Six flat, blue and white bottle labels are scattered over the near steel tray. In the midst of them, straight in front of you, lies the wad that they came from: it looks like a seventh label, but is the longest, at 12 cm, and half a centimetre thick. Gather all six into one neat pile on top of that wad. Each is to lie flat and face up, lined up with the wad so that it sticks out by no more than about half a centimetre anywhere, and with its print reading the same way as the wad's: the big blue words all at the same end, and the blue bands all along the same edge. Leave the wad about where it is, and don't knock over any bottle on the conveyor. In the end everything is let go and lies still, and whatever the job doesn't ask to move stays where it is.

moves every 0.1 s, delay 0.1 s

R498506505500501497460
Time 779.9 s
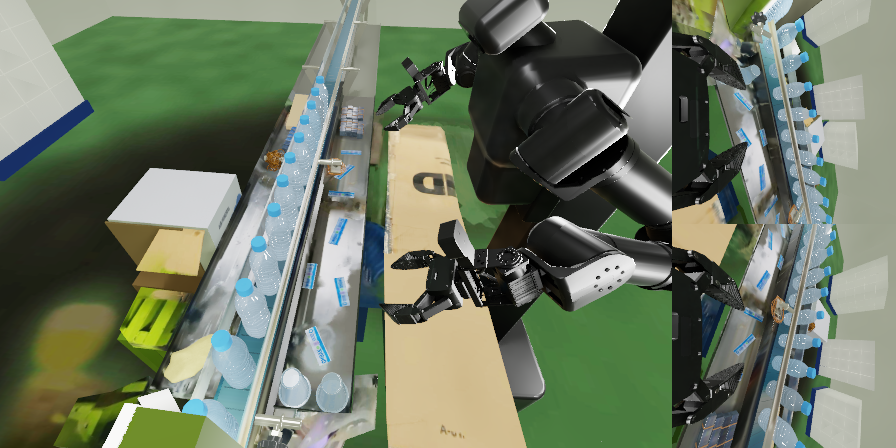C547 R535645509421560486481498598095e665601493 L520641344421555528535502594095e653607342

R495512511499502495460
R486524525501505490460e472517544
R481535536502507486464e456524556
R476541541503506484481
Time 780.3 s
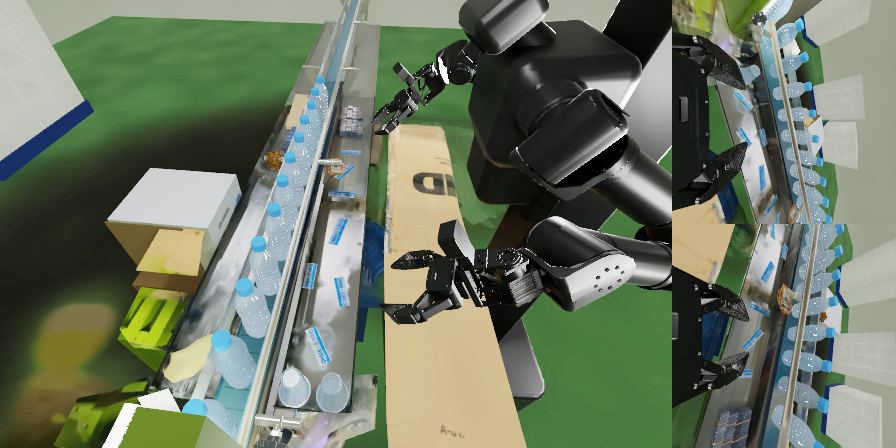C547 R533655516429569491488500599056e657606503 L520641344421555528535502594095e653607342

R472545543502507484490
R470546542501507484500
R470548541501507483500
R473546538500506485500
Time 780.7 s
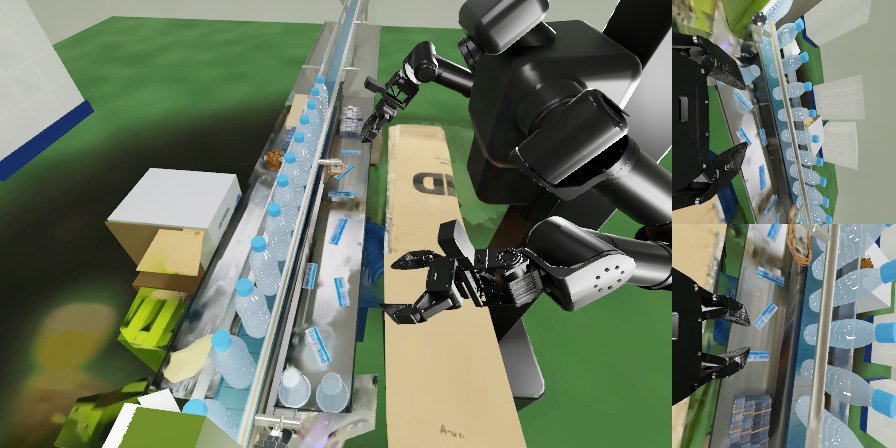C547 R526675534449586500499500600042e633616521 L520641344421555528535502594095e653607342

R474543536500506486500e440498526
R483532526500505490500e457494520
R488518517500503494500
R493507508
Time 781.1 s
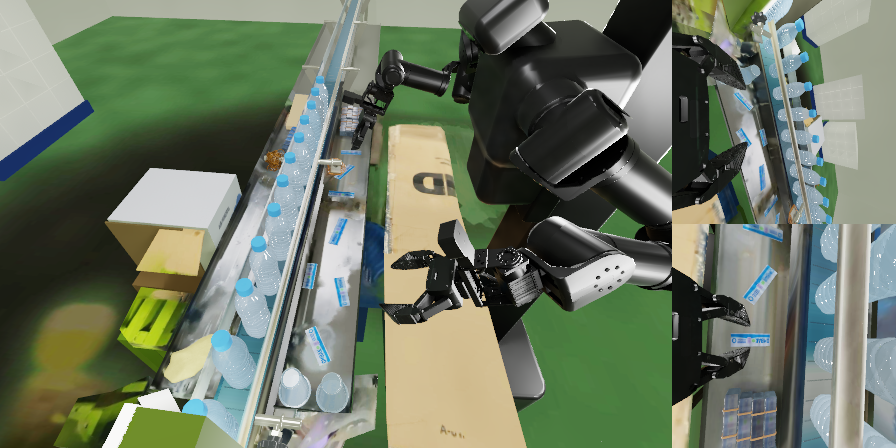C547 R518692547465594503507500600042e613616529 L520641344421555528535502594095e653607342

R496502503
R499500500
hold
hold
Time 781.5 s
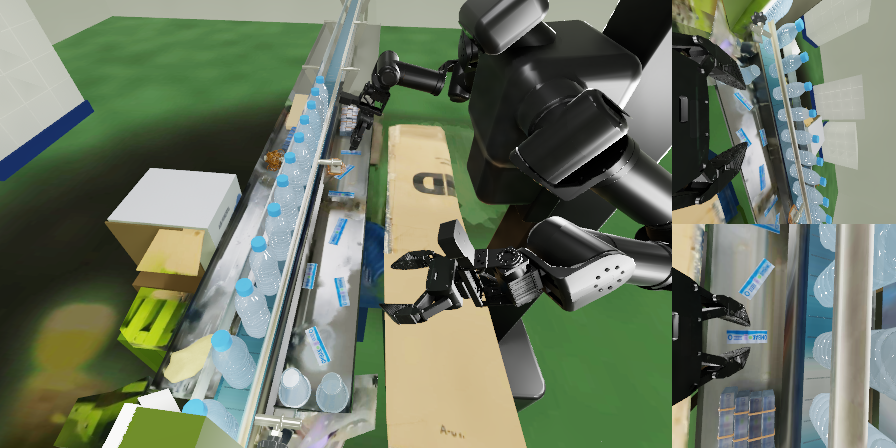C547 R518692547466594503508500600042e610616530 L520641344421555528535502594095e653607342

hold
R501507499
R503513499
R505514499
R504511499
R501507499e501494505
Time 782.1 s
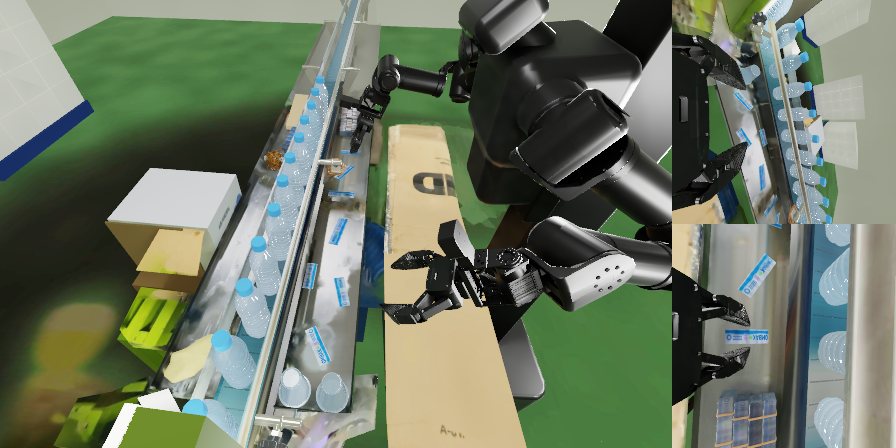C547 R518696548465594503508499600042e611616530 L520641344421555528535502594095e653607342

R501505499e501493507
R503503503501500499484
R502502502501500499484
R501501500500500500488
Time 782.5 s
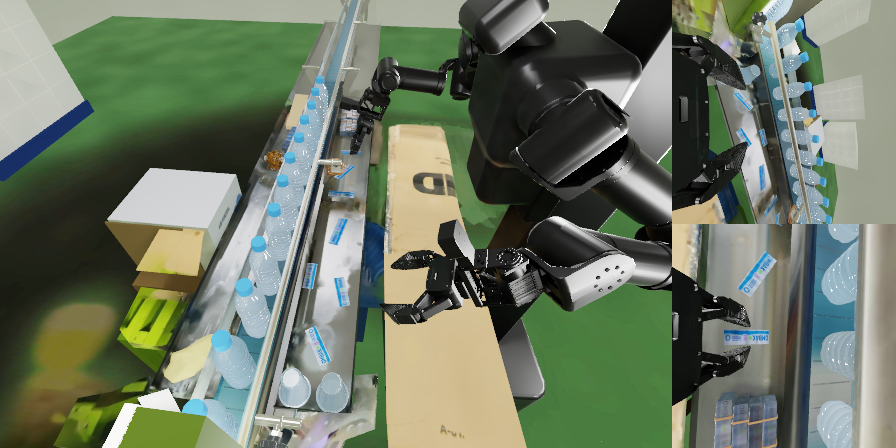C547 R517697547465594503507500600032e611615532 L520641344421555528535502594095e653607342

R503502501500500499494
R504503501
R503503501
R503502500
R503498500500500499507
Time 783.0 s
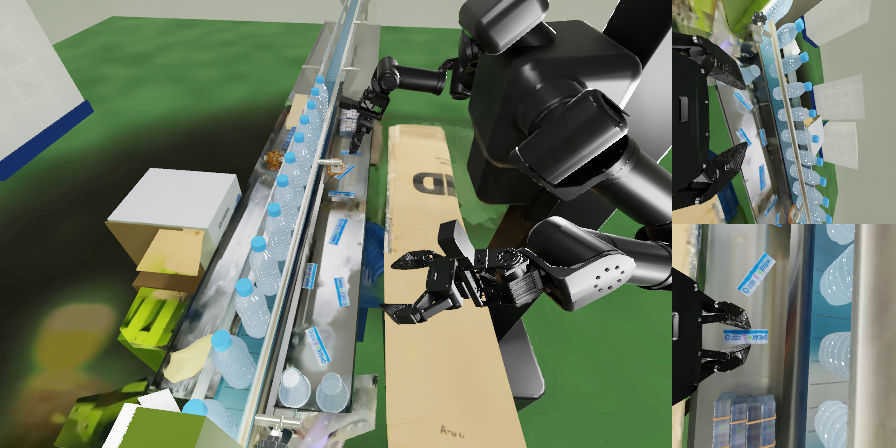C547 R517697547465594503507500600029e611614532 L520641344421555528535502594095e653607342

R503494500
R501489500
R498484501
R497488501e501493506
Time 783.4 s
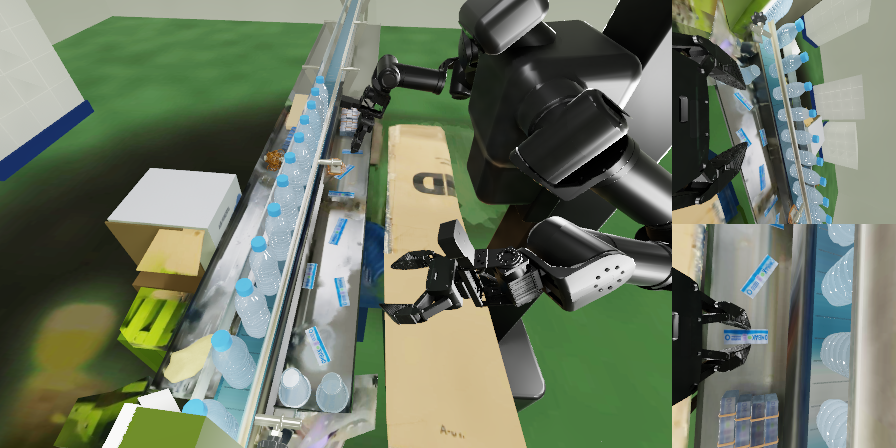C547 R519694547467594503507500600029e611614532 L520641344421555528535502594095e653607342

R497494501e501493506
R499498502
hold
R498499500
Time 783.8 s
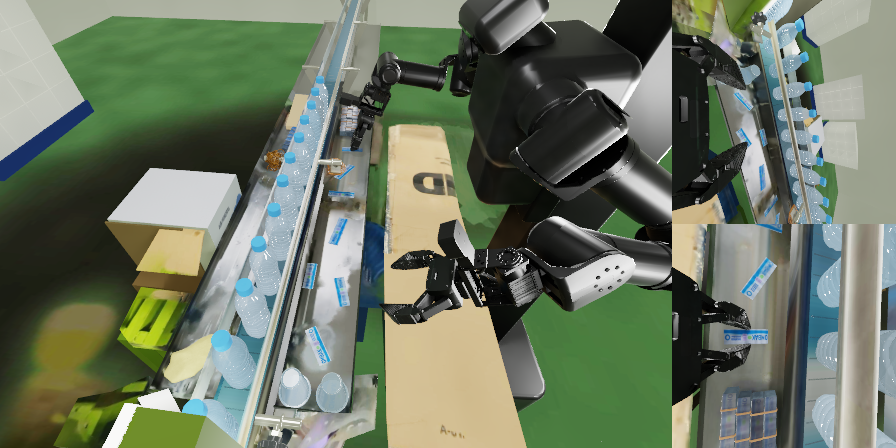C547 R519693547466594503507499600029e611612533 L520641344421555528535502594095e653607342

R498499500
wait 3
R499499492500498501500
R499498485500495500500
R500498467500489500500
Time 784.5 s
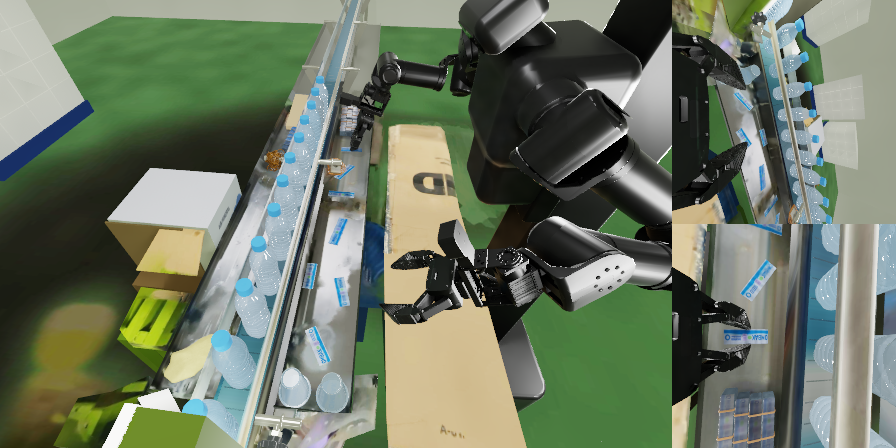C547 R518692545466594502504499600029e611611534 L520641344421555528535502594095e653607342

R500498453500484500500e501488510
R500498441500480500500e497485512
R502498441501478499500
R499498436500477499500
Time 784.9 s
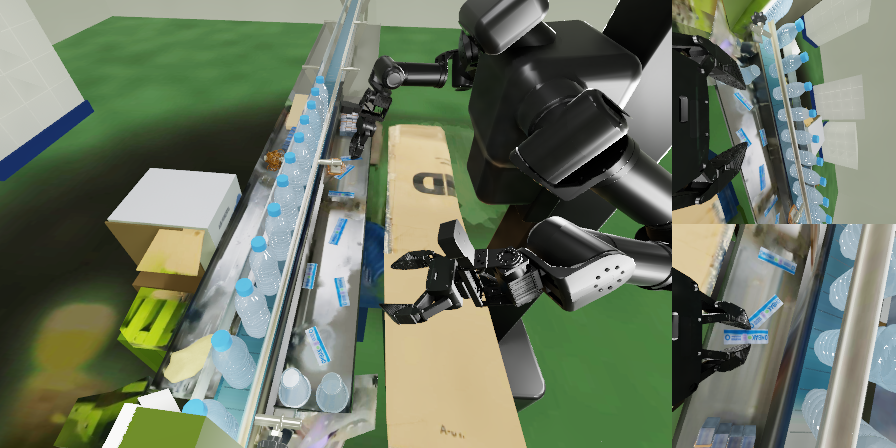C547 R518692523466594493479500598029e610608537 L520641344421555528535502594095e653607342

R497497436500477500500
R496496437500477501500
R496496439501478501500
R495497445501481501500
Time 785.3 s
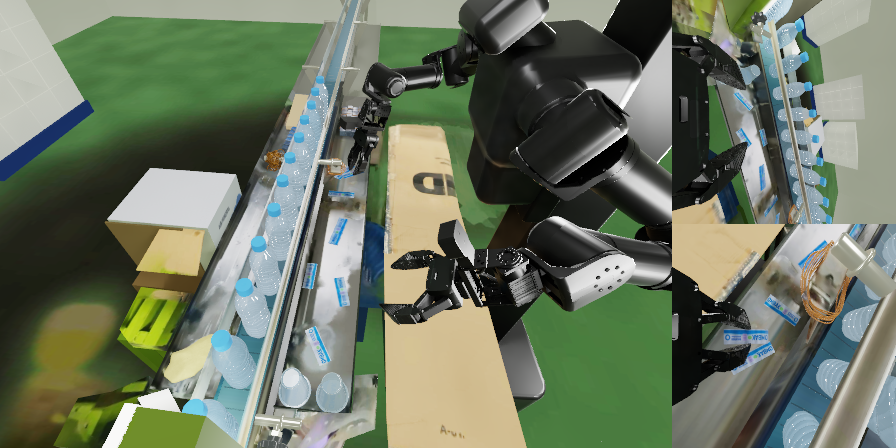C547 R517691501470594484453500588029e603607538 L520641344421555528535502594095e653607342

R494497447500482501500e468502497
R495497450499483501500e468501496
R494497454500484501514
R500500500500500500500
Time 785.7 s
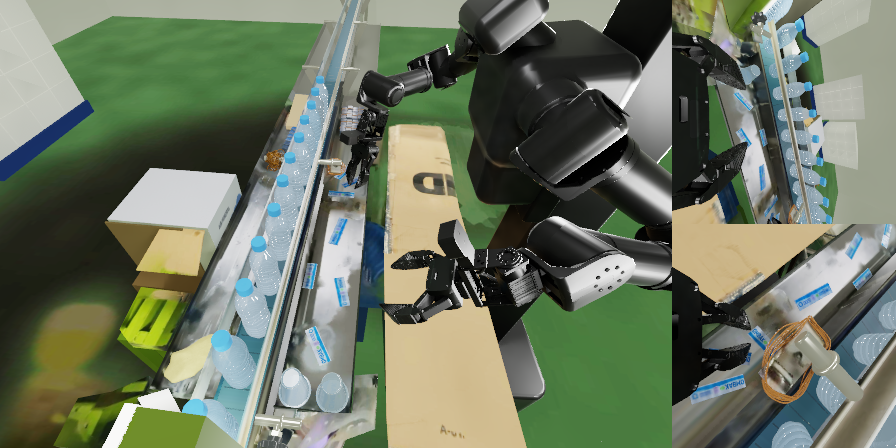C547 R517691478476594477431500572029e593609537 L520641344421555528535502594095e653607342

R500500500500500500496
R501503504502499500490
R501500491500497500491
R498499499
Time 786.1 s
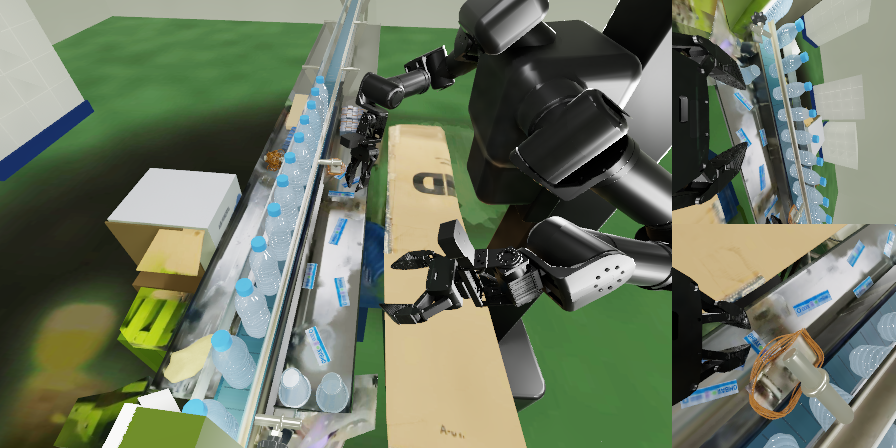C547 R517692479476594477431500572029e591609536 L520641344421555528535502594095e653607342

hold
hold
hold
hold
R500498508500503500514
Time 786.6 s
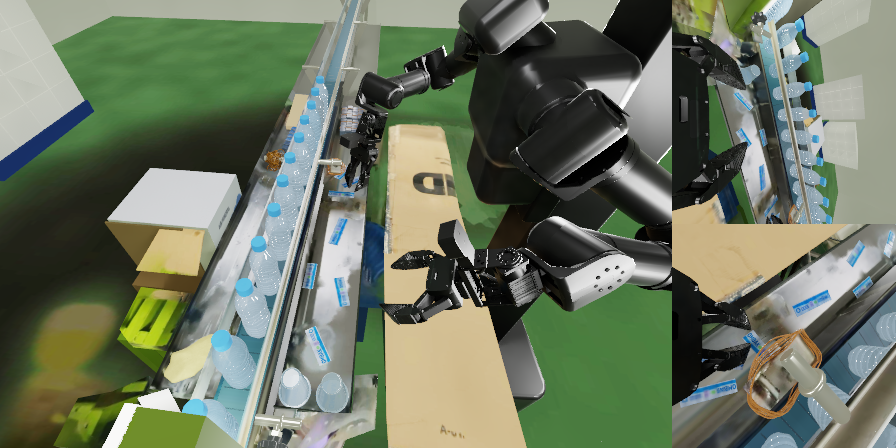C547 R517691479476594477431500572028e591609537 L520641344421555528535502594095e653607342

R500496517500505500514
R500499536501510500511
R501502549501515501505
R503507544501513500500e520483513
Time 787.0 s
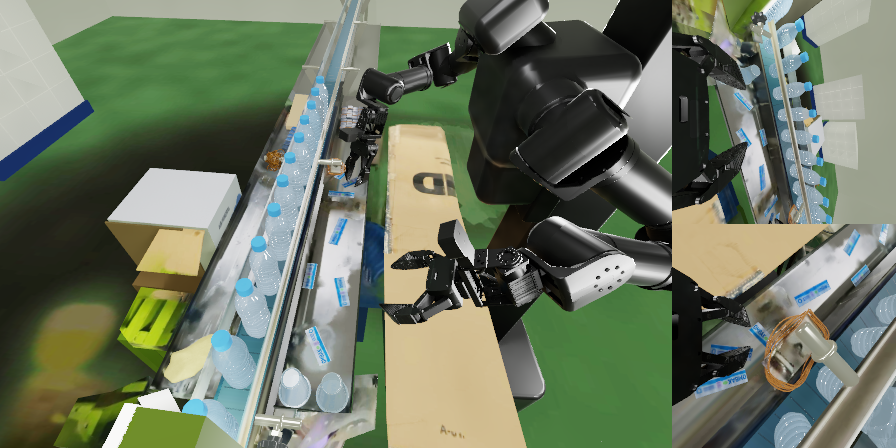C547 R515690490471594480441499580041e595606539 L520641344421555528535502594095e653607342

R505510531500508499500e512486510
R503506517500504499500
R502503507
hold
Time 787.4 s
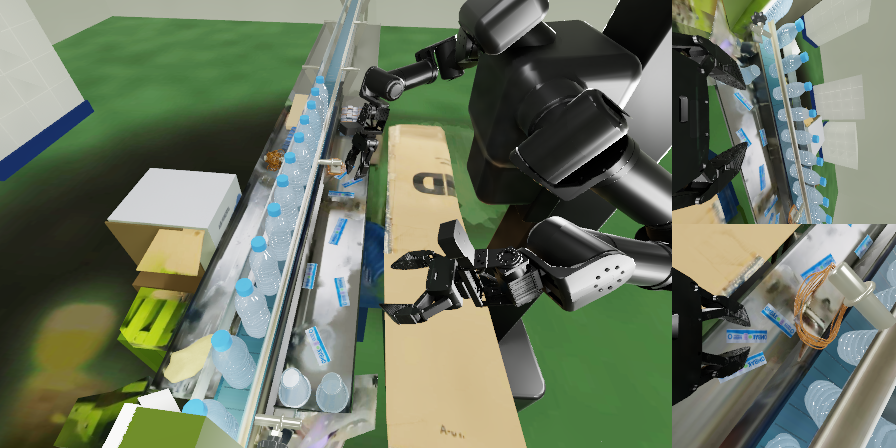C547 R517692497471594482447500585041e599603541 L520641344421555528535502594095e653607342

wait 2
R501506501
R502511500
R504512499
R503509498
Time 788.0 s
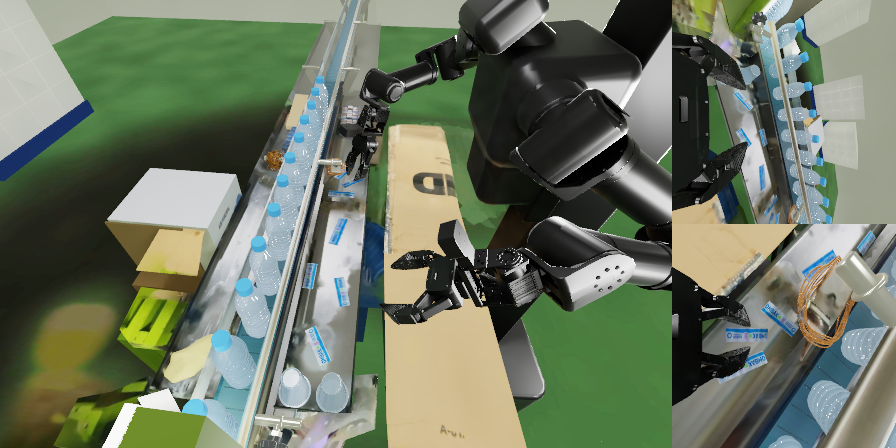C547 R517695498471594482447499585041e600603541 L520641344421555528535502594095e653607342

R501506499
R501505499
R500502499500500500485
R500501499500500500485
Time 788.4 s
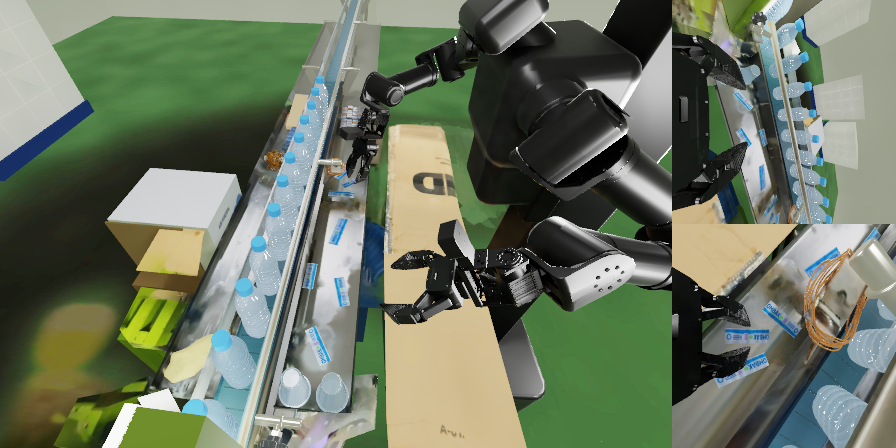C547 R517697498471594482447499585039e600604541 L520641344421555528535502594095e653607342

R500500499500500500488
R500501500500500500495
hold
hold
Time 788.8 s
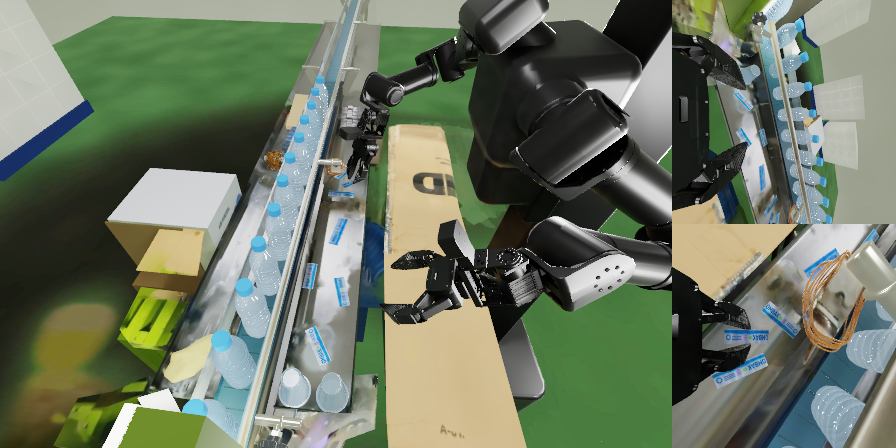C547 R517697497471594482447500585029e600604540 L520641344421555528535502594095e653607342

hold
R501497501
R501493501
R500488501
R499485500
R499490500
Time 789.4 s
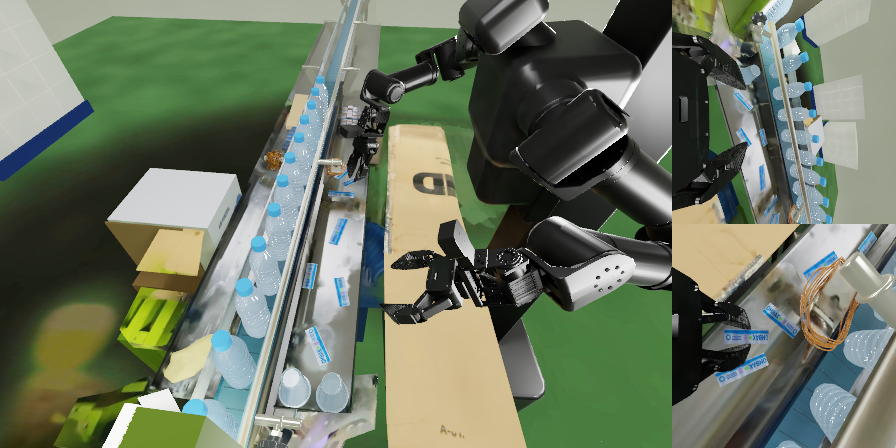C547 R517693497471594482447500585029e600603541 L520641344421555528535502594095e653607342

R499495500
R500499501
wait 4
R499498494
R499498488500499500500
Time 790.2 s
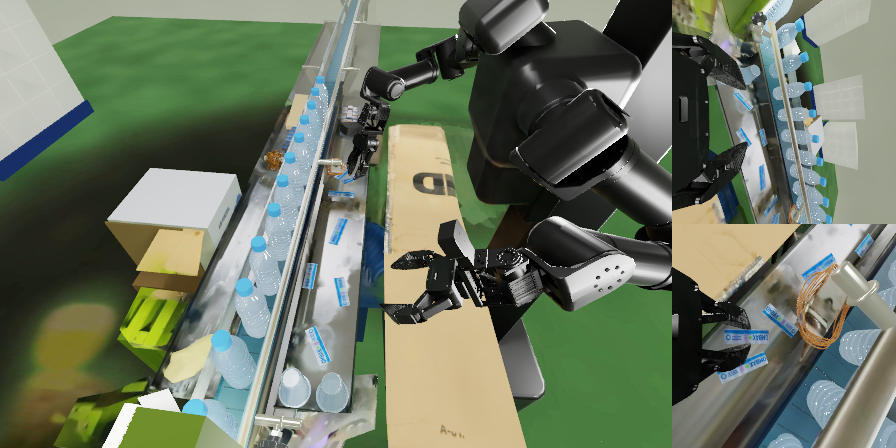C547 R517693497471594483447499585029e599603541 L520641344421555528535502594095e653607342

R497497478500496501500
R497496472500495501500
R496495464499493500500
R495495459499492500500
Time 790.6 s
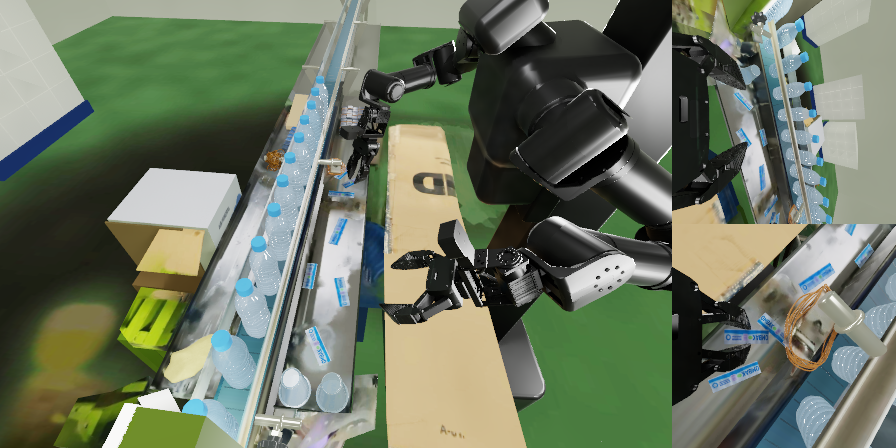C547 R517692488473594481442499581029e595607538 L520641344421555528535502594095e653607342

R493495457499490501500
R493495455499489501500e471506489
R494496453500486501500e466503490
R492496454500484501500
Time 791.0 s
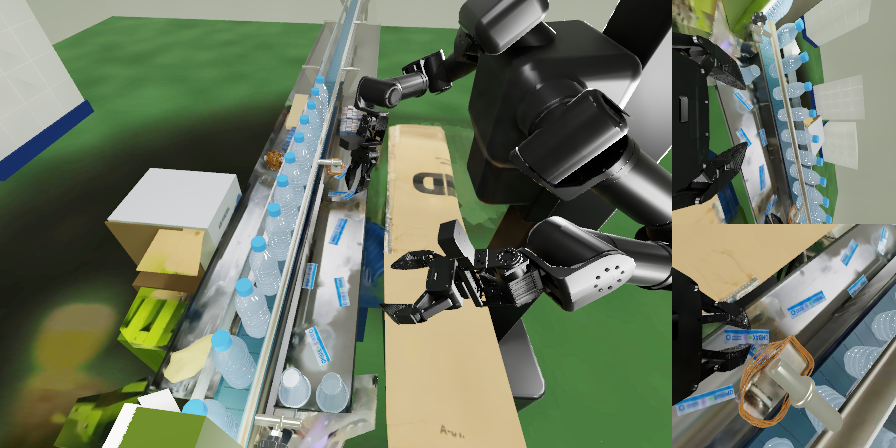C547 R516691473475594477432500573029e587611533 L520641344421555528535502594095e653607342

R491498446500480501500
R489500440500476501500
R481500440500475501500
R472500447500475502500
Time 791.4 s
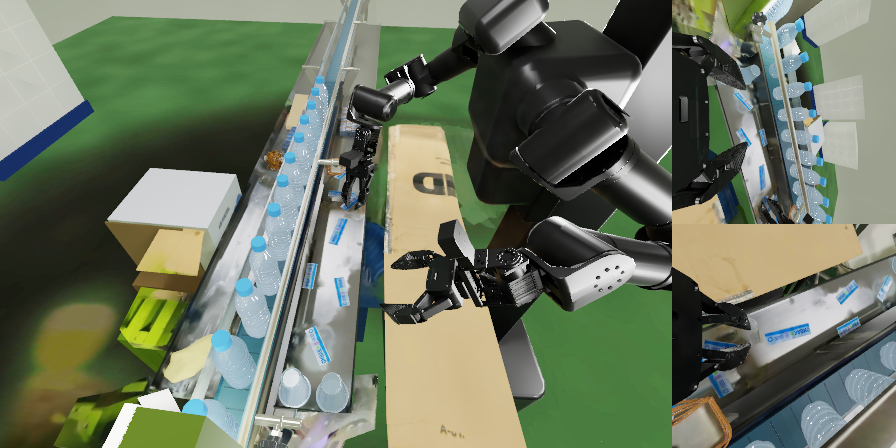C547 R513692448485594469412501547028e569611525 L520641344421555528535502594095e653607342

R472499466501482502500
R478498482501489501500
R487498493501496501500
R494499498
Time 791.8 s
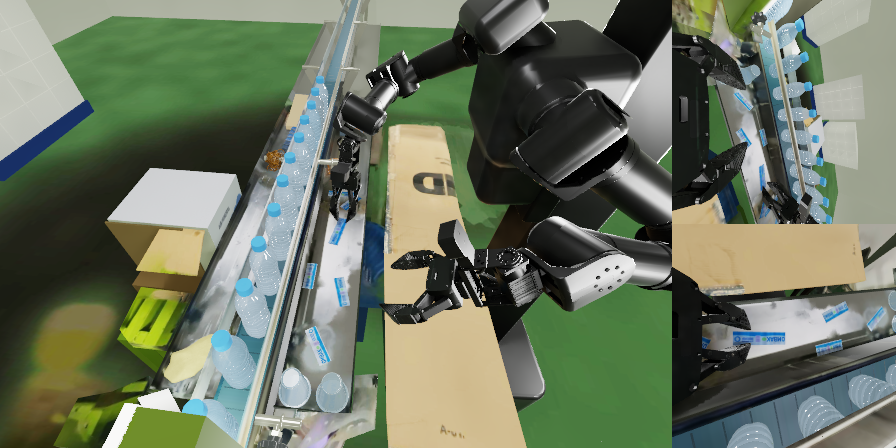C547 R505692438489594467405500530028e556607519 L520641344421555528535502594095e653607342

hold
hold
hold
R506499507504501499514
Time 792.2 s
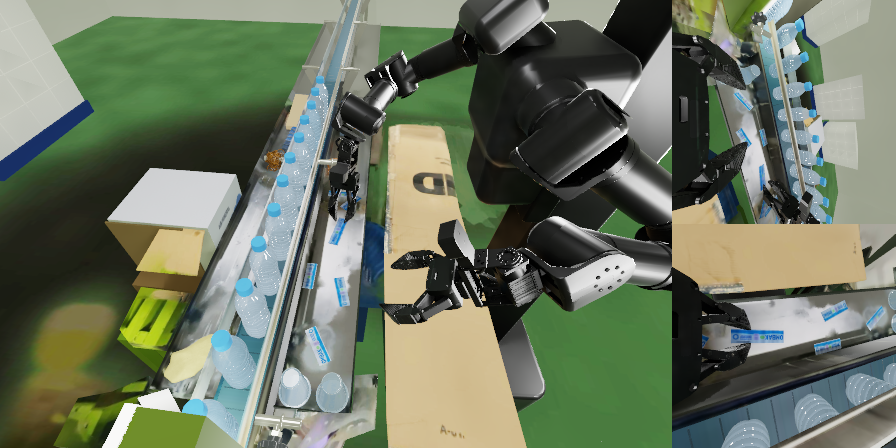C547 R505692438489594467405500530028e555607518 L520641344421555528535502594095e653607342

R512498514507503498514
R525494527511509496512
R536494540515515494505
R530499548505521496500
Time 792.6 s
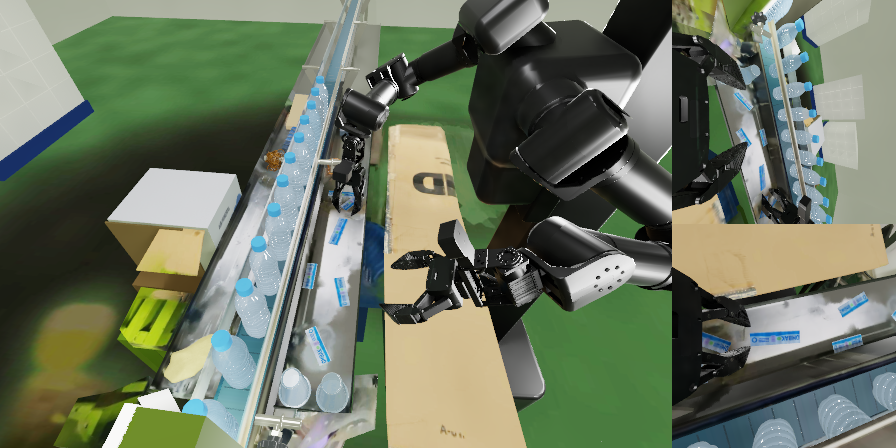C547 R514691448492598483409500541041e559608521 L520641344421555528535502594095e653607342

R516501565500528500500e546496543
R508506558497524502500e546489544
R505508536496515503500
R504504517498507502500
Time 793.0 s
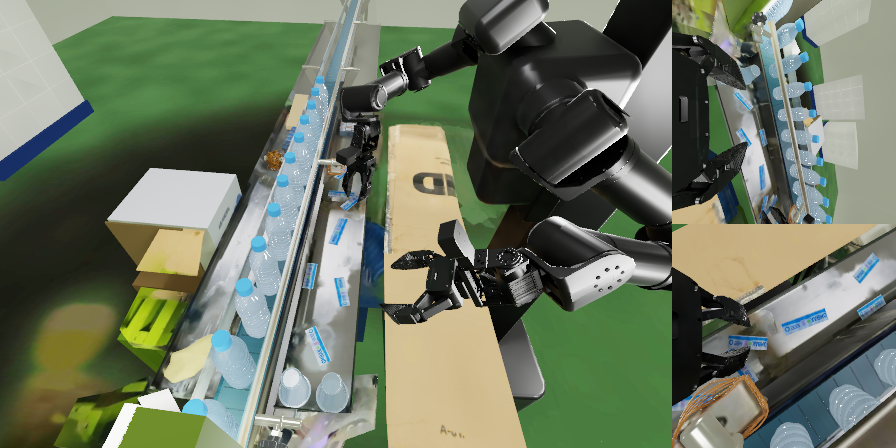C547 R517692467483597482425499566041e570606530 L520641344421555528535502594095e653607342

R504502508
hold
hold
hold
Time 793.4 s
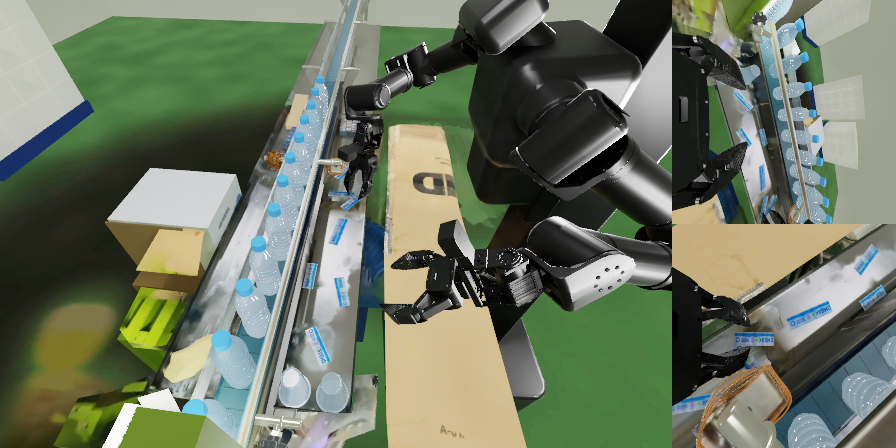C547 R518692469483597483426499568041e573605533 L520641344421555528535502594095e653607342

R498503499500500500472
R496506499500500500472
R495507498500500499477
R493506499500500500491e491494500
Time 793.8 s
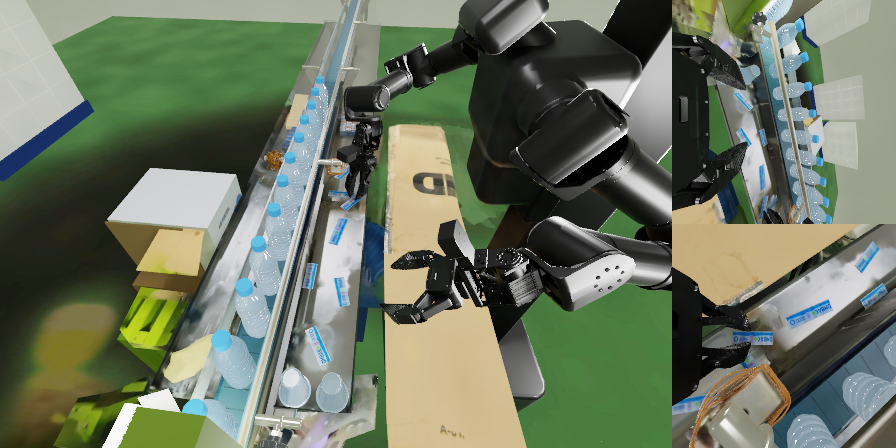C547 R517694469483597483427499568019e573605533 L520641344421555528535502594095e653607342

R494506499e492492502
R497506503
R499505502
R500504501
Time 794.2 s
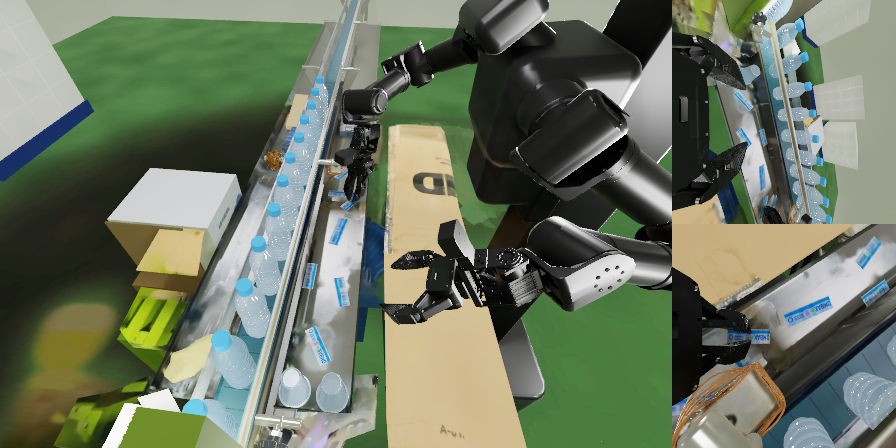C547 R515696468483597483426499568014e570604533 L520641344421555528535502594095e653607342

R501503497
R501502494
R502502489e492500495
R503502485e490501493
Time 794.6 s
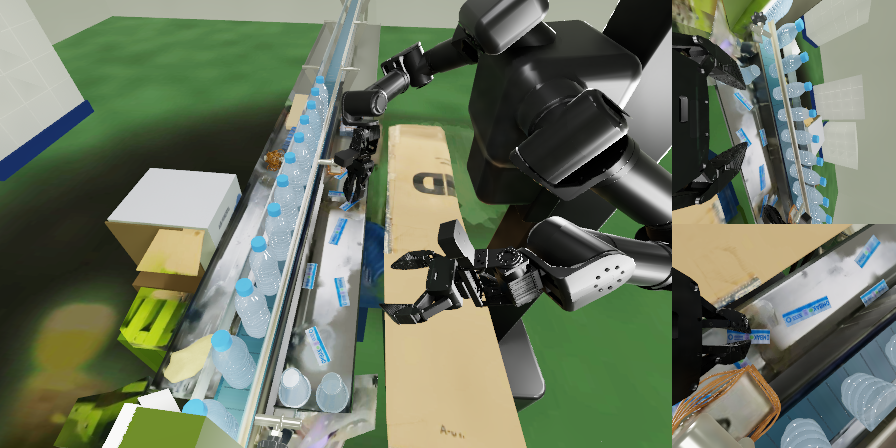C547 R515696467482597483427498568014e570605532 L520641344421555528535502594095e653607342

R502502487
R502502489
R502498495
R502495498
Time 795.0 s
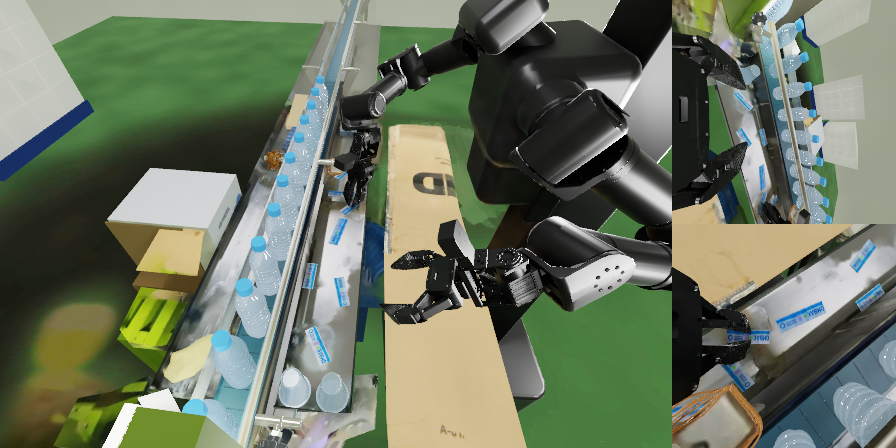C547 R515696462483597483427499568014e567605530 L520641344421555528535502594095e653607342

R501493500500500500528e496491504
R502492500500500500528e496490505
R499492503501500500522
R497493502500500500509
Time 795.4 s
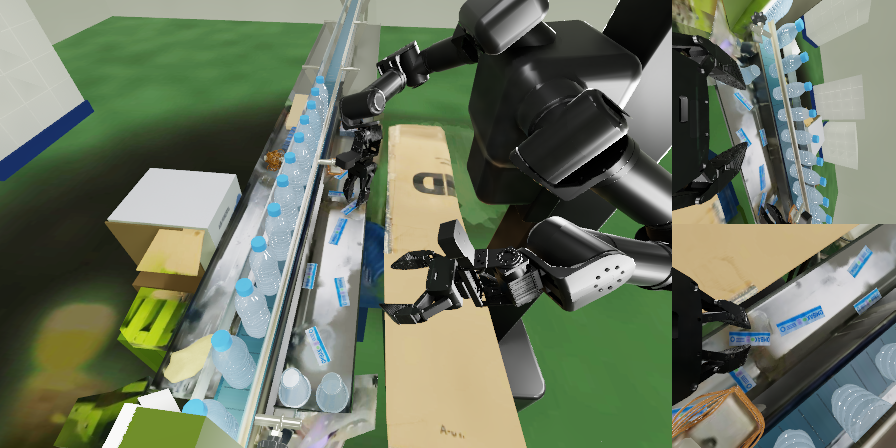C547 R516694462483597483427500568039e566603531 L520641344421555528535502594095e653607342

R497496501
R498498501
hold
hold
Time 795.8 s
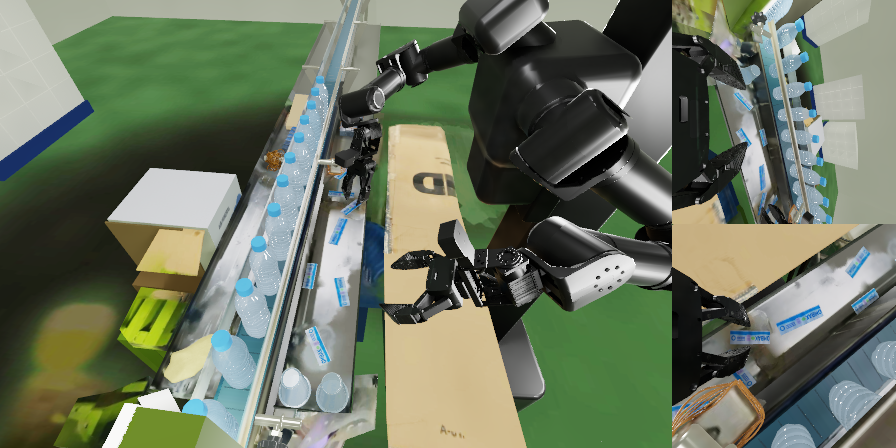C547 R516693462483597483427500568041e566603531 L520641344421555528535502594095e653607342

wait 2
R500506502
R500513503
R503514502
R504511500
R502507499
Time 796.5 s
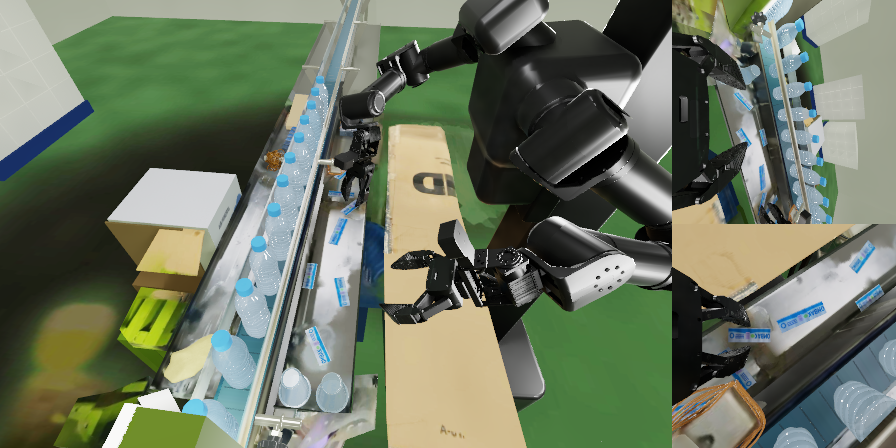C547 R515696463483597483427499568041e566603531 L520641344421555528535502594095e653607342

R502506499
R502504499500500500486
R503502499500500500486
R502501499500500500488
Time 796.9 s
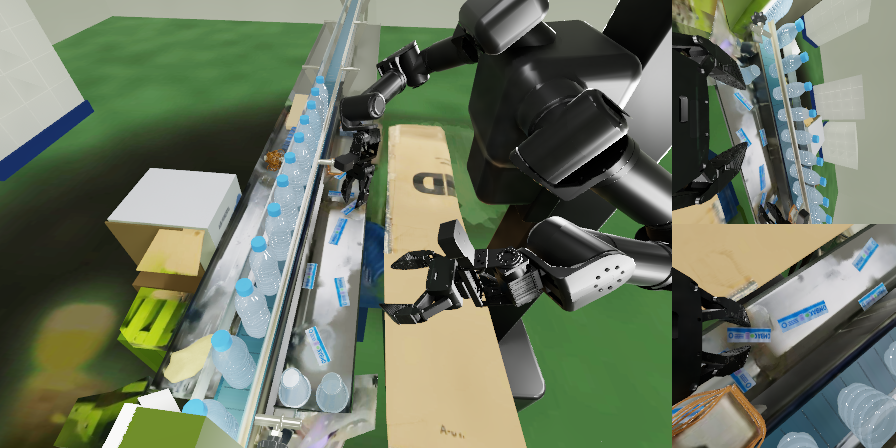C547 R515697463483597482426499568032e566604531 L520641344421555528535502594095e653607342

R501502500500501500494
R501503501
R501503501e497497500
R502503501e497497500
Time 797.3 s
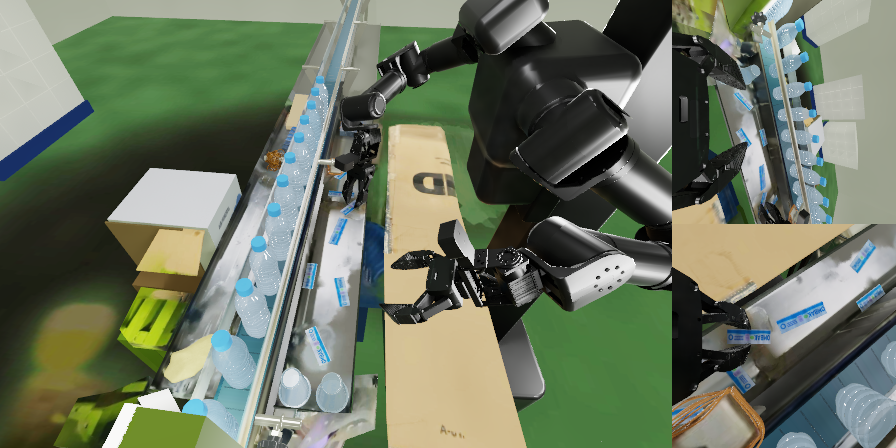C547 R515697462482597482427499568030e566603531 L520641344421555528535502594095e653607342

R502502502
R502502502
R502503502501500499507
R502503502
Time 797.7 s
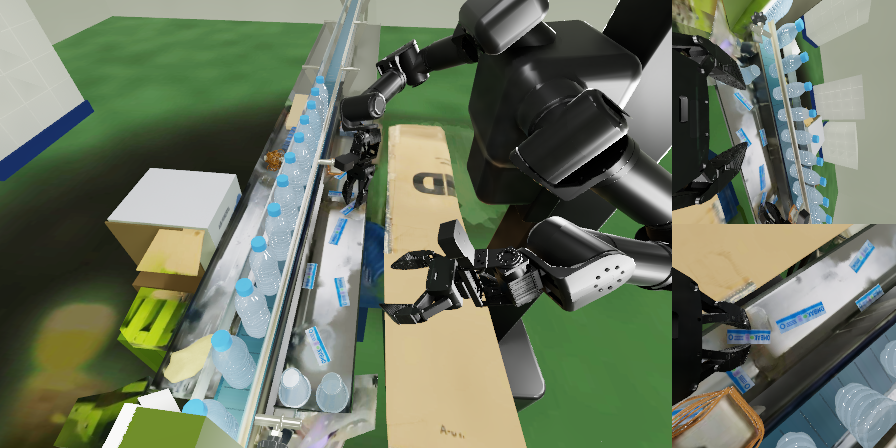C547 R515697462482597482427499568029e566603531 L520641344421555528535502594095e653607342

R502502502
R502502502
R502502502
R502502502
R502502502
R502502502
R502502502
R502502502
R502502502
R502502502501500500514
R502502502
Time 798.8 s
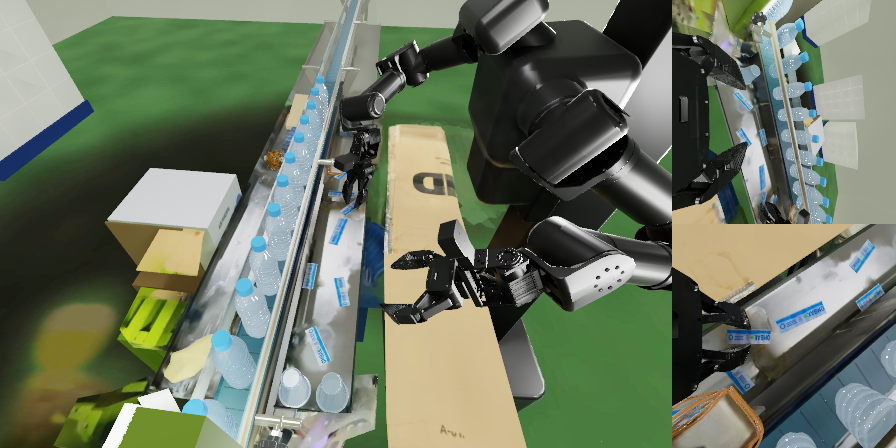C547 R515697462482597483427499569031e566603531 L520641344421555528535502594095e653607342

R503502501500500499496
R502501500500500499491
R501501500500500500491
R499502501
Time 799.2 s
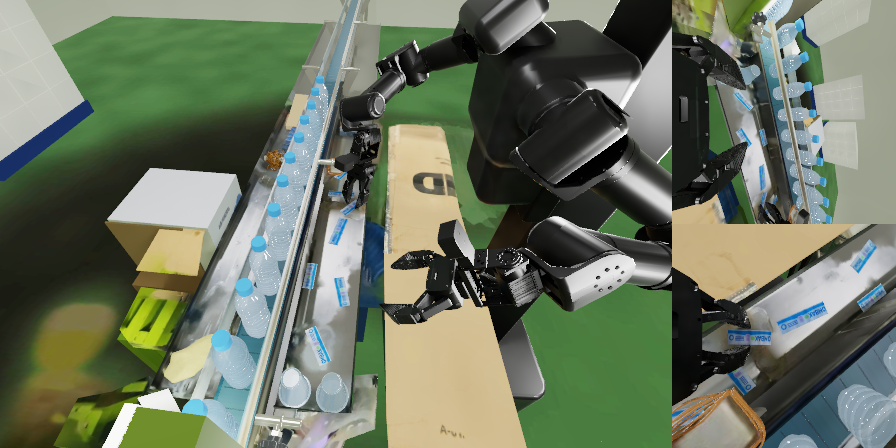C547 R516697462483597482427500568033e566603531 L520641344421555528535502594095e653607342

R499502502
R500502502
R500502502
R500498502
R499494502
R499488501
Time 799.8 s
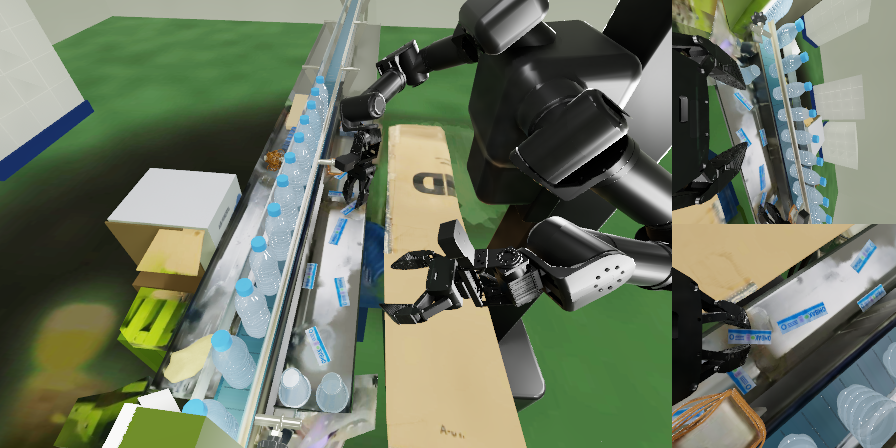C547 R517697463484597483427499568031e566602531 L520641344421555528535502594095e653607342

R497483499
R495487498
R495493499
R497497498
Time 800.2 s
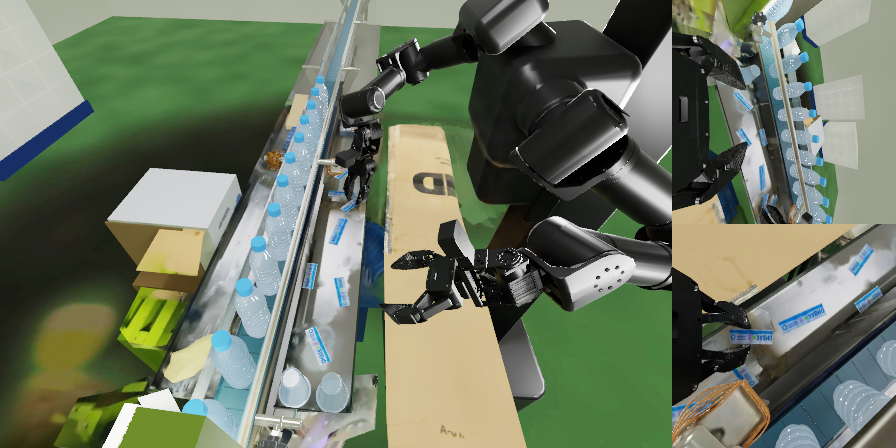C547 R516693463483597483427499568030e566601532 L520641344421555528535502594095e653607342

R497497498
R497497498
R497497498
R498498499
R499499499
hold
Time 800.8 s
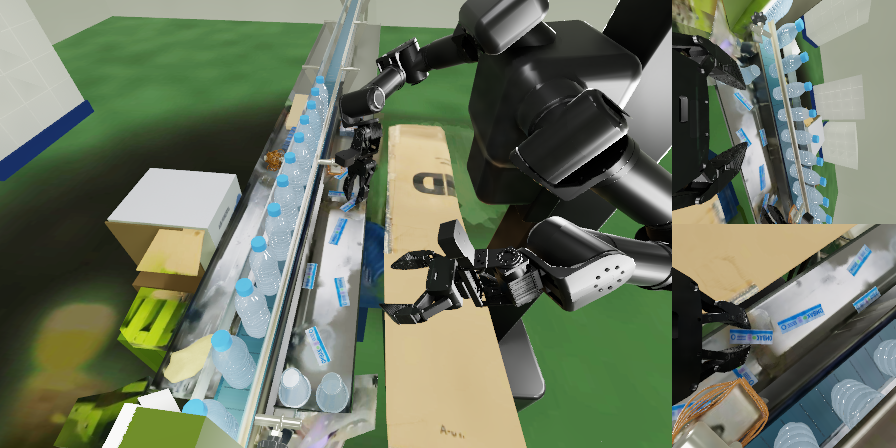C547 R516693463483597483427499568030e565601531 L520641344421555528535502594095e653607342

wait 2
R499499498500499500500
R499499497500498500500
R500498492500495499500
R501498489500493499500
R499497486500492500500
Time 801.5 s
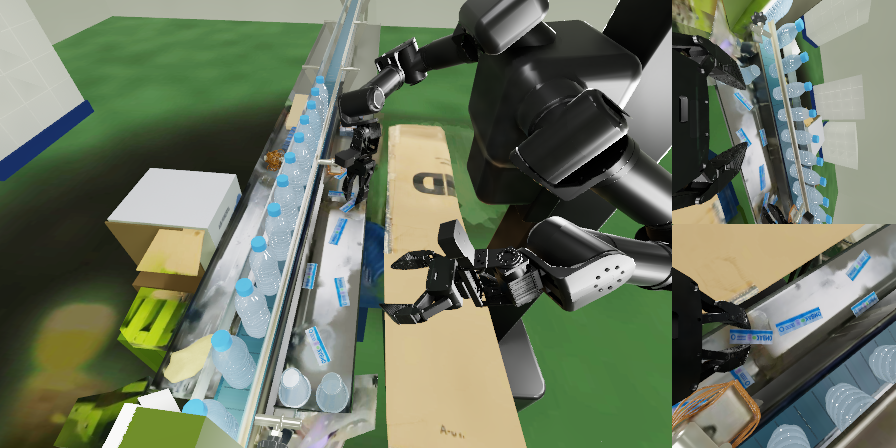C547 R515692461484597482424499565030e564601531 L520641344421555528535502594095e653607342

R499497486500492500500
R499497484500491500500e484492493
R497497483500490500500e482490492
R494497483500490500500
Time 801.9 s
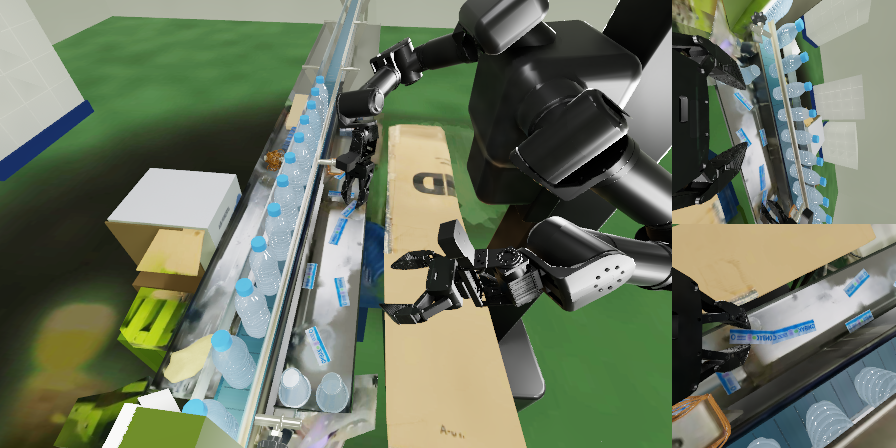C547 R515691454487597480416500554030e558600527 L520641344421555528535502594095e653607342

R492498482500490500500
R493501482501489500500
R493502482501489500500
R492502485500491500500
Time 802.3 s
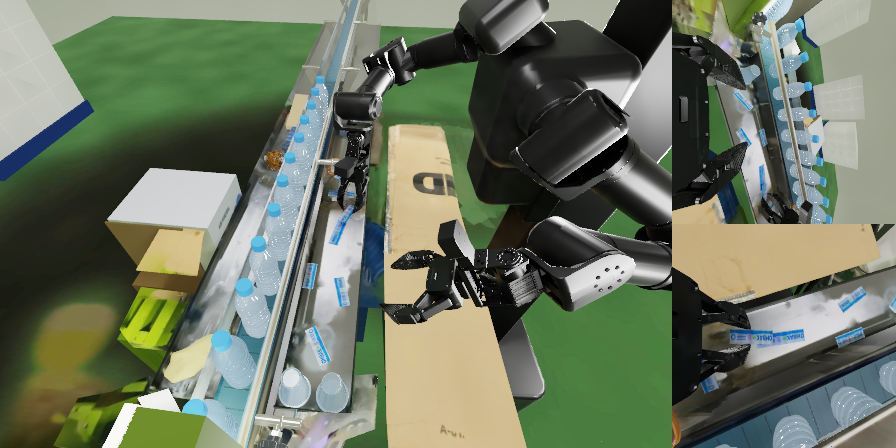C547 R512691447490597478409500542030e551597522 L520641344421555528535502594095e653607342

R490502488500492500500e484489490
R490502491501494500500e486489490
R489501492501495501500
R490502492500495500500
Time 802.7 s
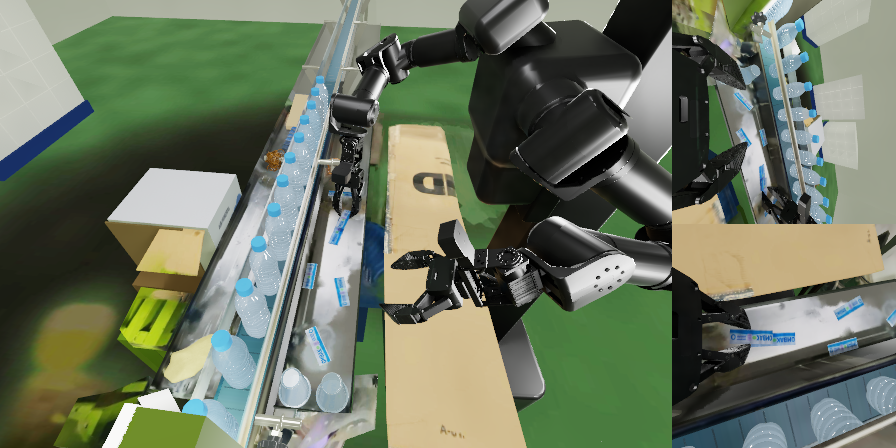C547 R508691443491597477406499533030e546594518 L520641344421555528535502594095e653607342

R492503493500495500500
R494502496501497500500
R497501497500498500500
hold
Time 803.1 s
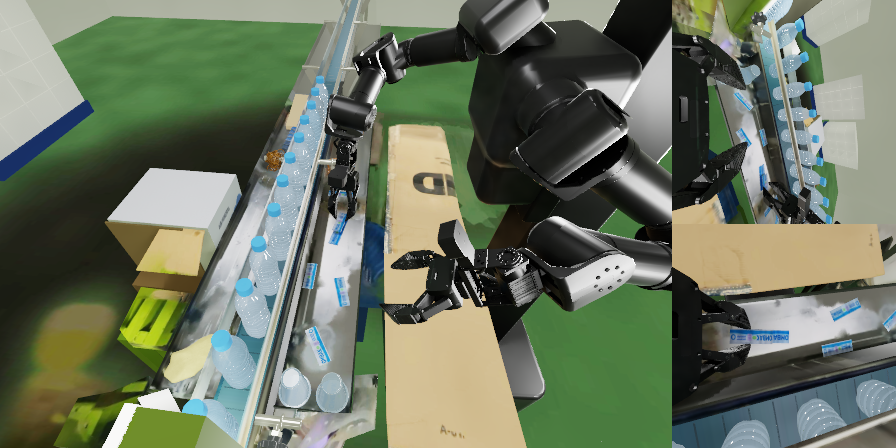C547 R505692440492597476404499529030e544593516 L520641344421555528535502594095e653607342

hold
R501501502
R501501502
hold
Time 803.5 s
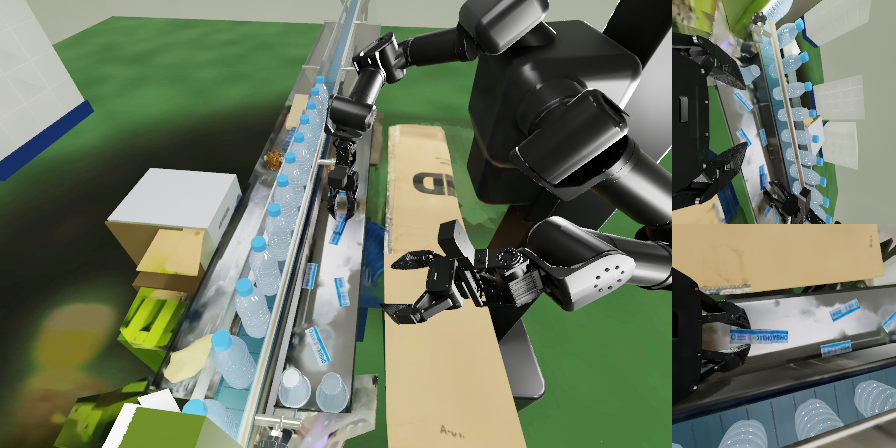C547 R505692440492597476404499528030e543593516 L520641344421555528535502594095e653607342

hold
hold
R499502494
R497503488
R497506484
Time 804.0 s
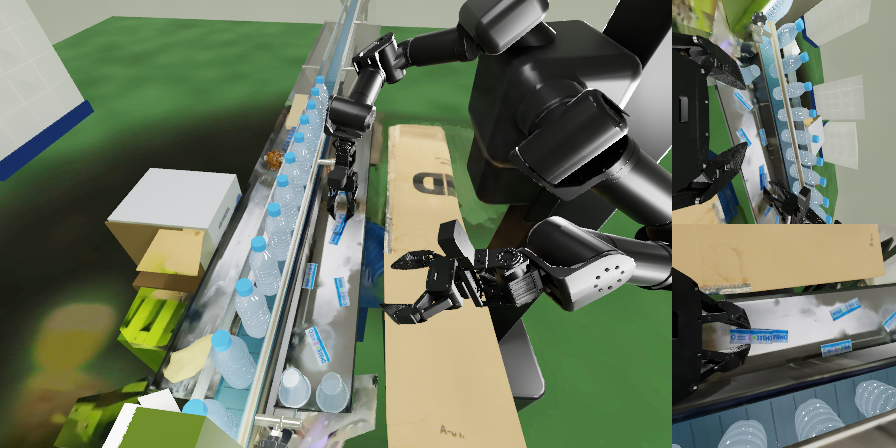C547 R504693439492597477404499528030e543594514 L520641344421555528535502594095e653607342

R498508485
R500508491
R501507495
R501505499501500500511
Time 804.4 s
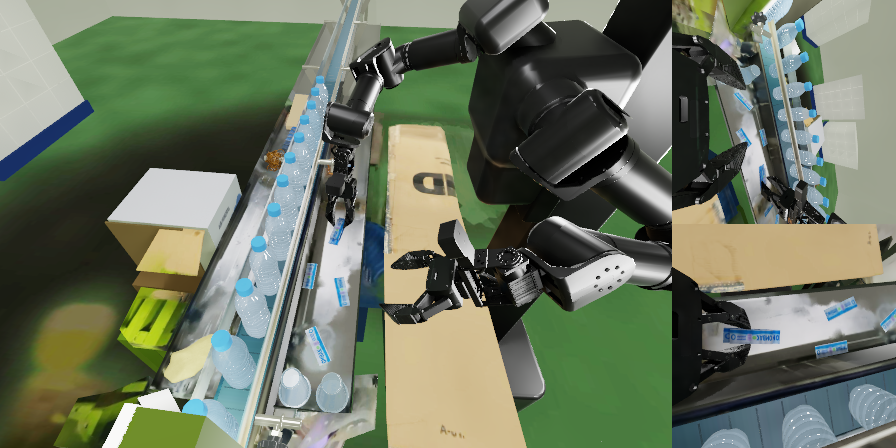C547 R503695435492597476404499528030e541595510 L520641344421555528535502594095e653607342

R501502499500500499511
R501495499500500499509
R500489500
R499491500
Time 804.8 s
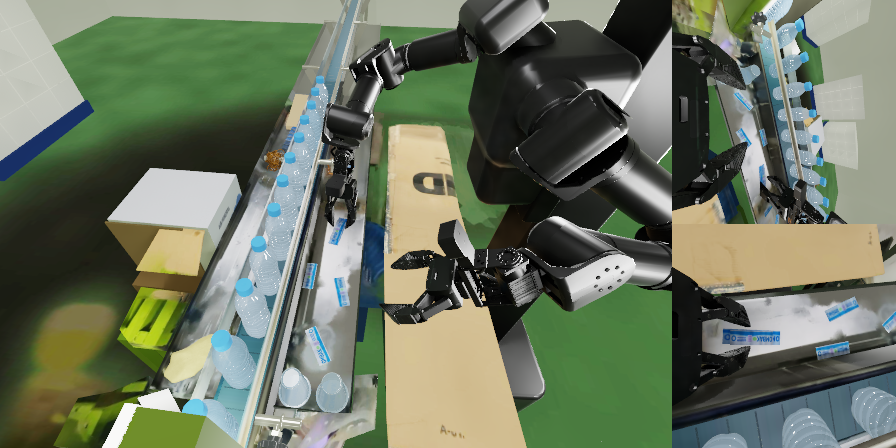C547 R504695435494597477404500528040e541595510 L520641344421555528535502594095e653607342

R498496500
hold
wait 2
R505499506
R510499512501501501500
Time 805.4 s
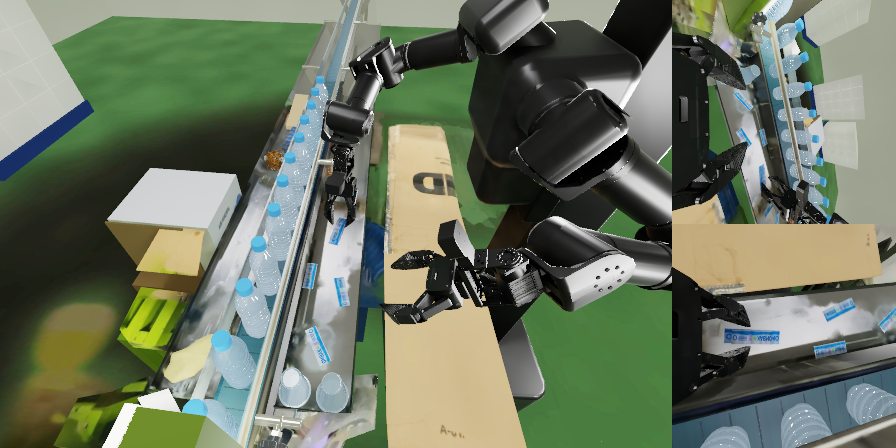C547 R504693435493597477404500528040e543595513 L520641344421555528535502594095e653607342

R522498528501504500500
R534498539501506499500
R534498554501507499500
R531498559501508499500
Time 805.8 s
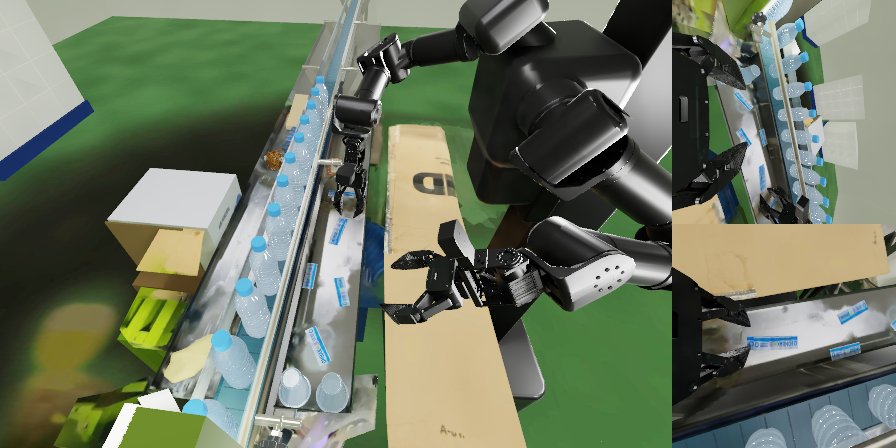C547 R513692447491597478406499533041e549594522 L520641344421555528535502594095e653607342

R520498567501509499500
R513499569501509499500
R504500572502509499500
R499501571502509499500e540484526
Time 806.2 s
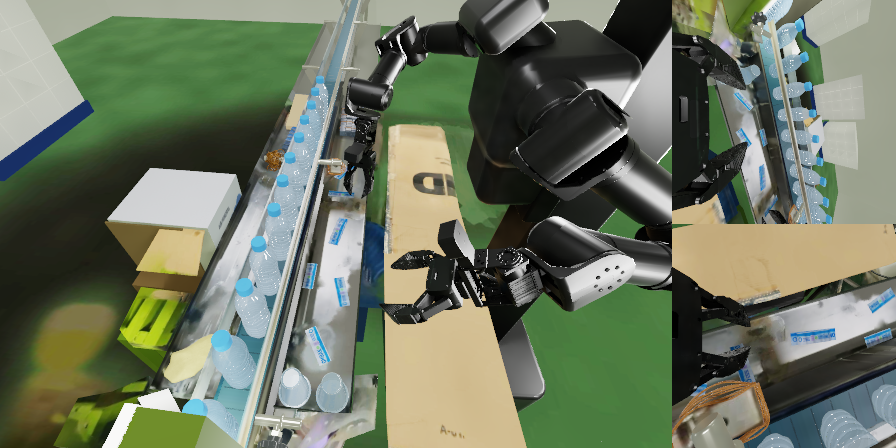C547 R520691472490597480410500544041e565587538 L520641344421555528535502594095e653607342

R488502570502510500500e533488519
R484505568502510499500
R482505563502508499500
R482504559501508499500
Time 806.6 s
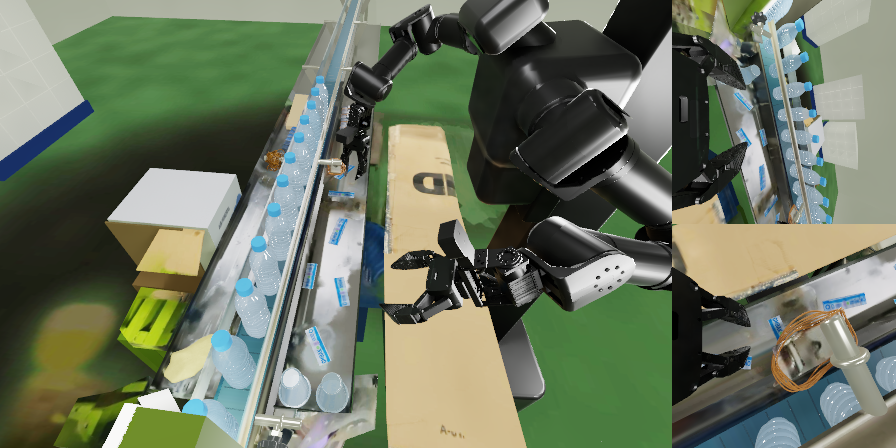C547 R514692501488598484416499555041e577581546 L520641344421555528535502594095e653607342

R487503542501506500500
R491502529501504500500
R497502510
R499501505
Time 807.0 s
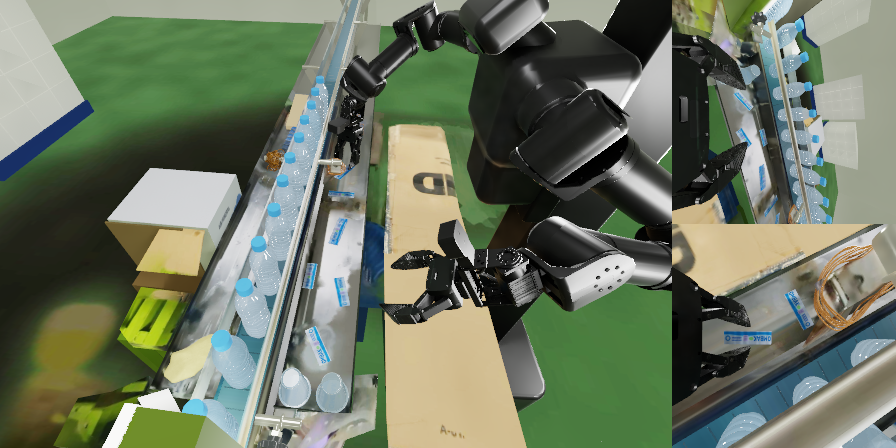C547 R510693514488598485420499560041e579580547 L520641344421555528535502594095e653607342

hold
hold
R502506500
R503512500
R503513501
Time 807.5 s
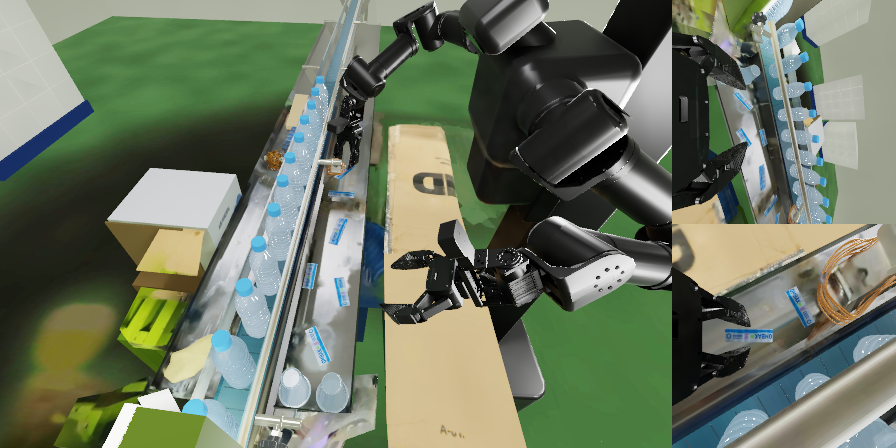C547 R510694514487598485420499560041e579580547 L520641344421555528535502594095e653607342

R503511500
R501507500
R501506499
R501503499500500500488
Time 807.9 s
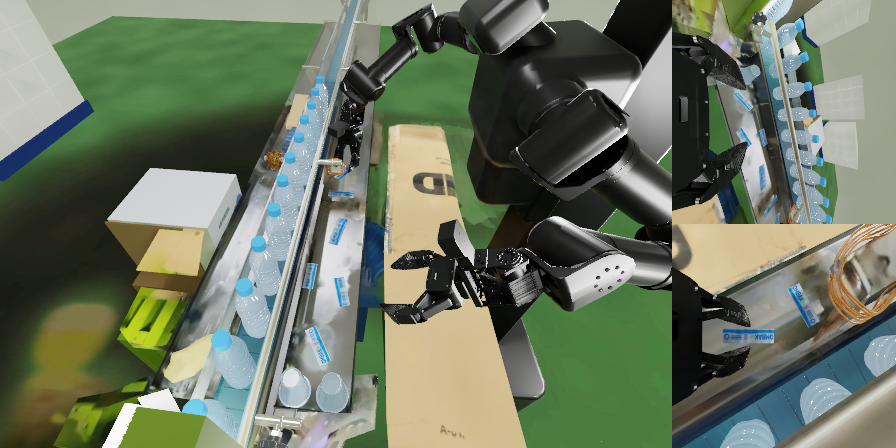C547 R510697514488598485420499560041e578581546 L520641344421555528535502594095e653607342

R501502499500500500488
R501501500500500500490
R501501501501500500495
hold
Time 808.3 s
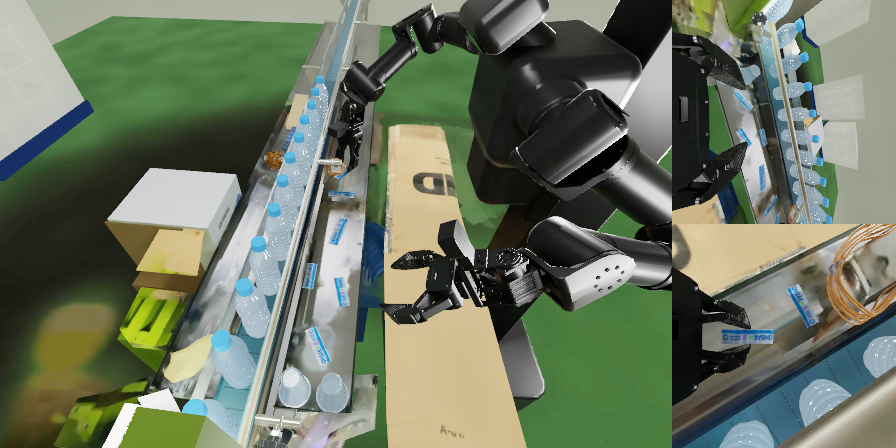C547 R510697514488598485420499560031e578581546 L520641344421555528535502594095e653607342

R501502501
R501502501
R501497501
R501493501
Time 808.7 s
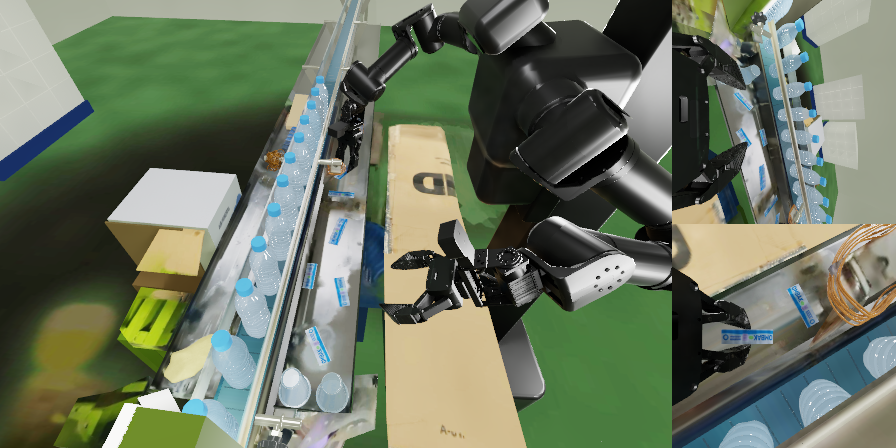C547 R511697514488598485420499560030e578581546 L520641344421555528535502594095e653607342

R500488500
R499485499
R498490500
R498495500
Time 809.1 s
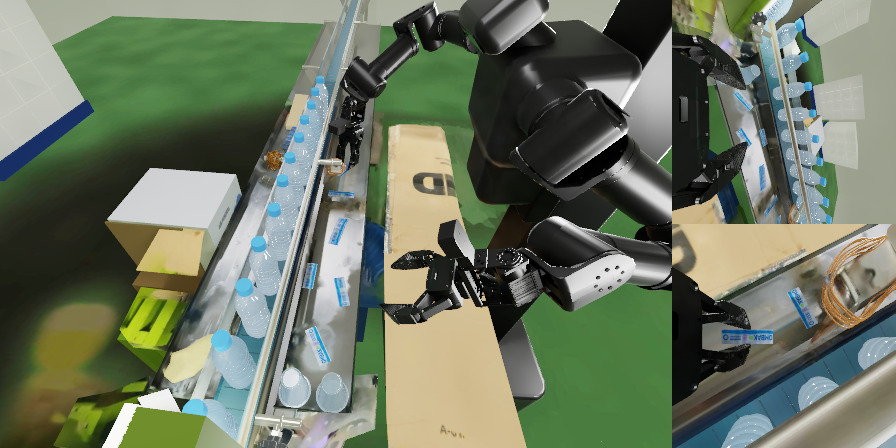C547 R511693514488598486420499560030e579580547 L520641344421555528535502594095e653607342

hold
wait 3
R501499494499499500500
R503499488
R506498480499498500500
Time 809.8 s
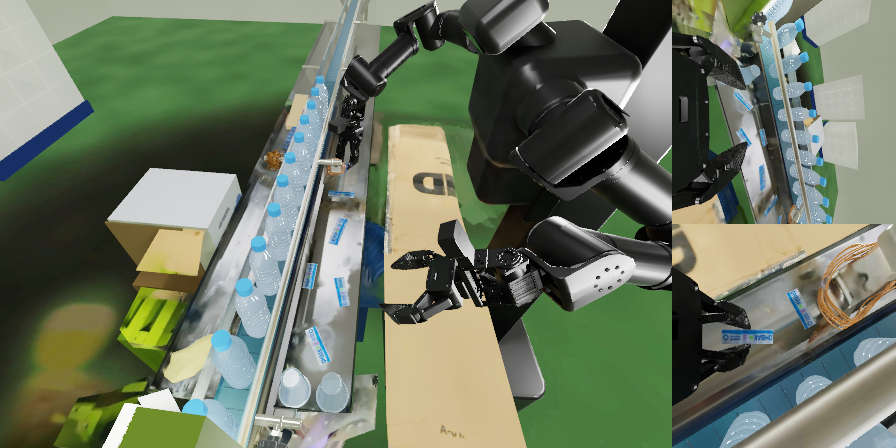C547 R511692512488598485420499559030e579580547 L520641344421555528535502594095e653607342

R507498474500496500500
R509498468500495500500
R510497464500495500500
R510497464499495500500
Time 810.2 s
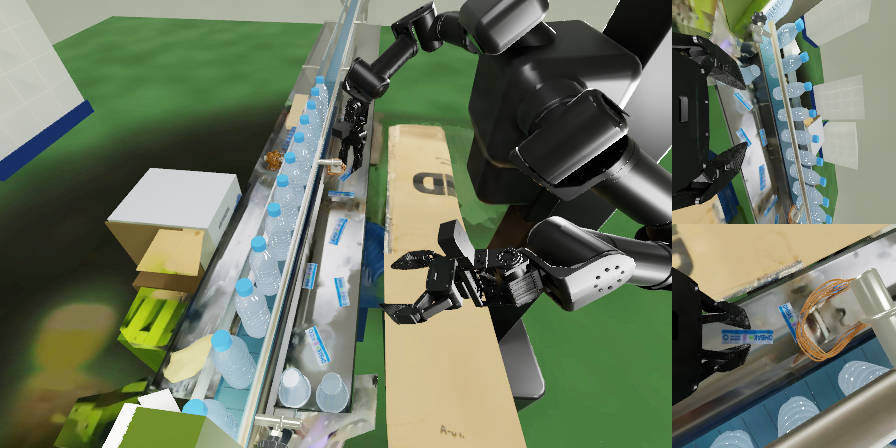C547 R514692503489598485417499556030e577581546 L520641344421555528535502594095e653607342

R509498466499496500500
R508499469500496500500
R508499468500495500500
R507499467499495500500e491516491
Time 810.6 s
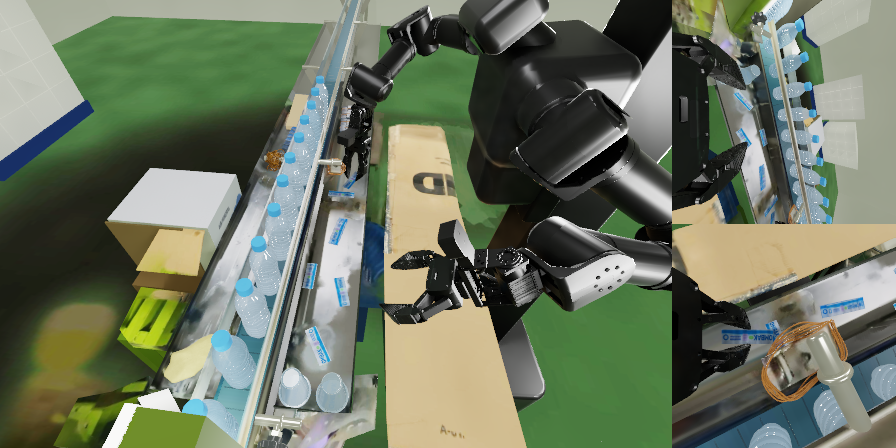C547 R518690489489598485414499550030e573584544 L520641344421555528535502594095e653607342

R506499468499496500500e491517490
R504501468499496499500
R502501469499496499500
R498500469499496500500
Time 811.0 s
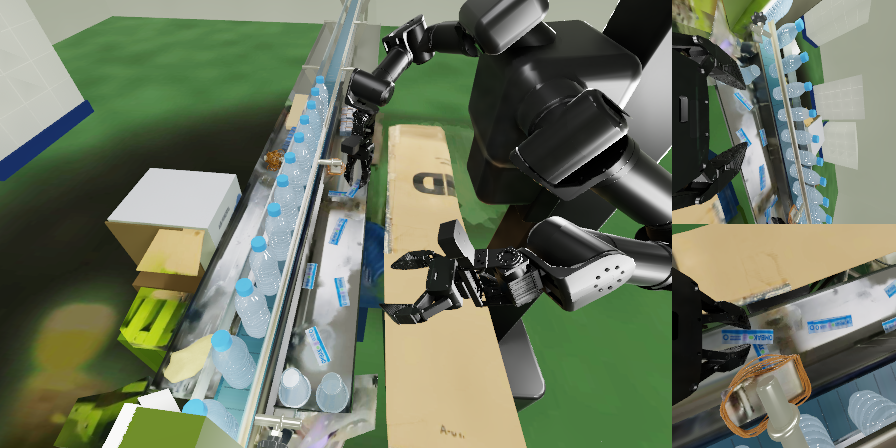C547 R519690478491598483411500546030e568589539 L520641344421555528535502594095e653607342

R497500470500496500500
R497501469500496500500
R496500468499496501500
R496500469499496500500
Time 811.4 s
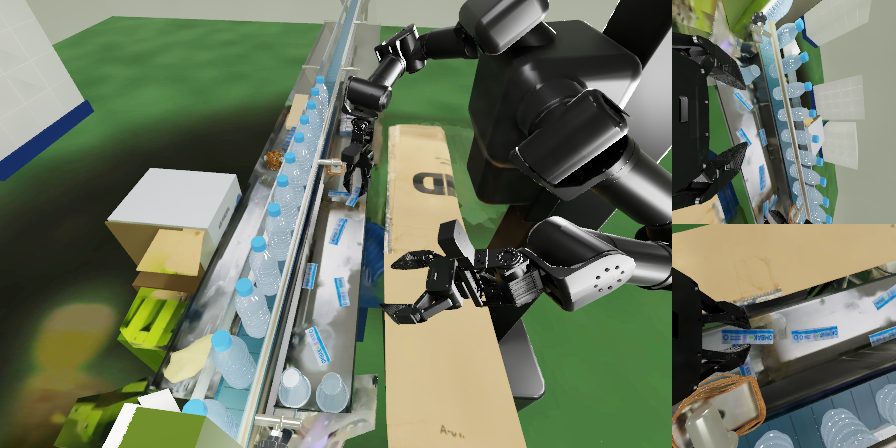C547 R518690466491598483409499541030e562594533 L520641344421555528535502594095e653607342

R496501469500496500500
R492502468500496500500
R490501467499496500500
R488502469500496500500
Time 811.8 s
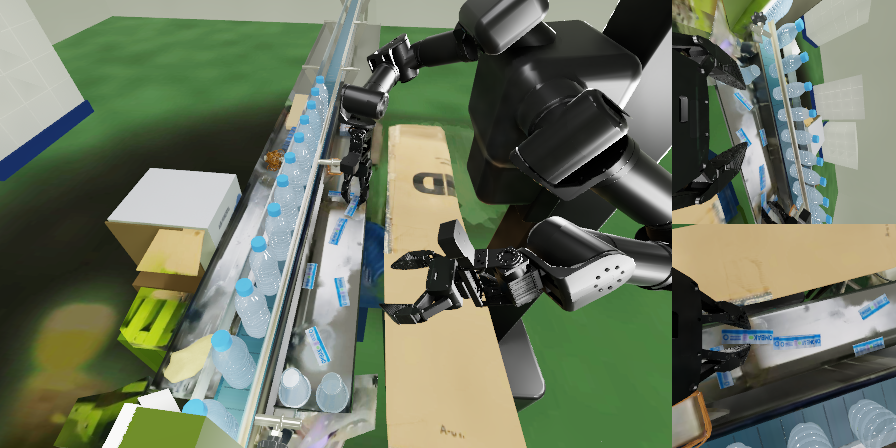C547 R515691455493598482407500536030e554597525 L520641344421555528535502594095e653607342

R487502470500496500500e476497476
R484502474500496500500e477492478
R479500481500497501500
R483500486
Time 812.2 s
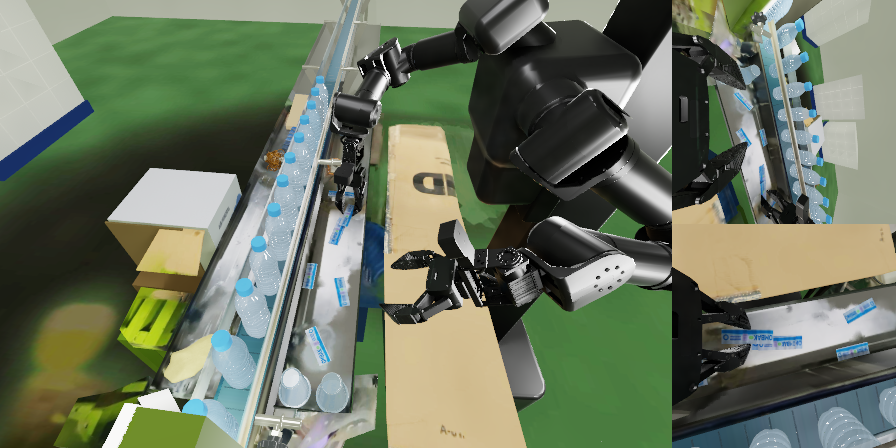C547 R509692445494598482405500532030e547597517 L520641344421555528535502594095e653607342

R488501489500498501500
R494501494
R498500498e496495498
hold
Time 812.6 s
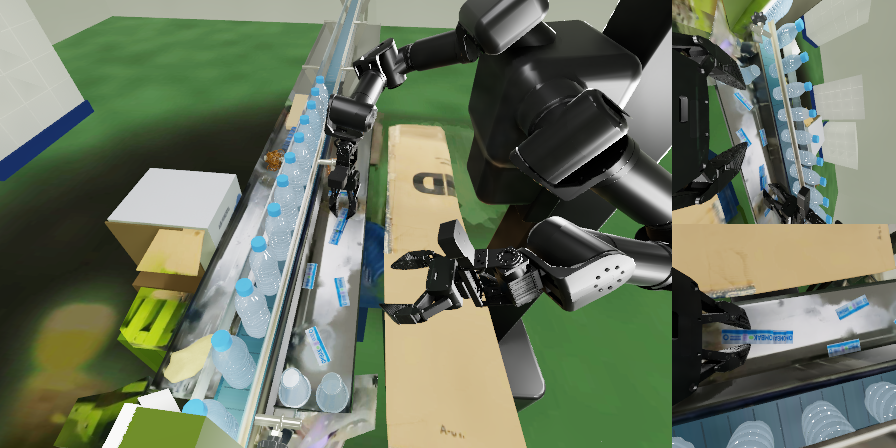C547 R507692442494598482405500530030e544596514 L520641344421555528535502594095e653607342

hold
hold
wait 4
R498501490
R495502480
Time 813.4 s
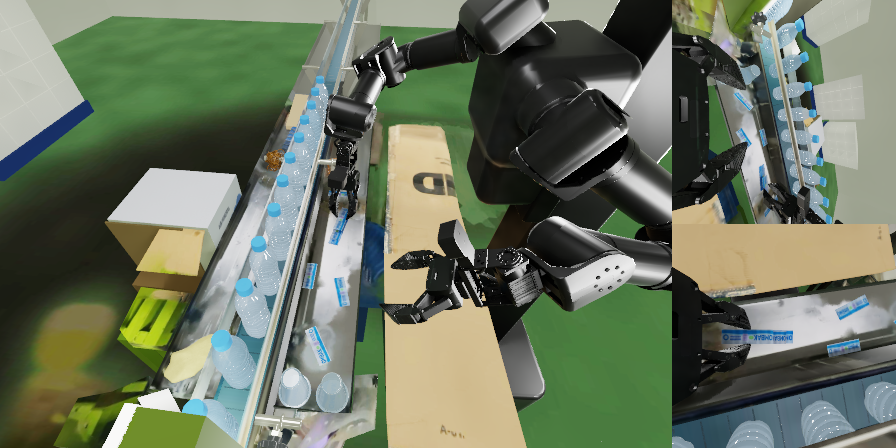C547 R506692442493598482405499531030e543596512 L520641344421555528535502594095e653607342

R495505473
R495509474
R498508484
R501506493
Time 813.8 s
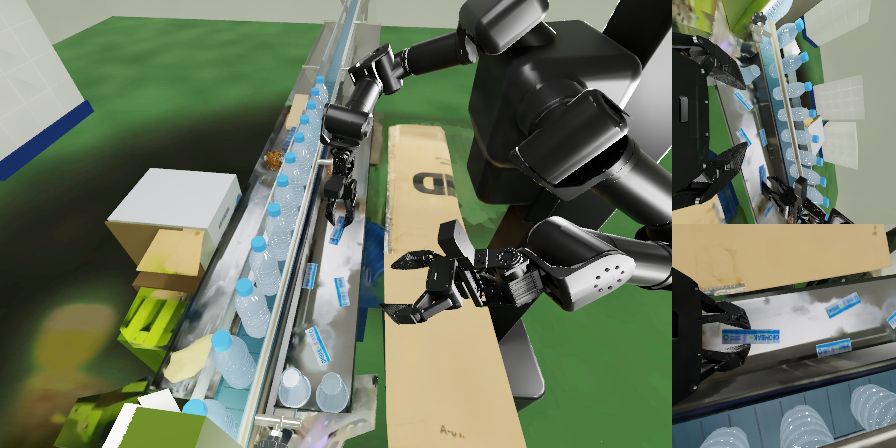C547 R503694433493598482405499530030e540598506 L520641344421555528535502594095e653607342

R501504499500501500512e496495498
R501502499500501499512e495493499
R498494501501500500510
R499488499
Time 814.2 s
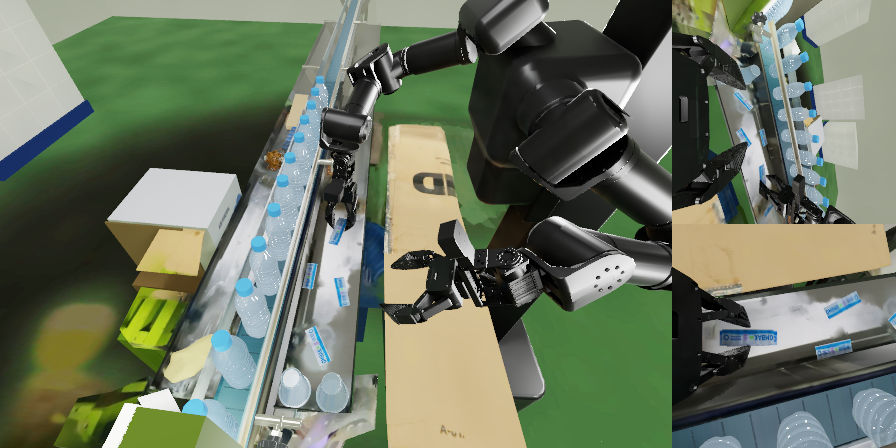C547 R504695433494598482405500532040e539597505 L520641344421555528535502594095e653607342

R500490498
R499495499
hold
hold
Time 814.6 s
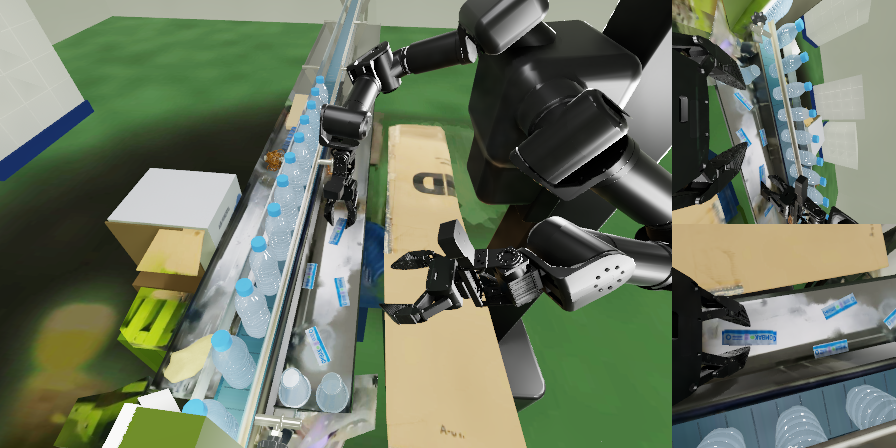C547 R504693433493598482405499531041e538595505 L520641344421555528535502594095e653607342

hold
R501499504500495500500
R502499508501491499500
R504498520504480500500
R505496528506470500500
R507495538509464501500
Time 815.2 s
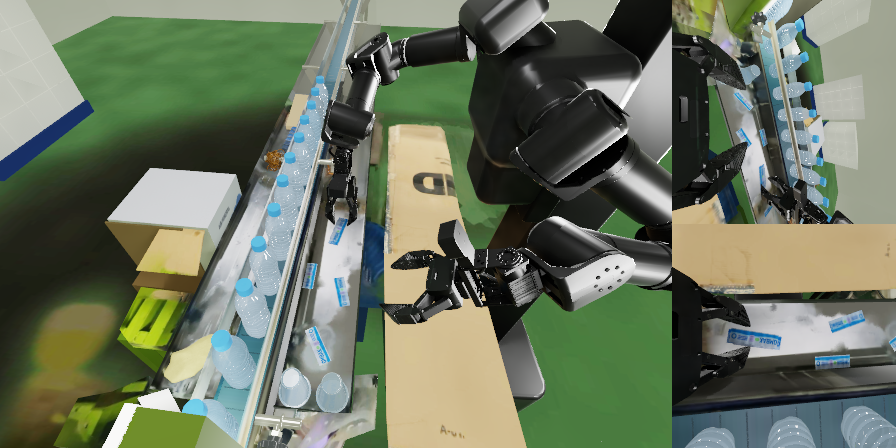C547 R506692437499599483401500510041e537589508 L520641344421555528535502594095e653607342

R506495542509462502500
R508497542509462503500
R507498543509462504500
R509499541508461504500e506473516
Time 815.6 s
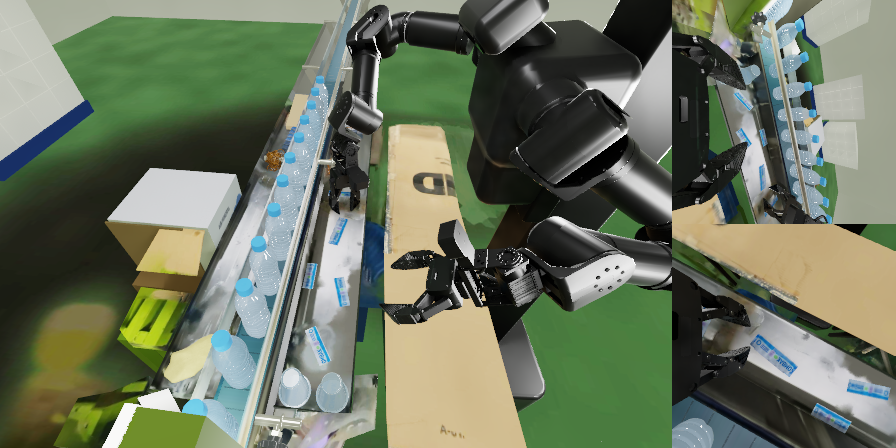C547 R509691451501600494410499457041e535573512 L520641344421555528535502594095e653607342

R509500542508462505500e509476517
R511502542506463505500
R510502541506462506500
R503502541505465507500
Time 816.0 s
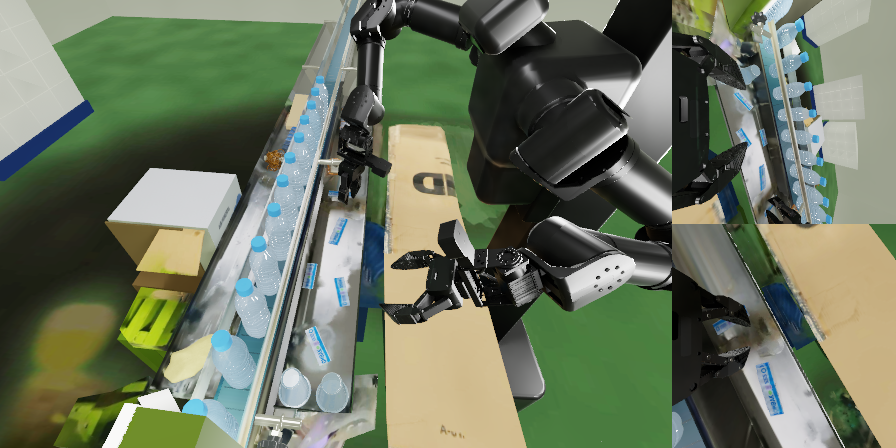C547 R513692465493600502448498415041e538563518 L520641344421555528535502594095e653607342

R501503537504468506500
R499502529503478504500e508489510
R499501520502486502500e507495508
R499501509500494501500
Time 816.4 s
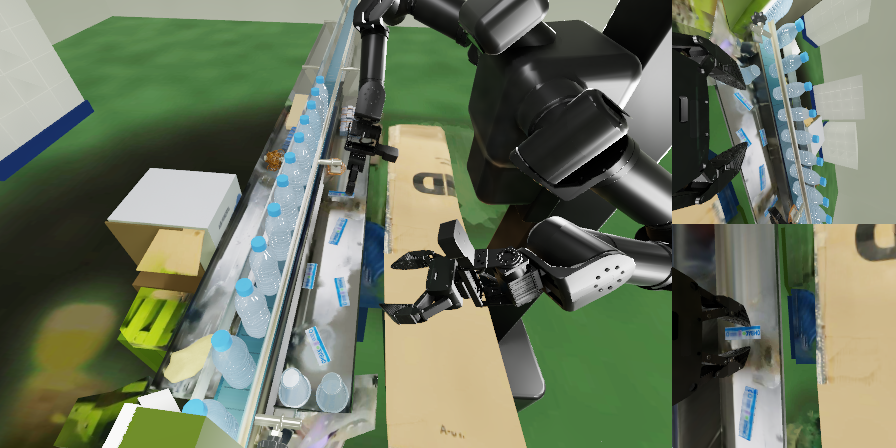C547 R513693477485599501488499401041e540556521 L520641344421555528535502594095e653607342

R500501505
hold
hold
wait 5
R500504500500500500471
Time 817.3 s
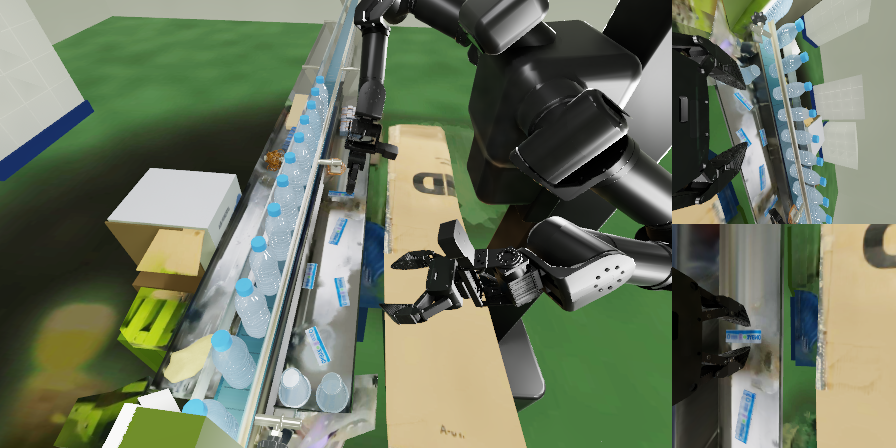C547 R513693479484599501489499401041e541556522 L520641344421555528535502594095e653607342

R500508500500500500471
R501509500500500500477
R501508499500500500491
R501506499
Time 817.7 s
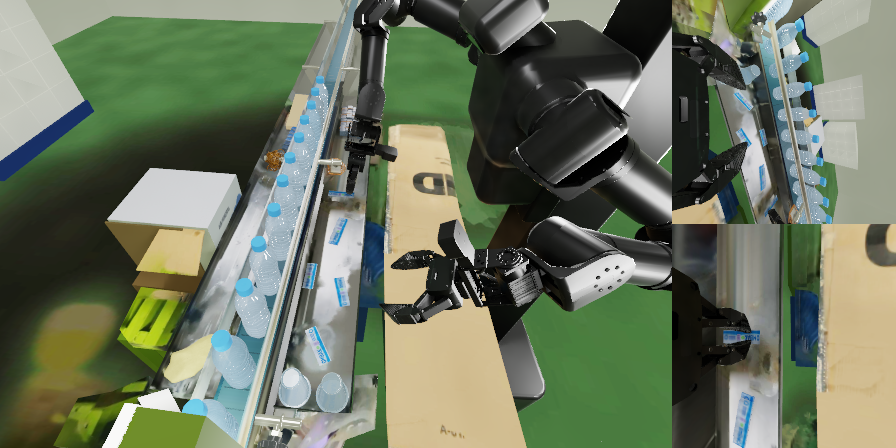C547 R513695479484599501489499401014e541557521 L520641344421555528535502594095e653607342

R501505498
R504503498
R507501498
R513501498
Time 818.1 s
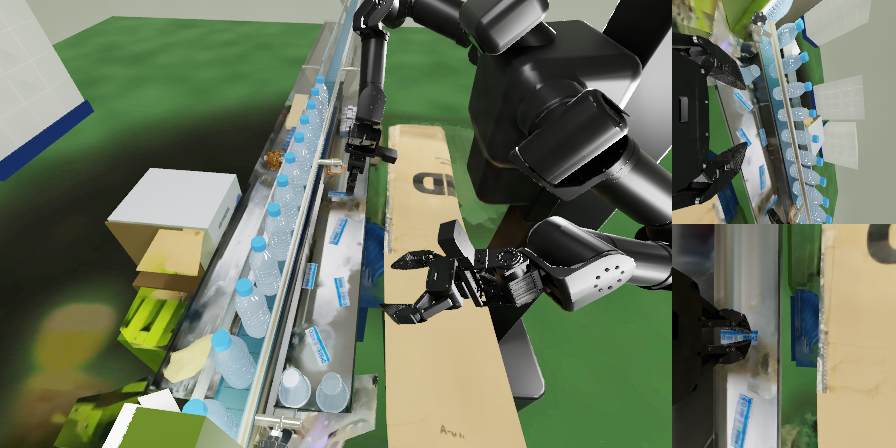C547 R513696479484599501489499401013e540559521 L520641344421555528535502594095e653607342

R517501498
R519501498
R520502498
R516502499
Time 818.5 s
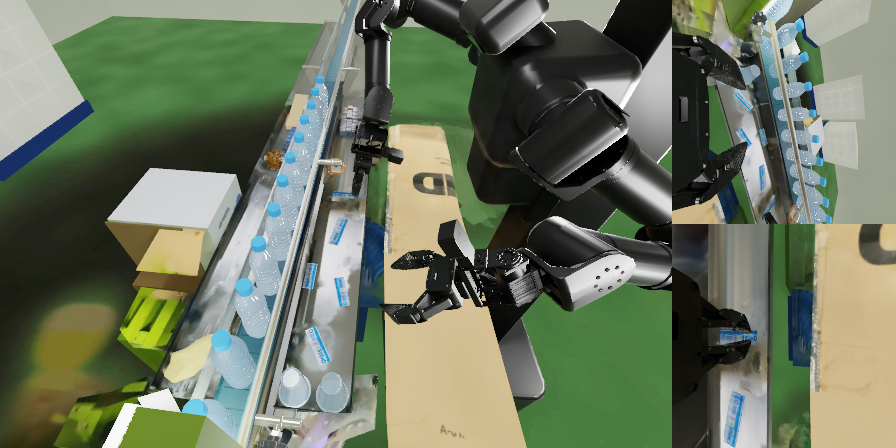C547 R519696478483599501489499401013e541559523 L520641344421555528535502594095e653607342

R514501499
R509498500
R505494500
R499493501500500497528
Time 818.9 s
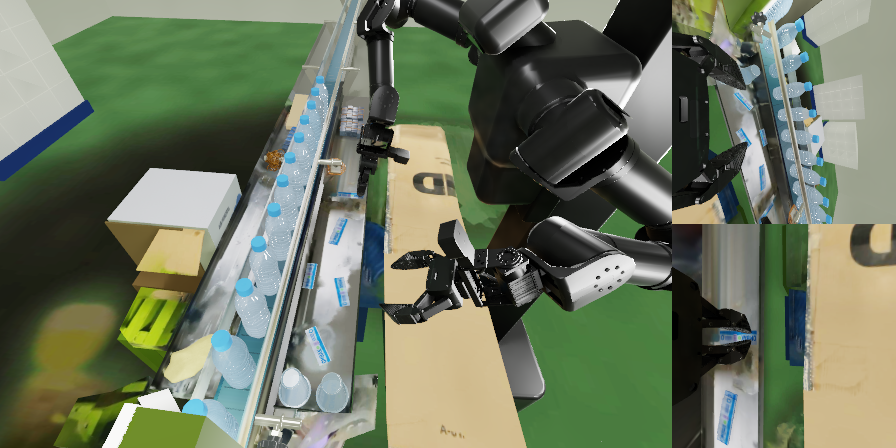C547 R523696477484599501489499401013e542559523 L520641344421555528535502594095e653607342

R497494500500500494528
R490493500499501490523
R487491499498500486509e493493490
R484493500499500490500e493498491
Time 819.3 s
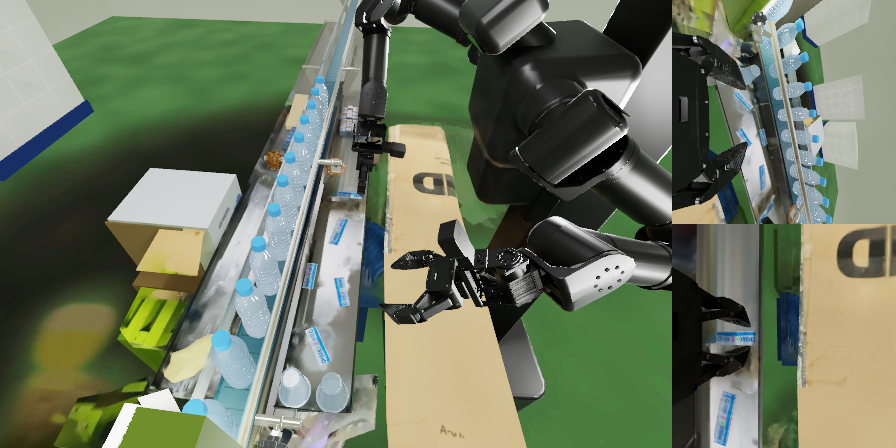C547 R523693478501600499489500401040e541556522 L520641344421555528535502594095e653607342

R486497499499500494500
R496500499499500496500
R498500499
hold
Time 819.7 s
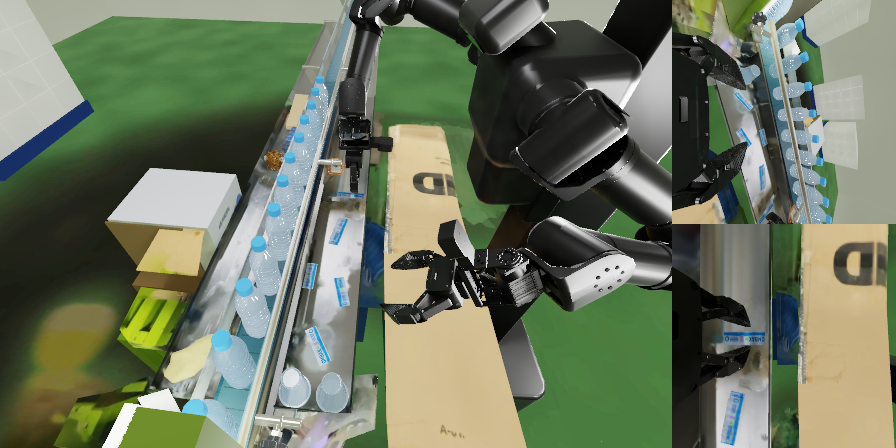C547 R520692478507600499488499401041e539556519 L520641344421555528535502594095e653607342

R501501498
R501501498
R501500498
hold
hold
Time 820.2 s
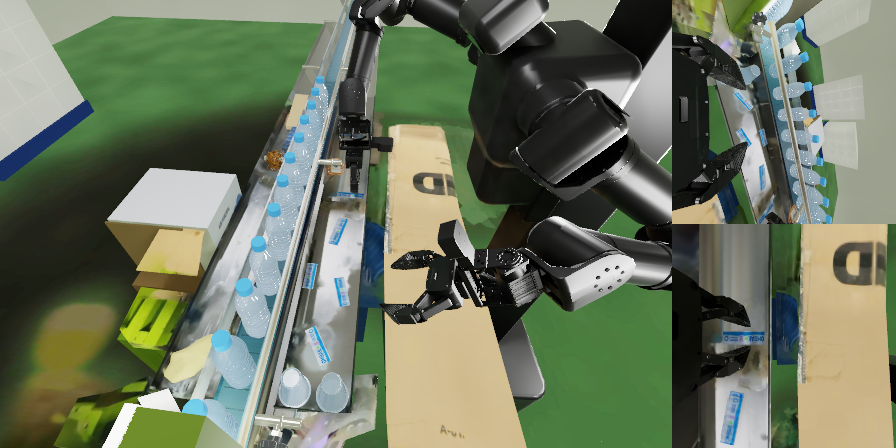C547 R520693478507600498488499401041e539557519 L520641344421555528535502594095e653607342

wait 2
R499507499
R497513498
R498513499
R500510500
R500506500
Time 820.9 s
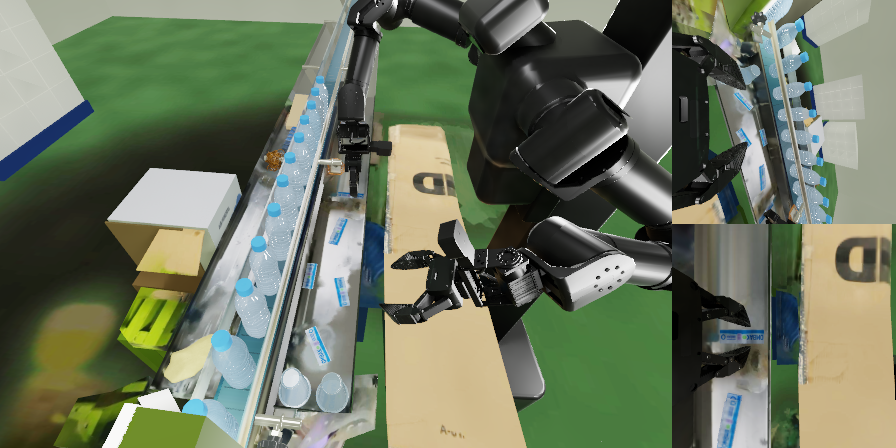C547 R519697477507600498488499401041e538559518 L520641344421555528535502594095e653607342

R500505500
R499502500500500500488
R499501500500500500488
R499500500500500500490
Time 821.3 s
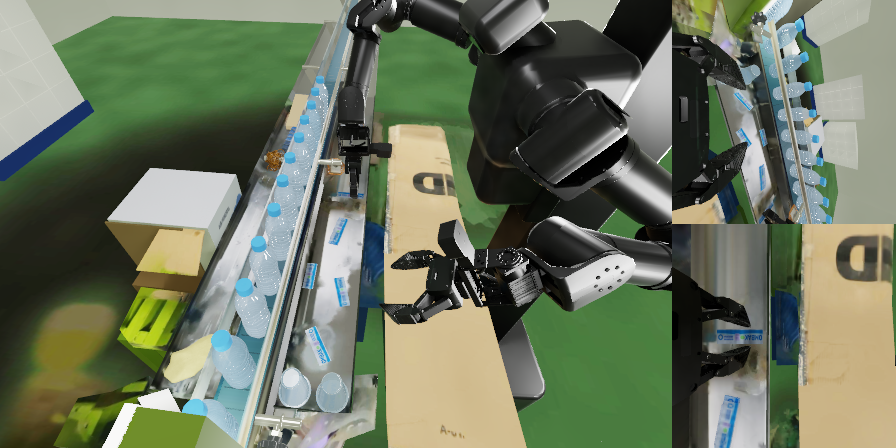C547 R519697478507600499488500401034e538560517 L520641344421555528535502594095e653607342

R500500500500500500494
hold
hold
hold
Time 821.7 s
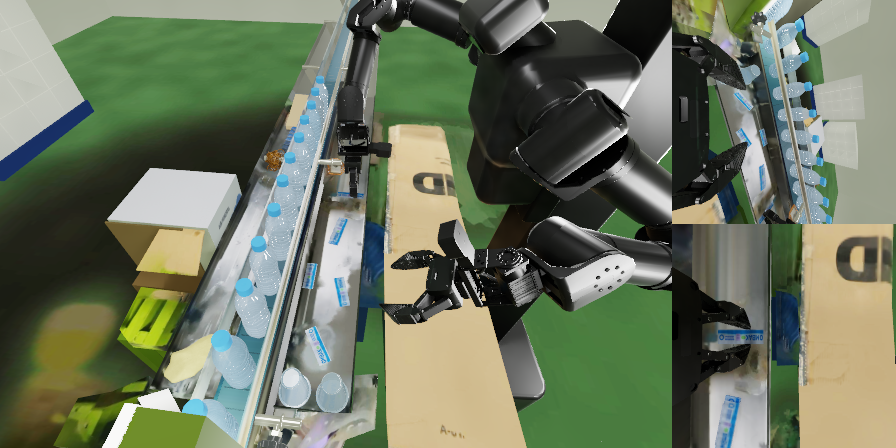C547 R519697478507600499488500401031e538559517 L520641344421555528535502594095e653607342

R500497500
R500493500
R499488500
R499485501
R499490501
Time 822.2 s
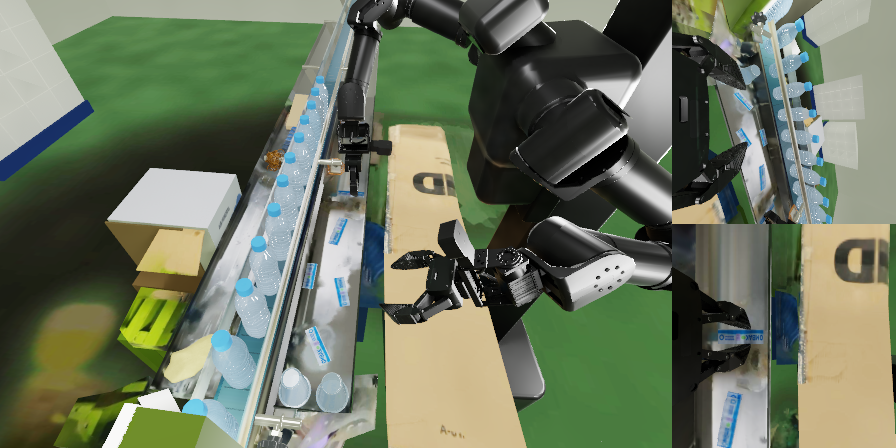C547 R519694477507600499488499401030e538558518 L520641344421555528535502594095e653607342

R499496502
hold
hold
hold
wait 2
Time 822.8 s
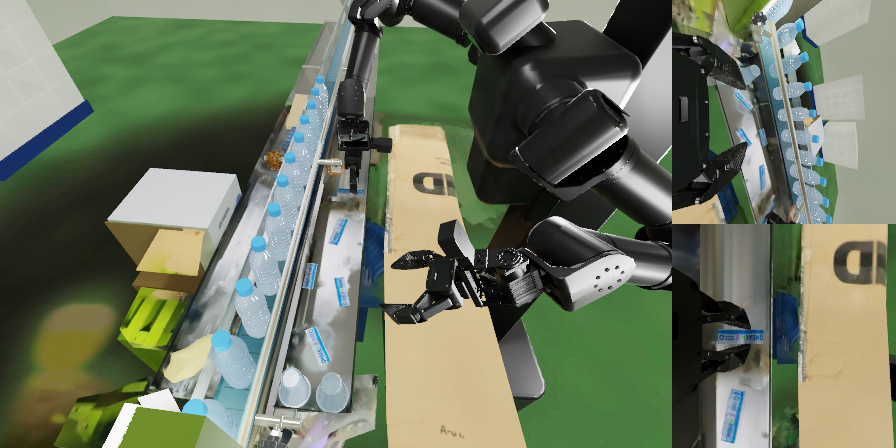C547 R519693477507600498488499401030e539556518 L520641344421555528535502594095e653607342

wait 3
R500500496500502500500
R499499492500504500500
R498498484500508500500
R497497479500511500500
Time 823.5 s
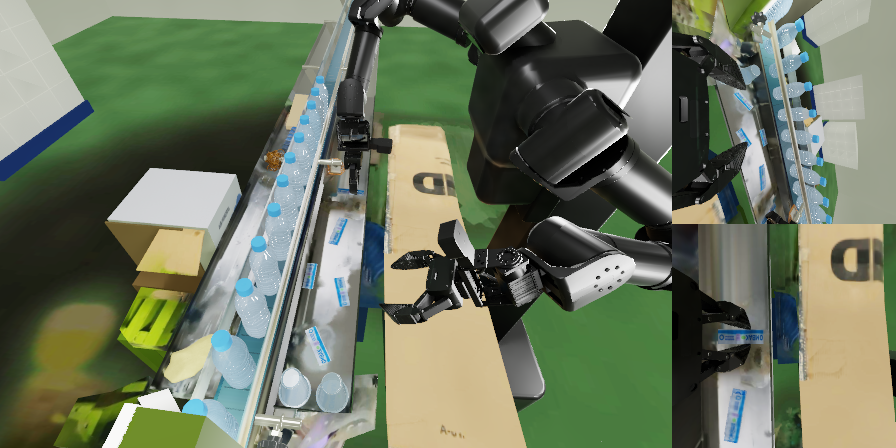C547 R519692475507600499481500402030e538557518 L520641344421555528535502594095e653607342

R496497474499514500500
R495497474499516500500
R495498474500517500500
R494498475500518500500
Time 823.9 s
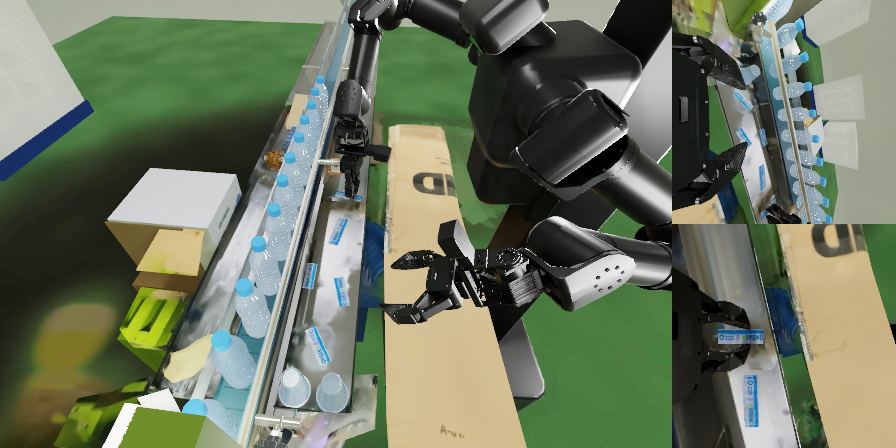C547 R516691466506600497459500409030e537559517 L520641344421555528535502594095e653607342

R494499476499519500500e499515499
R493499478499519500500e499516500
R495500479499519500500
R495500479499519500500
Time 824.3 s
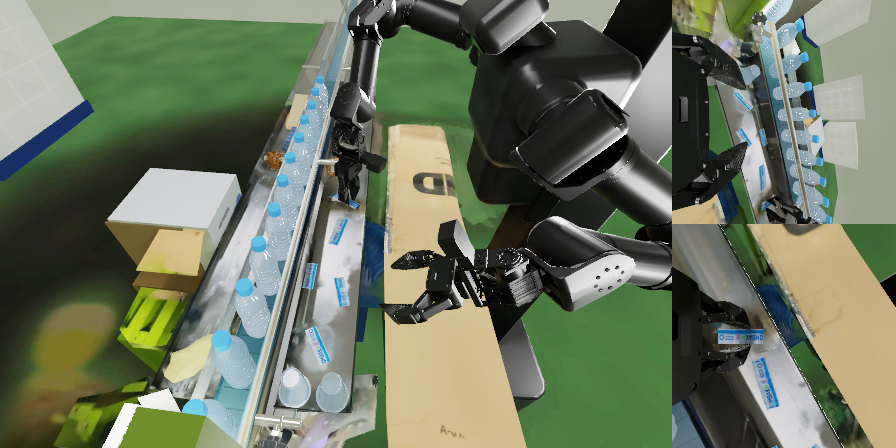C547 R513690459505600496438500422030e537563516 L520641344421555528535502594095e653607342

R496501479499519500500
R495501479499520500500
R495501480499520500500
R495501481499519500500
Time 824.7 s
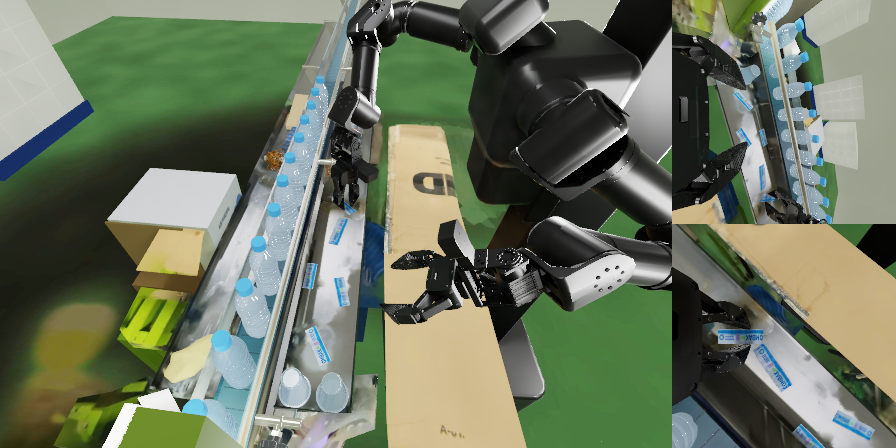C547 R510690452503600494418500443030e535568513 L520641344421555528535502594095e653607342

R495502482500519500500
R495502482500520500500e499524492
R496502481499520500500e501527492
R498503481498521499500
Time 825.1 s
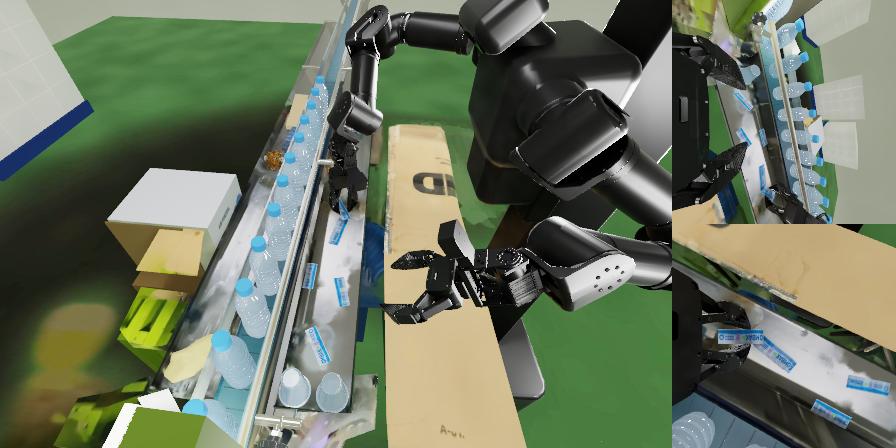C547 R507690446501600494404499472030e534576509 L520641344421555528535502594095e653607342

R497503482499522499500
R495502482499523500500
R496503479499527500500
R496504477499531499500
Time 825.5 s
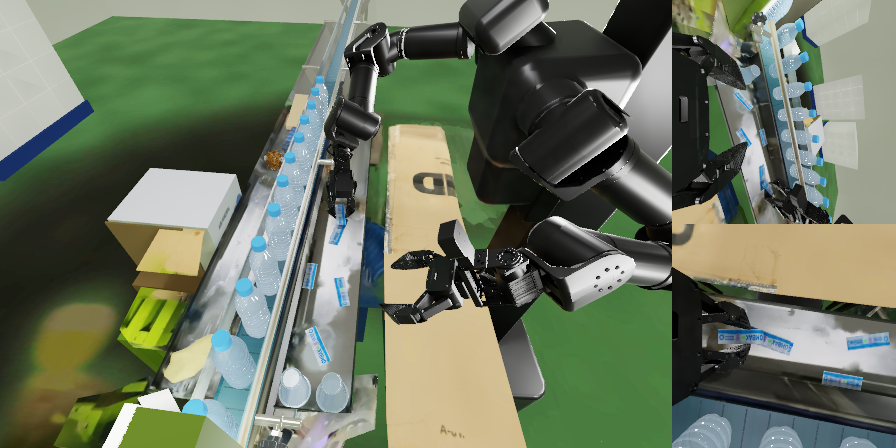C547 R505690442498600494400498502030e534586504 L520641344421555528535502594095e653607342

R500504479498523498500
R503504484497515498500
R503503493499507499500
R503502496e500501497
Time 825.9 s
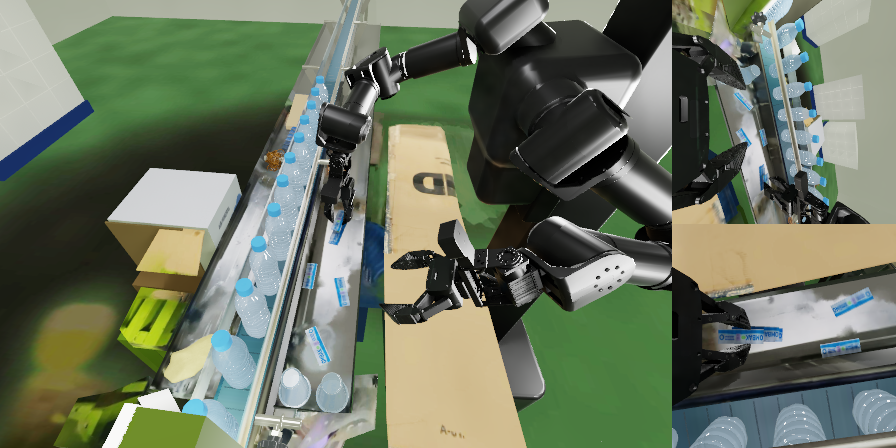C547 R503691436497600494405499530030e537598498 L520641344421555528535502594095e653607342

R502501498e498496499
hold
hold
hold
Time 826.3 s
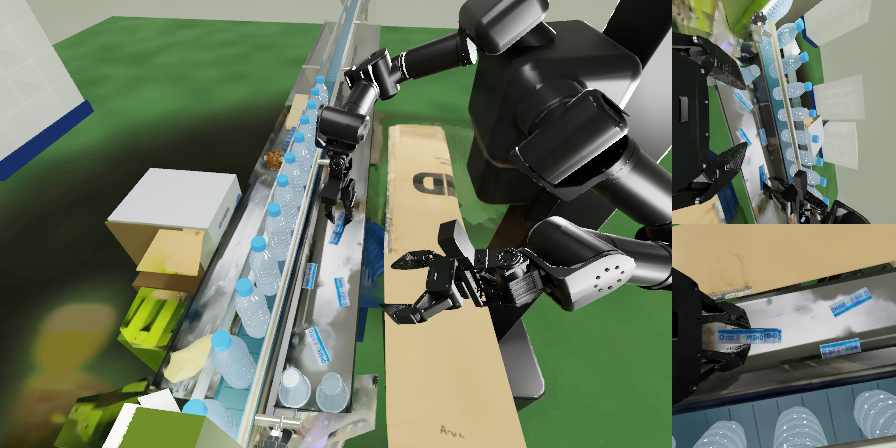C547 R503692435497600494405499531030e537598497 L520641344421555528535502594095e653607342

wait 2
R499501494
R497502487
R497506484
R498509485e493494485
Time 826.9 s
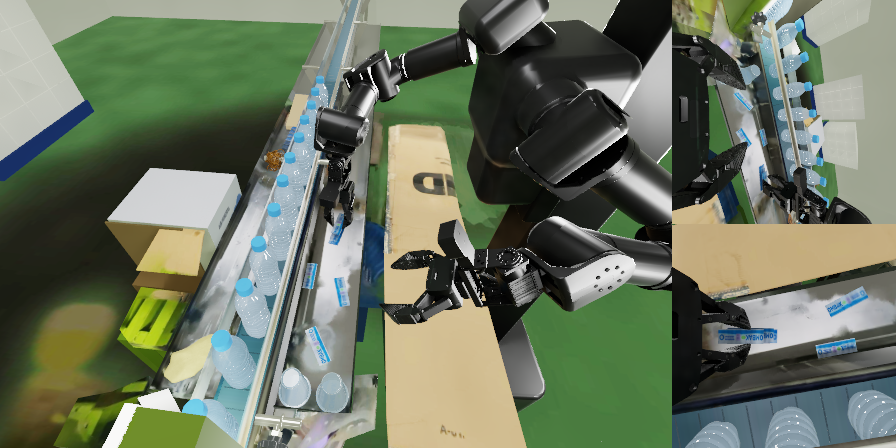C547 R502692431497600494405499531030e536598494 L520641344421555528535502594095e653607342

R501509492e494492491
R496505500
R497502501500500500512
R500500500500500500512
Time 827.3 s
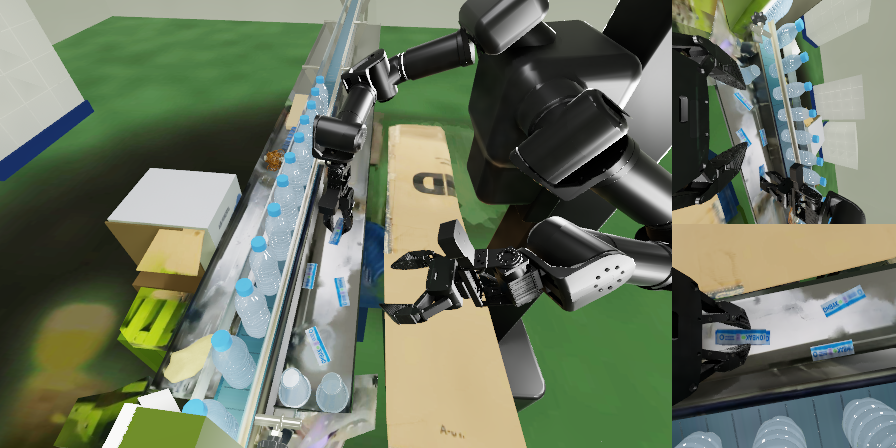C547 R503695429498600493405500531031e534596491 L520641344421555528535502594095e653607342

R499494501500500500510
R499489500e493484502
R499491500e493485501
R493495504
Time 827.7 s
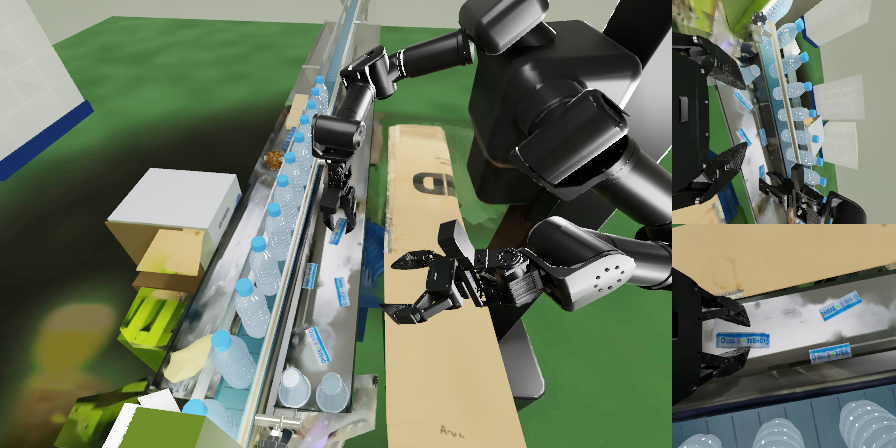C547 R503693429498600493405500531041e533594491 L520641344421555528535502594095e653607342

R498499502
hold
hold
R503497507 L495507499500503496460
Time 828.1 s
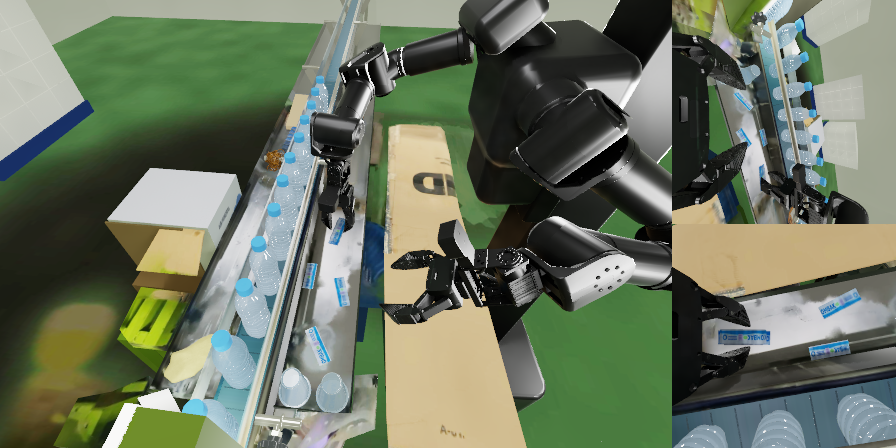C547 R503692429498600493405500531041e533592493 L520641344421555528535502594095e650608338

R507494512499500501500 L491513498499506493460
R517487526498500501500 L478526495494514488460e448503424
R527483537496501501500e515488554 L469539493491521482463e422493404
R531480547496501501500e523482565 L462549490486525480479
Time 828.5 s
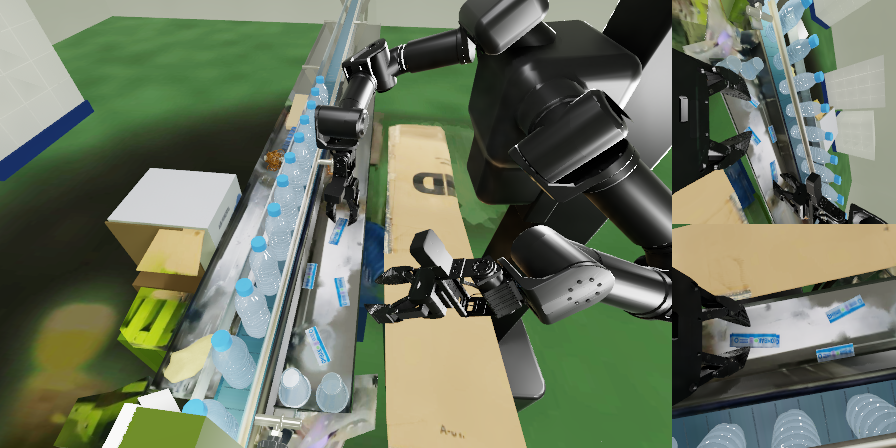C547 R508689435497600491405500530041e536591502 L515650343435567536548500588057e638608323

R531477554497500502500 L459554492484526480489
R527476556496500502500 L461559492482526481500
R523477558495501502500 L468548500485522486500
R512486539497501502500 L478536491487515489500
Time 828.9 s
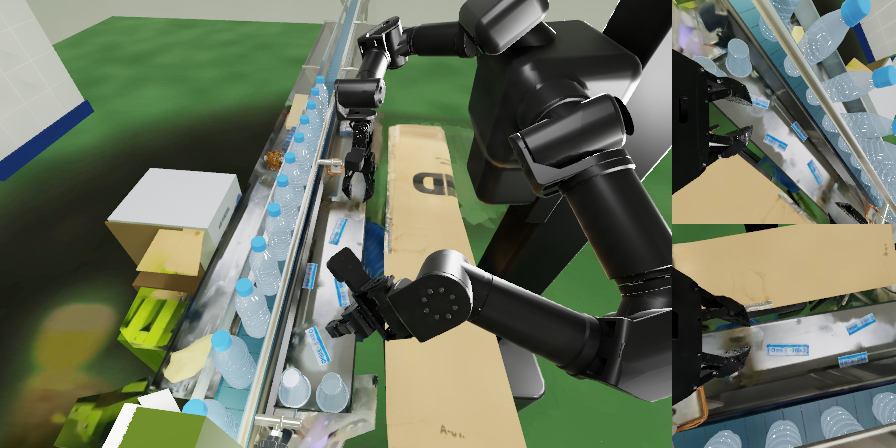C547 R521679457495598483405500530041e550583527 L500674341472589535578500563042e595596295

R509487541497501501500 L479533489488513492500
R504491525 L480525489489510495500
R505488542498502501500 L476532497488514493500e457527523
R507485546496500502500 L478528500490512494500
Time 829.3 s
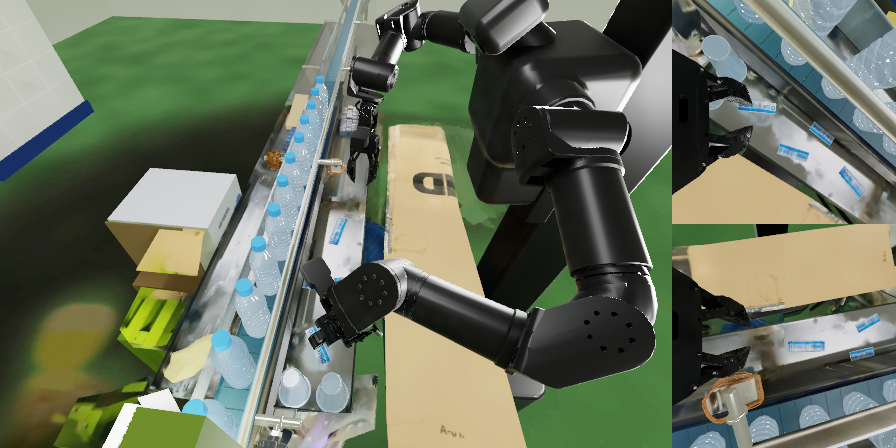C547 R523675469494597478404500529041e566575541 L493687336487597522588500548042e576596297

R508484560497502502500 L483521504493509496500
R507488543497502501500 L490508500496504499500
R504493528 L496503501
R502497512
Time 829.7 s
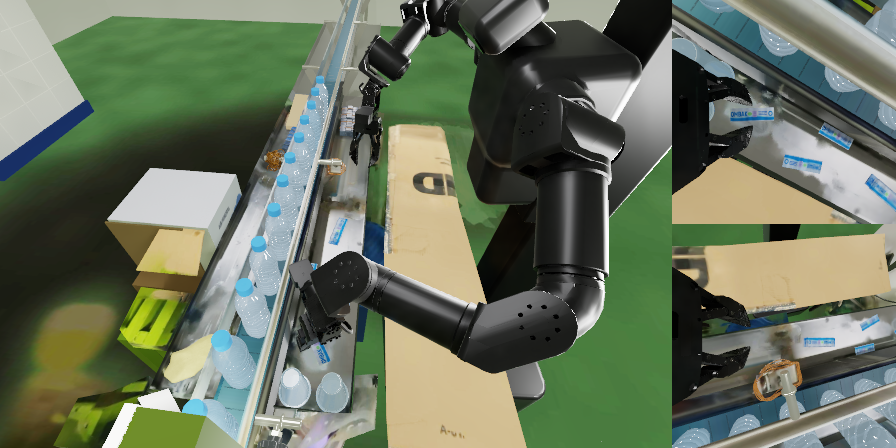C547 R525670487492596475405500531041e583569550 L489693337492598517591500542042e567601302

R501499504
hold
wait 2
L500505499
L500511499
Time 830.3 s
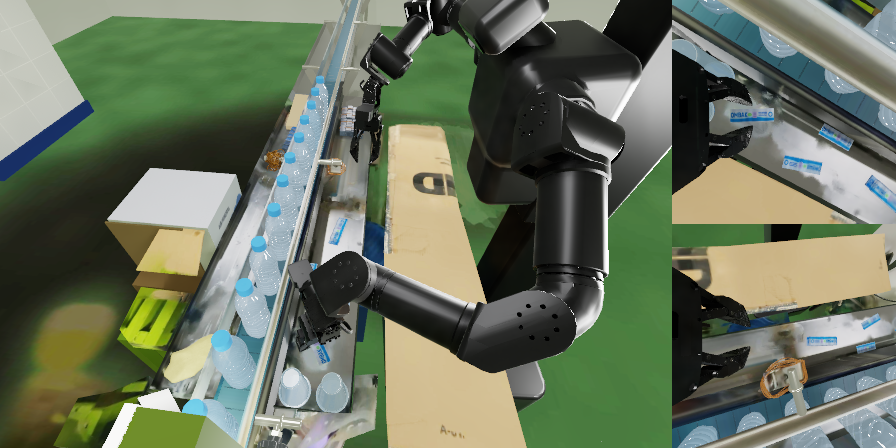C547 R526670488491596475405500531041e585569550 L488693337492598517591500542042e567602303

L501512499
L502510500
L501506499
L501505499
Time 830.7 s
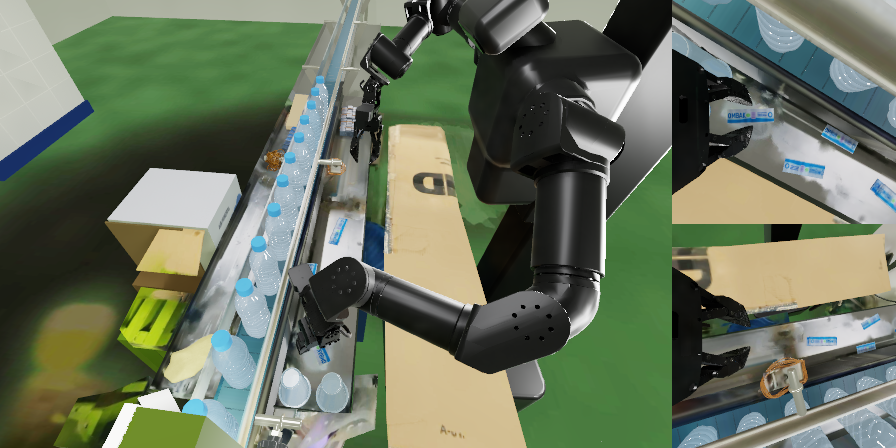C547 R526670488491596475405500531041e585569550 L488696336492598517591500542042e567603304

L501503499500500500486
L501502500500500500486
L501502500500500500489
L501501500500500500495
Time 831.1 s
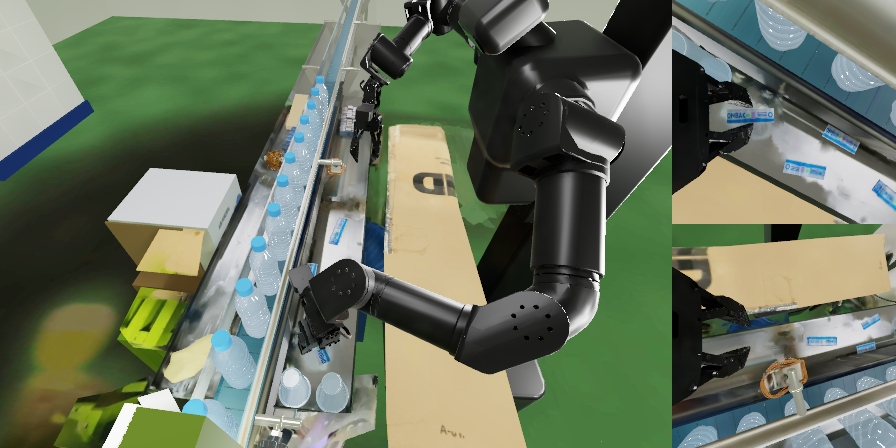C547 R526670488491596475405500531041e586569550 L488697336492598517591500542031e567603304

hold
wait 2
L501497500
L501493500
L500488500
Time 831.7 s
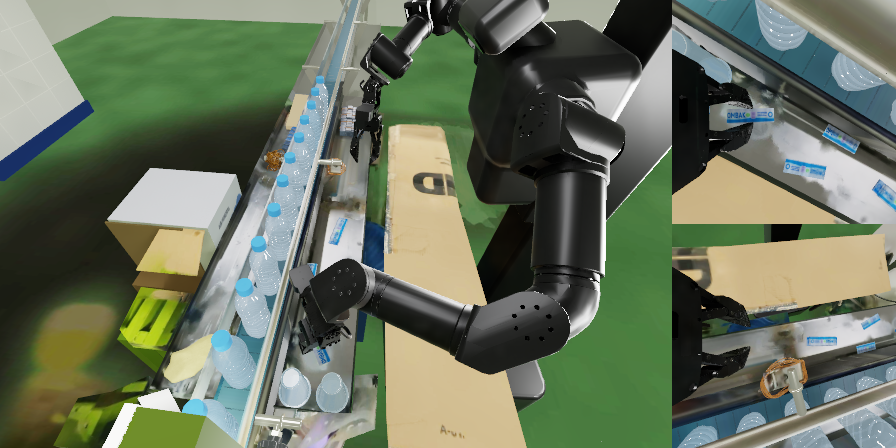C547 R526670488491596475405500531041e586569550 L489696336492598517591500542029e567602303

L498484500
L497488500
L497493501
L498497501
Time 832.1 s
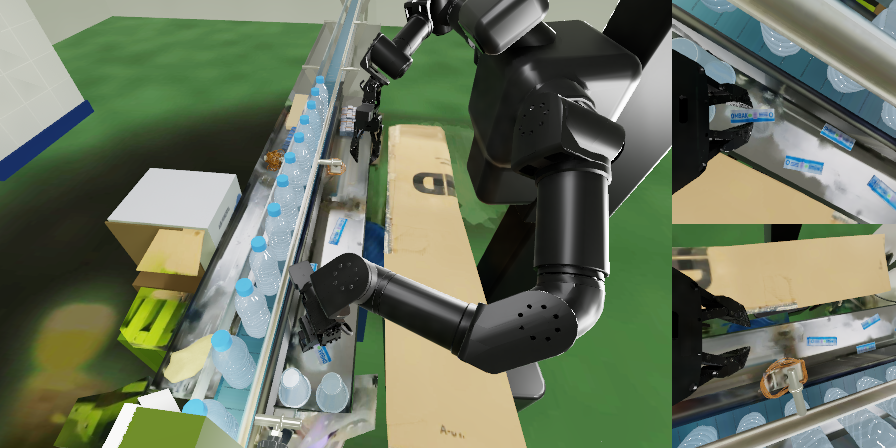C547 R526670488491596475405500531041e586569550 L489693336492598517591500542029e567601302

L498497501
L498497500
L498497500
L498498500
hold
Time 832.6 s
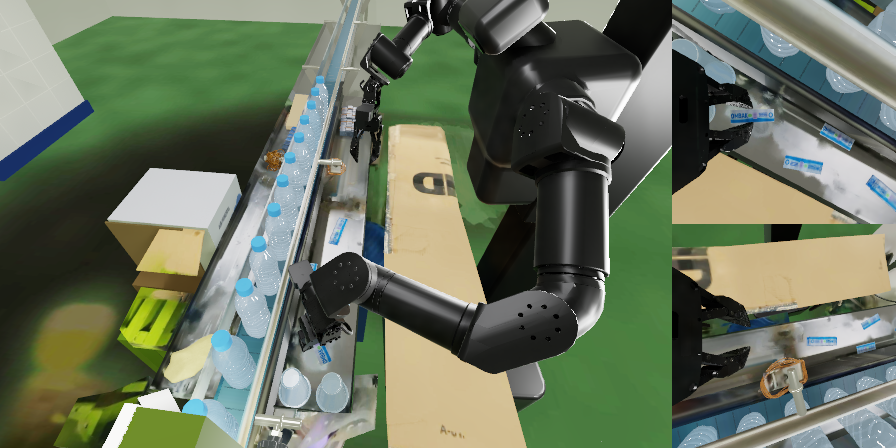C547 R526670488491596475405500531041e586569550 L489693336492598517591500542029e567601302

hold
hold
hold
L501506500500500500513
L502512500500499501513
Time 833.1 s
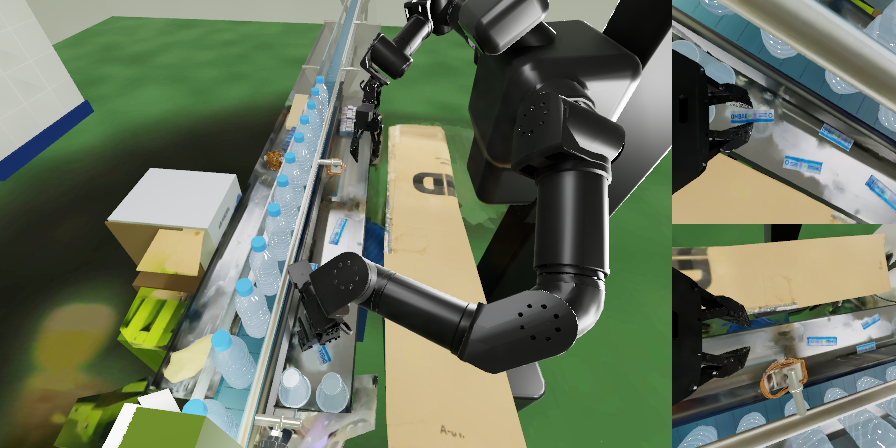C547 R526670488491596475405500531041e586569550 L488693336492598517591500541030e567601303

L503514500500499500510
L504511501
L502507500
L502506500
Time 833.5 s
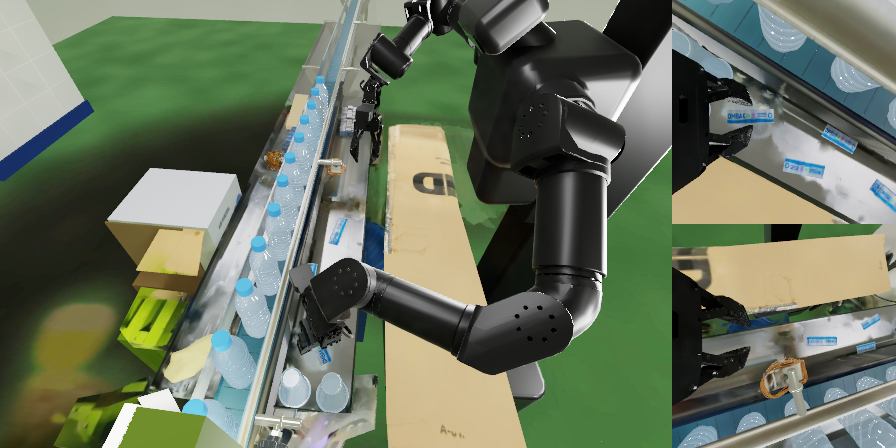C547 R526670488491596475405500531041e586569550 L489696336492598517591500542040e568603303

L502504499499500500488
L502503500499501500488
L501502500500501500490
L501502500
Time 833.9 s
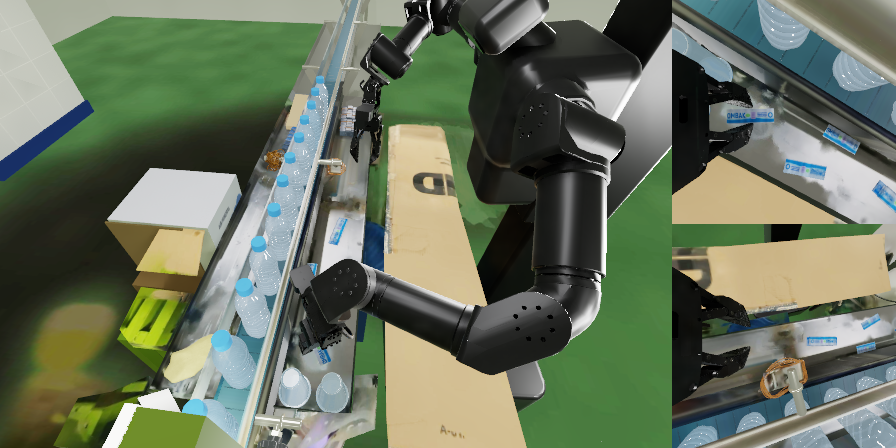C547 R526670488491596475405500531041e586569550 L489697337491598517591501542030e568603303

L502502499
L502502499
L502502499
L502501500
L501501500
L501501500
L501501500
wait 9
L501497500
L501493500
L500488500
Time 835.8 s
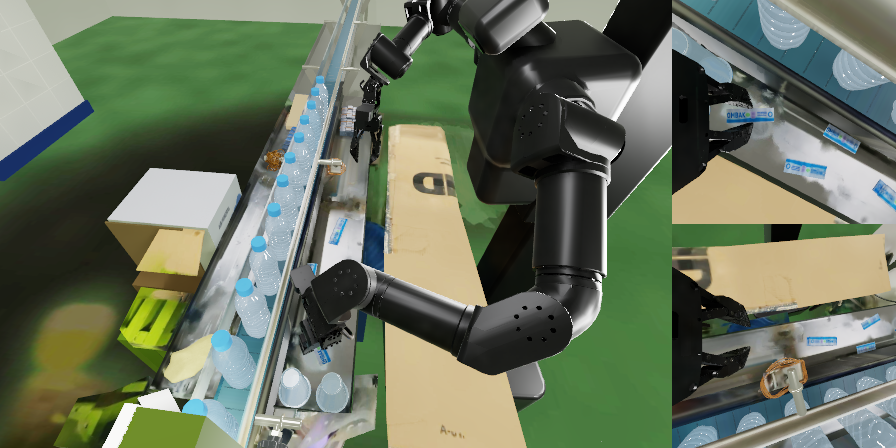C547 R526670488491596475405500531041e586569550 L490697336492598517591500542030e568602303

L497483502
L495486502
L494491502
L496495502
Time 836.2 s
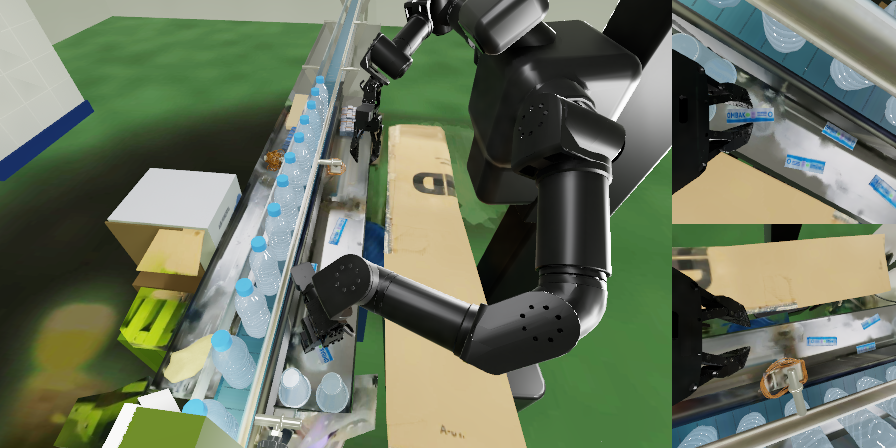C547 R526670488491596475405500531041e586569550 L490694336493598517591500542030e568601302

L496495502
L496495502
L496495502
L496496501
L498497501
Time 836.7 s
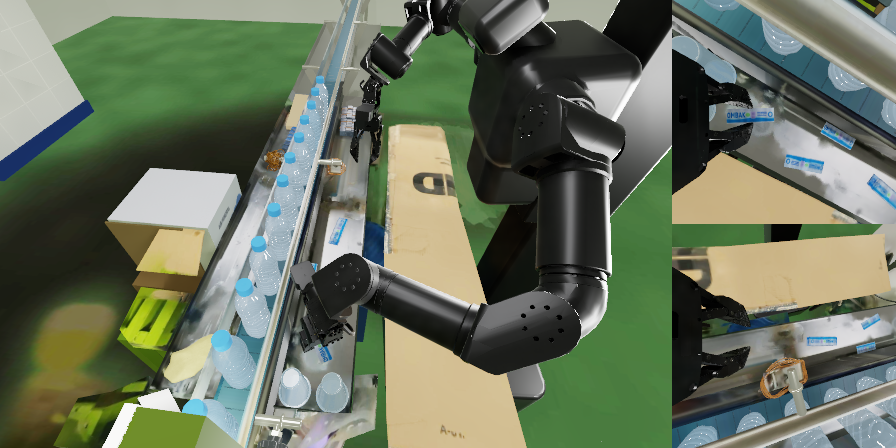C547 R526670488491596475405500531041e586569550 L490693336492598517591500542030e568601302

L498499501
hold
hold
hold
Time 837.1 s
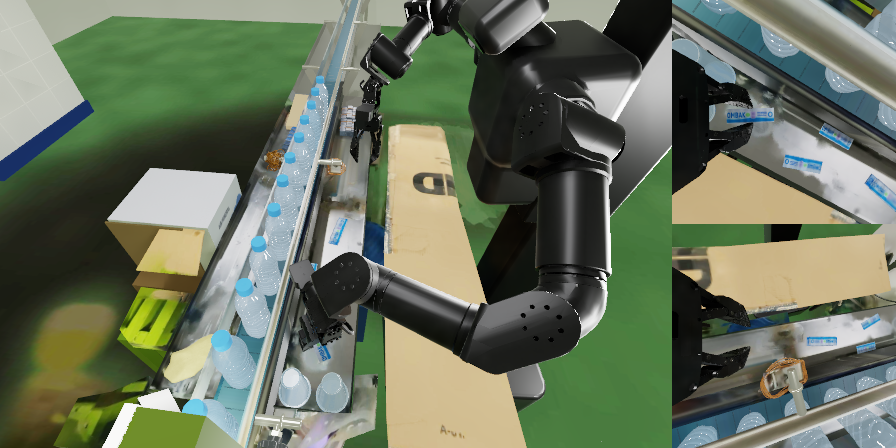C547 R526670488491596475405500531041e586569550 L489692336492598517591500542030e568601302

hold
L501500503
L501500506
L502499513500501499500
L502498518500502500500
L502497522501503500500
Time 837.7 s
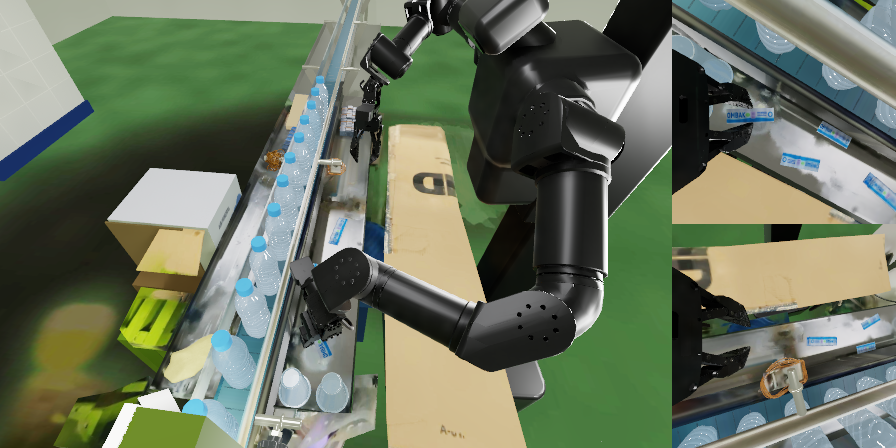C547 R526670488491596475405500531041e586569550 L490692340493598517591500541030e567602303

L502498522500503500500
L503498525500503500500
L504498529500504500500
L504497528500504500500
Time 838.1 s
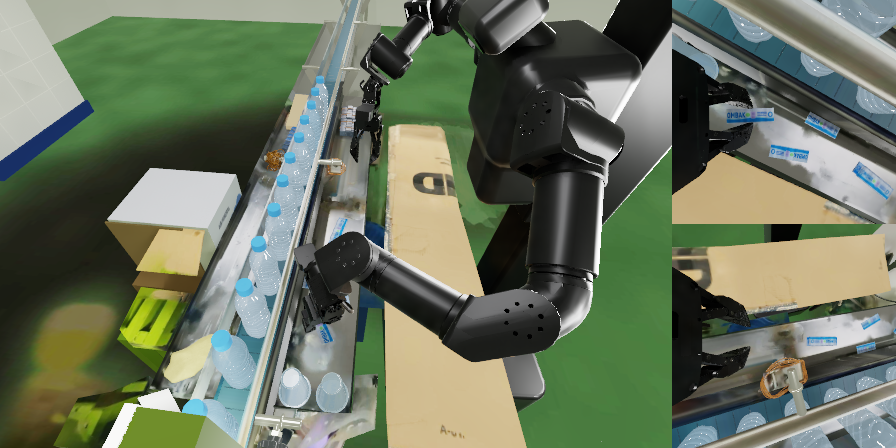C547 R526670488491596475405500531041e586569550 L491691350493598517593500537030e564604306

L503497528501504500500
L503498527501505500500
L503498526500505500500
L503498526500505500500
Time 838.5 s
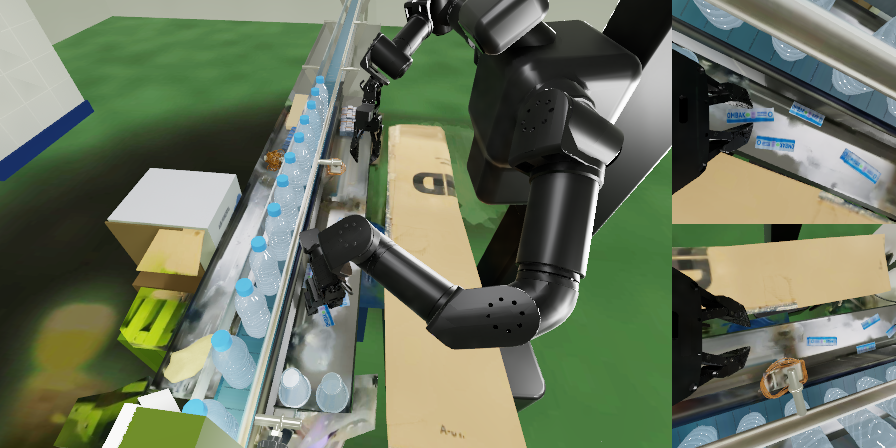C547 R526670488491596475405500531041e586569550 L492691360495598518595499532030e561606309

L503498526500505500500
L504498526500505500500
L504498527500505500500
L503498527501505501500
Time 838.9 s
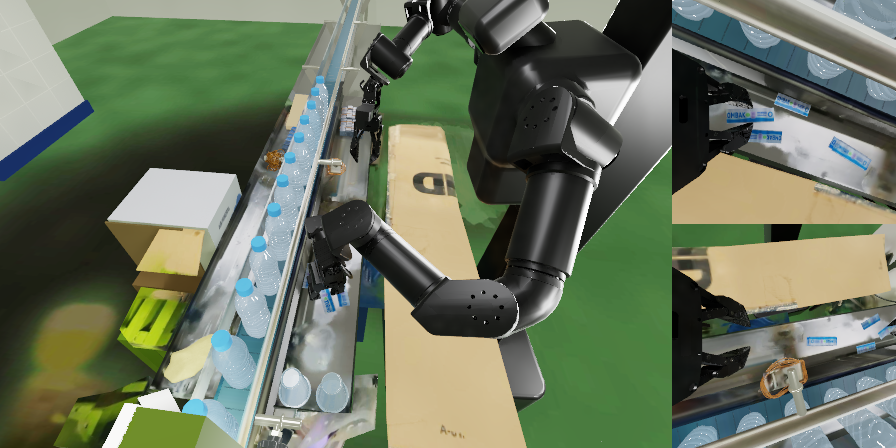C547 R526670488491596475405500531041e586569550 L494690370496598518597499525030e558608313

L503499527501506501500
L503499526500506500500
L504499527500506500500
L503499528500507500500
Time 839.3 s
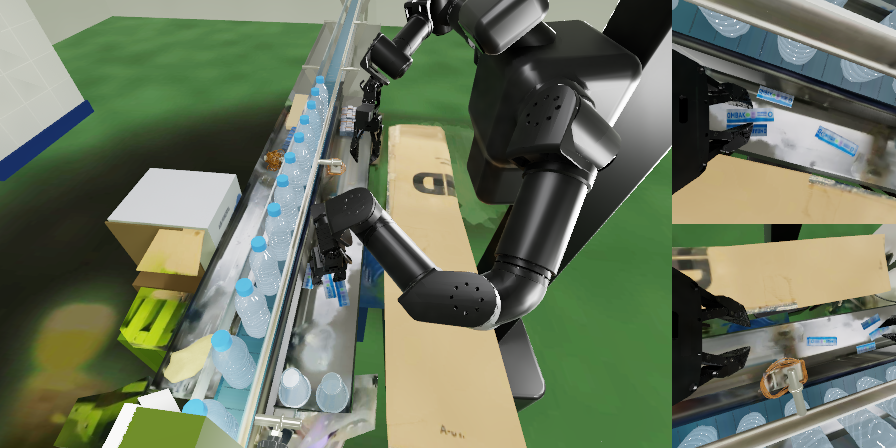C547 R526670488491596475405500531041e586569550 L495690380497598519598500518030e554610317

L504499530500507500500
L503499530500508500500
L504500529500508500500
L504500530500508500500e490507519
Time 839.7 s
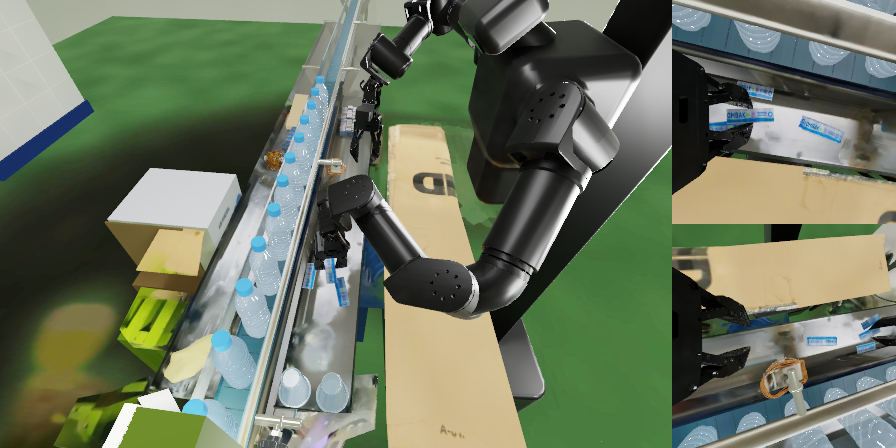C547 R526670488491596475405500531041e586569550 L497690392499598519600500507030e549612324

L504500532500509500500e490507521
L505502535500510500500
L505502534500511500500
L505501537500512500500
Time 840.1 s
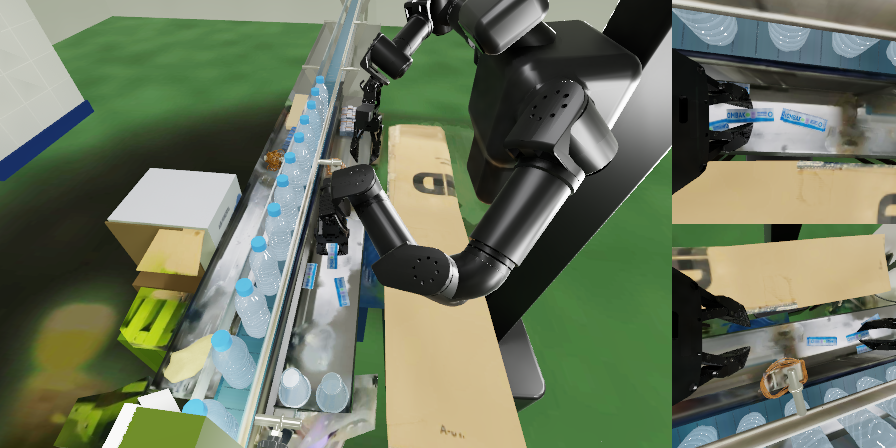C547 R526670488491596475405500531041e586569550 L499690406502598519600500493030e545613332

L504501538500513500500
L504501538500513500500
L503502534499512500500
L503501528499510501500
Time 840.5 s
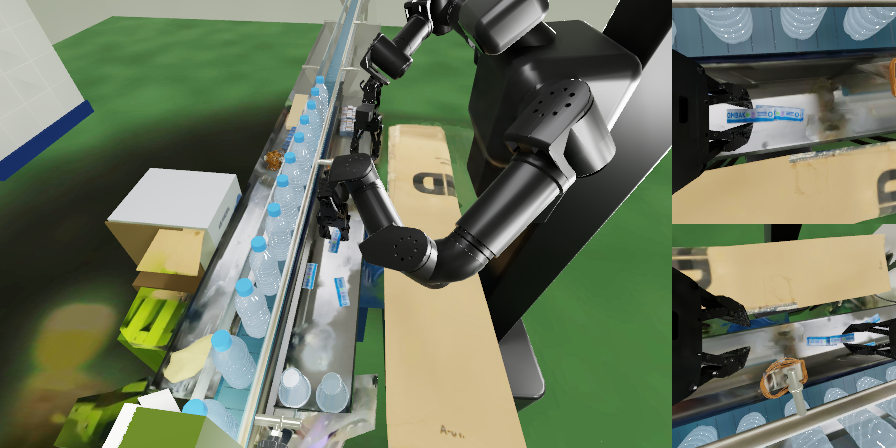C547 R526670488491596475405500531041e586569550 L501691420505598519597499475030e540613341

L502501522500508501500
L501501511500504500500
L500501503
hold
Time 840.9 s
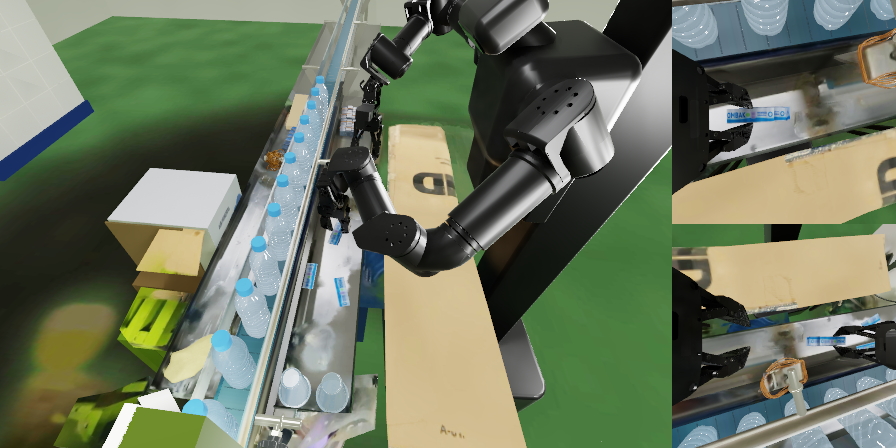C547 R526670488491596475405500531041e586569550 L501691426506598518595500469030e537613346

hold
hold
L503501507
L504502515
L505505518
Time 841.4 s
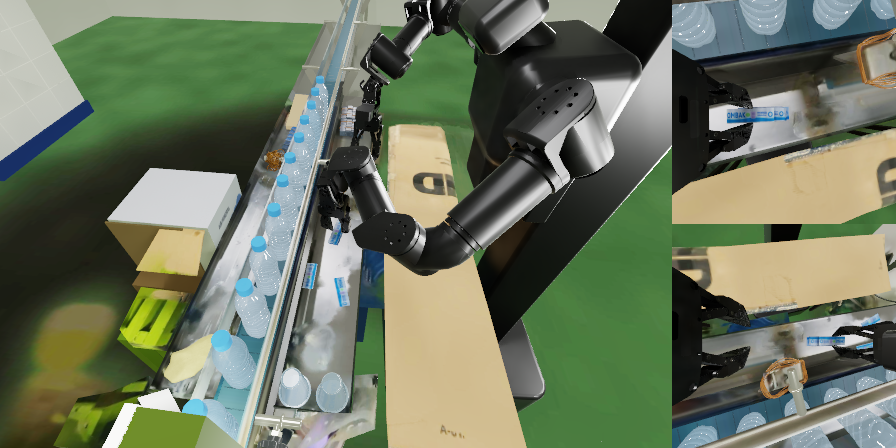C547 R526670488491596475405500531041e586569550 L502691428506598518595500469030e537613347

L503508516
L502508509
L502507503
L500505499500500500511
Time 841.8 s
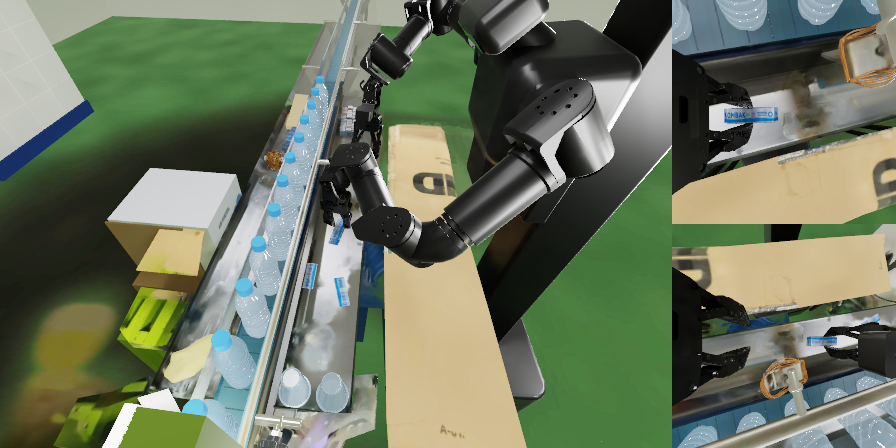C547 R526670488491596475405500531041e586569550 L503694433506598518595500469030e537615352

L500503500500500500511
L500496500500500500509
L500490500
L499491500
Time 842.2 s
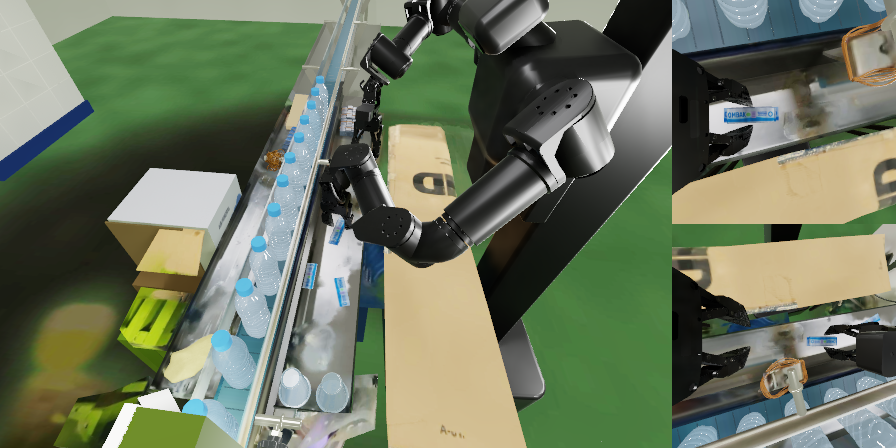C547 R526670488491596475405500531041e586569550 L504692433507598518595499468040e537615352

L498496500
hold
hold
L500500496499504501500
L500499493497508501500
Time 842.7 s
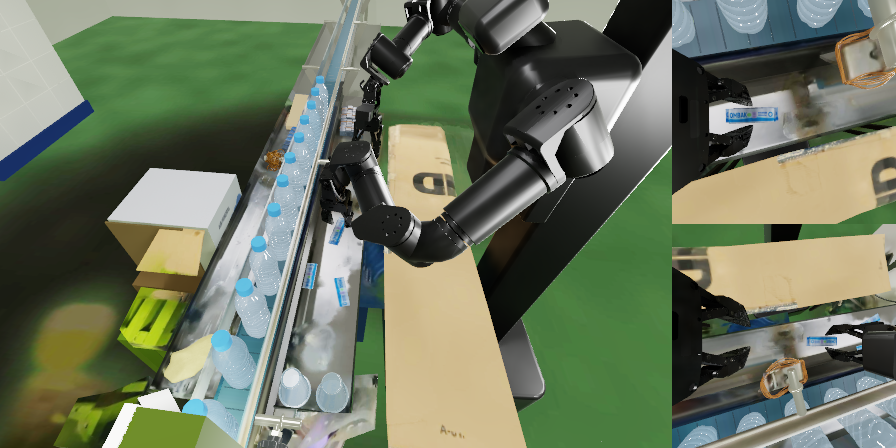C547 R526670488491596475405500531041e586569550 L503692433507598518594500466040e536613351

L500499485493517503500
L498498480491525505500
L498498474490531508500
L498498472490534509500
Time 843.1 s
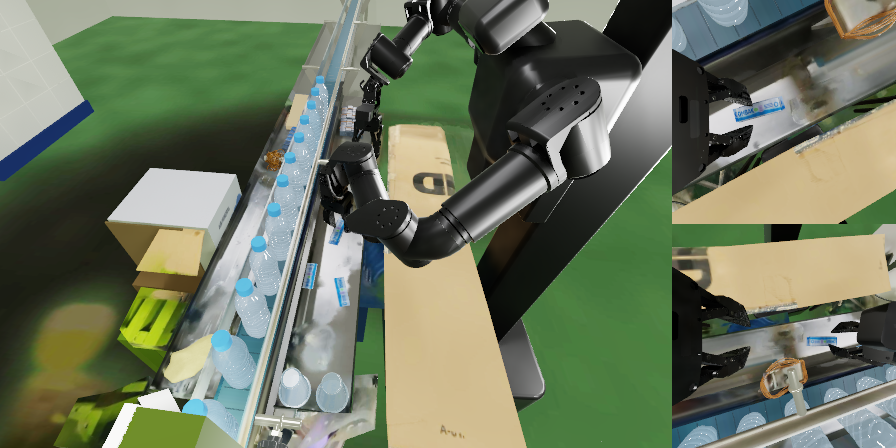C547 R526670488491596475405500531041e586569550 L504691426504600505578500438040e533607347

L500498471491535509500
L499497471493535509500
L500498470495535508500
L500498470497535508500
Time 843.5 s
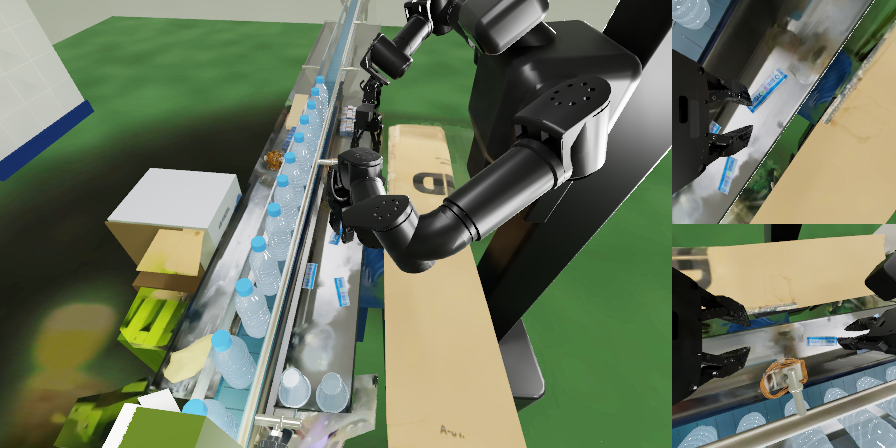C547 R526670488491596475405500531041e586569550 L504690415491600496537500407040e531598338

L499499470499536506500e506480467
L500499470499536505500e508480469
L499500469500535503500
L500500470500536501500
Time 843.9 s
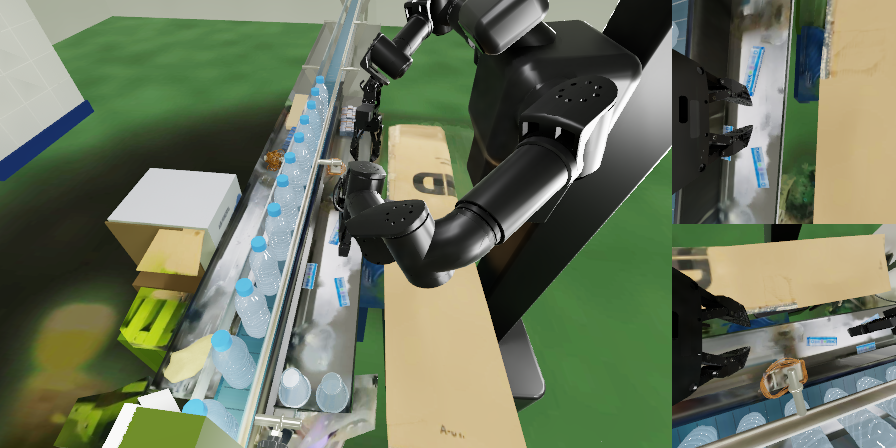C547 R526670488491596475405500531041e586569550 L505691404484599503484501401040e532589327

L497499468498535499500
L497500468497535497500
L495500469497535496500
L496501469495535496500e495489504
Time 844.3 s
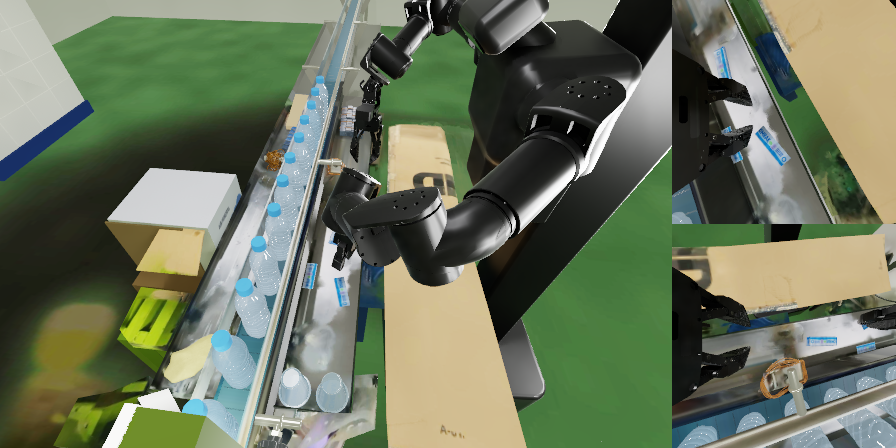C547 R526670488491596475405500531041e586569550 L506691392491599508436501423040e531581324

L497501471493534496500e493493509
L499502475493534495500
L499501477492532496500
L501501477491530496500
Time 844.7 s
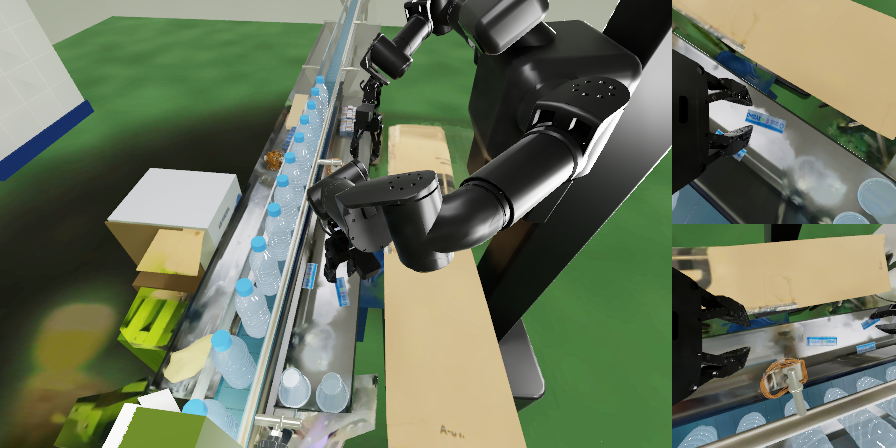C547 R526670488491596475405500531041e586569550 L504692380499600500407499462040e528576328

L503501485494521497500
L503500489496513499500
L502500495498506500500
hold
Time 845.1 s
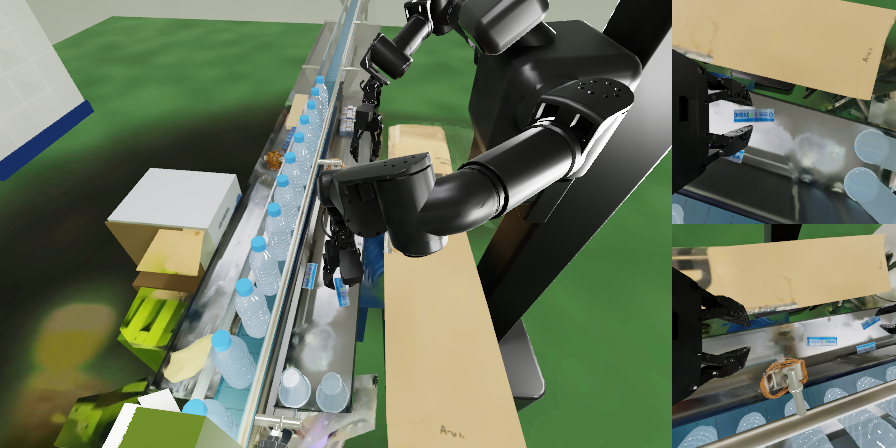C547 R526670488491596475405500531041e586569550 L505693375501600494402500483040e526573330

hold
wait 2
L500506501
L499512501
L500513500
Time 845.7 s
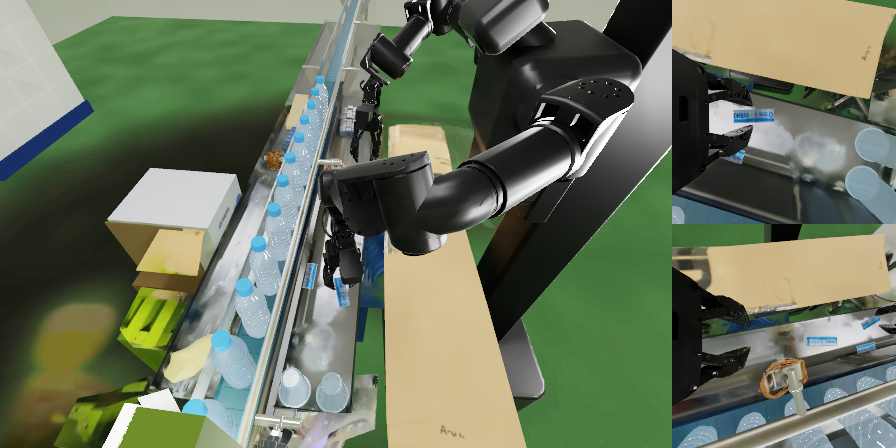C547 R526670488491596475405500531041e586569550 L504694376500600493401499484040e526573331

L502511499
L501507500
L501505500
L500503500500500500488
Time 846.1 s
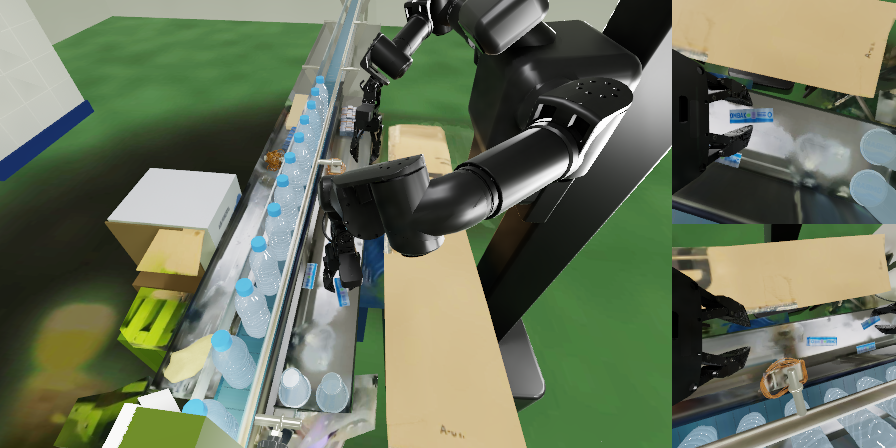C547 R526670488491596475405500531041e586569550 L505697376501600493401500483040e526575332

L500502499500500500488
L500502499500500500490
hold
L501502500
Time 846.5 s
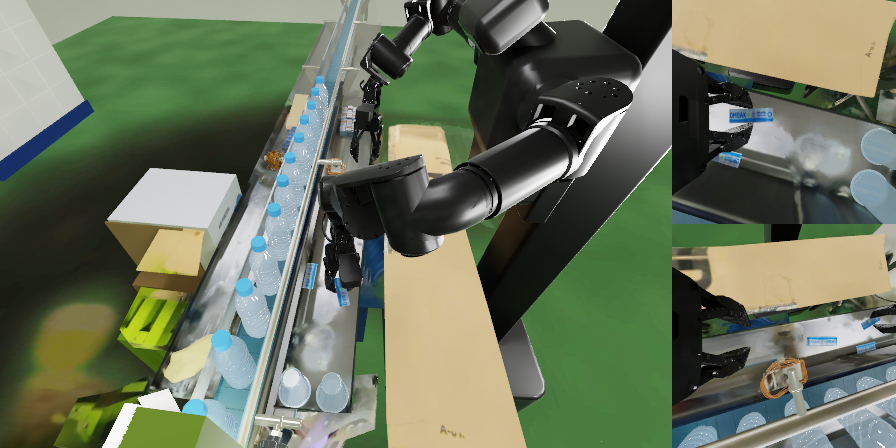C547 R526670488491596475405500531041e586569550 L504697376501600493401500484031e526575332

L501502500
L501502500
L501498500
L501494500
L500488500
L498484500
L498489501
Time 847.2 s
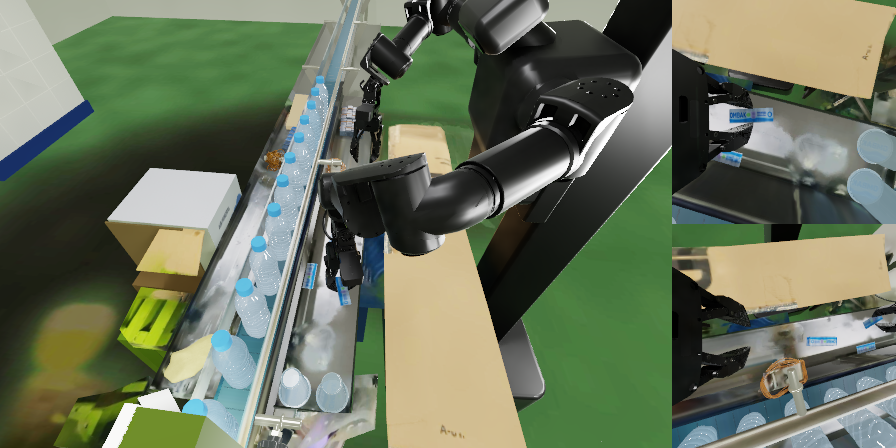C547 R526670488491596475405500531041e586569550 L505694375501600493401500484030e526574331

L499496501
hold
hold
L500499501501498500500
L500499502502497500500
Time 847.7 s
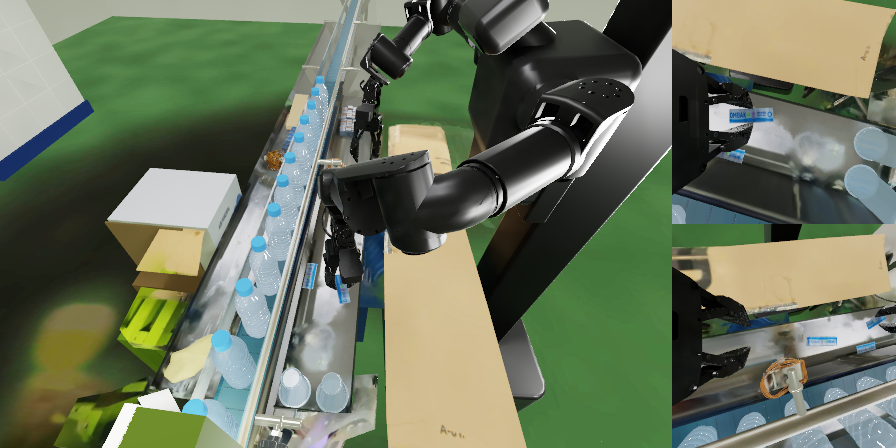C547 R526670488491596475405500531041e586569550 L505692376501600493402500483030e526573330

L499499504502494500500
L500499506503491500500
L499499507504490501500
L499499506504490502500
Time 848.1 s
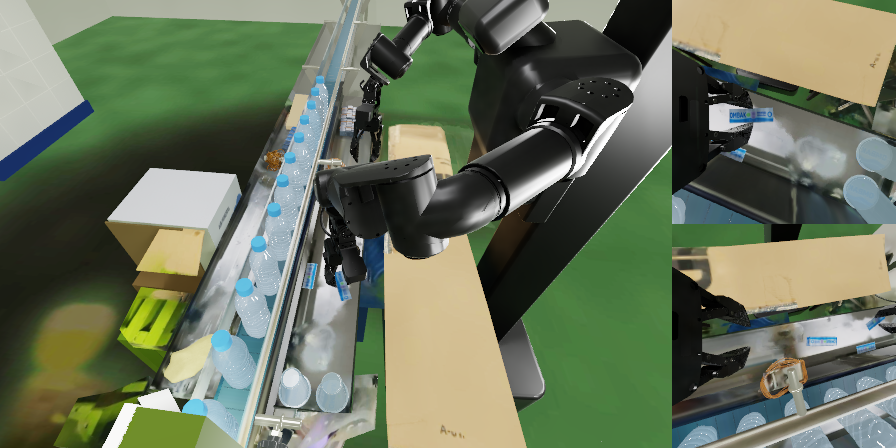C547 R526670488491596475405500531041e586569550 L505692377501600497403500474030e527573329

L500498508504488502500
L499498509505487501500
L499498509504487501500
L499498508503487502500
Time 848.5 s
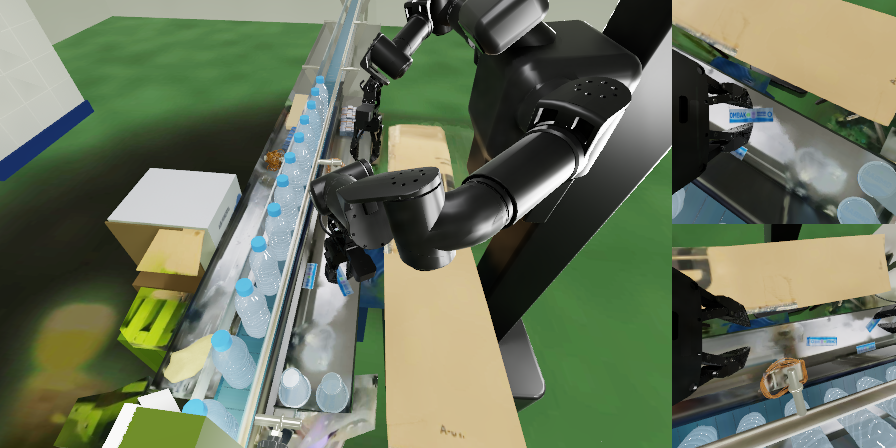C547 R526670488491596475405500531041e586569550 L504690381498600503410500456030e529576326

L499499509503488502500
L499499507503488501500
L499499507503487501500
L499499508502487502500
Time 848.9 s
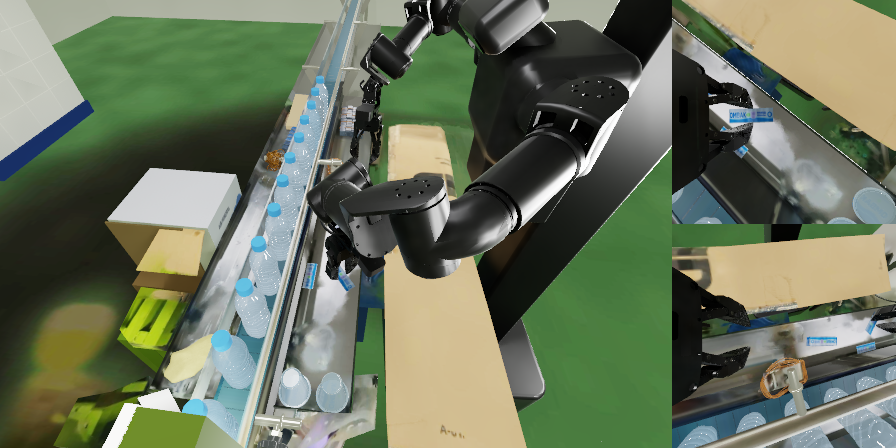C547 R526670488491596475405500531041e586569550 L504689385495600506419500441030e531578324

L500499508502487501500
L500499509502486501500
L498500508501485501500
L500500509500486500500
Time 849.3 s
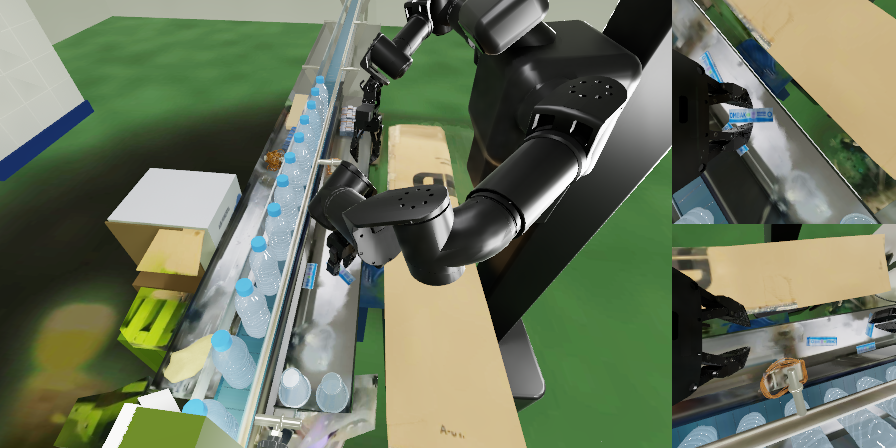C547 R526670488491596475405500531041e586569550 L504689388492599507432500427030e532580323

L500500510499485499500
L499500512500484499500e502514503
L499501513499482498500e502516504
L501502514499479497500
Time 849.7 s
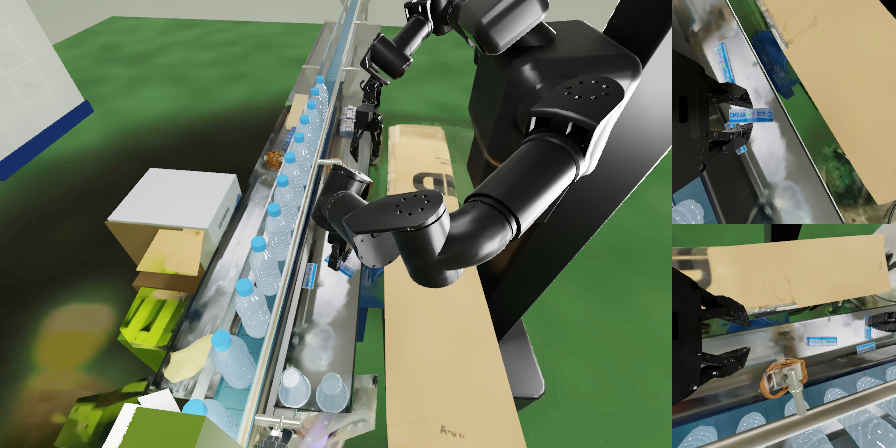C547 R526670488491596475405500531041e586569550 L503688392491600504448499415030e532584324

L500502518499475496500
L500502519499472494500
L499503522499468492500
L499504523499466491500
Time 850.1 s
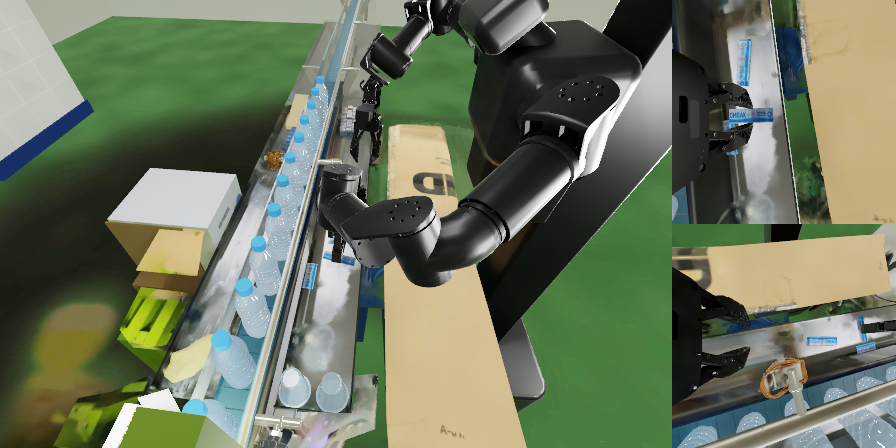C547 R526670488491596475405500531041e586569550 L503688399497600501484500401030e531589328

L500503524500465491500
L500502524502465491500
L500501523503466492500e507524509
L500500522502468494500e509525509
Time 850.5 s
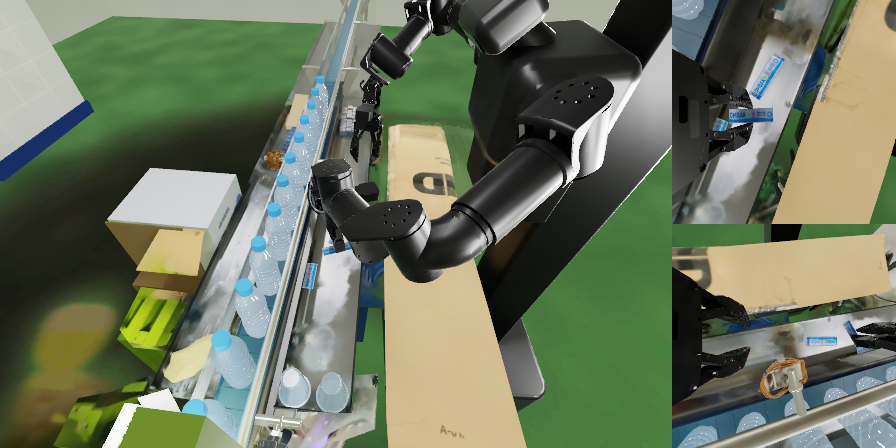C547 R526670488491596475405500531041e586569550 L501689409509599504539500408030e532597334

L503501522503471495500
L504501521502474497500
L503502517501478499500
L504502517501481499500
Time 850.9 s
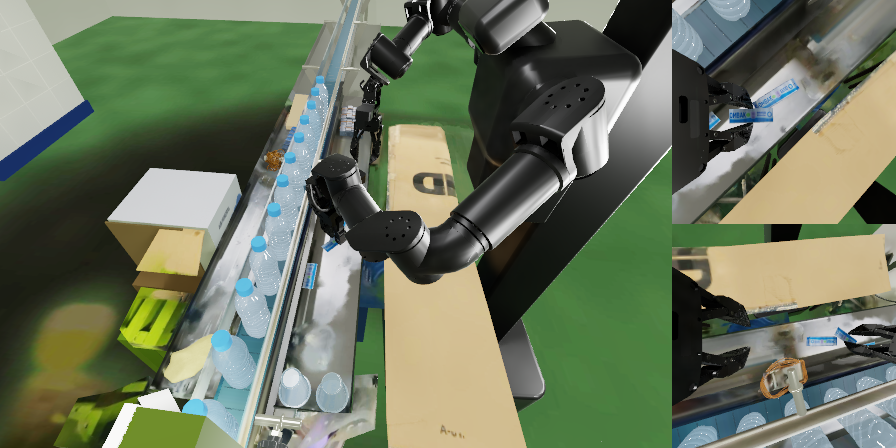C547 R526670488491596475405500531041e586569550 L501689417510599510571500430030e534604338

L502502515500481500500
L501502515499481501500
L502502514498484501500
L503503513497485501500
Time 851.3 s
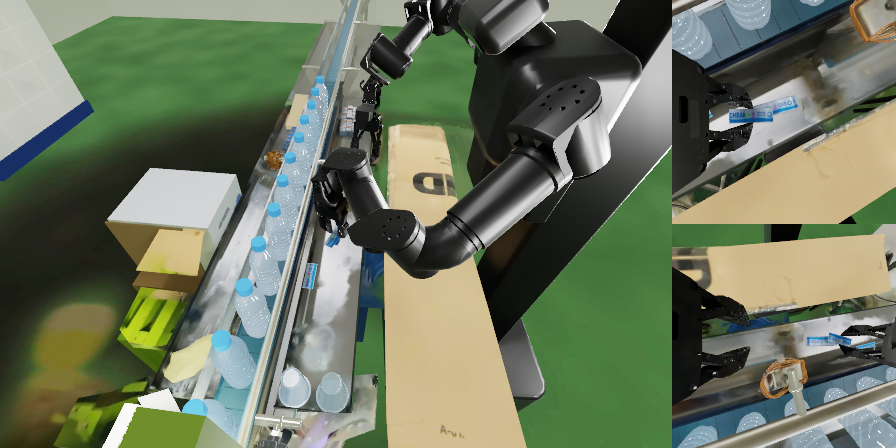C547 R526670488491596475405500531041e586569550 L500689422506599511587500451030e534608344

L502503511497487501500
L504504509497488500500
L503503505497491500500
L503503504498494500500
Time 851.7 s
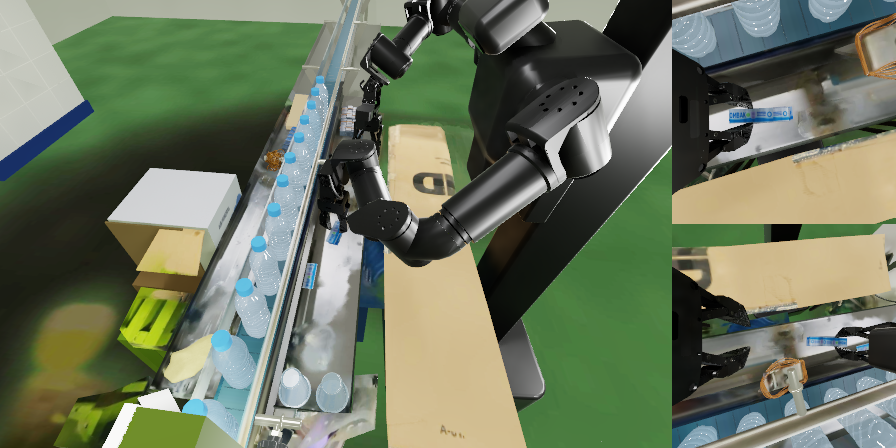C547 R526670488491596475405500531041e586569550 L500690426502600507594501467030e534610351

L502503501
L501502500
L501502499
L501501499
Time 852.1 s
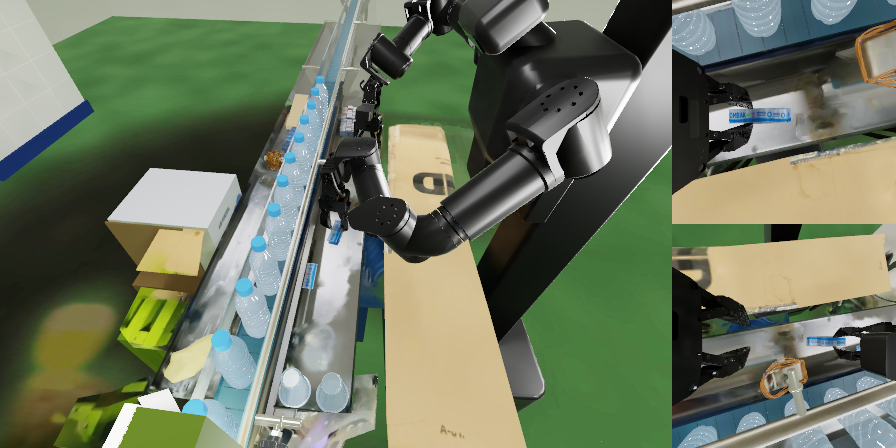C547 R526670488491596475405500531041e586569550 L501690427502600507595500469030e534611354

L501501499
L501501499
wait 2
L503502506
L506503513
L507506517
L505509515
L503508508
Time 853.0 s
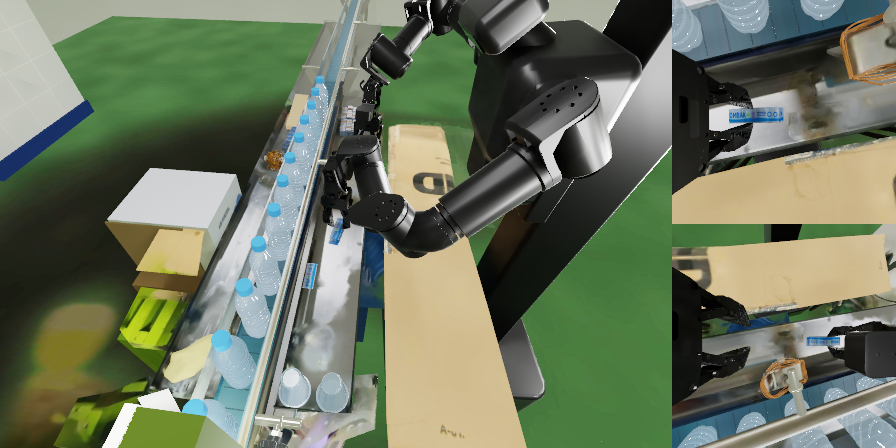C547 R526670488491596475405500531041e586569550 L503692432502600507595500469030e534612357

L501506503
L499503500500500500511
L500501501500500500511
L500494501500500500509
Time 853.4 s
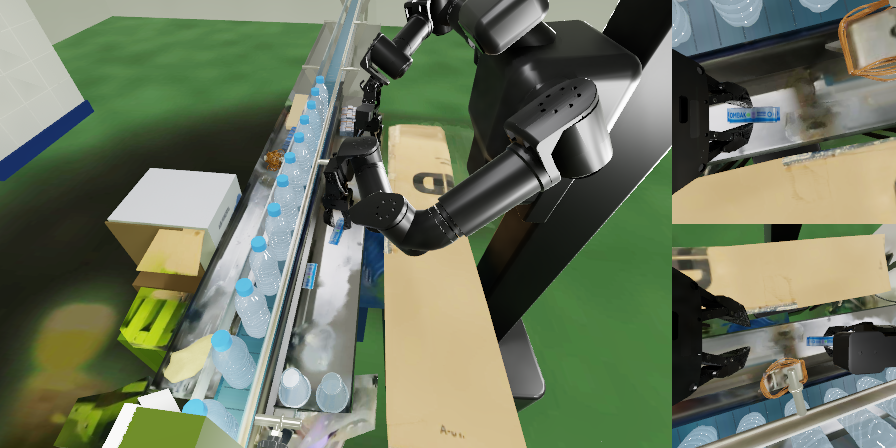C547 R526670488491596475405500531041e586569550 L503694432502600506595500469037e535613359

L500489501
L498490501
L497495501
L499499500
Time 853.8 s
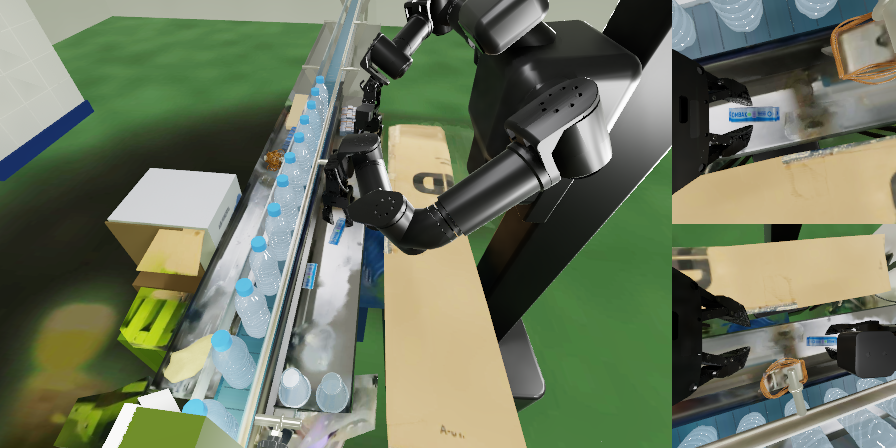C547 R526670488491596475405500531041e586569550 L503691433503600506595499469040e534612358

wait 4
L497498495502497500500
L495498490504493500500
L491498479508483499500
L490498471511476498500
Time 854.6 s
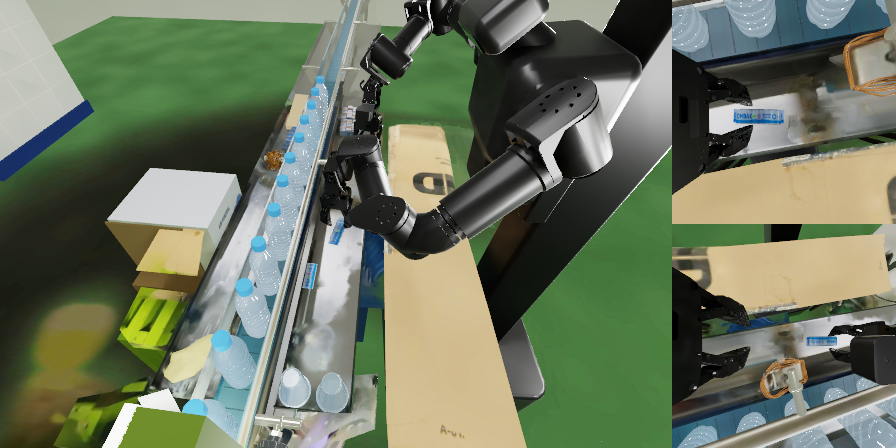C547 R526670488491596475405500531041e586569550 L501690429501599512598501480040e538615353

L487498462513471498500
L487499460515469499500
L487501458515468501500
L488503458515467502500
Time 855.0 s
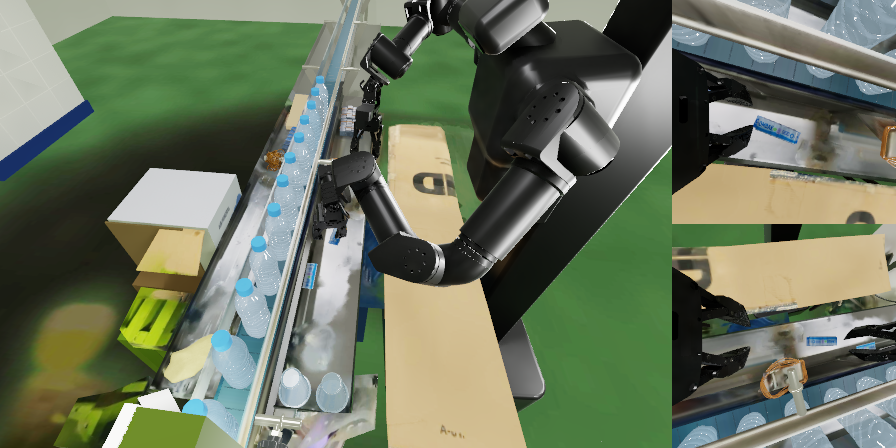C547 R526670488491596475405500531041e586569550 L493689413491595530597502523040e552623341

L489505458515467504500
L489507457514467505500
L491510461512470505500
L490510463511472506500
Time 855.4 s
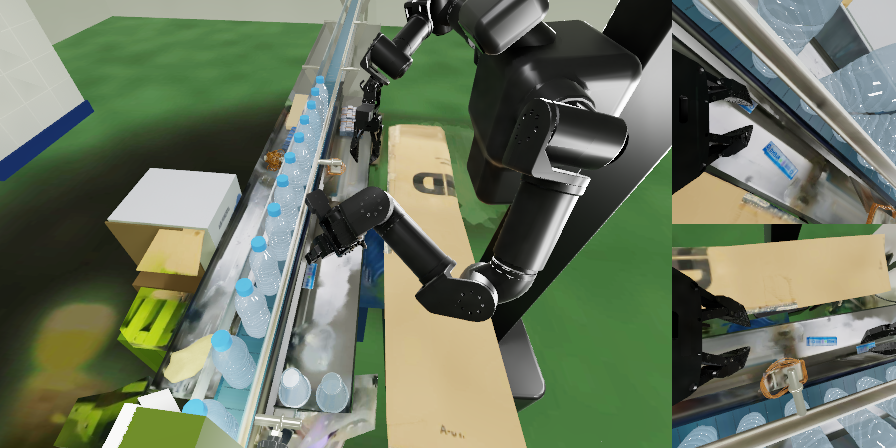C547 R526670488491596475405500531041e586569550 L486690397467587538578502563040e574634339

L493508473508480504500
L498507481505487502500
L498503492502494502500
L501502498
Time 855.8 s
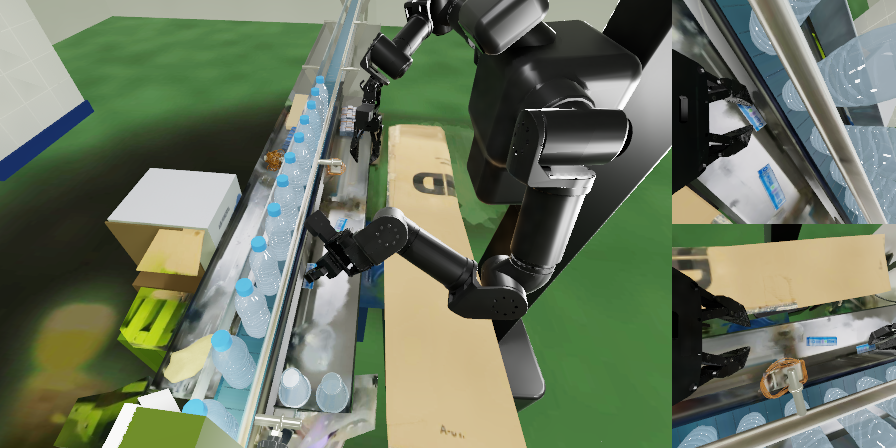C547 R526670488491596475405500531041e586569550 L483692389455582536564501577040e586638344

hold
hold
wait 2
L502504499500500500472
L504507498500500500472
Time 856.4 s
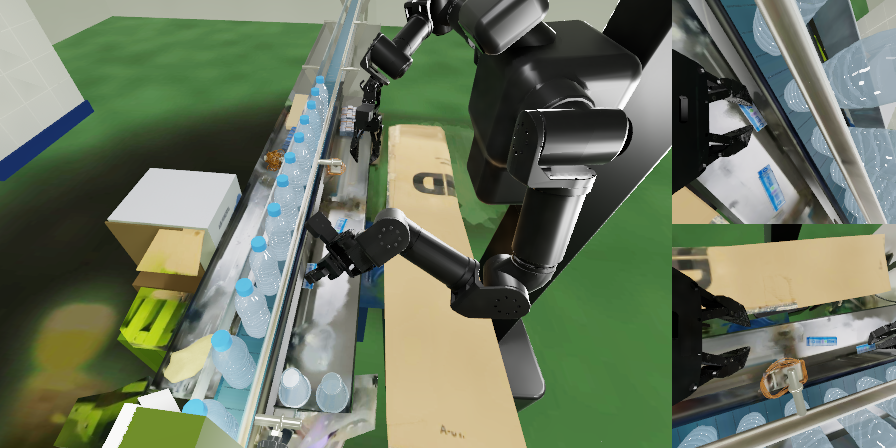C547 R526670488491596475405500531041e586569550 L484692389455581536563501577038e587638345

L500508498500499499477
L494507499500499499491
L493505501
L496505501
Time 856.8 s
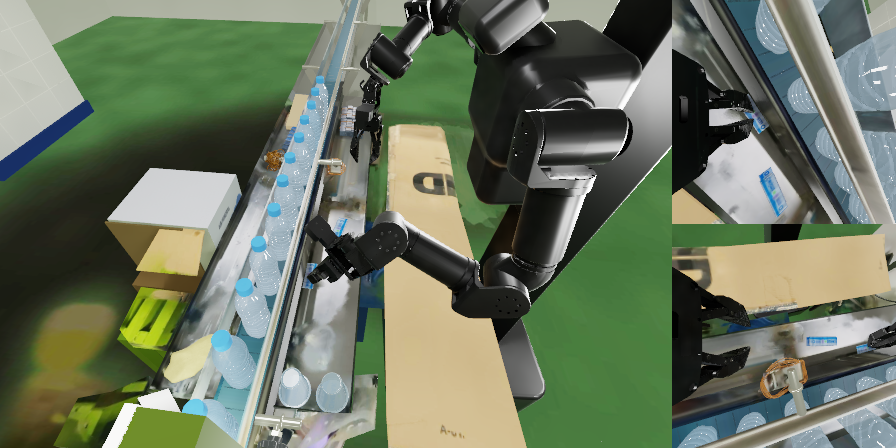C547 R526670488491596475405500531041e586569550 L483695388455582536563501578013e588639345

L499505501e498498494
L499504500e498498493
L503502498
L507502499
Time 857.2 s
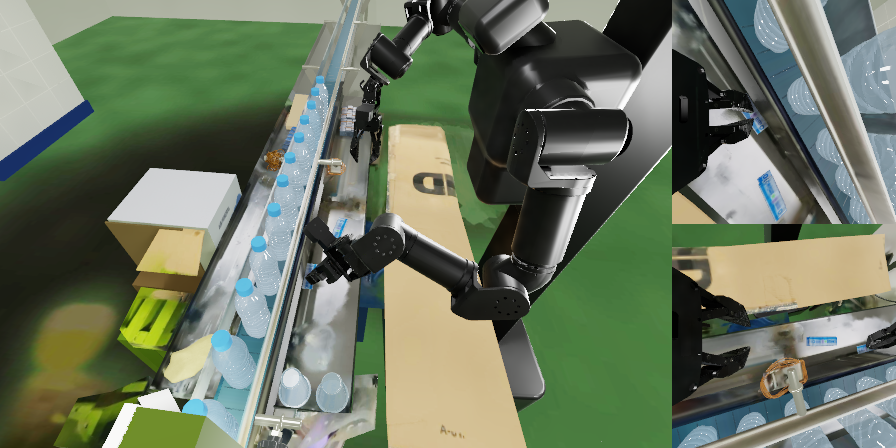C547 R526670488491596475405500531041e586569550 L482696389454581536563501578013e587638344

L513502499
L517502497
L519502497
L519502496
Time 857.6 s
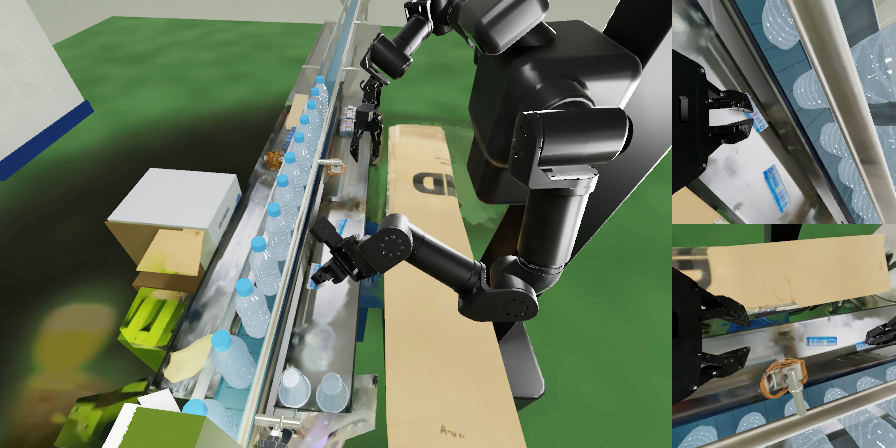C547 R526670488491596475405500531041e586569550 L488696388454581536563501578013e592638343

L519502497
L519502497e515497490
L515502497e512497491
L512502497
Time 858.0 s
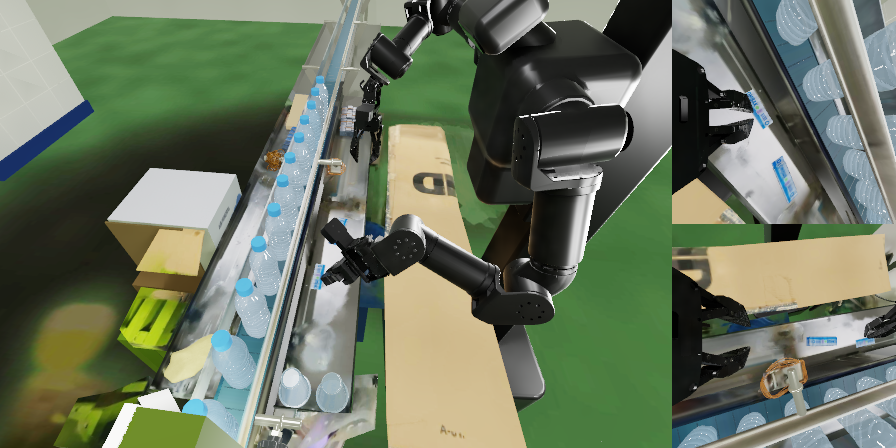C547 R526670488491596475405500531041e586569550 L494696387455581536563501578013e597638341

L506497499
L503494499
L500494499499505499528
L499497500498508497528
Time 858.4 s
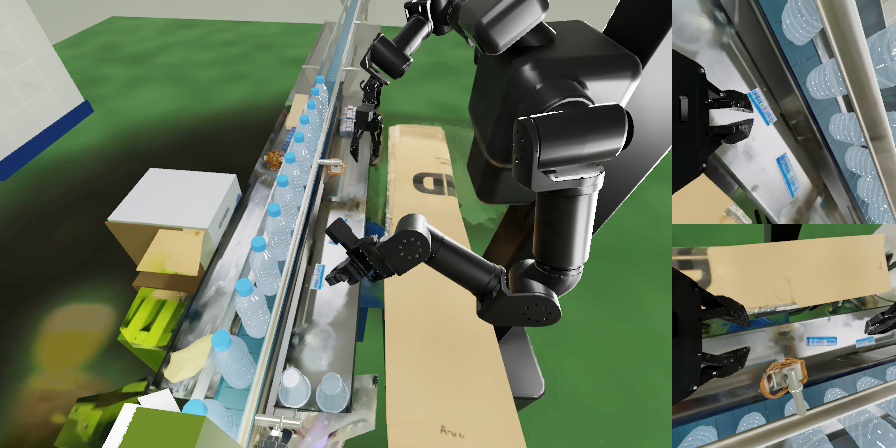C547 R526670488491596475405500531041e586569550 L496695387456582536564500577016e597637339

L498497500494517495522
L498495501491525493509
L494494497487530493500
L493494498486533493500
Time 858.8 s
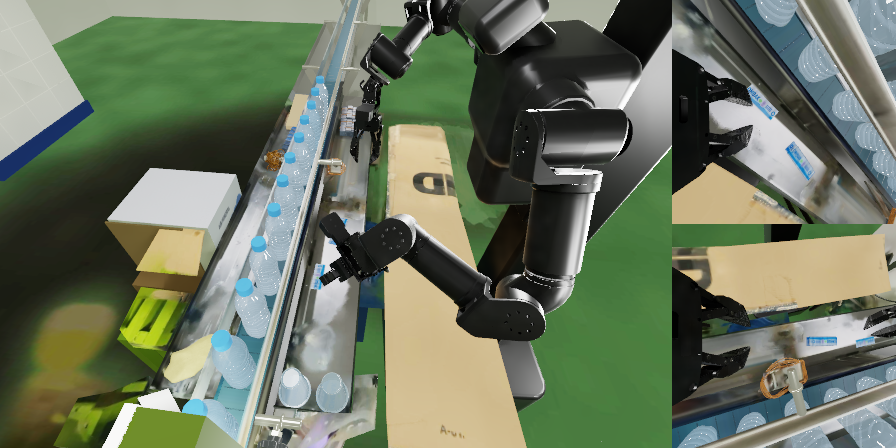C547 R526670488491596475405500531041e586569550 L497694388477590538585499553040e580629327

L493495498485534495500
L492496496484533497500
L494498497484531499500
L494498497485529500500
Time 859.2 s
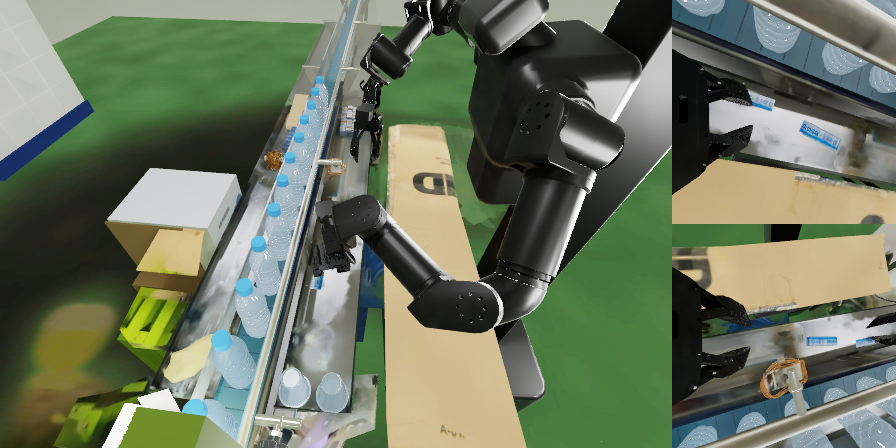C547 R526670488491596475405500531041e586569550 L496693388498597524600500508040e559617321

L496499498490520500500
L496499498493512501500
L499499498497505500500
hold
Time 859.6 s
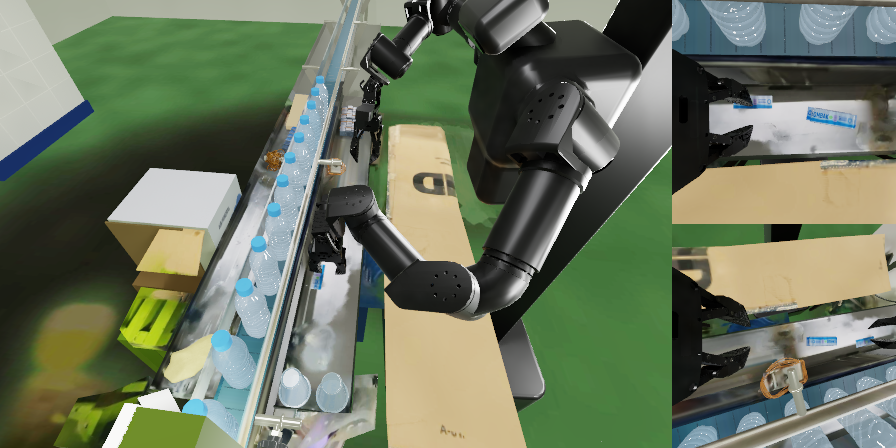C547 R526670488491596475405500531041e586569550 L495693388501599514599501487040e551612322

hold
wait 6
L498503501
L496506502
L495508503
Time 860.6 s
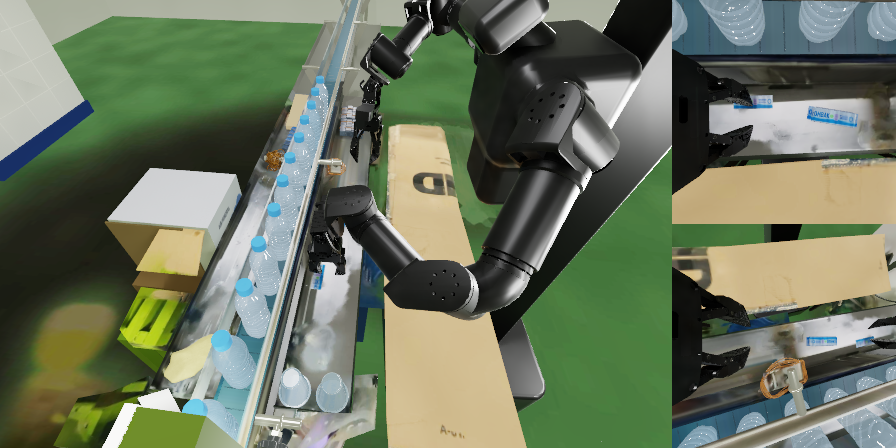C547 R526670488491596475405500531041e586569550 L495694387502599514599500488040e550612322

L495508503
L498508502
L500508501
L501508501
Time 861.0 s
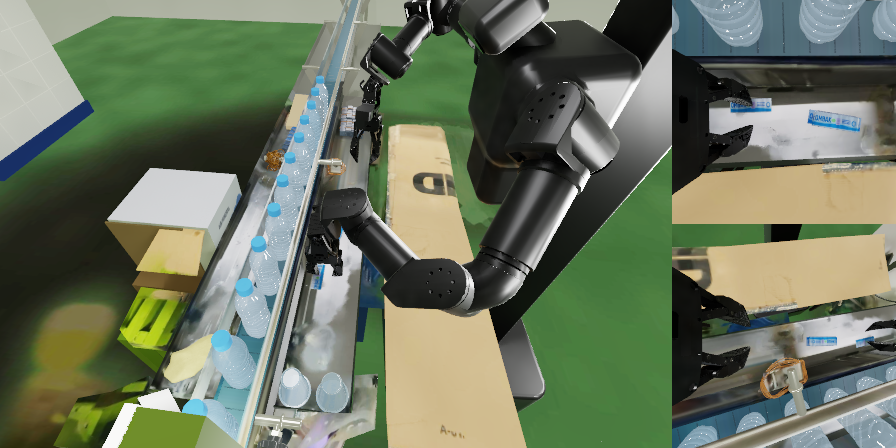C547 R526670488491596475405500531041e586569550 L493696388501599514599500488040e550613324

L502507501
L505504501
L509503500
L515502499
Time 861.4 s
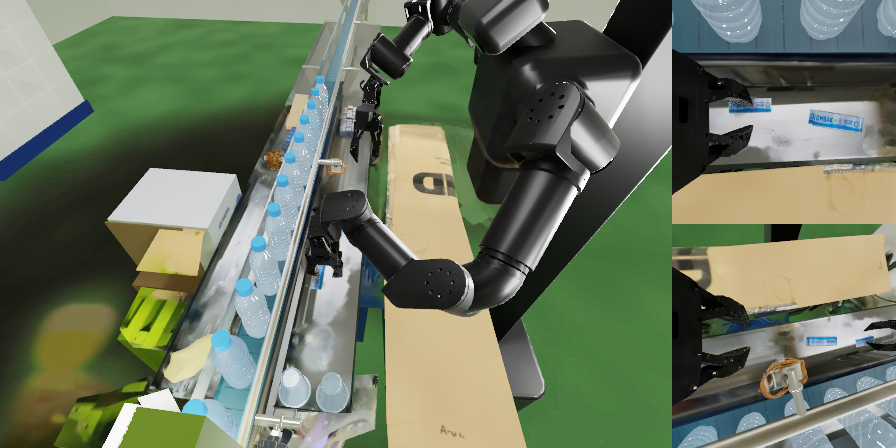C547 R526670488491596475405500531041e586569550 L493697388501599514599500488040e551613324

L518502498
L516502499
L513502500
L508498500
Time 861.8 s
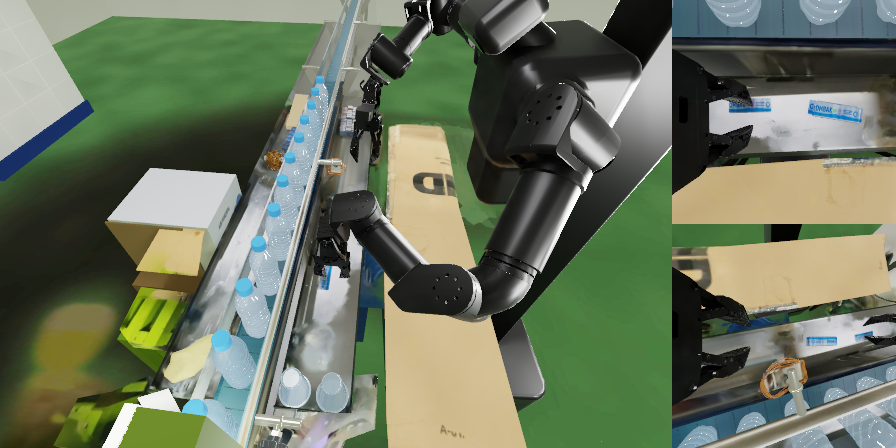C547 R526670488491596475405500531041e586569550 L499697387501599514599500488040e553613321

L504493500
L495490500
L487489501
L482491501500501500500
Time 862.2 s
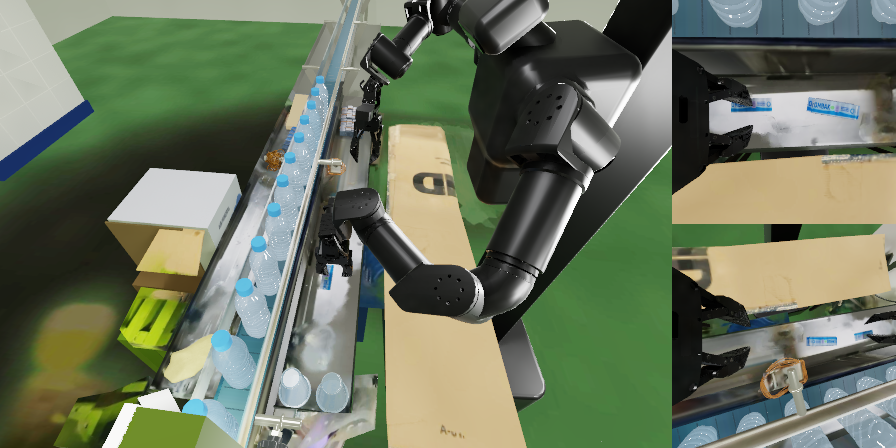C547 R526670488491596475405500531041e586569550 L498694387502599514599500488040e552612321

L481494501
L487497500
L496498501
L501500502
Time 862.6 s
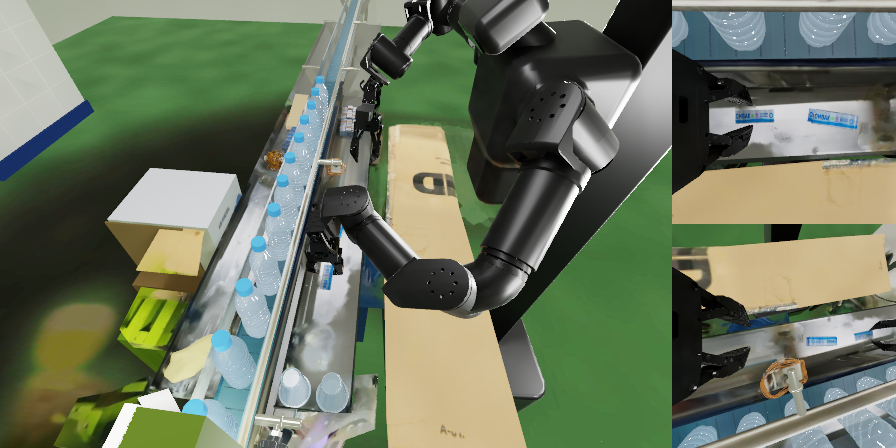C547 R526670488491596475405500531041e586569550 L493693387502599514599500487040e550611323

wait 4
L501506501
L502513502500500501500
L503514501
L504511500
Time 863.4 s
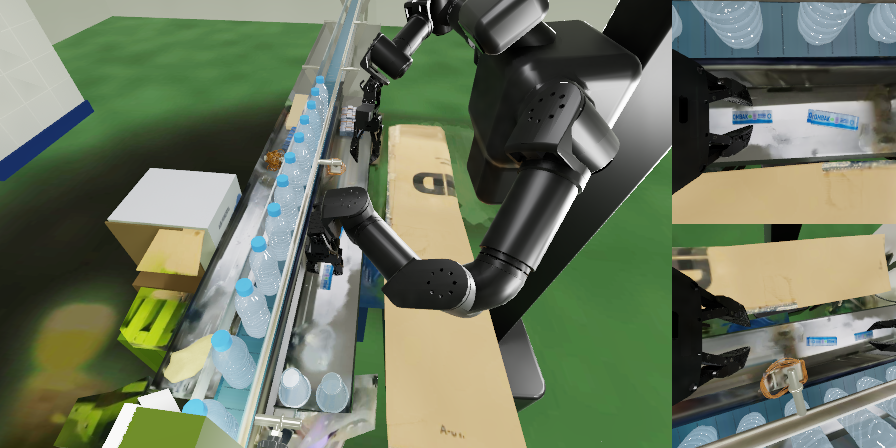C547 R526670488491596475405500531041e586569550 L494696388502599514599500487040e550612323

L501507499
L501505499
L500503500499500500487
L500502500500500500487
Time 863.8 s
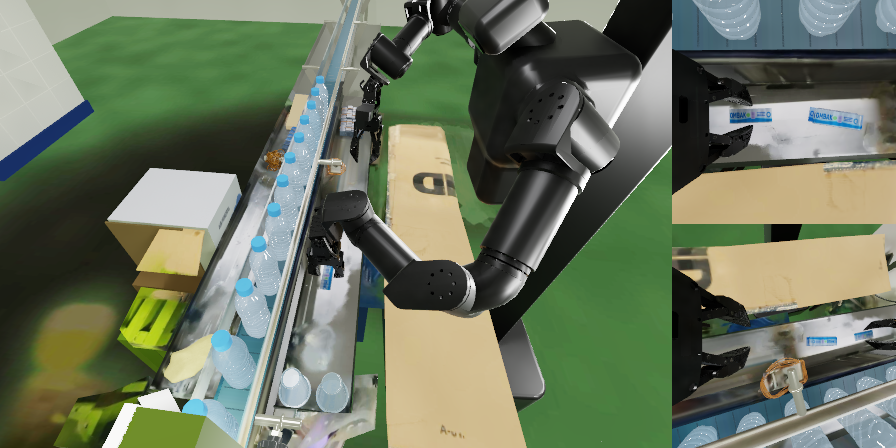C547 R526670488491596475405500531041e586569550 L494697388502599514599500487040e551613324

L500501500500500500490
L501502498500500500495
L501503498
L501503498
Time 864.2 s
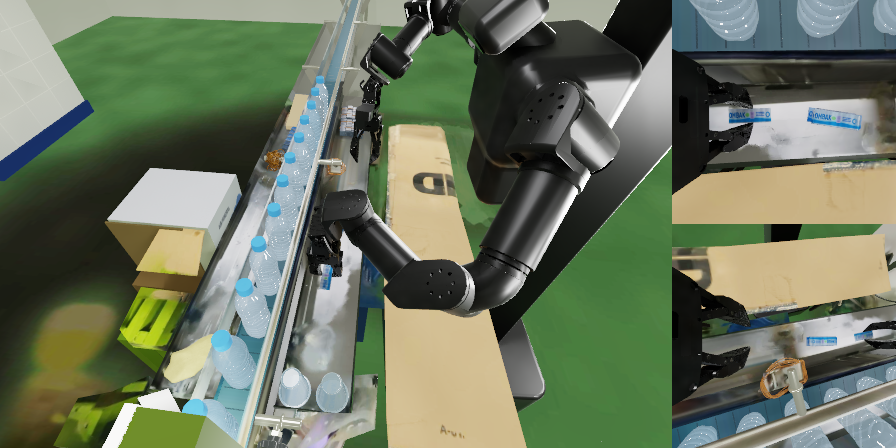C547 R526670488491596475405500531041e586569550 L494697388501599514599500486031e551613324

L501502498
L501498498
L501495498
L501489499
L499485500
L497489500
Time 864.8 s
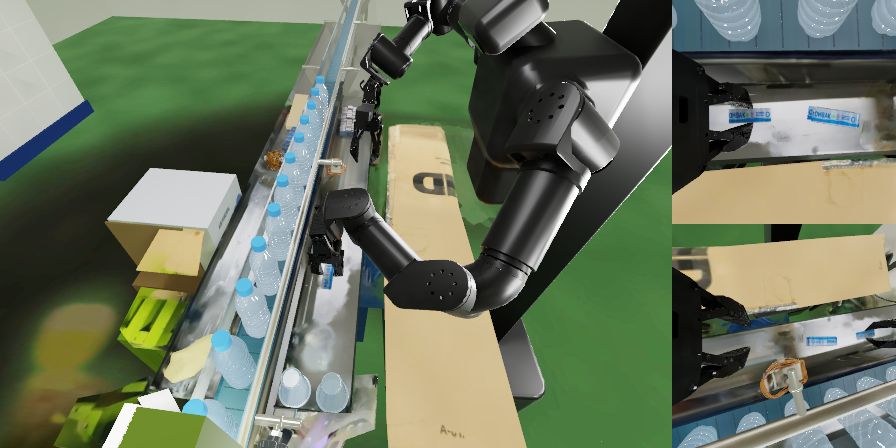C547 R526670488491596475405500531041e586569550 L495694388502599514599500487030e550612323

L497495500
L499498500
L499498500
L499498500
L499499500
L499499500
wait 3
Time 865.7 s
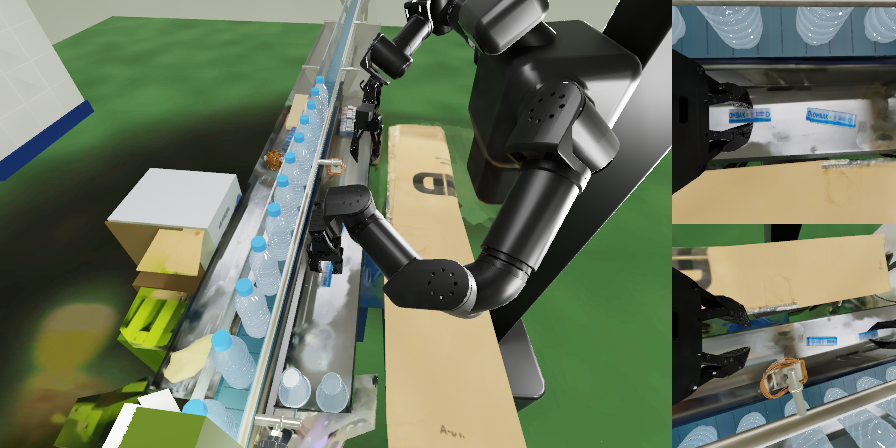C547 R526670488491596475405500531041e586569550 L494693388502599514599500487030e550612323

hold
L501499505
L502498510500501499500
L504497519500503499500
L504496522500503500500
L506496528500504500500
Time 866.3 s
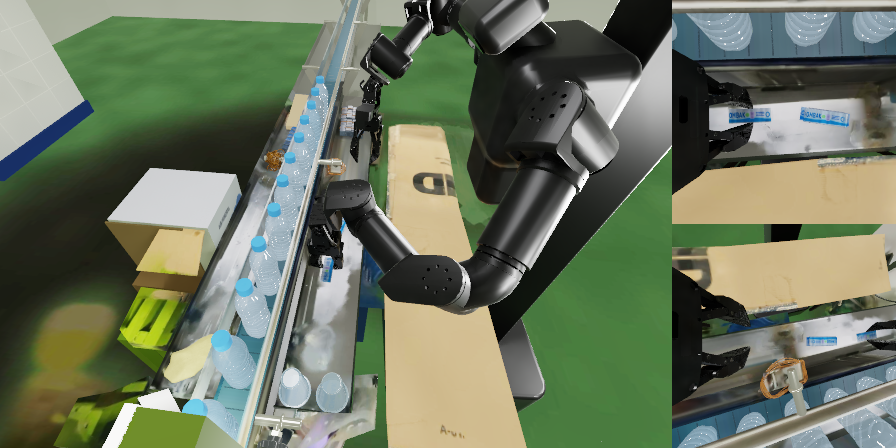C547 R526670488491596475405500531041e586569550 L495691393502599514599500485030e548613326

L507495532500505500500
L506496533500505500500
L505497530500504500500
L506499529500504500500
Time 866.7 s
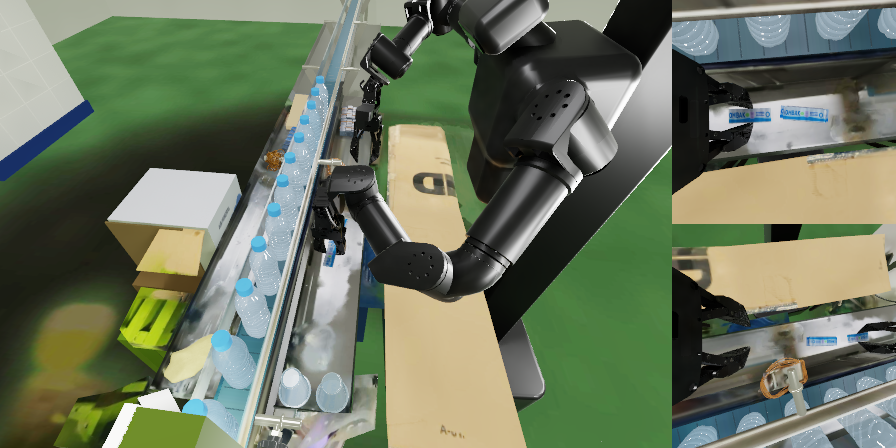C547 R526670488491596475405500531041e586569550 L497689406503599514598500479030e544614334

L506500530500504500500
L507501531500504500500
L507502532499505500500
L506503530499505499500
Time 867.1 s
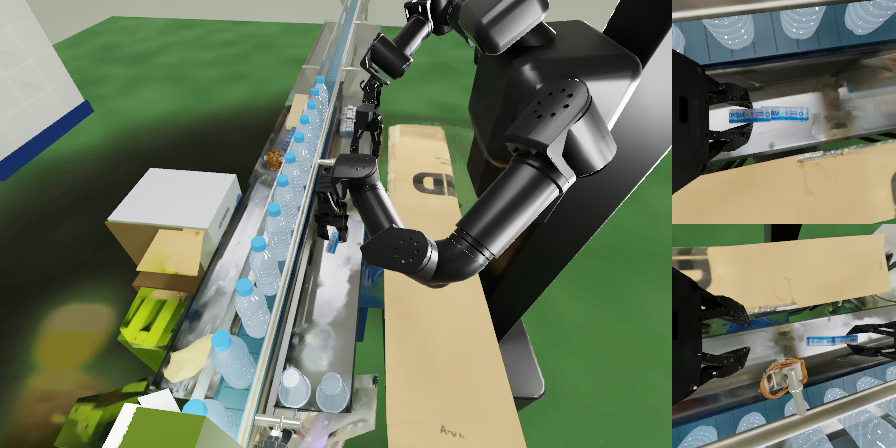C547 R526670488491596475405500531041e586569550 L499689416503599514596500474030e541615341

L505503527500504500500
L504502519
L504503515500502500500
L501502508
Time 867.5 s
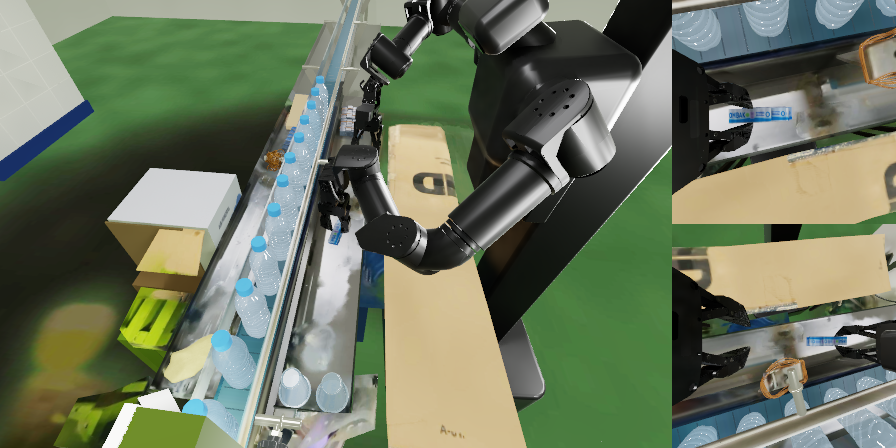C547 R526670488491596475405500531041e586569550 L501690426504599513595500469030e539616349

L500501503
hold
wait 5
L502502507
L504503513
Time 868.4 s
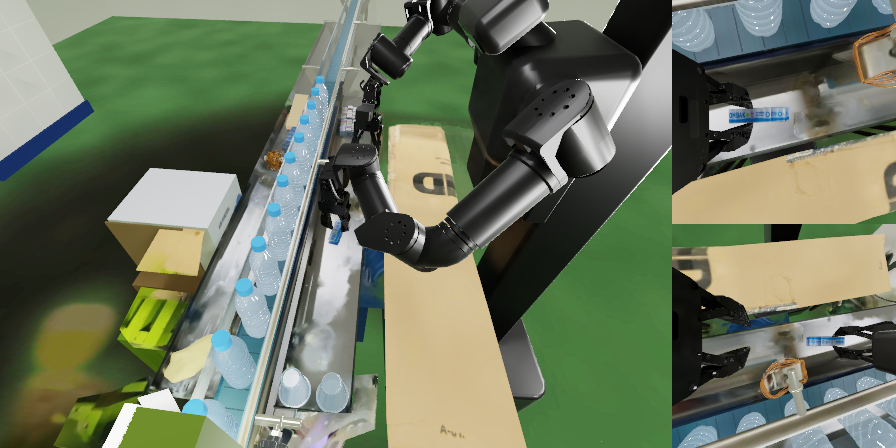C547 R526670488491596475405500531041e586569550 L501690427504599513595500468030e539616351

L505505516
L504508514
L503509507
L503508502
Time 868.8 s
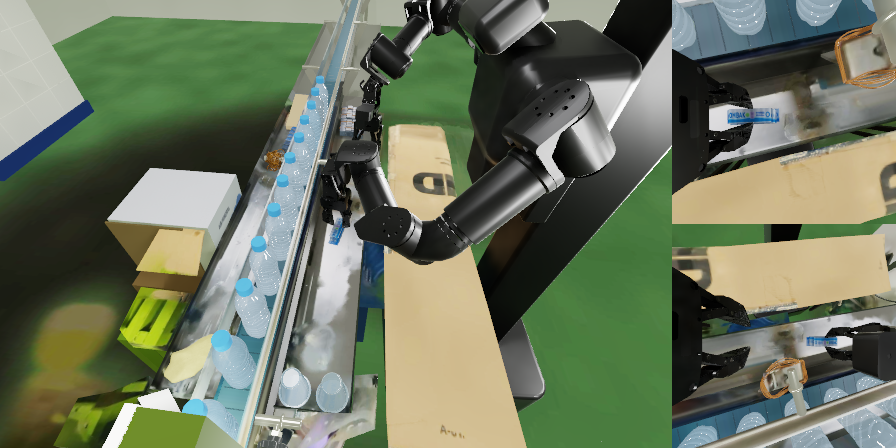C547 R526670488491596475405500531041e586569550 L503693433504599513595500468030e539617355

L501504499500499500511
L501502500500499500511
L501495500500499500509
L501490500
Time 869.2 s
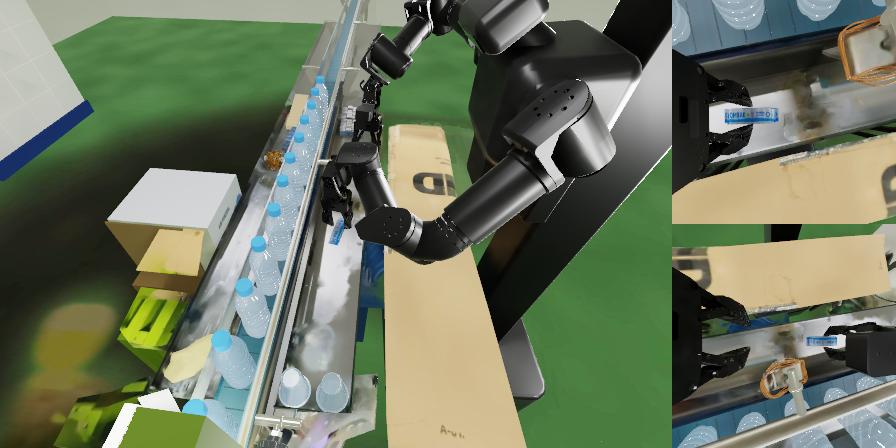C547 R526670488491596475405500531041e586569550 L503693433504599513595500469039e539618356

L500491500
L499497499
hold
hold
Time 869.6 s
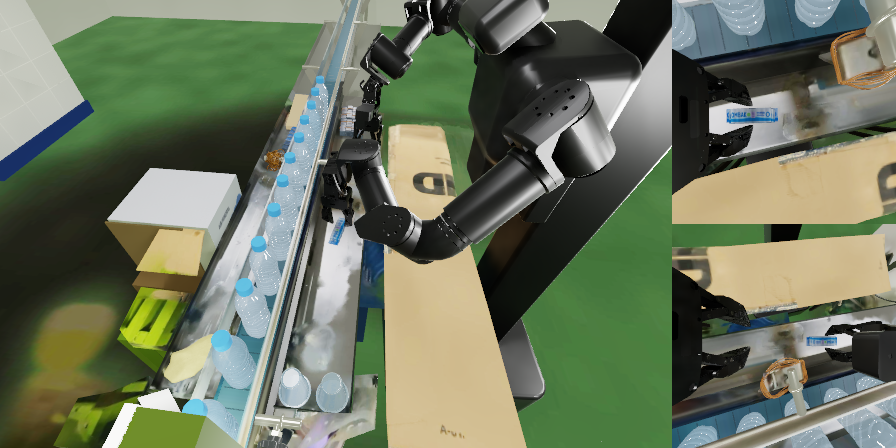C547 R526670488491596475405500531041e586569550 L503691434504599514595500469040e539617355

L502494496501500499500
L504489493
L508475487505500498500
L512464482509500498500
L514461476510499497500
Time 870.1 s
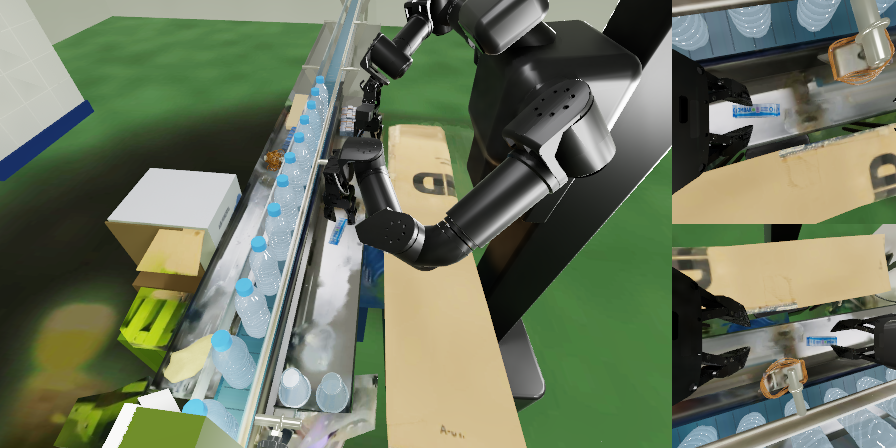C547 R526670488491596475405500531041e586569550 L506682429506598520595500469040e540616347

L519463475511500496500
L515474480509500498500
L510485486506499499500
L507494495
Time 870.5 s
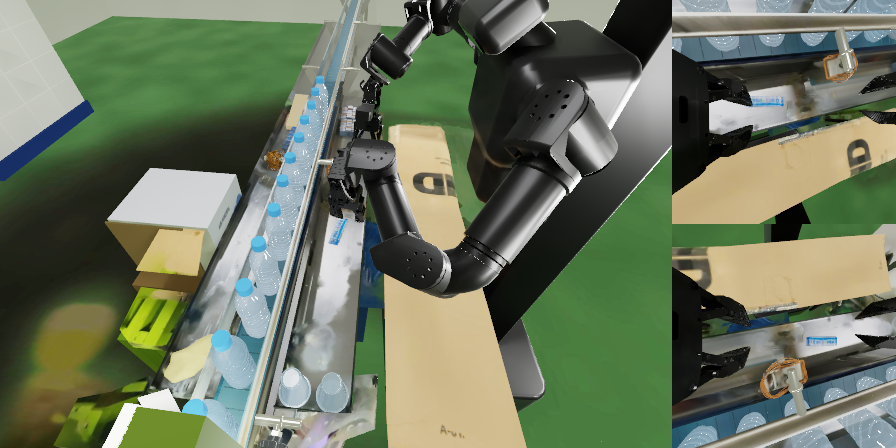C547 R526670488491596475405500531041e586569550 L511672421510595530595500469040e545615333

L502498498
hold
hold
hold
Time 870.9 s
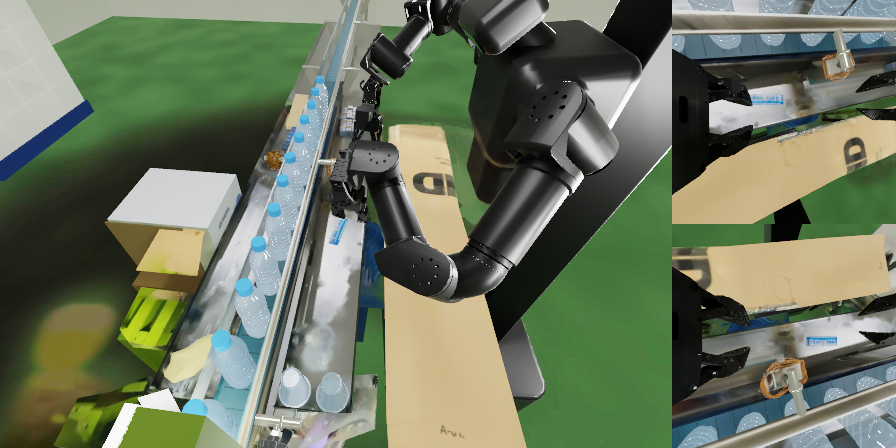C547 R526670488491596475405500531041e586569550 L512671420510594532595500470040e546615331

hold
hold
hold
hold
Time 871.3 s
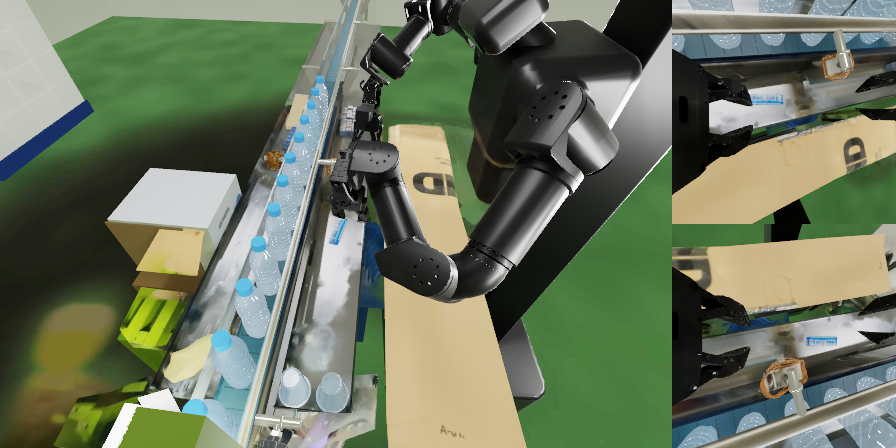C547 R526670488491596475405500531041e586569550 L512671420510594532595500470040e546615331

hold
hold
hold
hold
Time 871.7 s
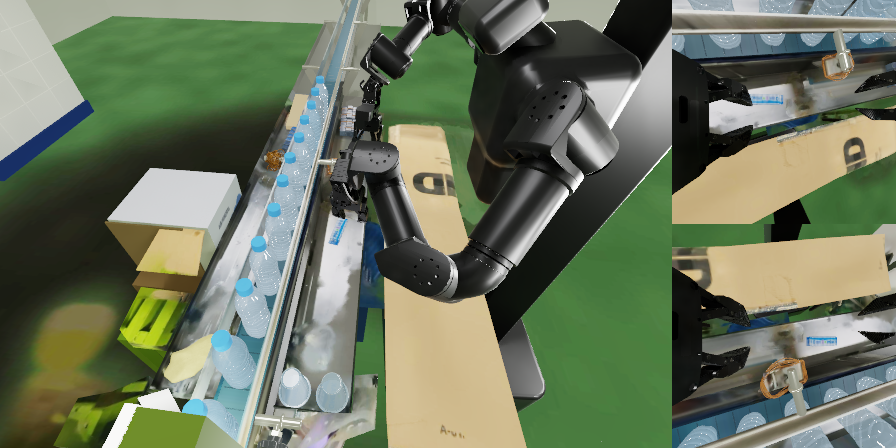C547 R526670488491596475405500531041e586569550 L512671420510594532595500470040e546615331

hold
hold
hold
hold
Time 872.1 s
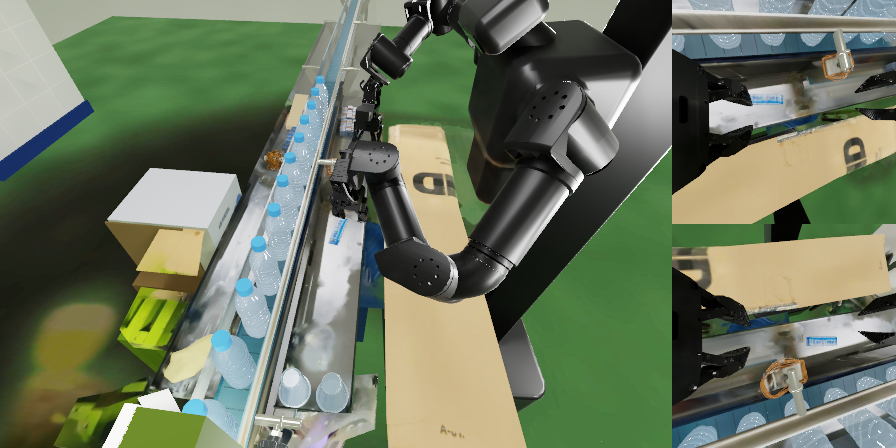C547 R526670488491596475405500531041e586569550 L512671420510594532595500470040e546615331

done
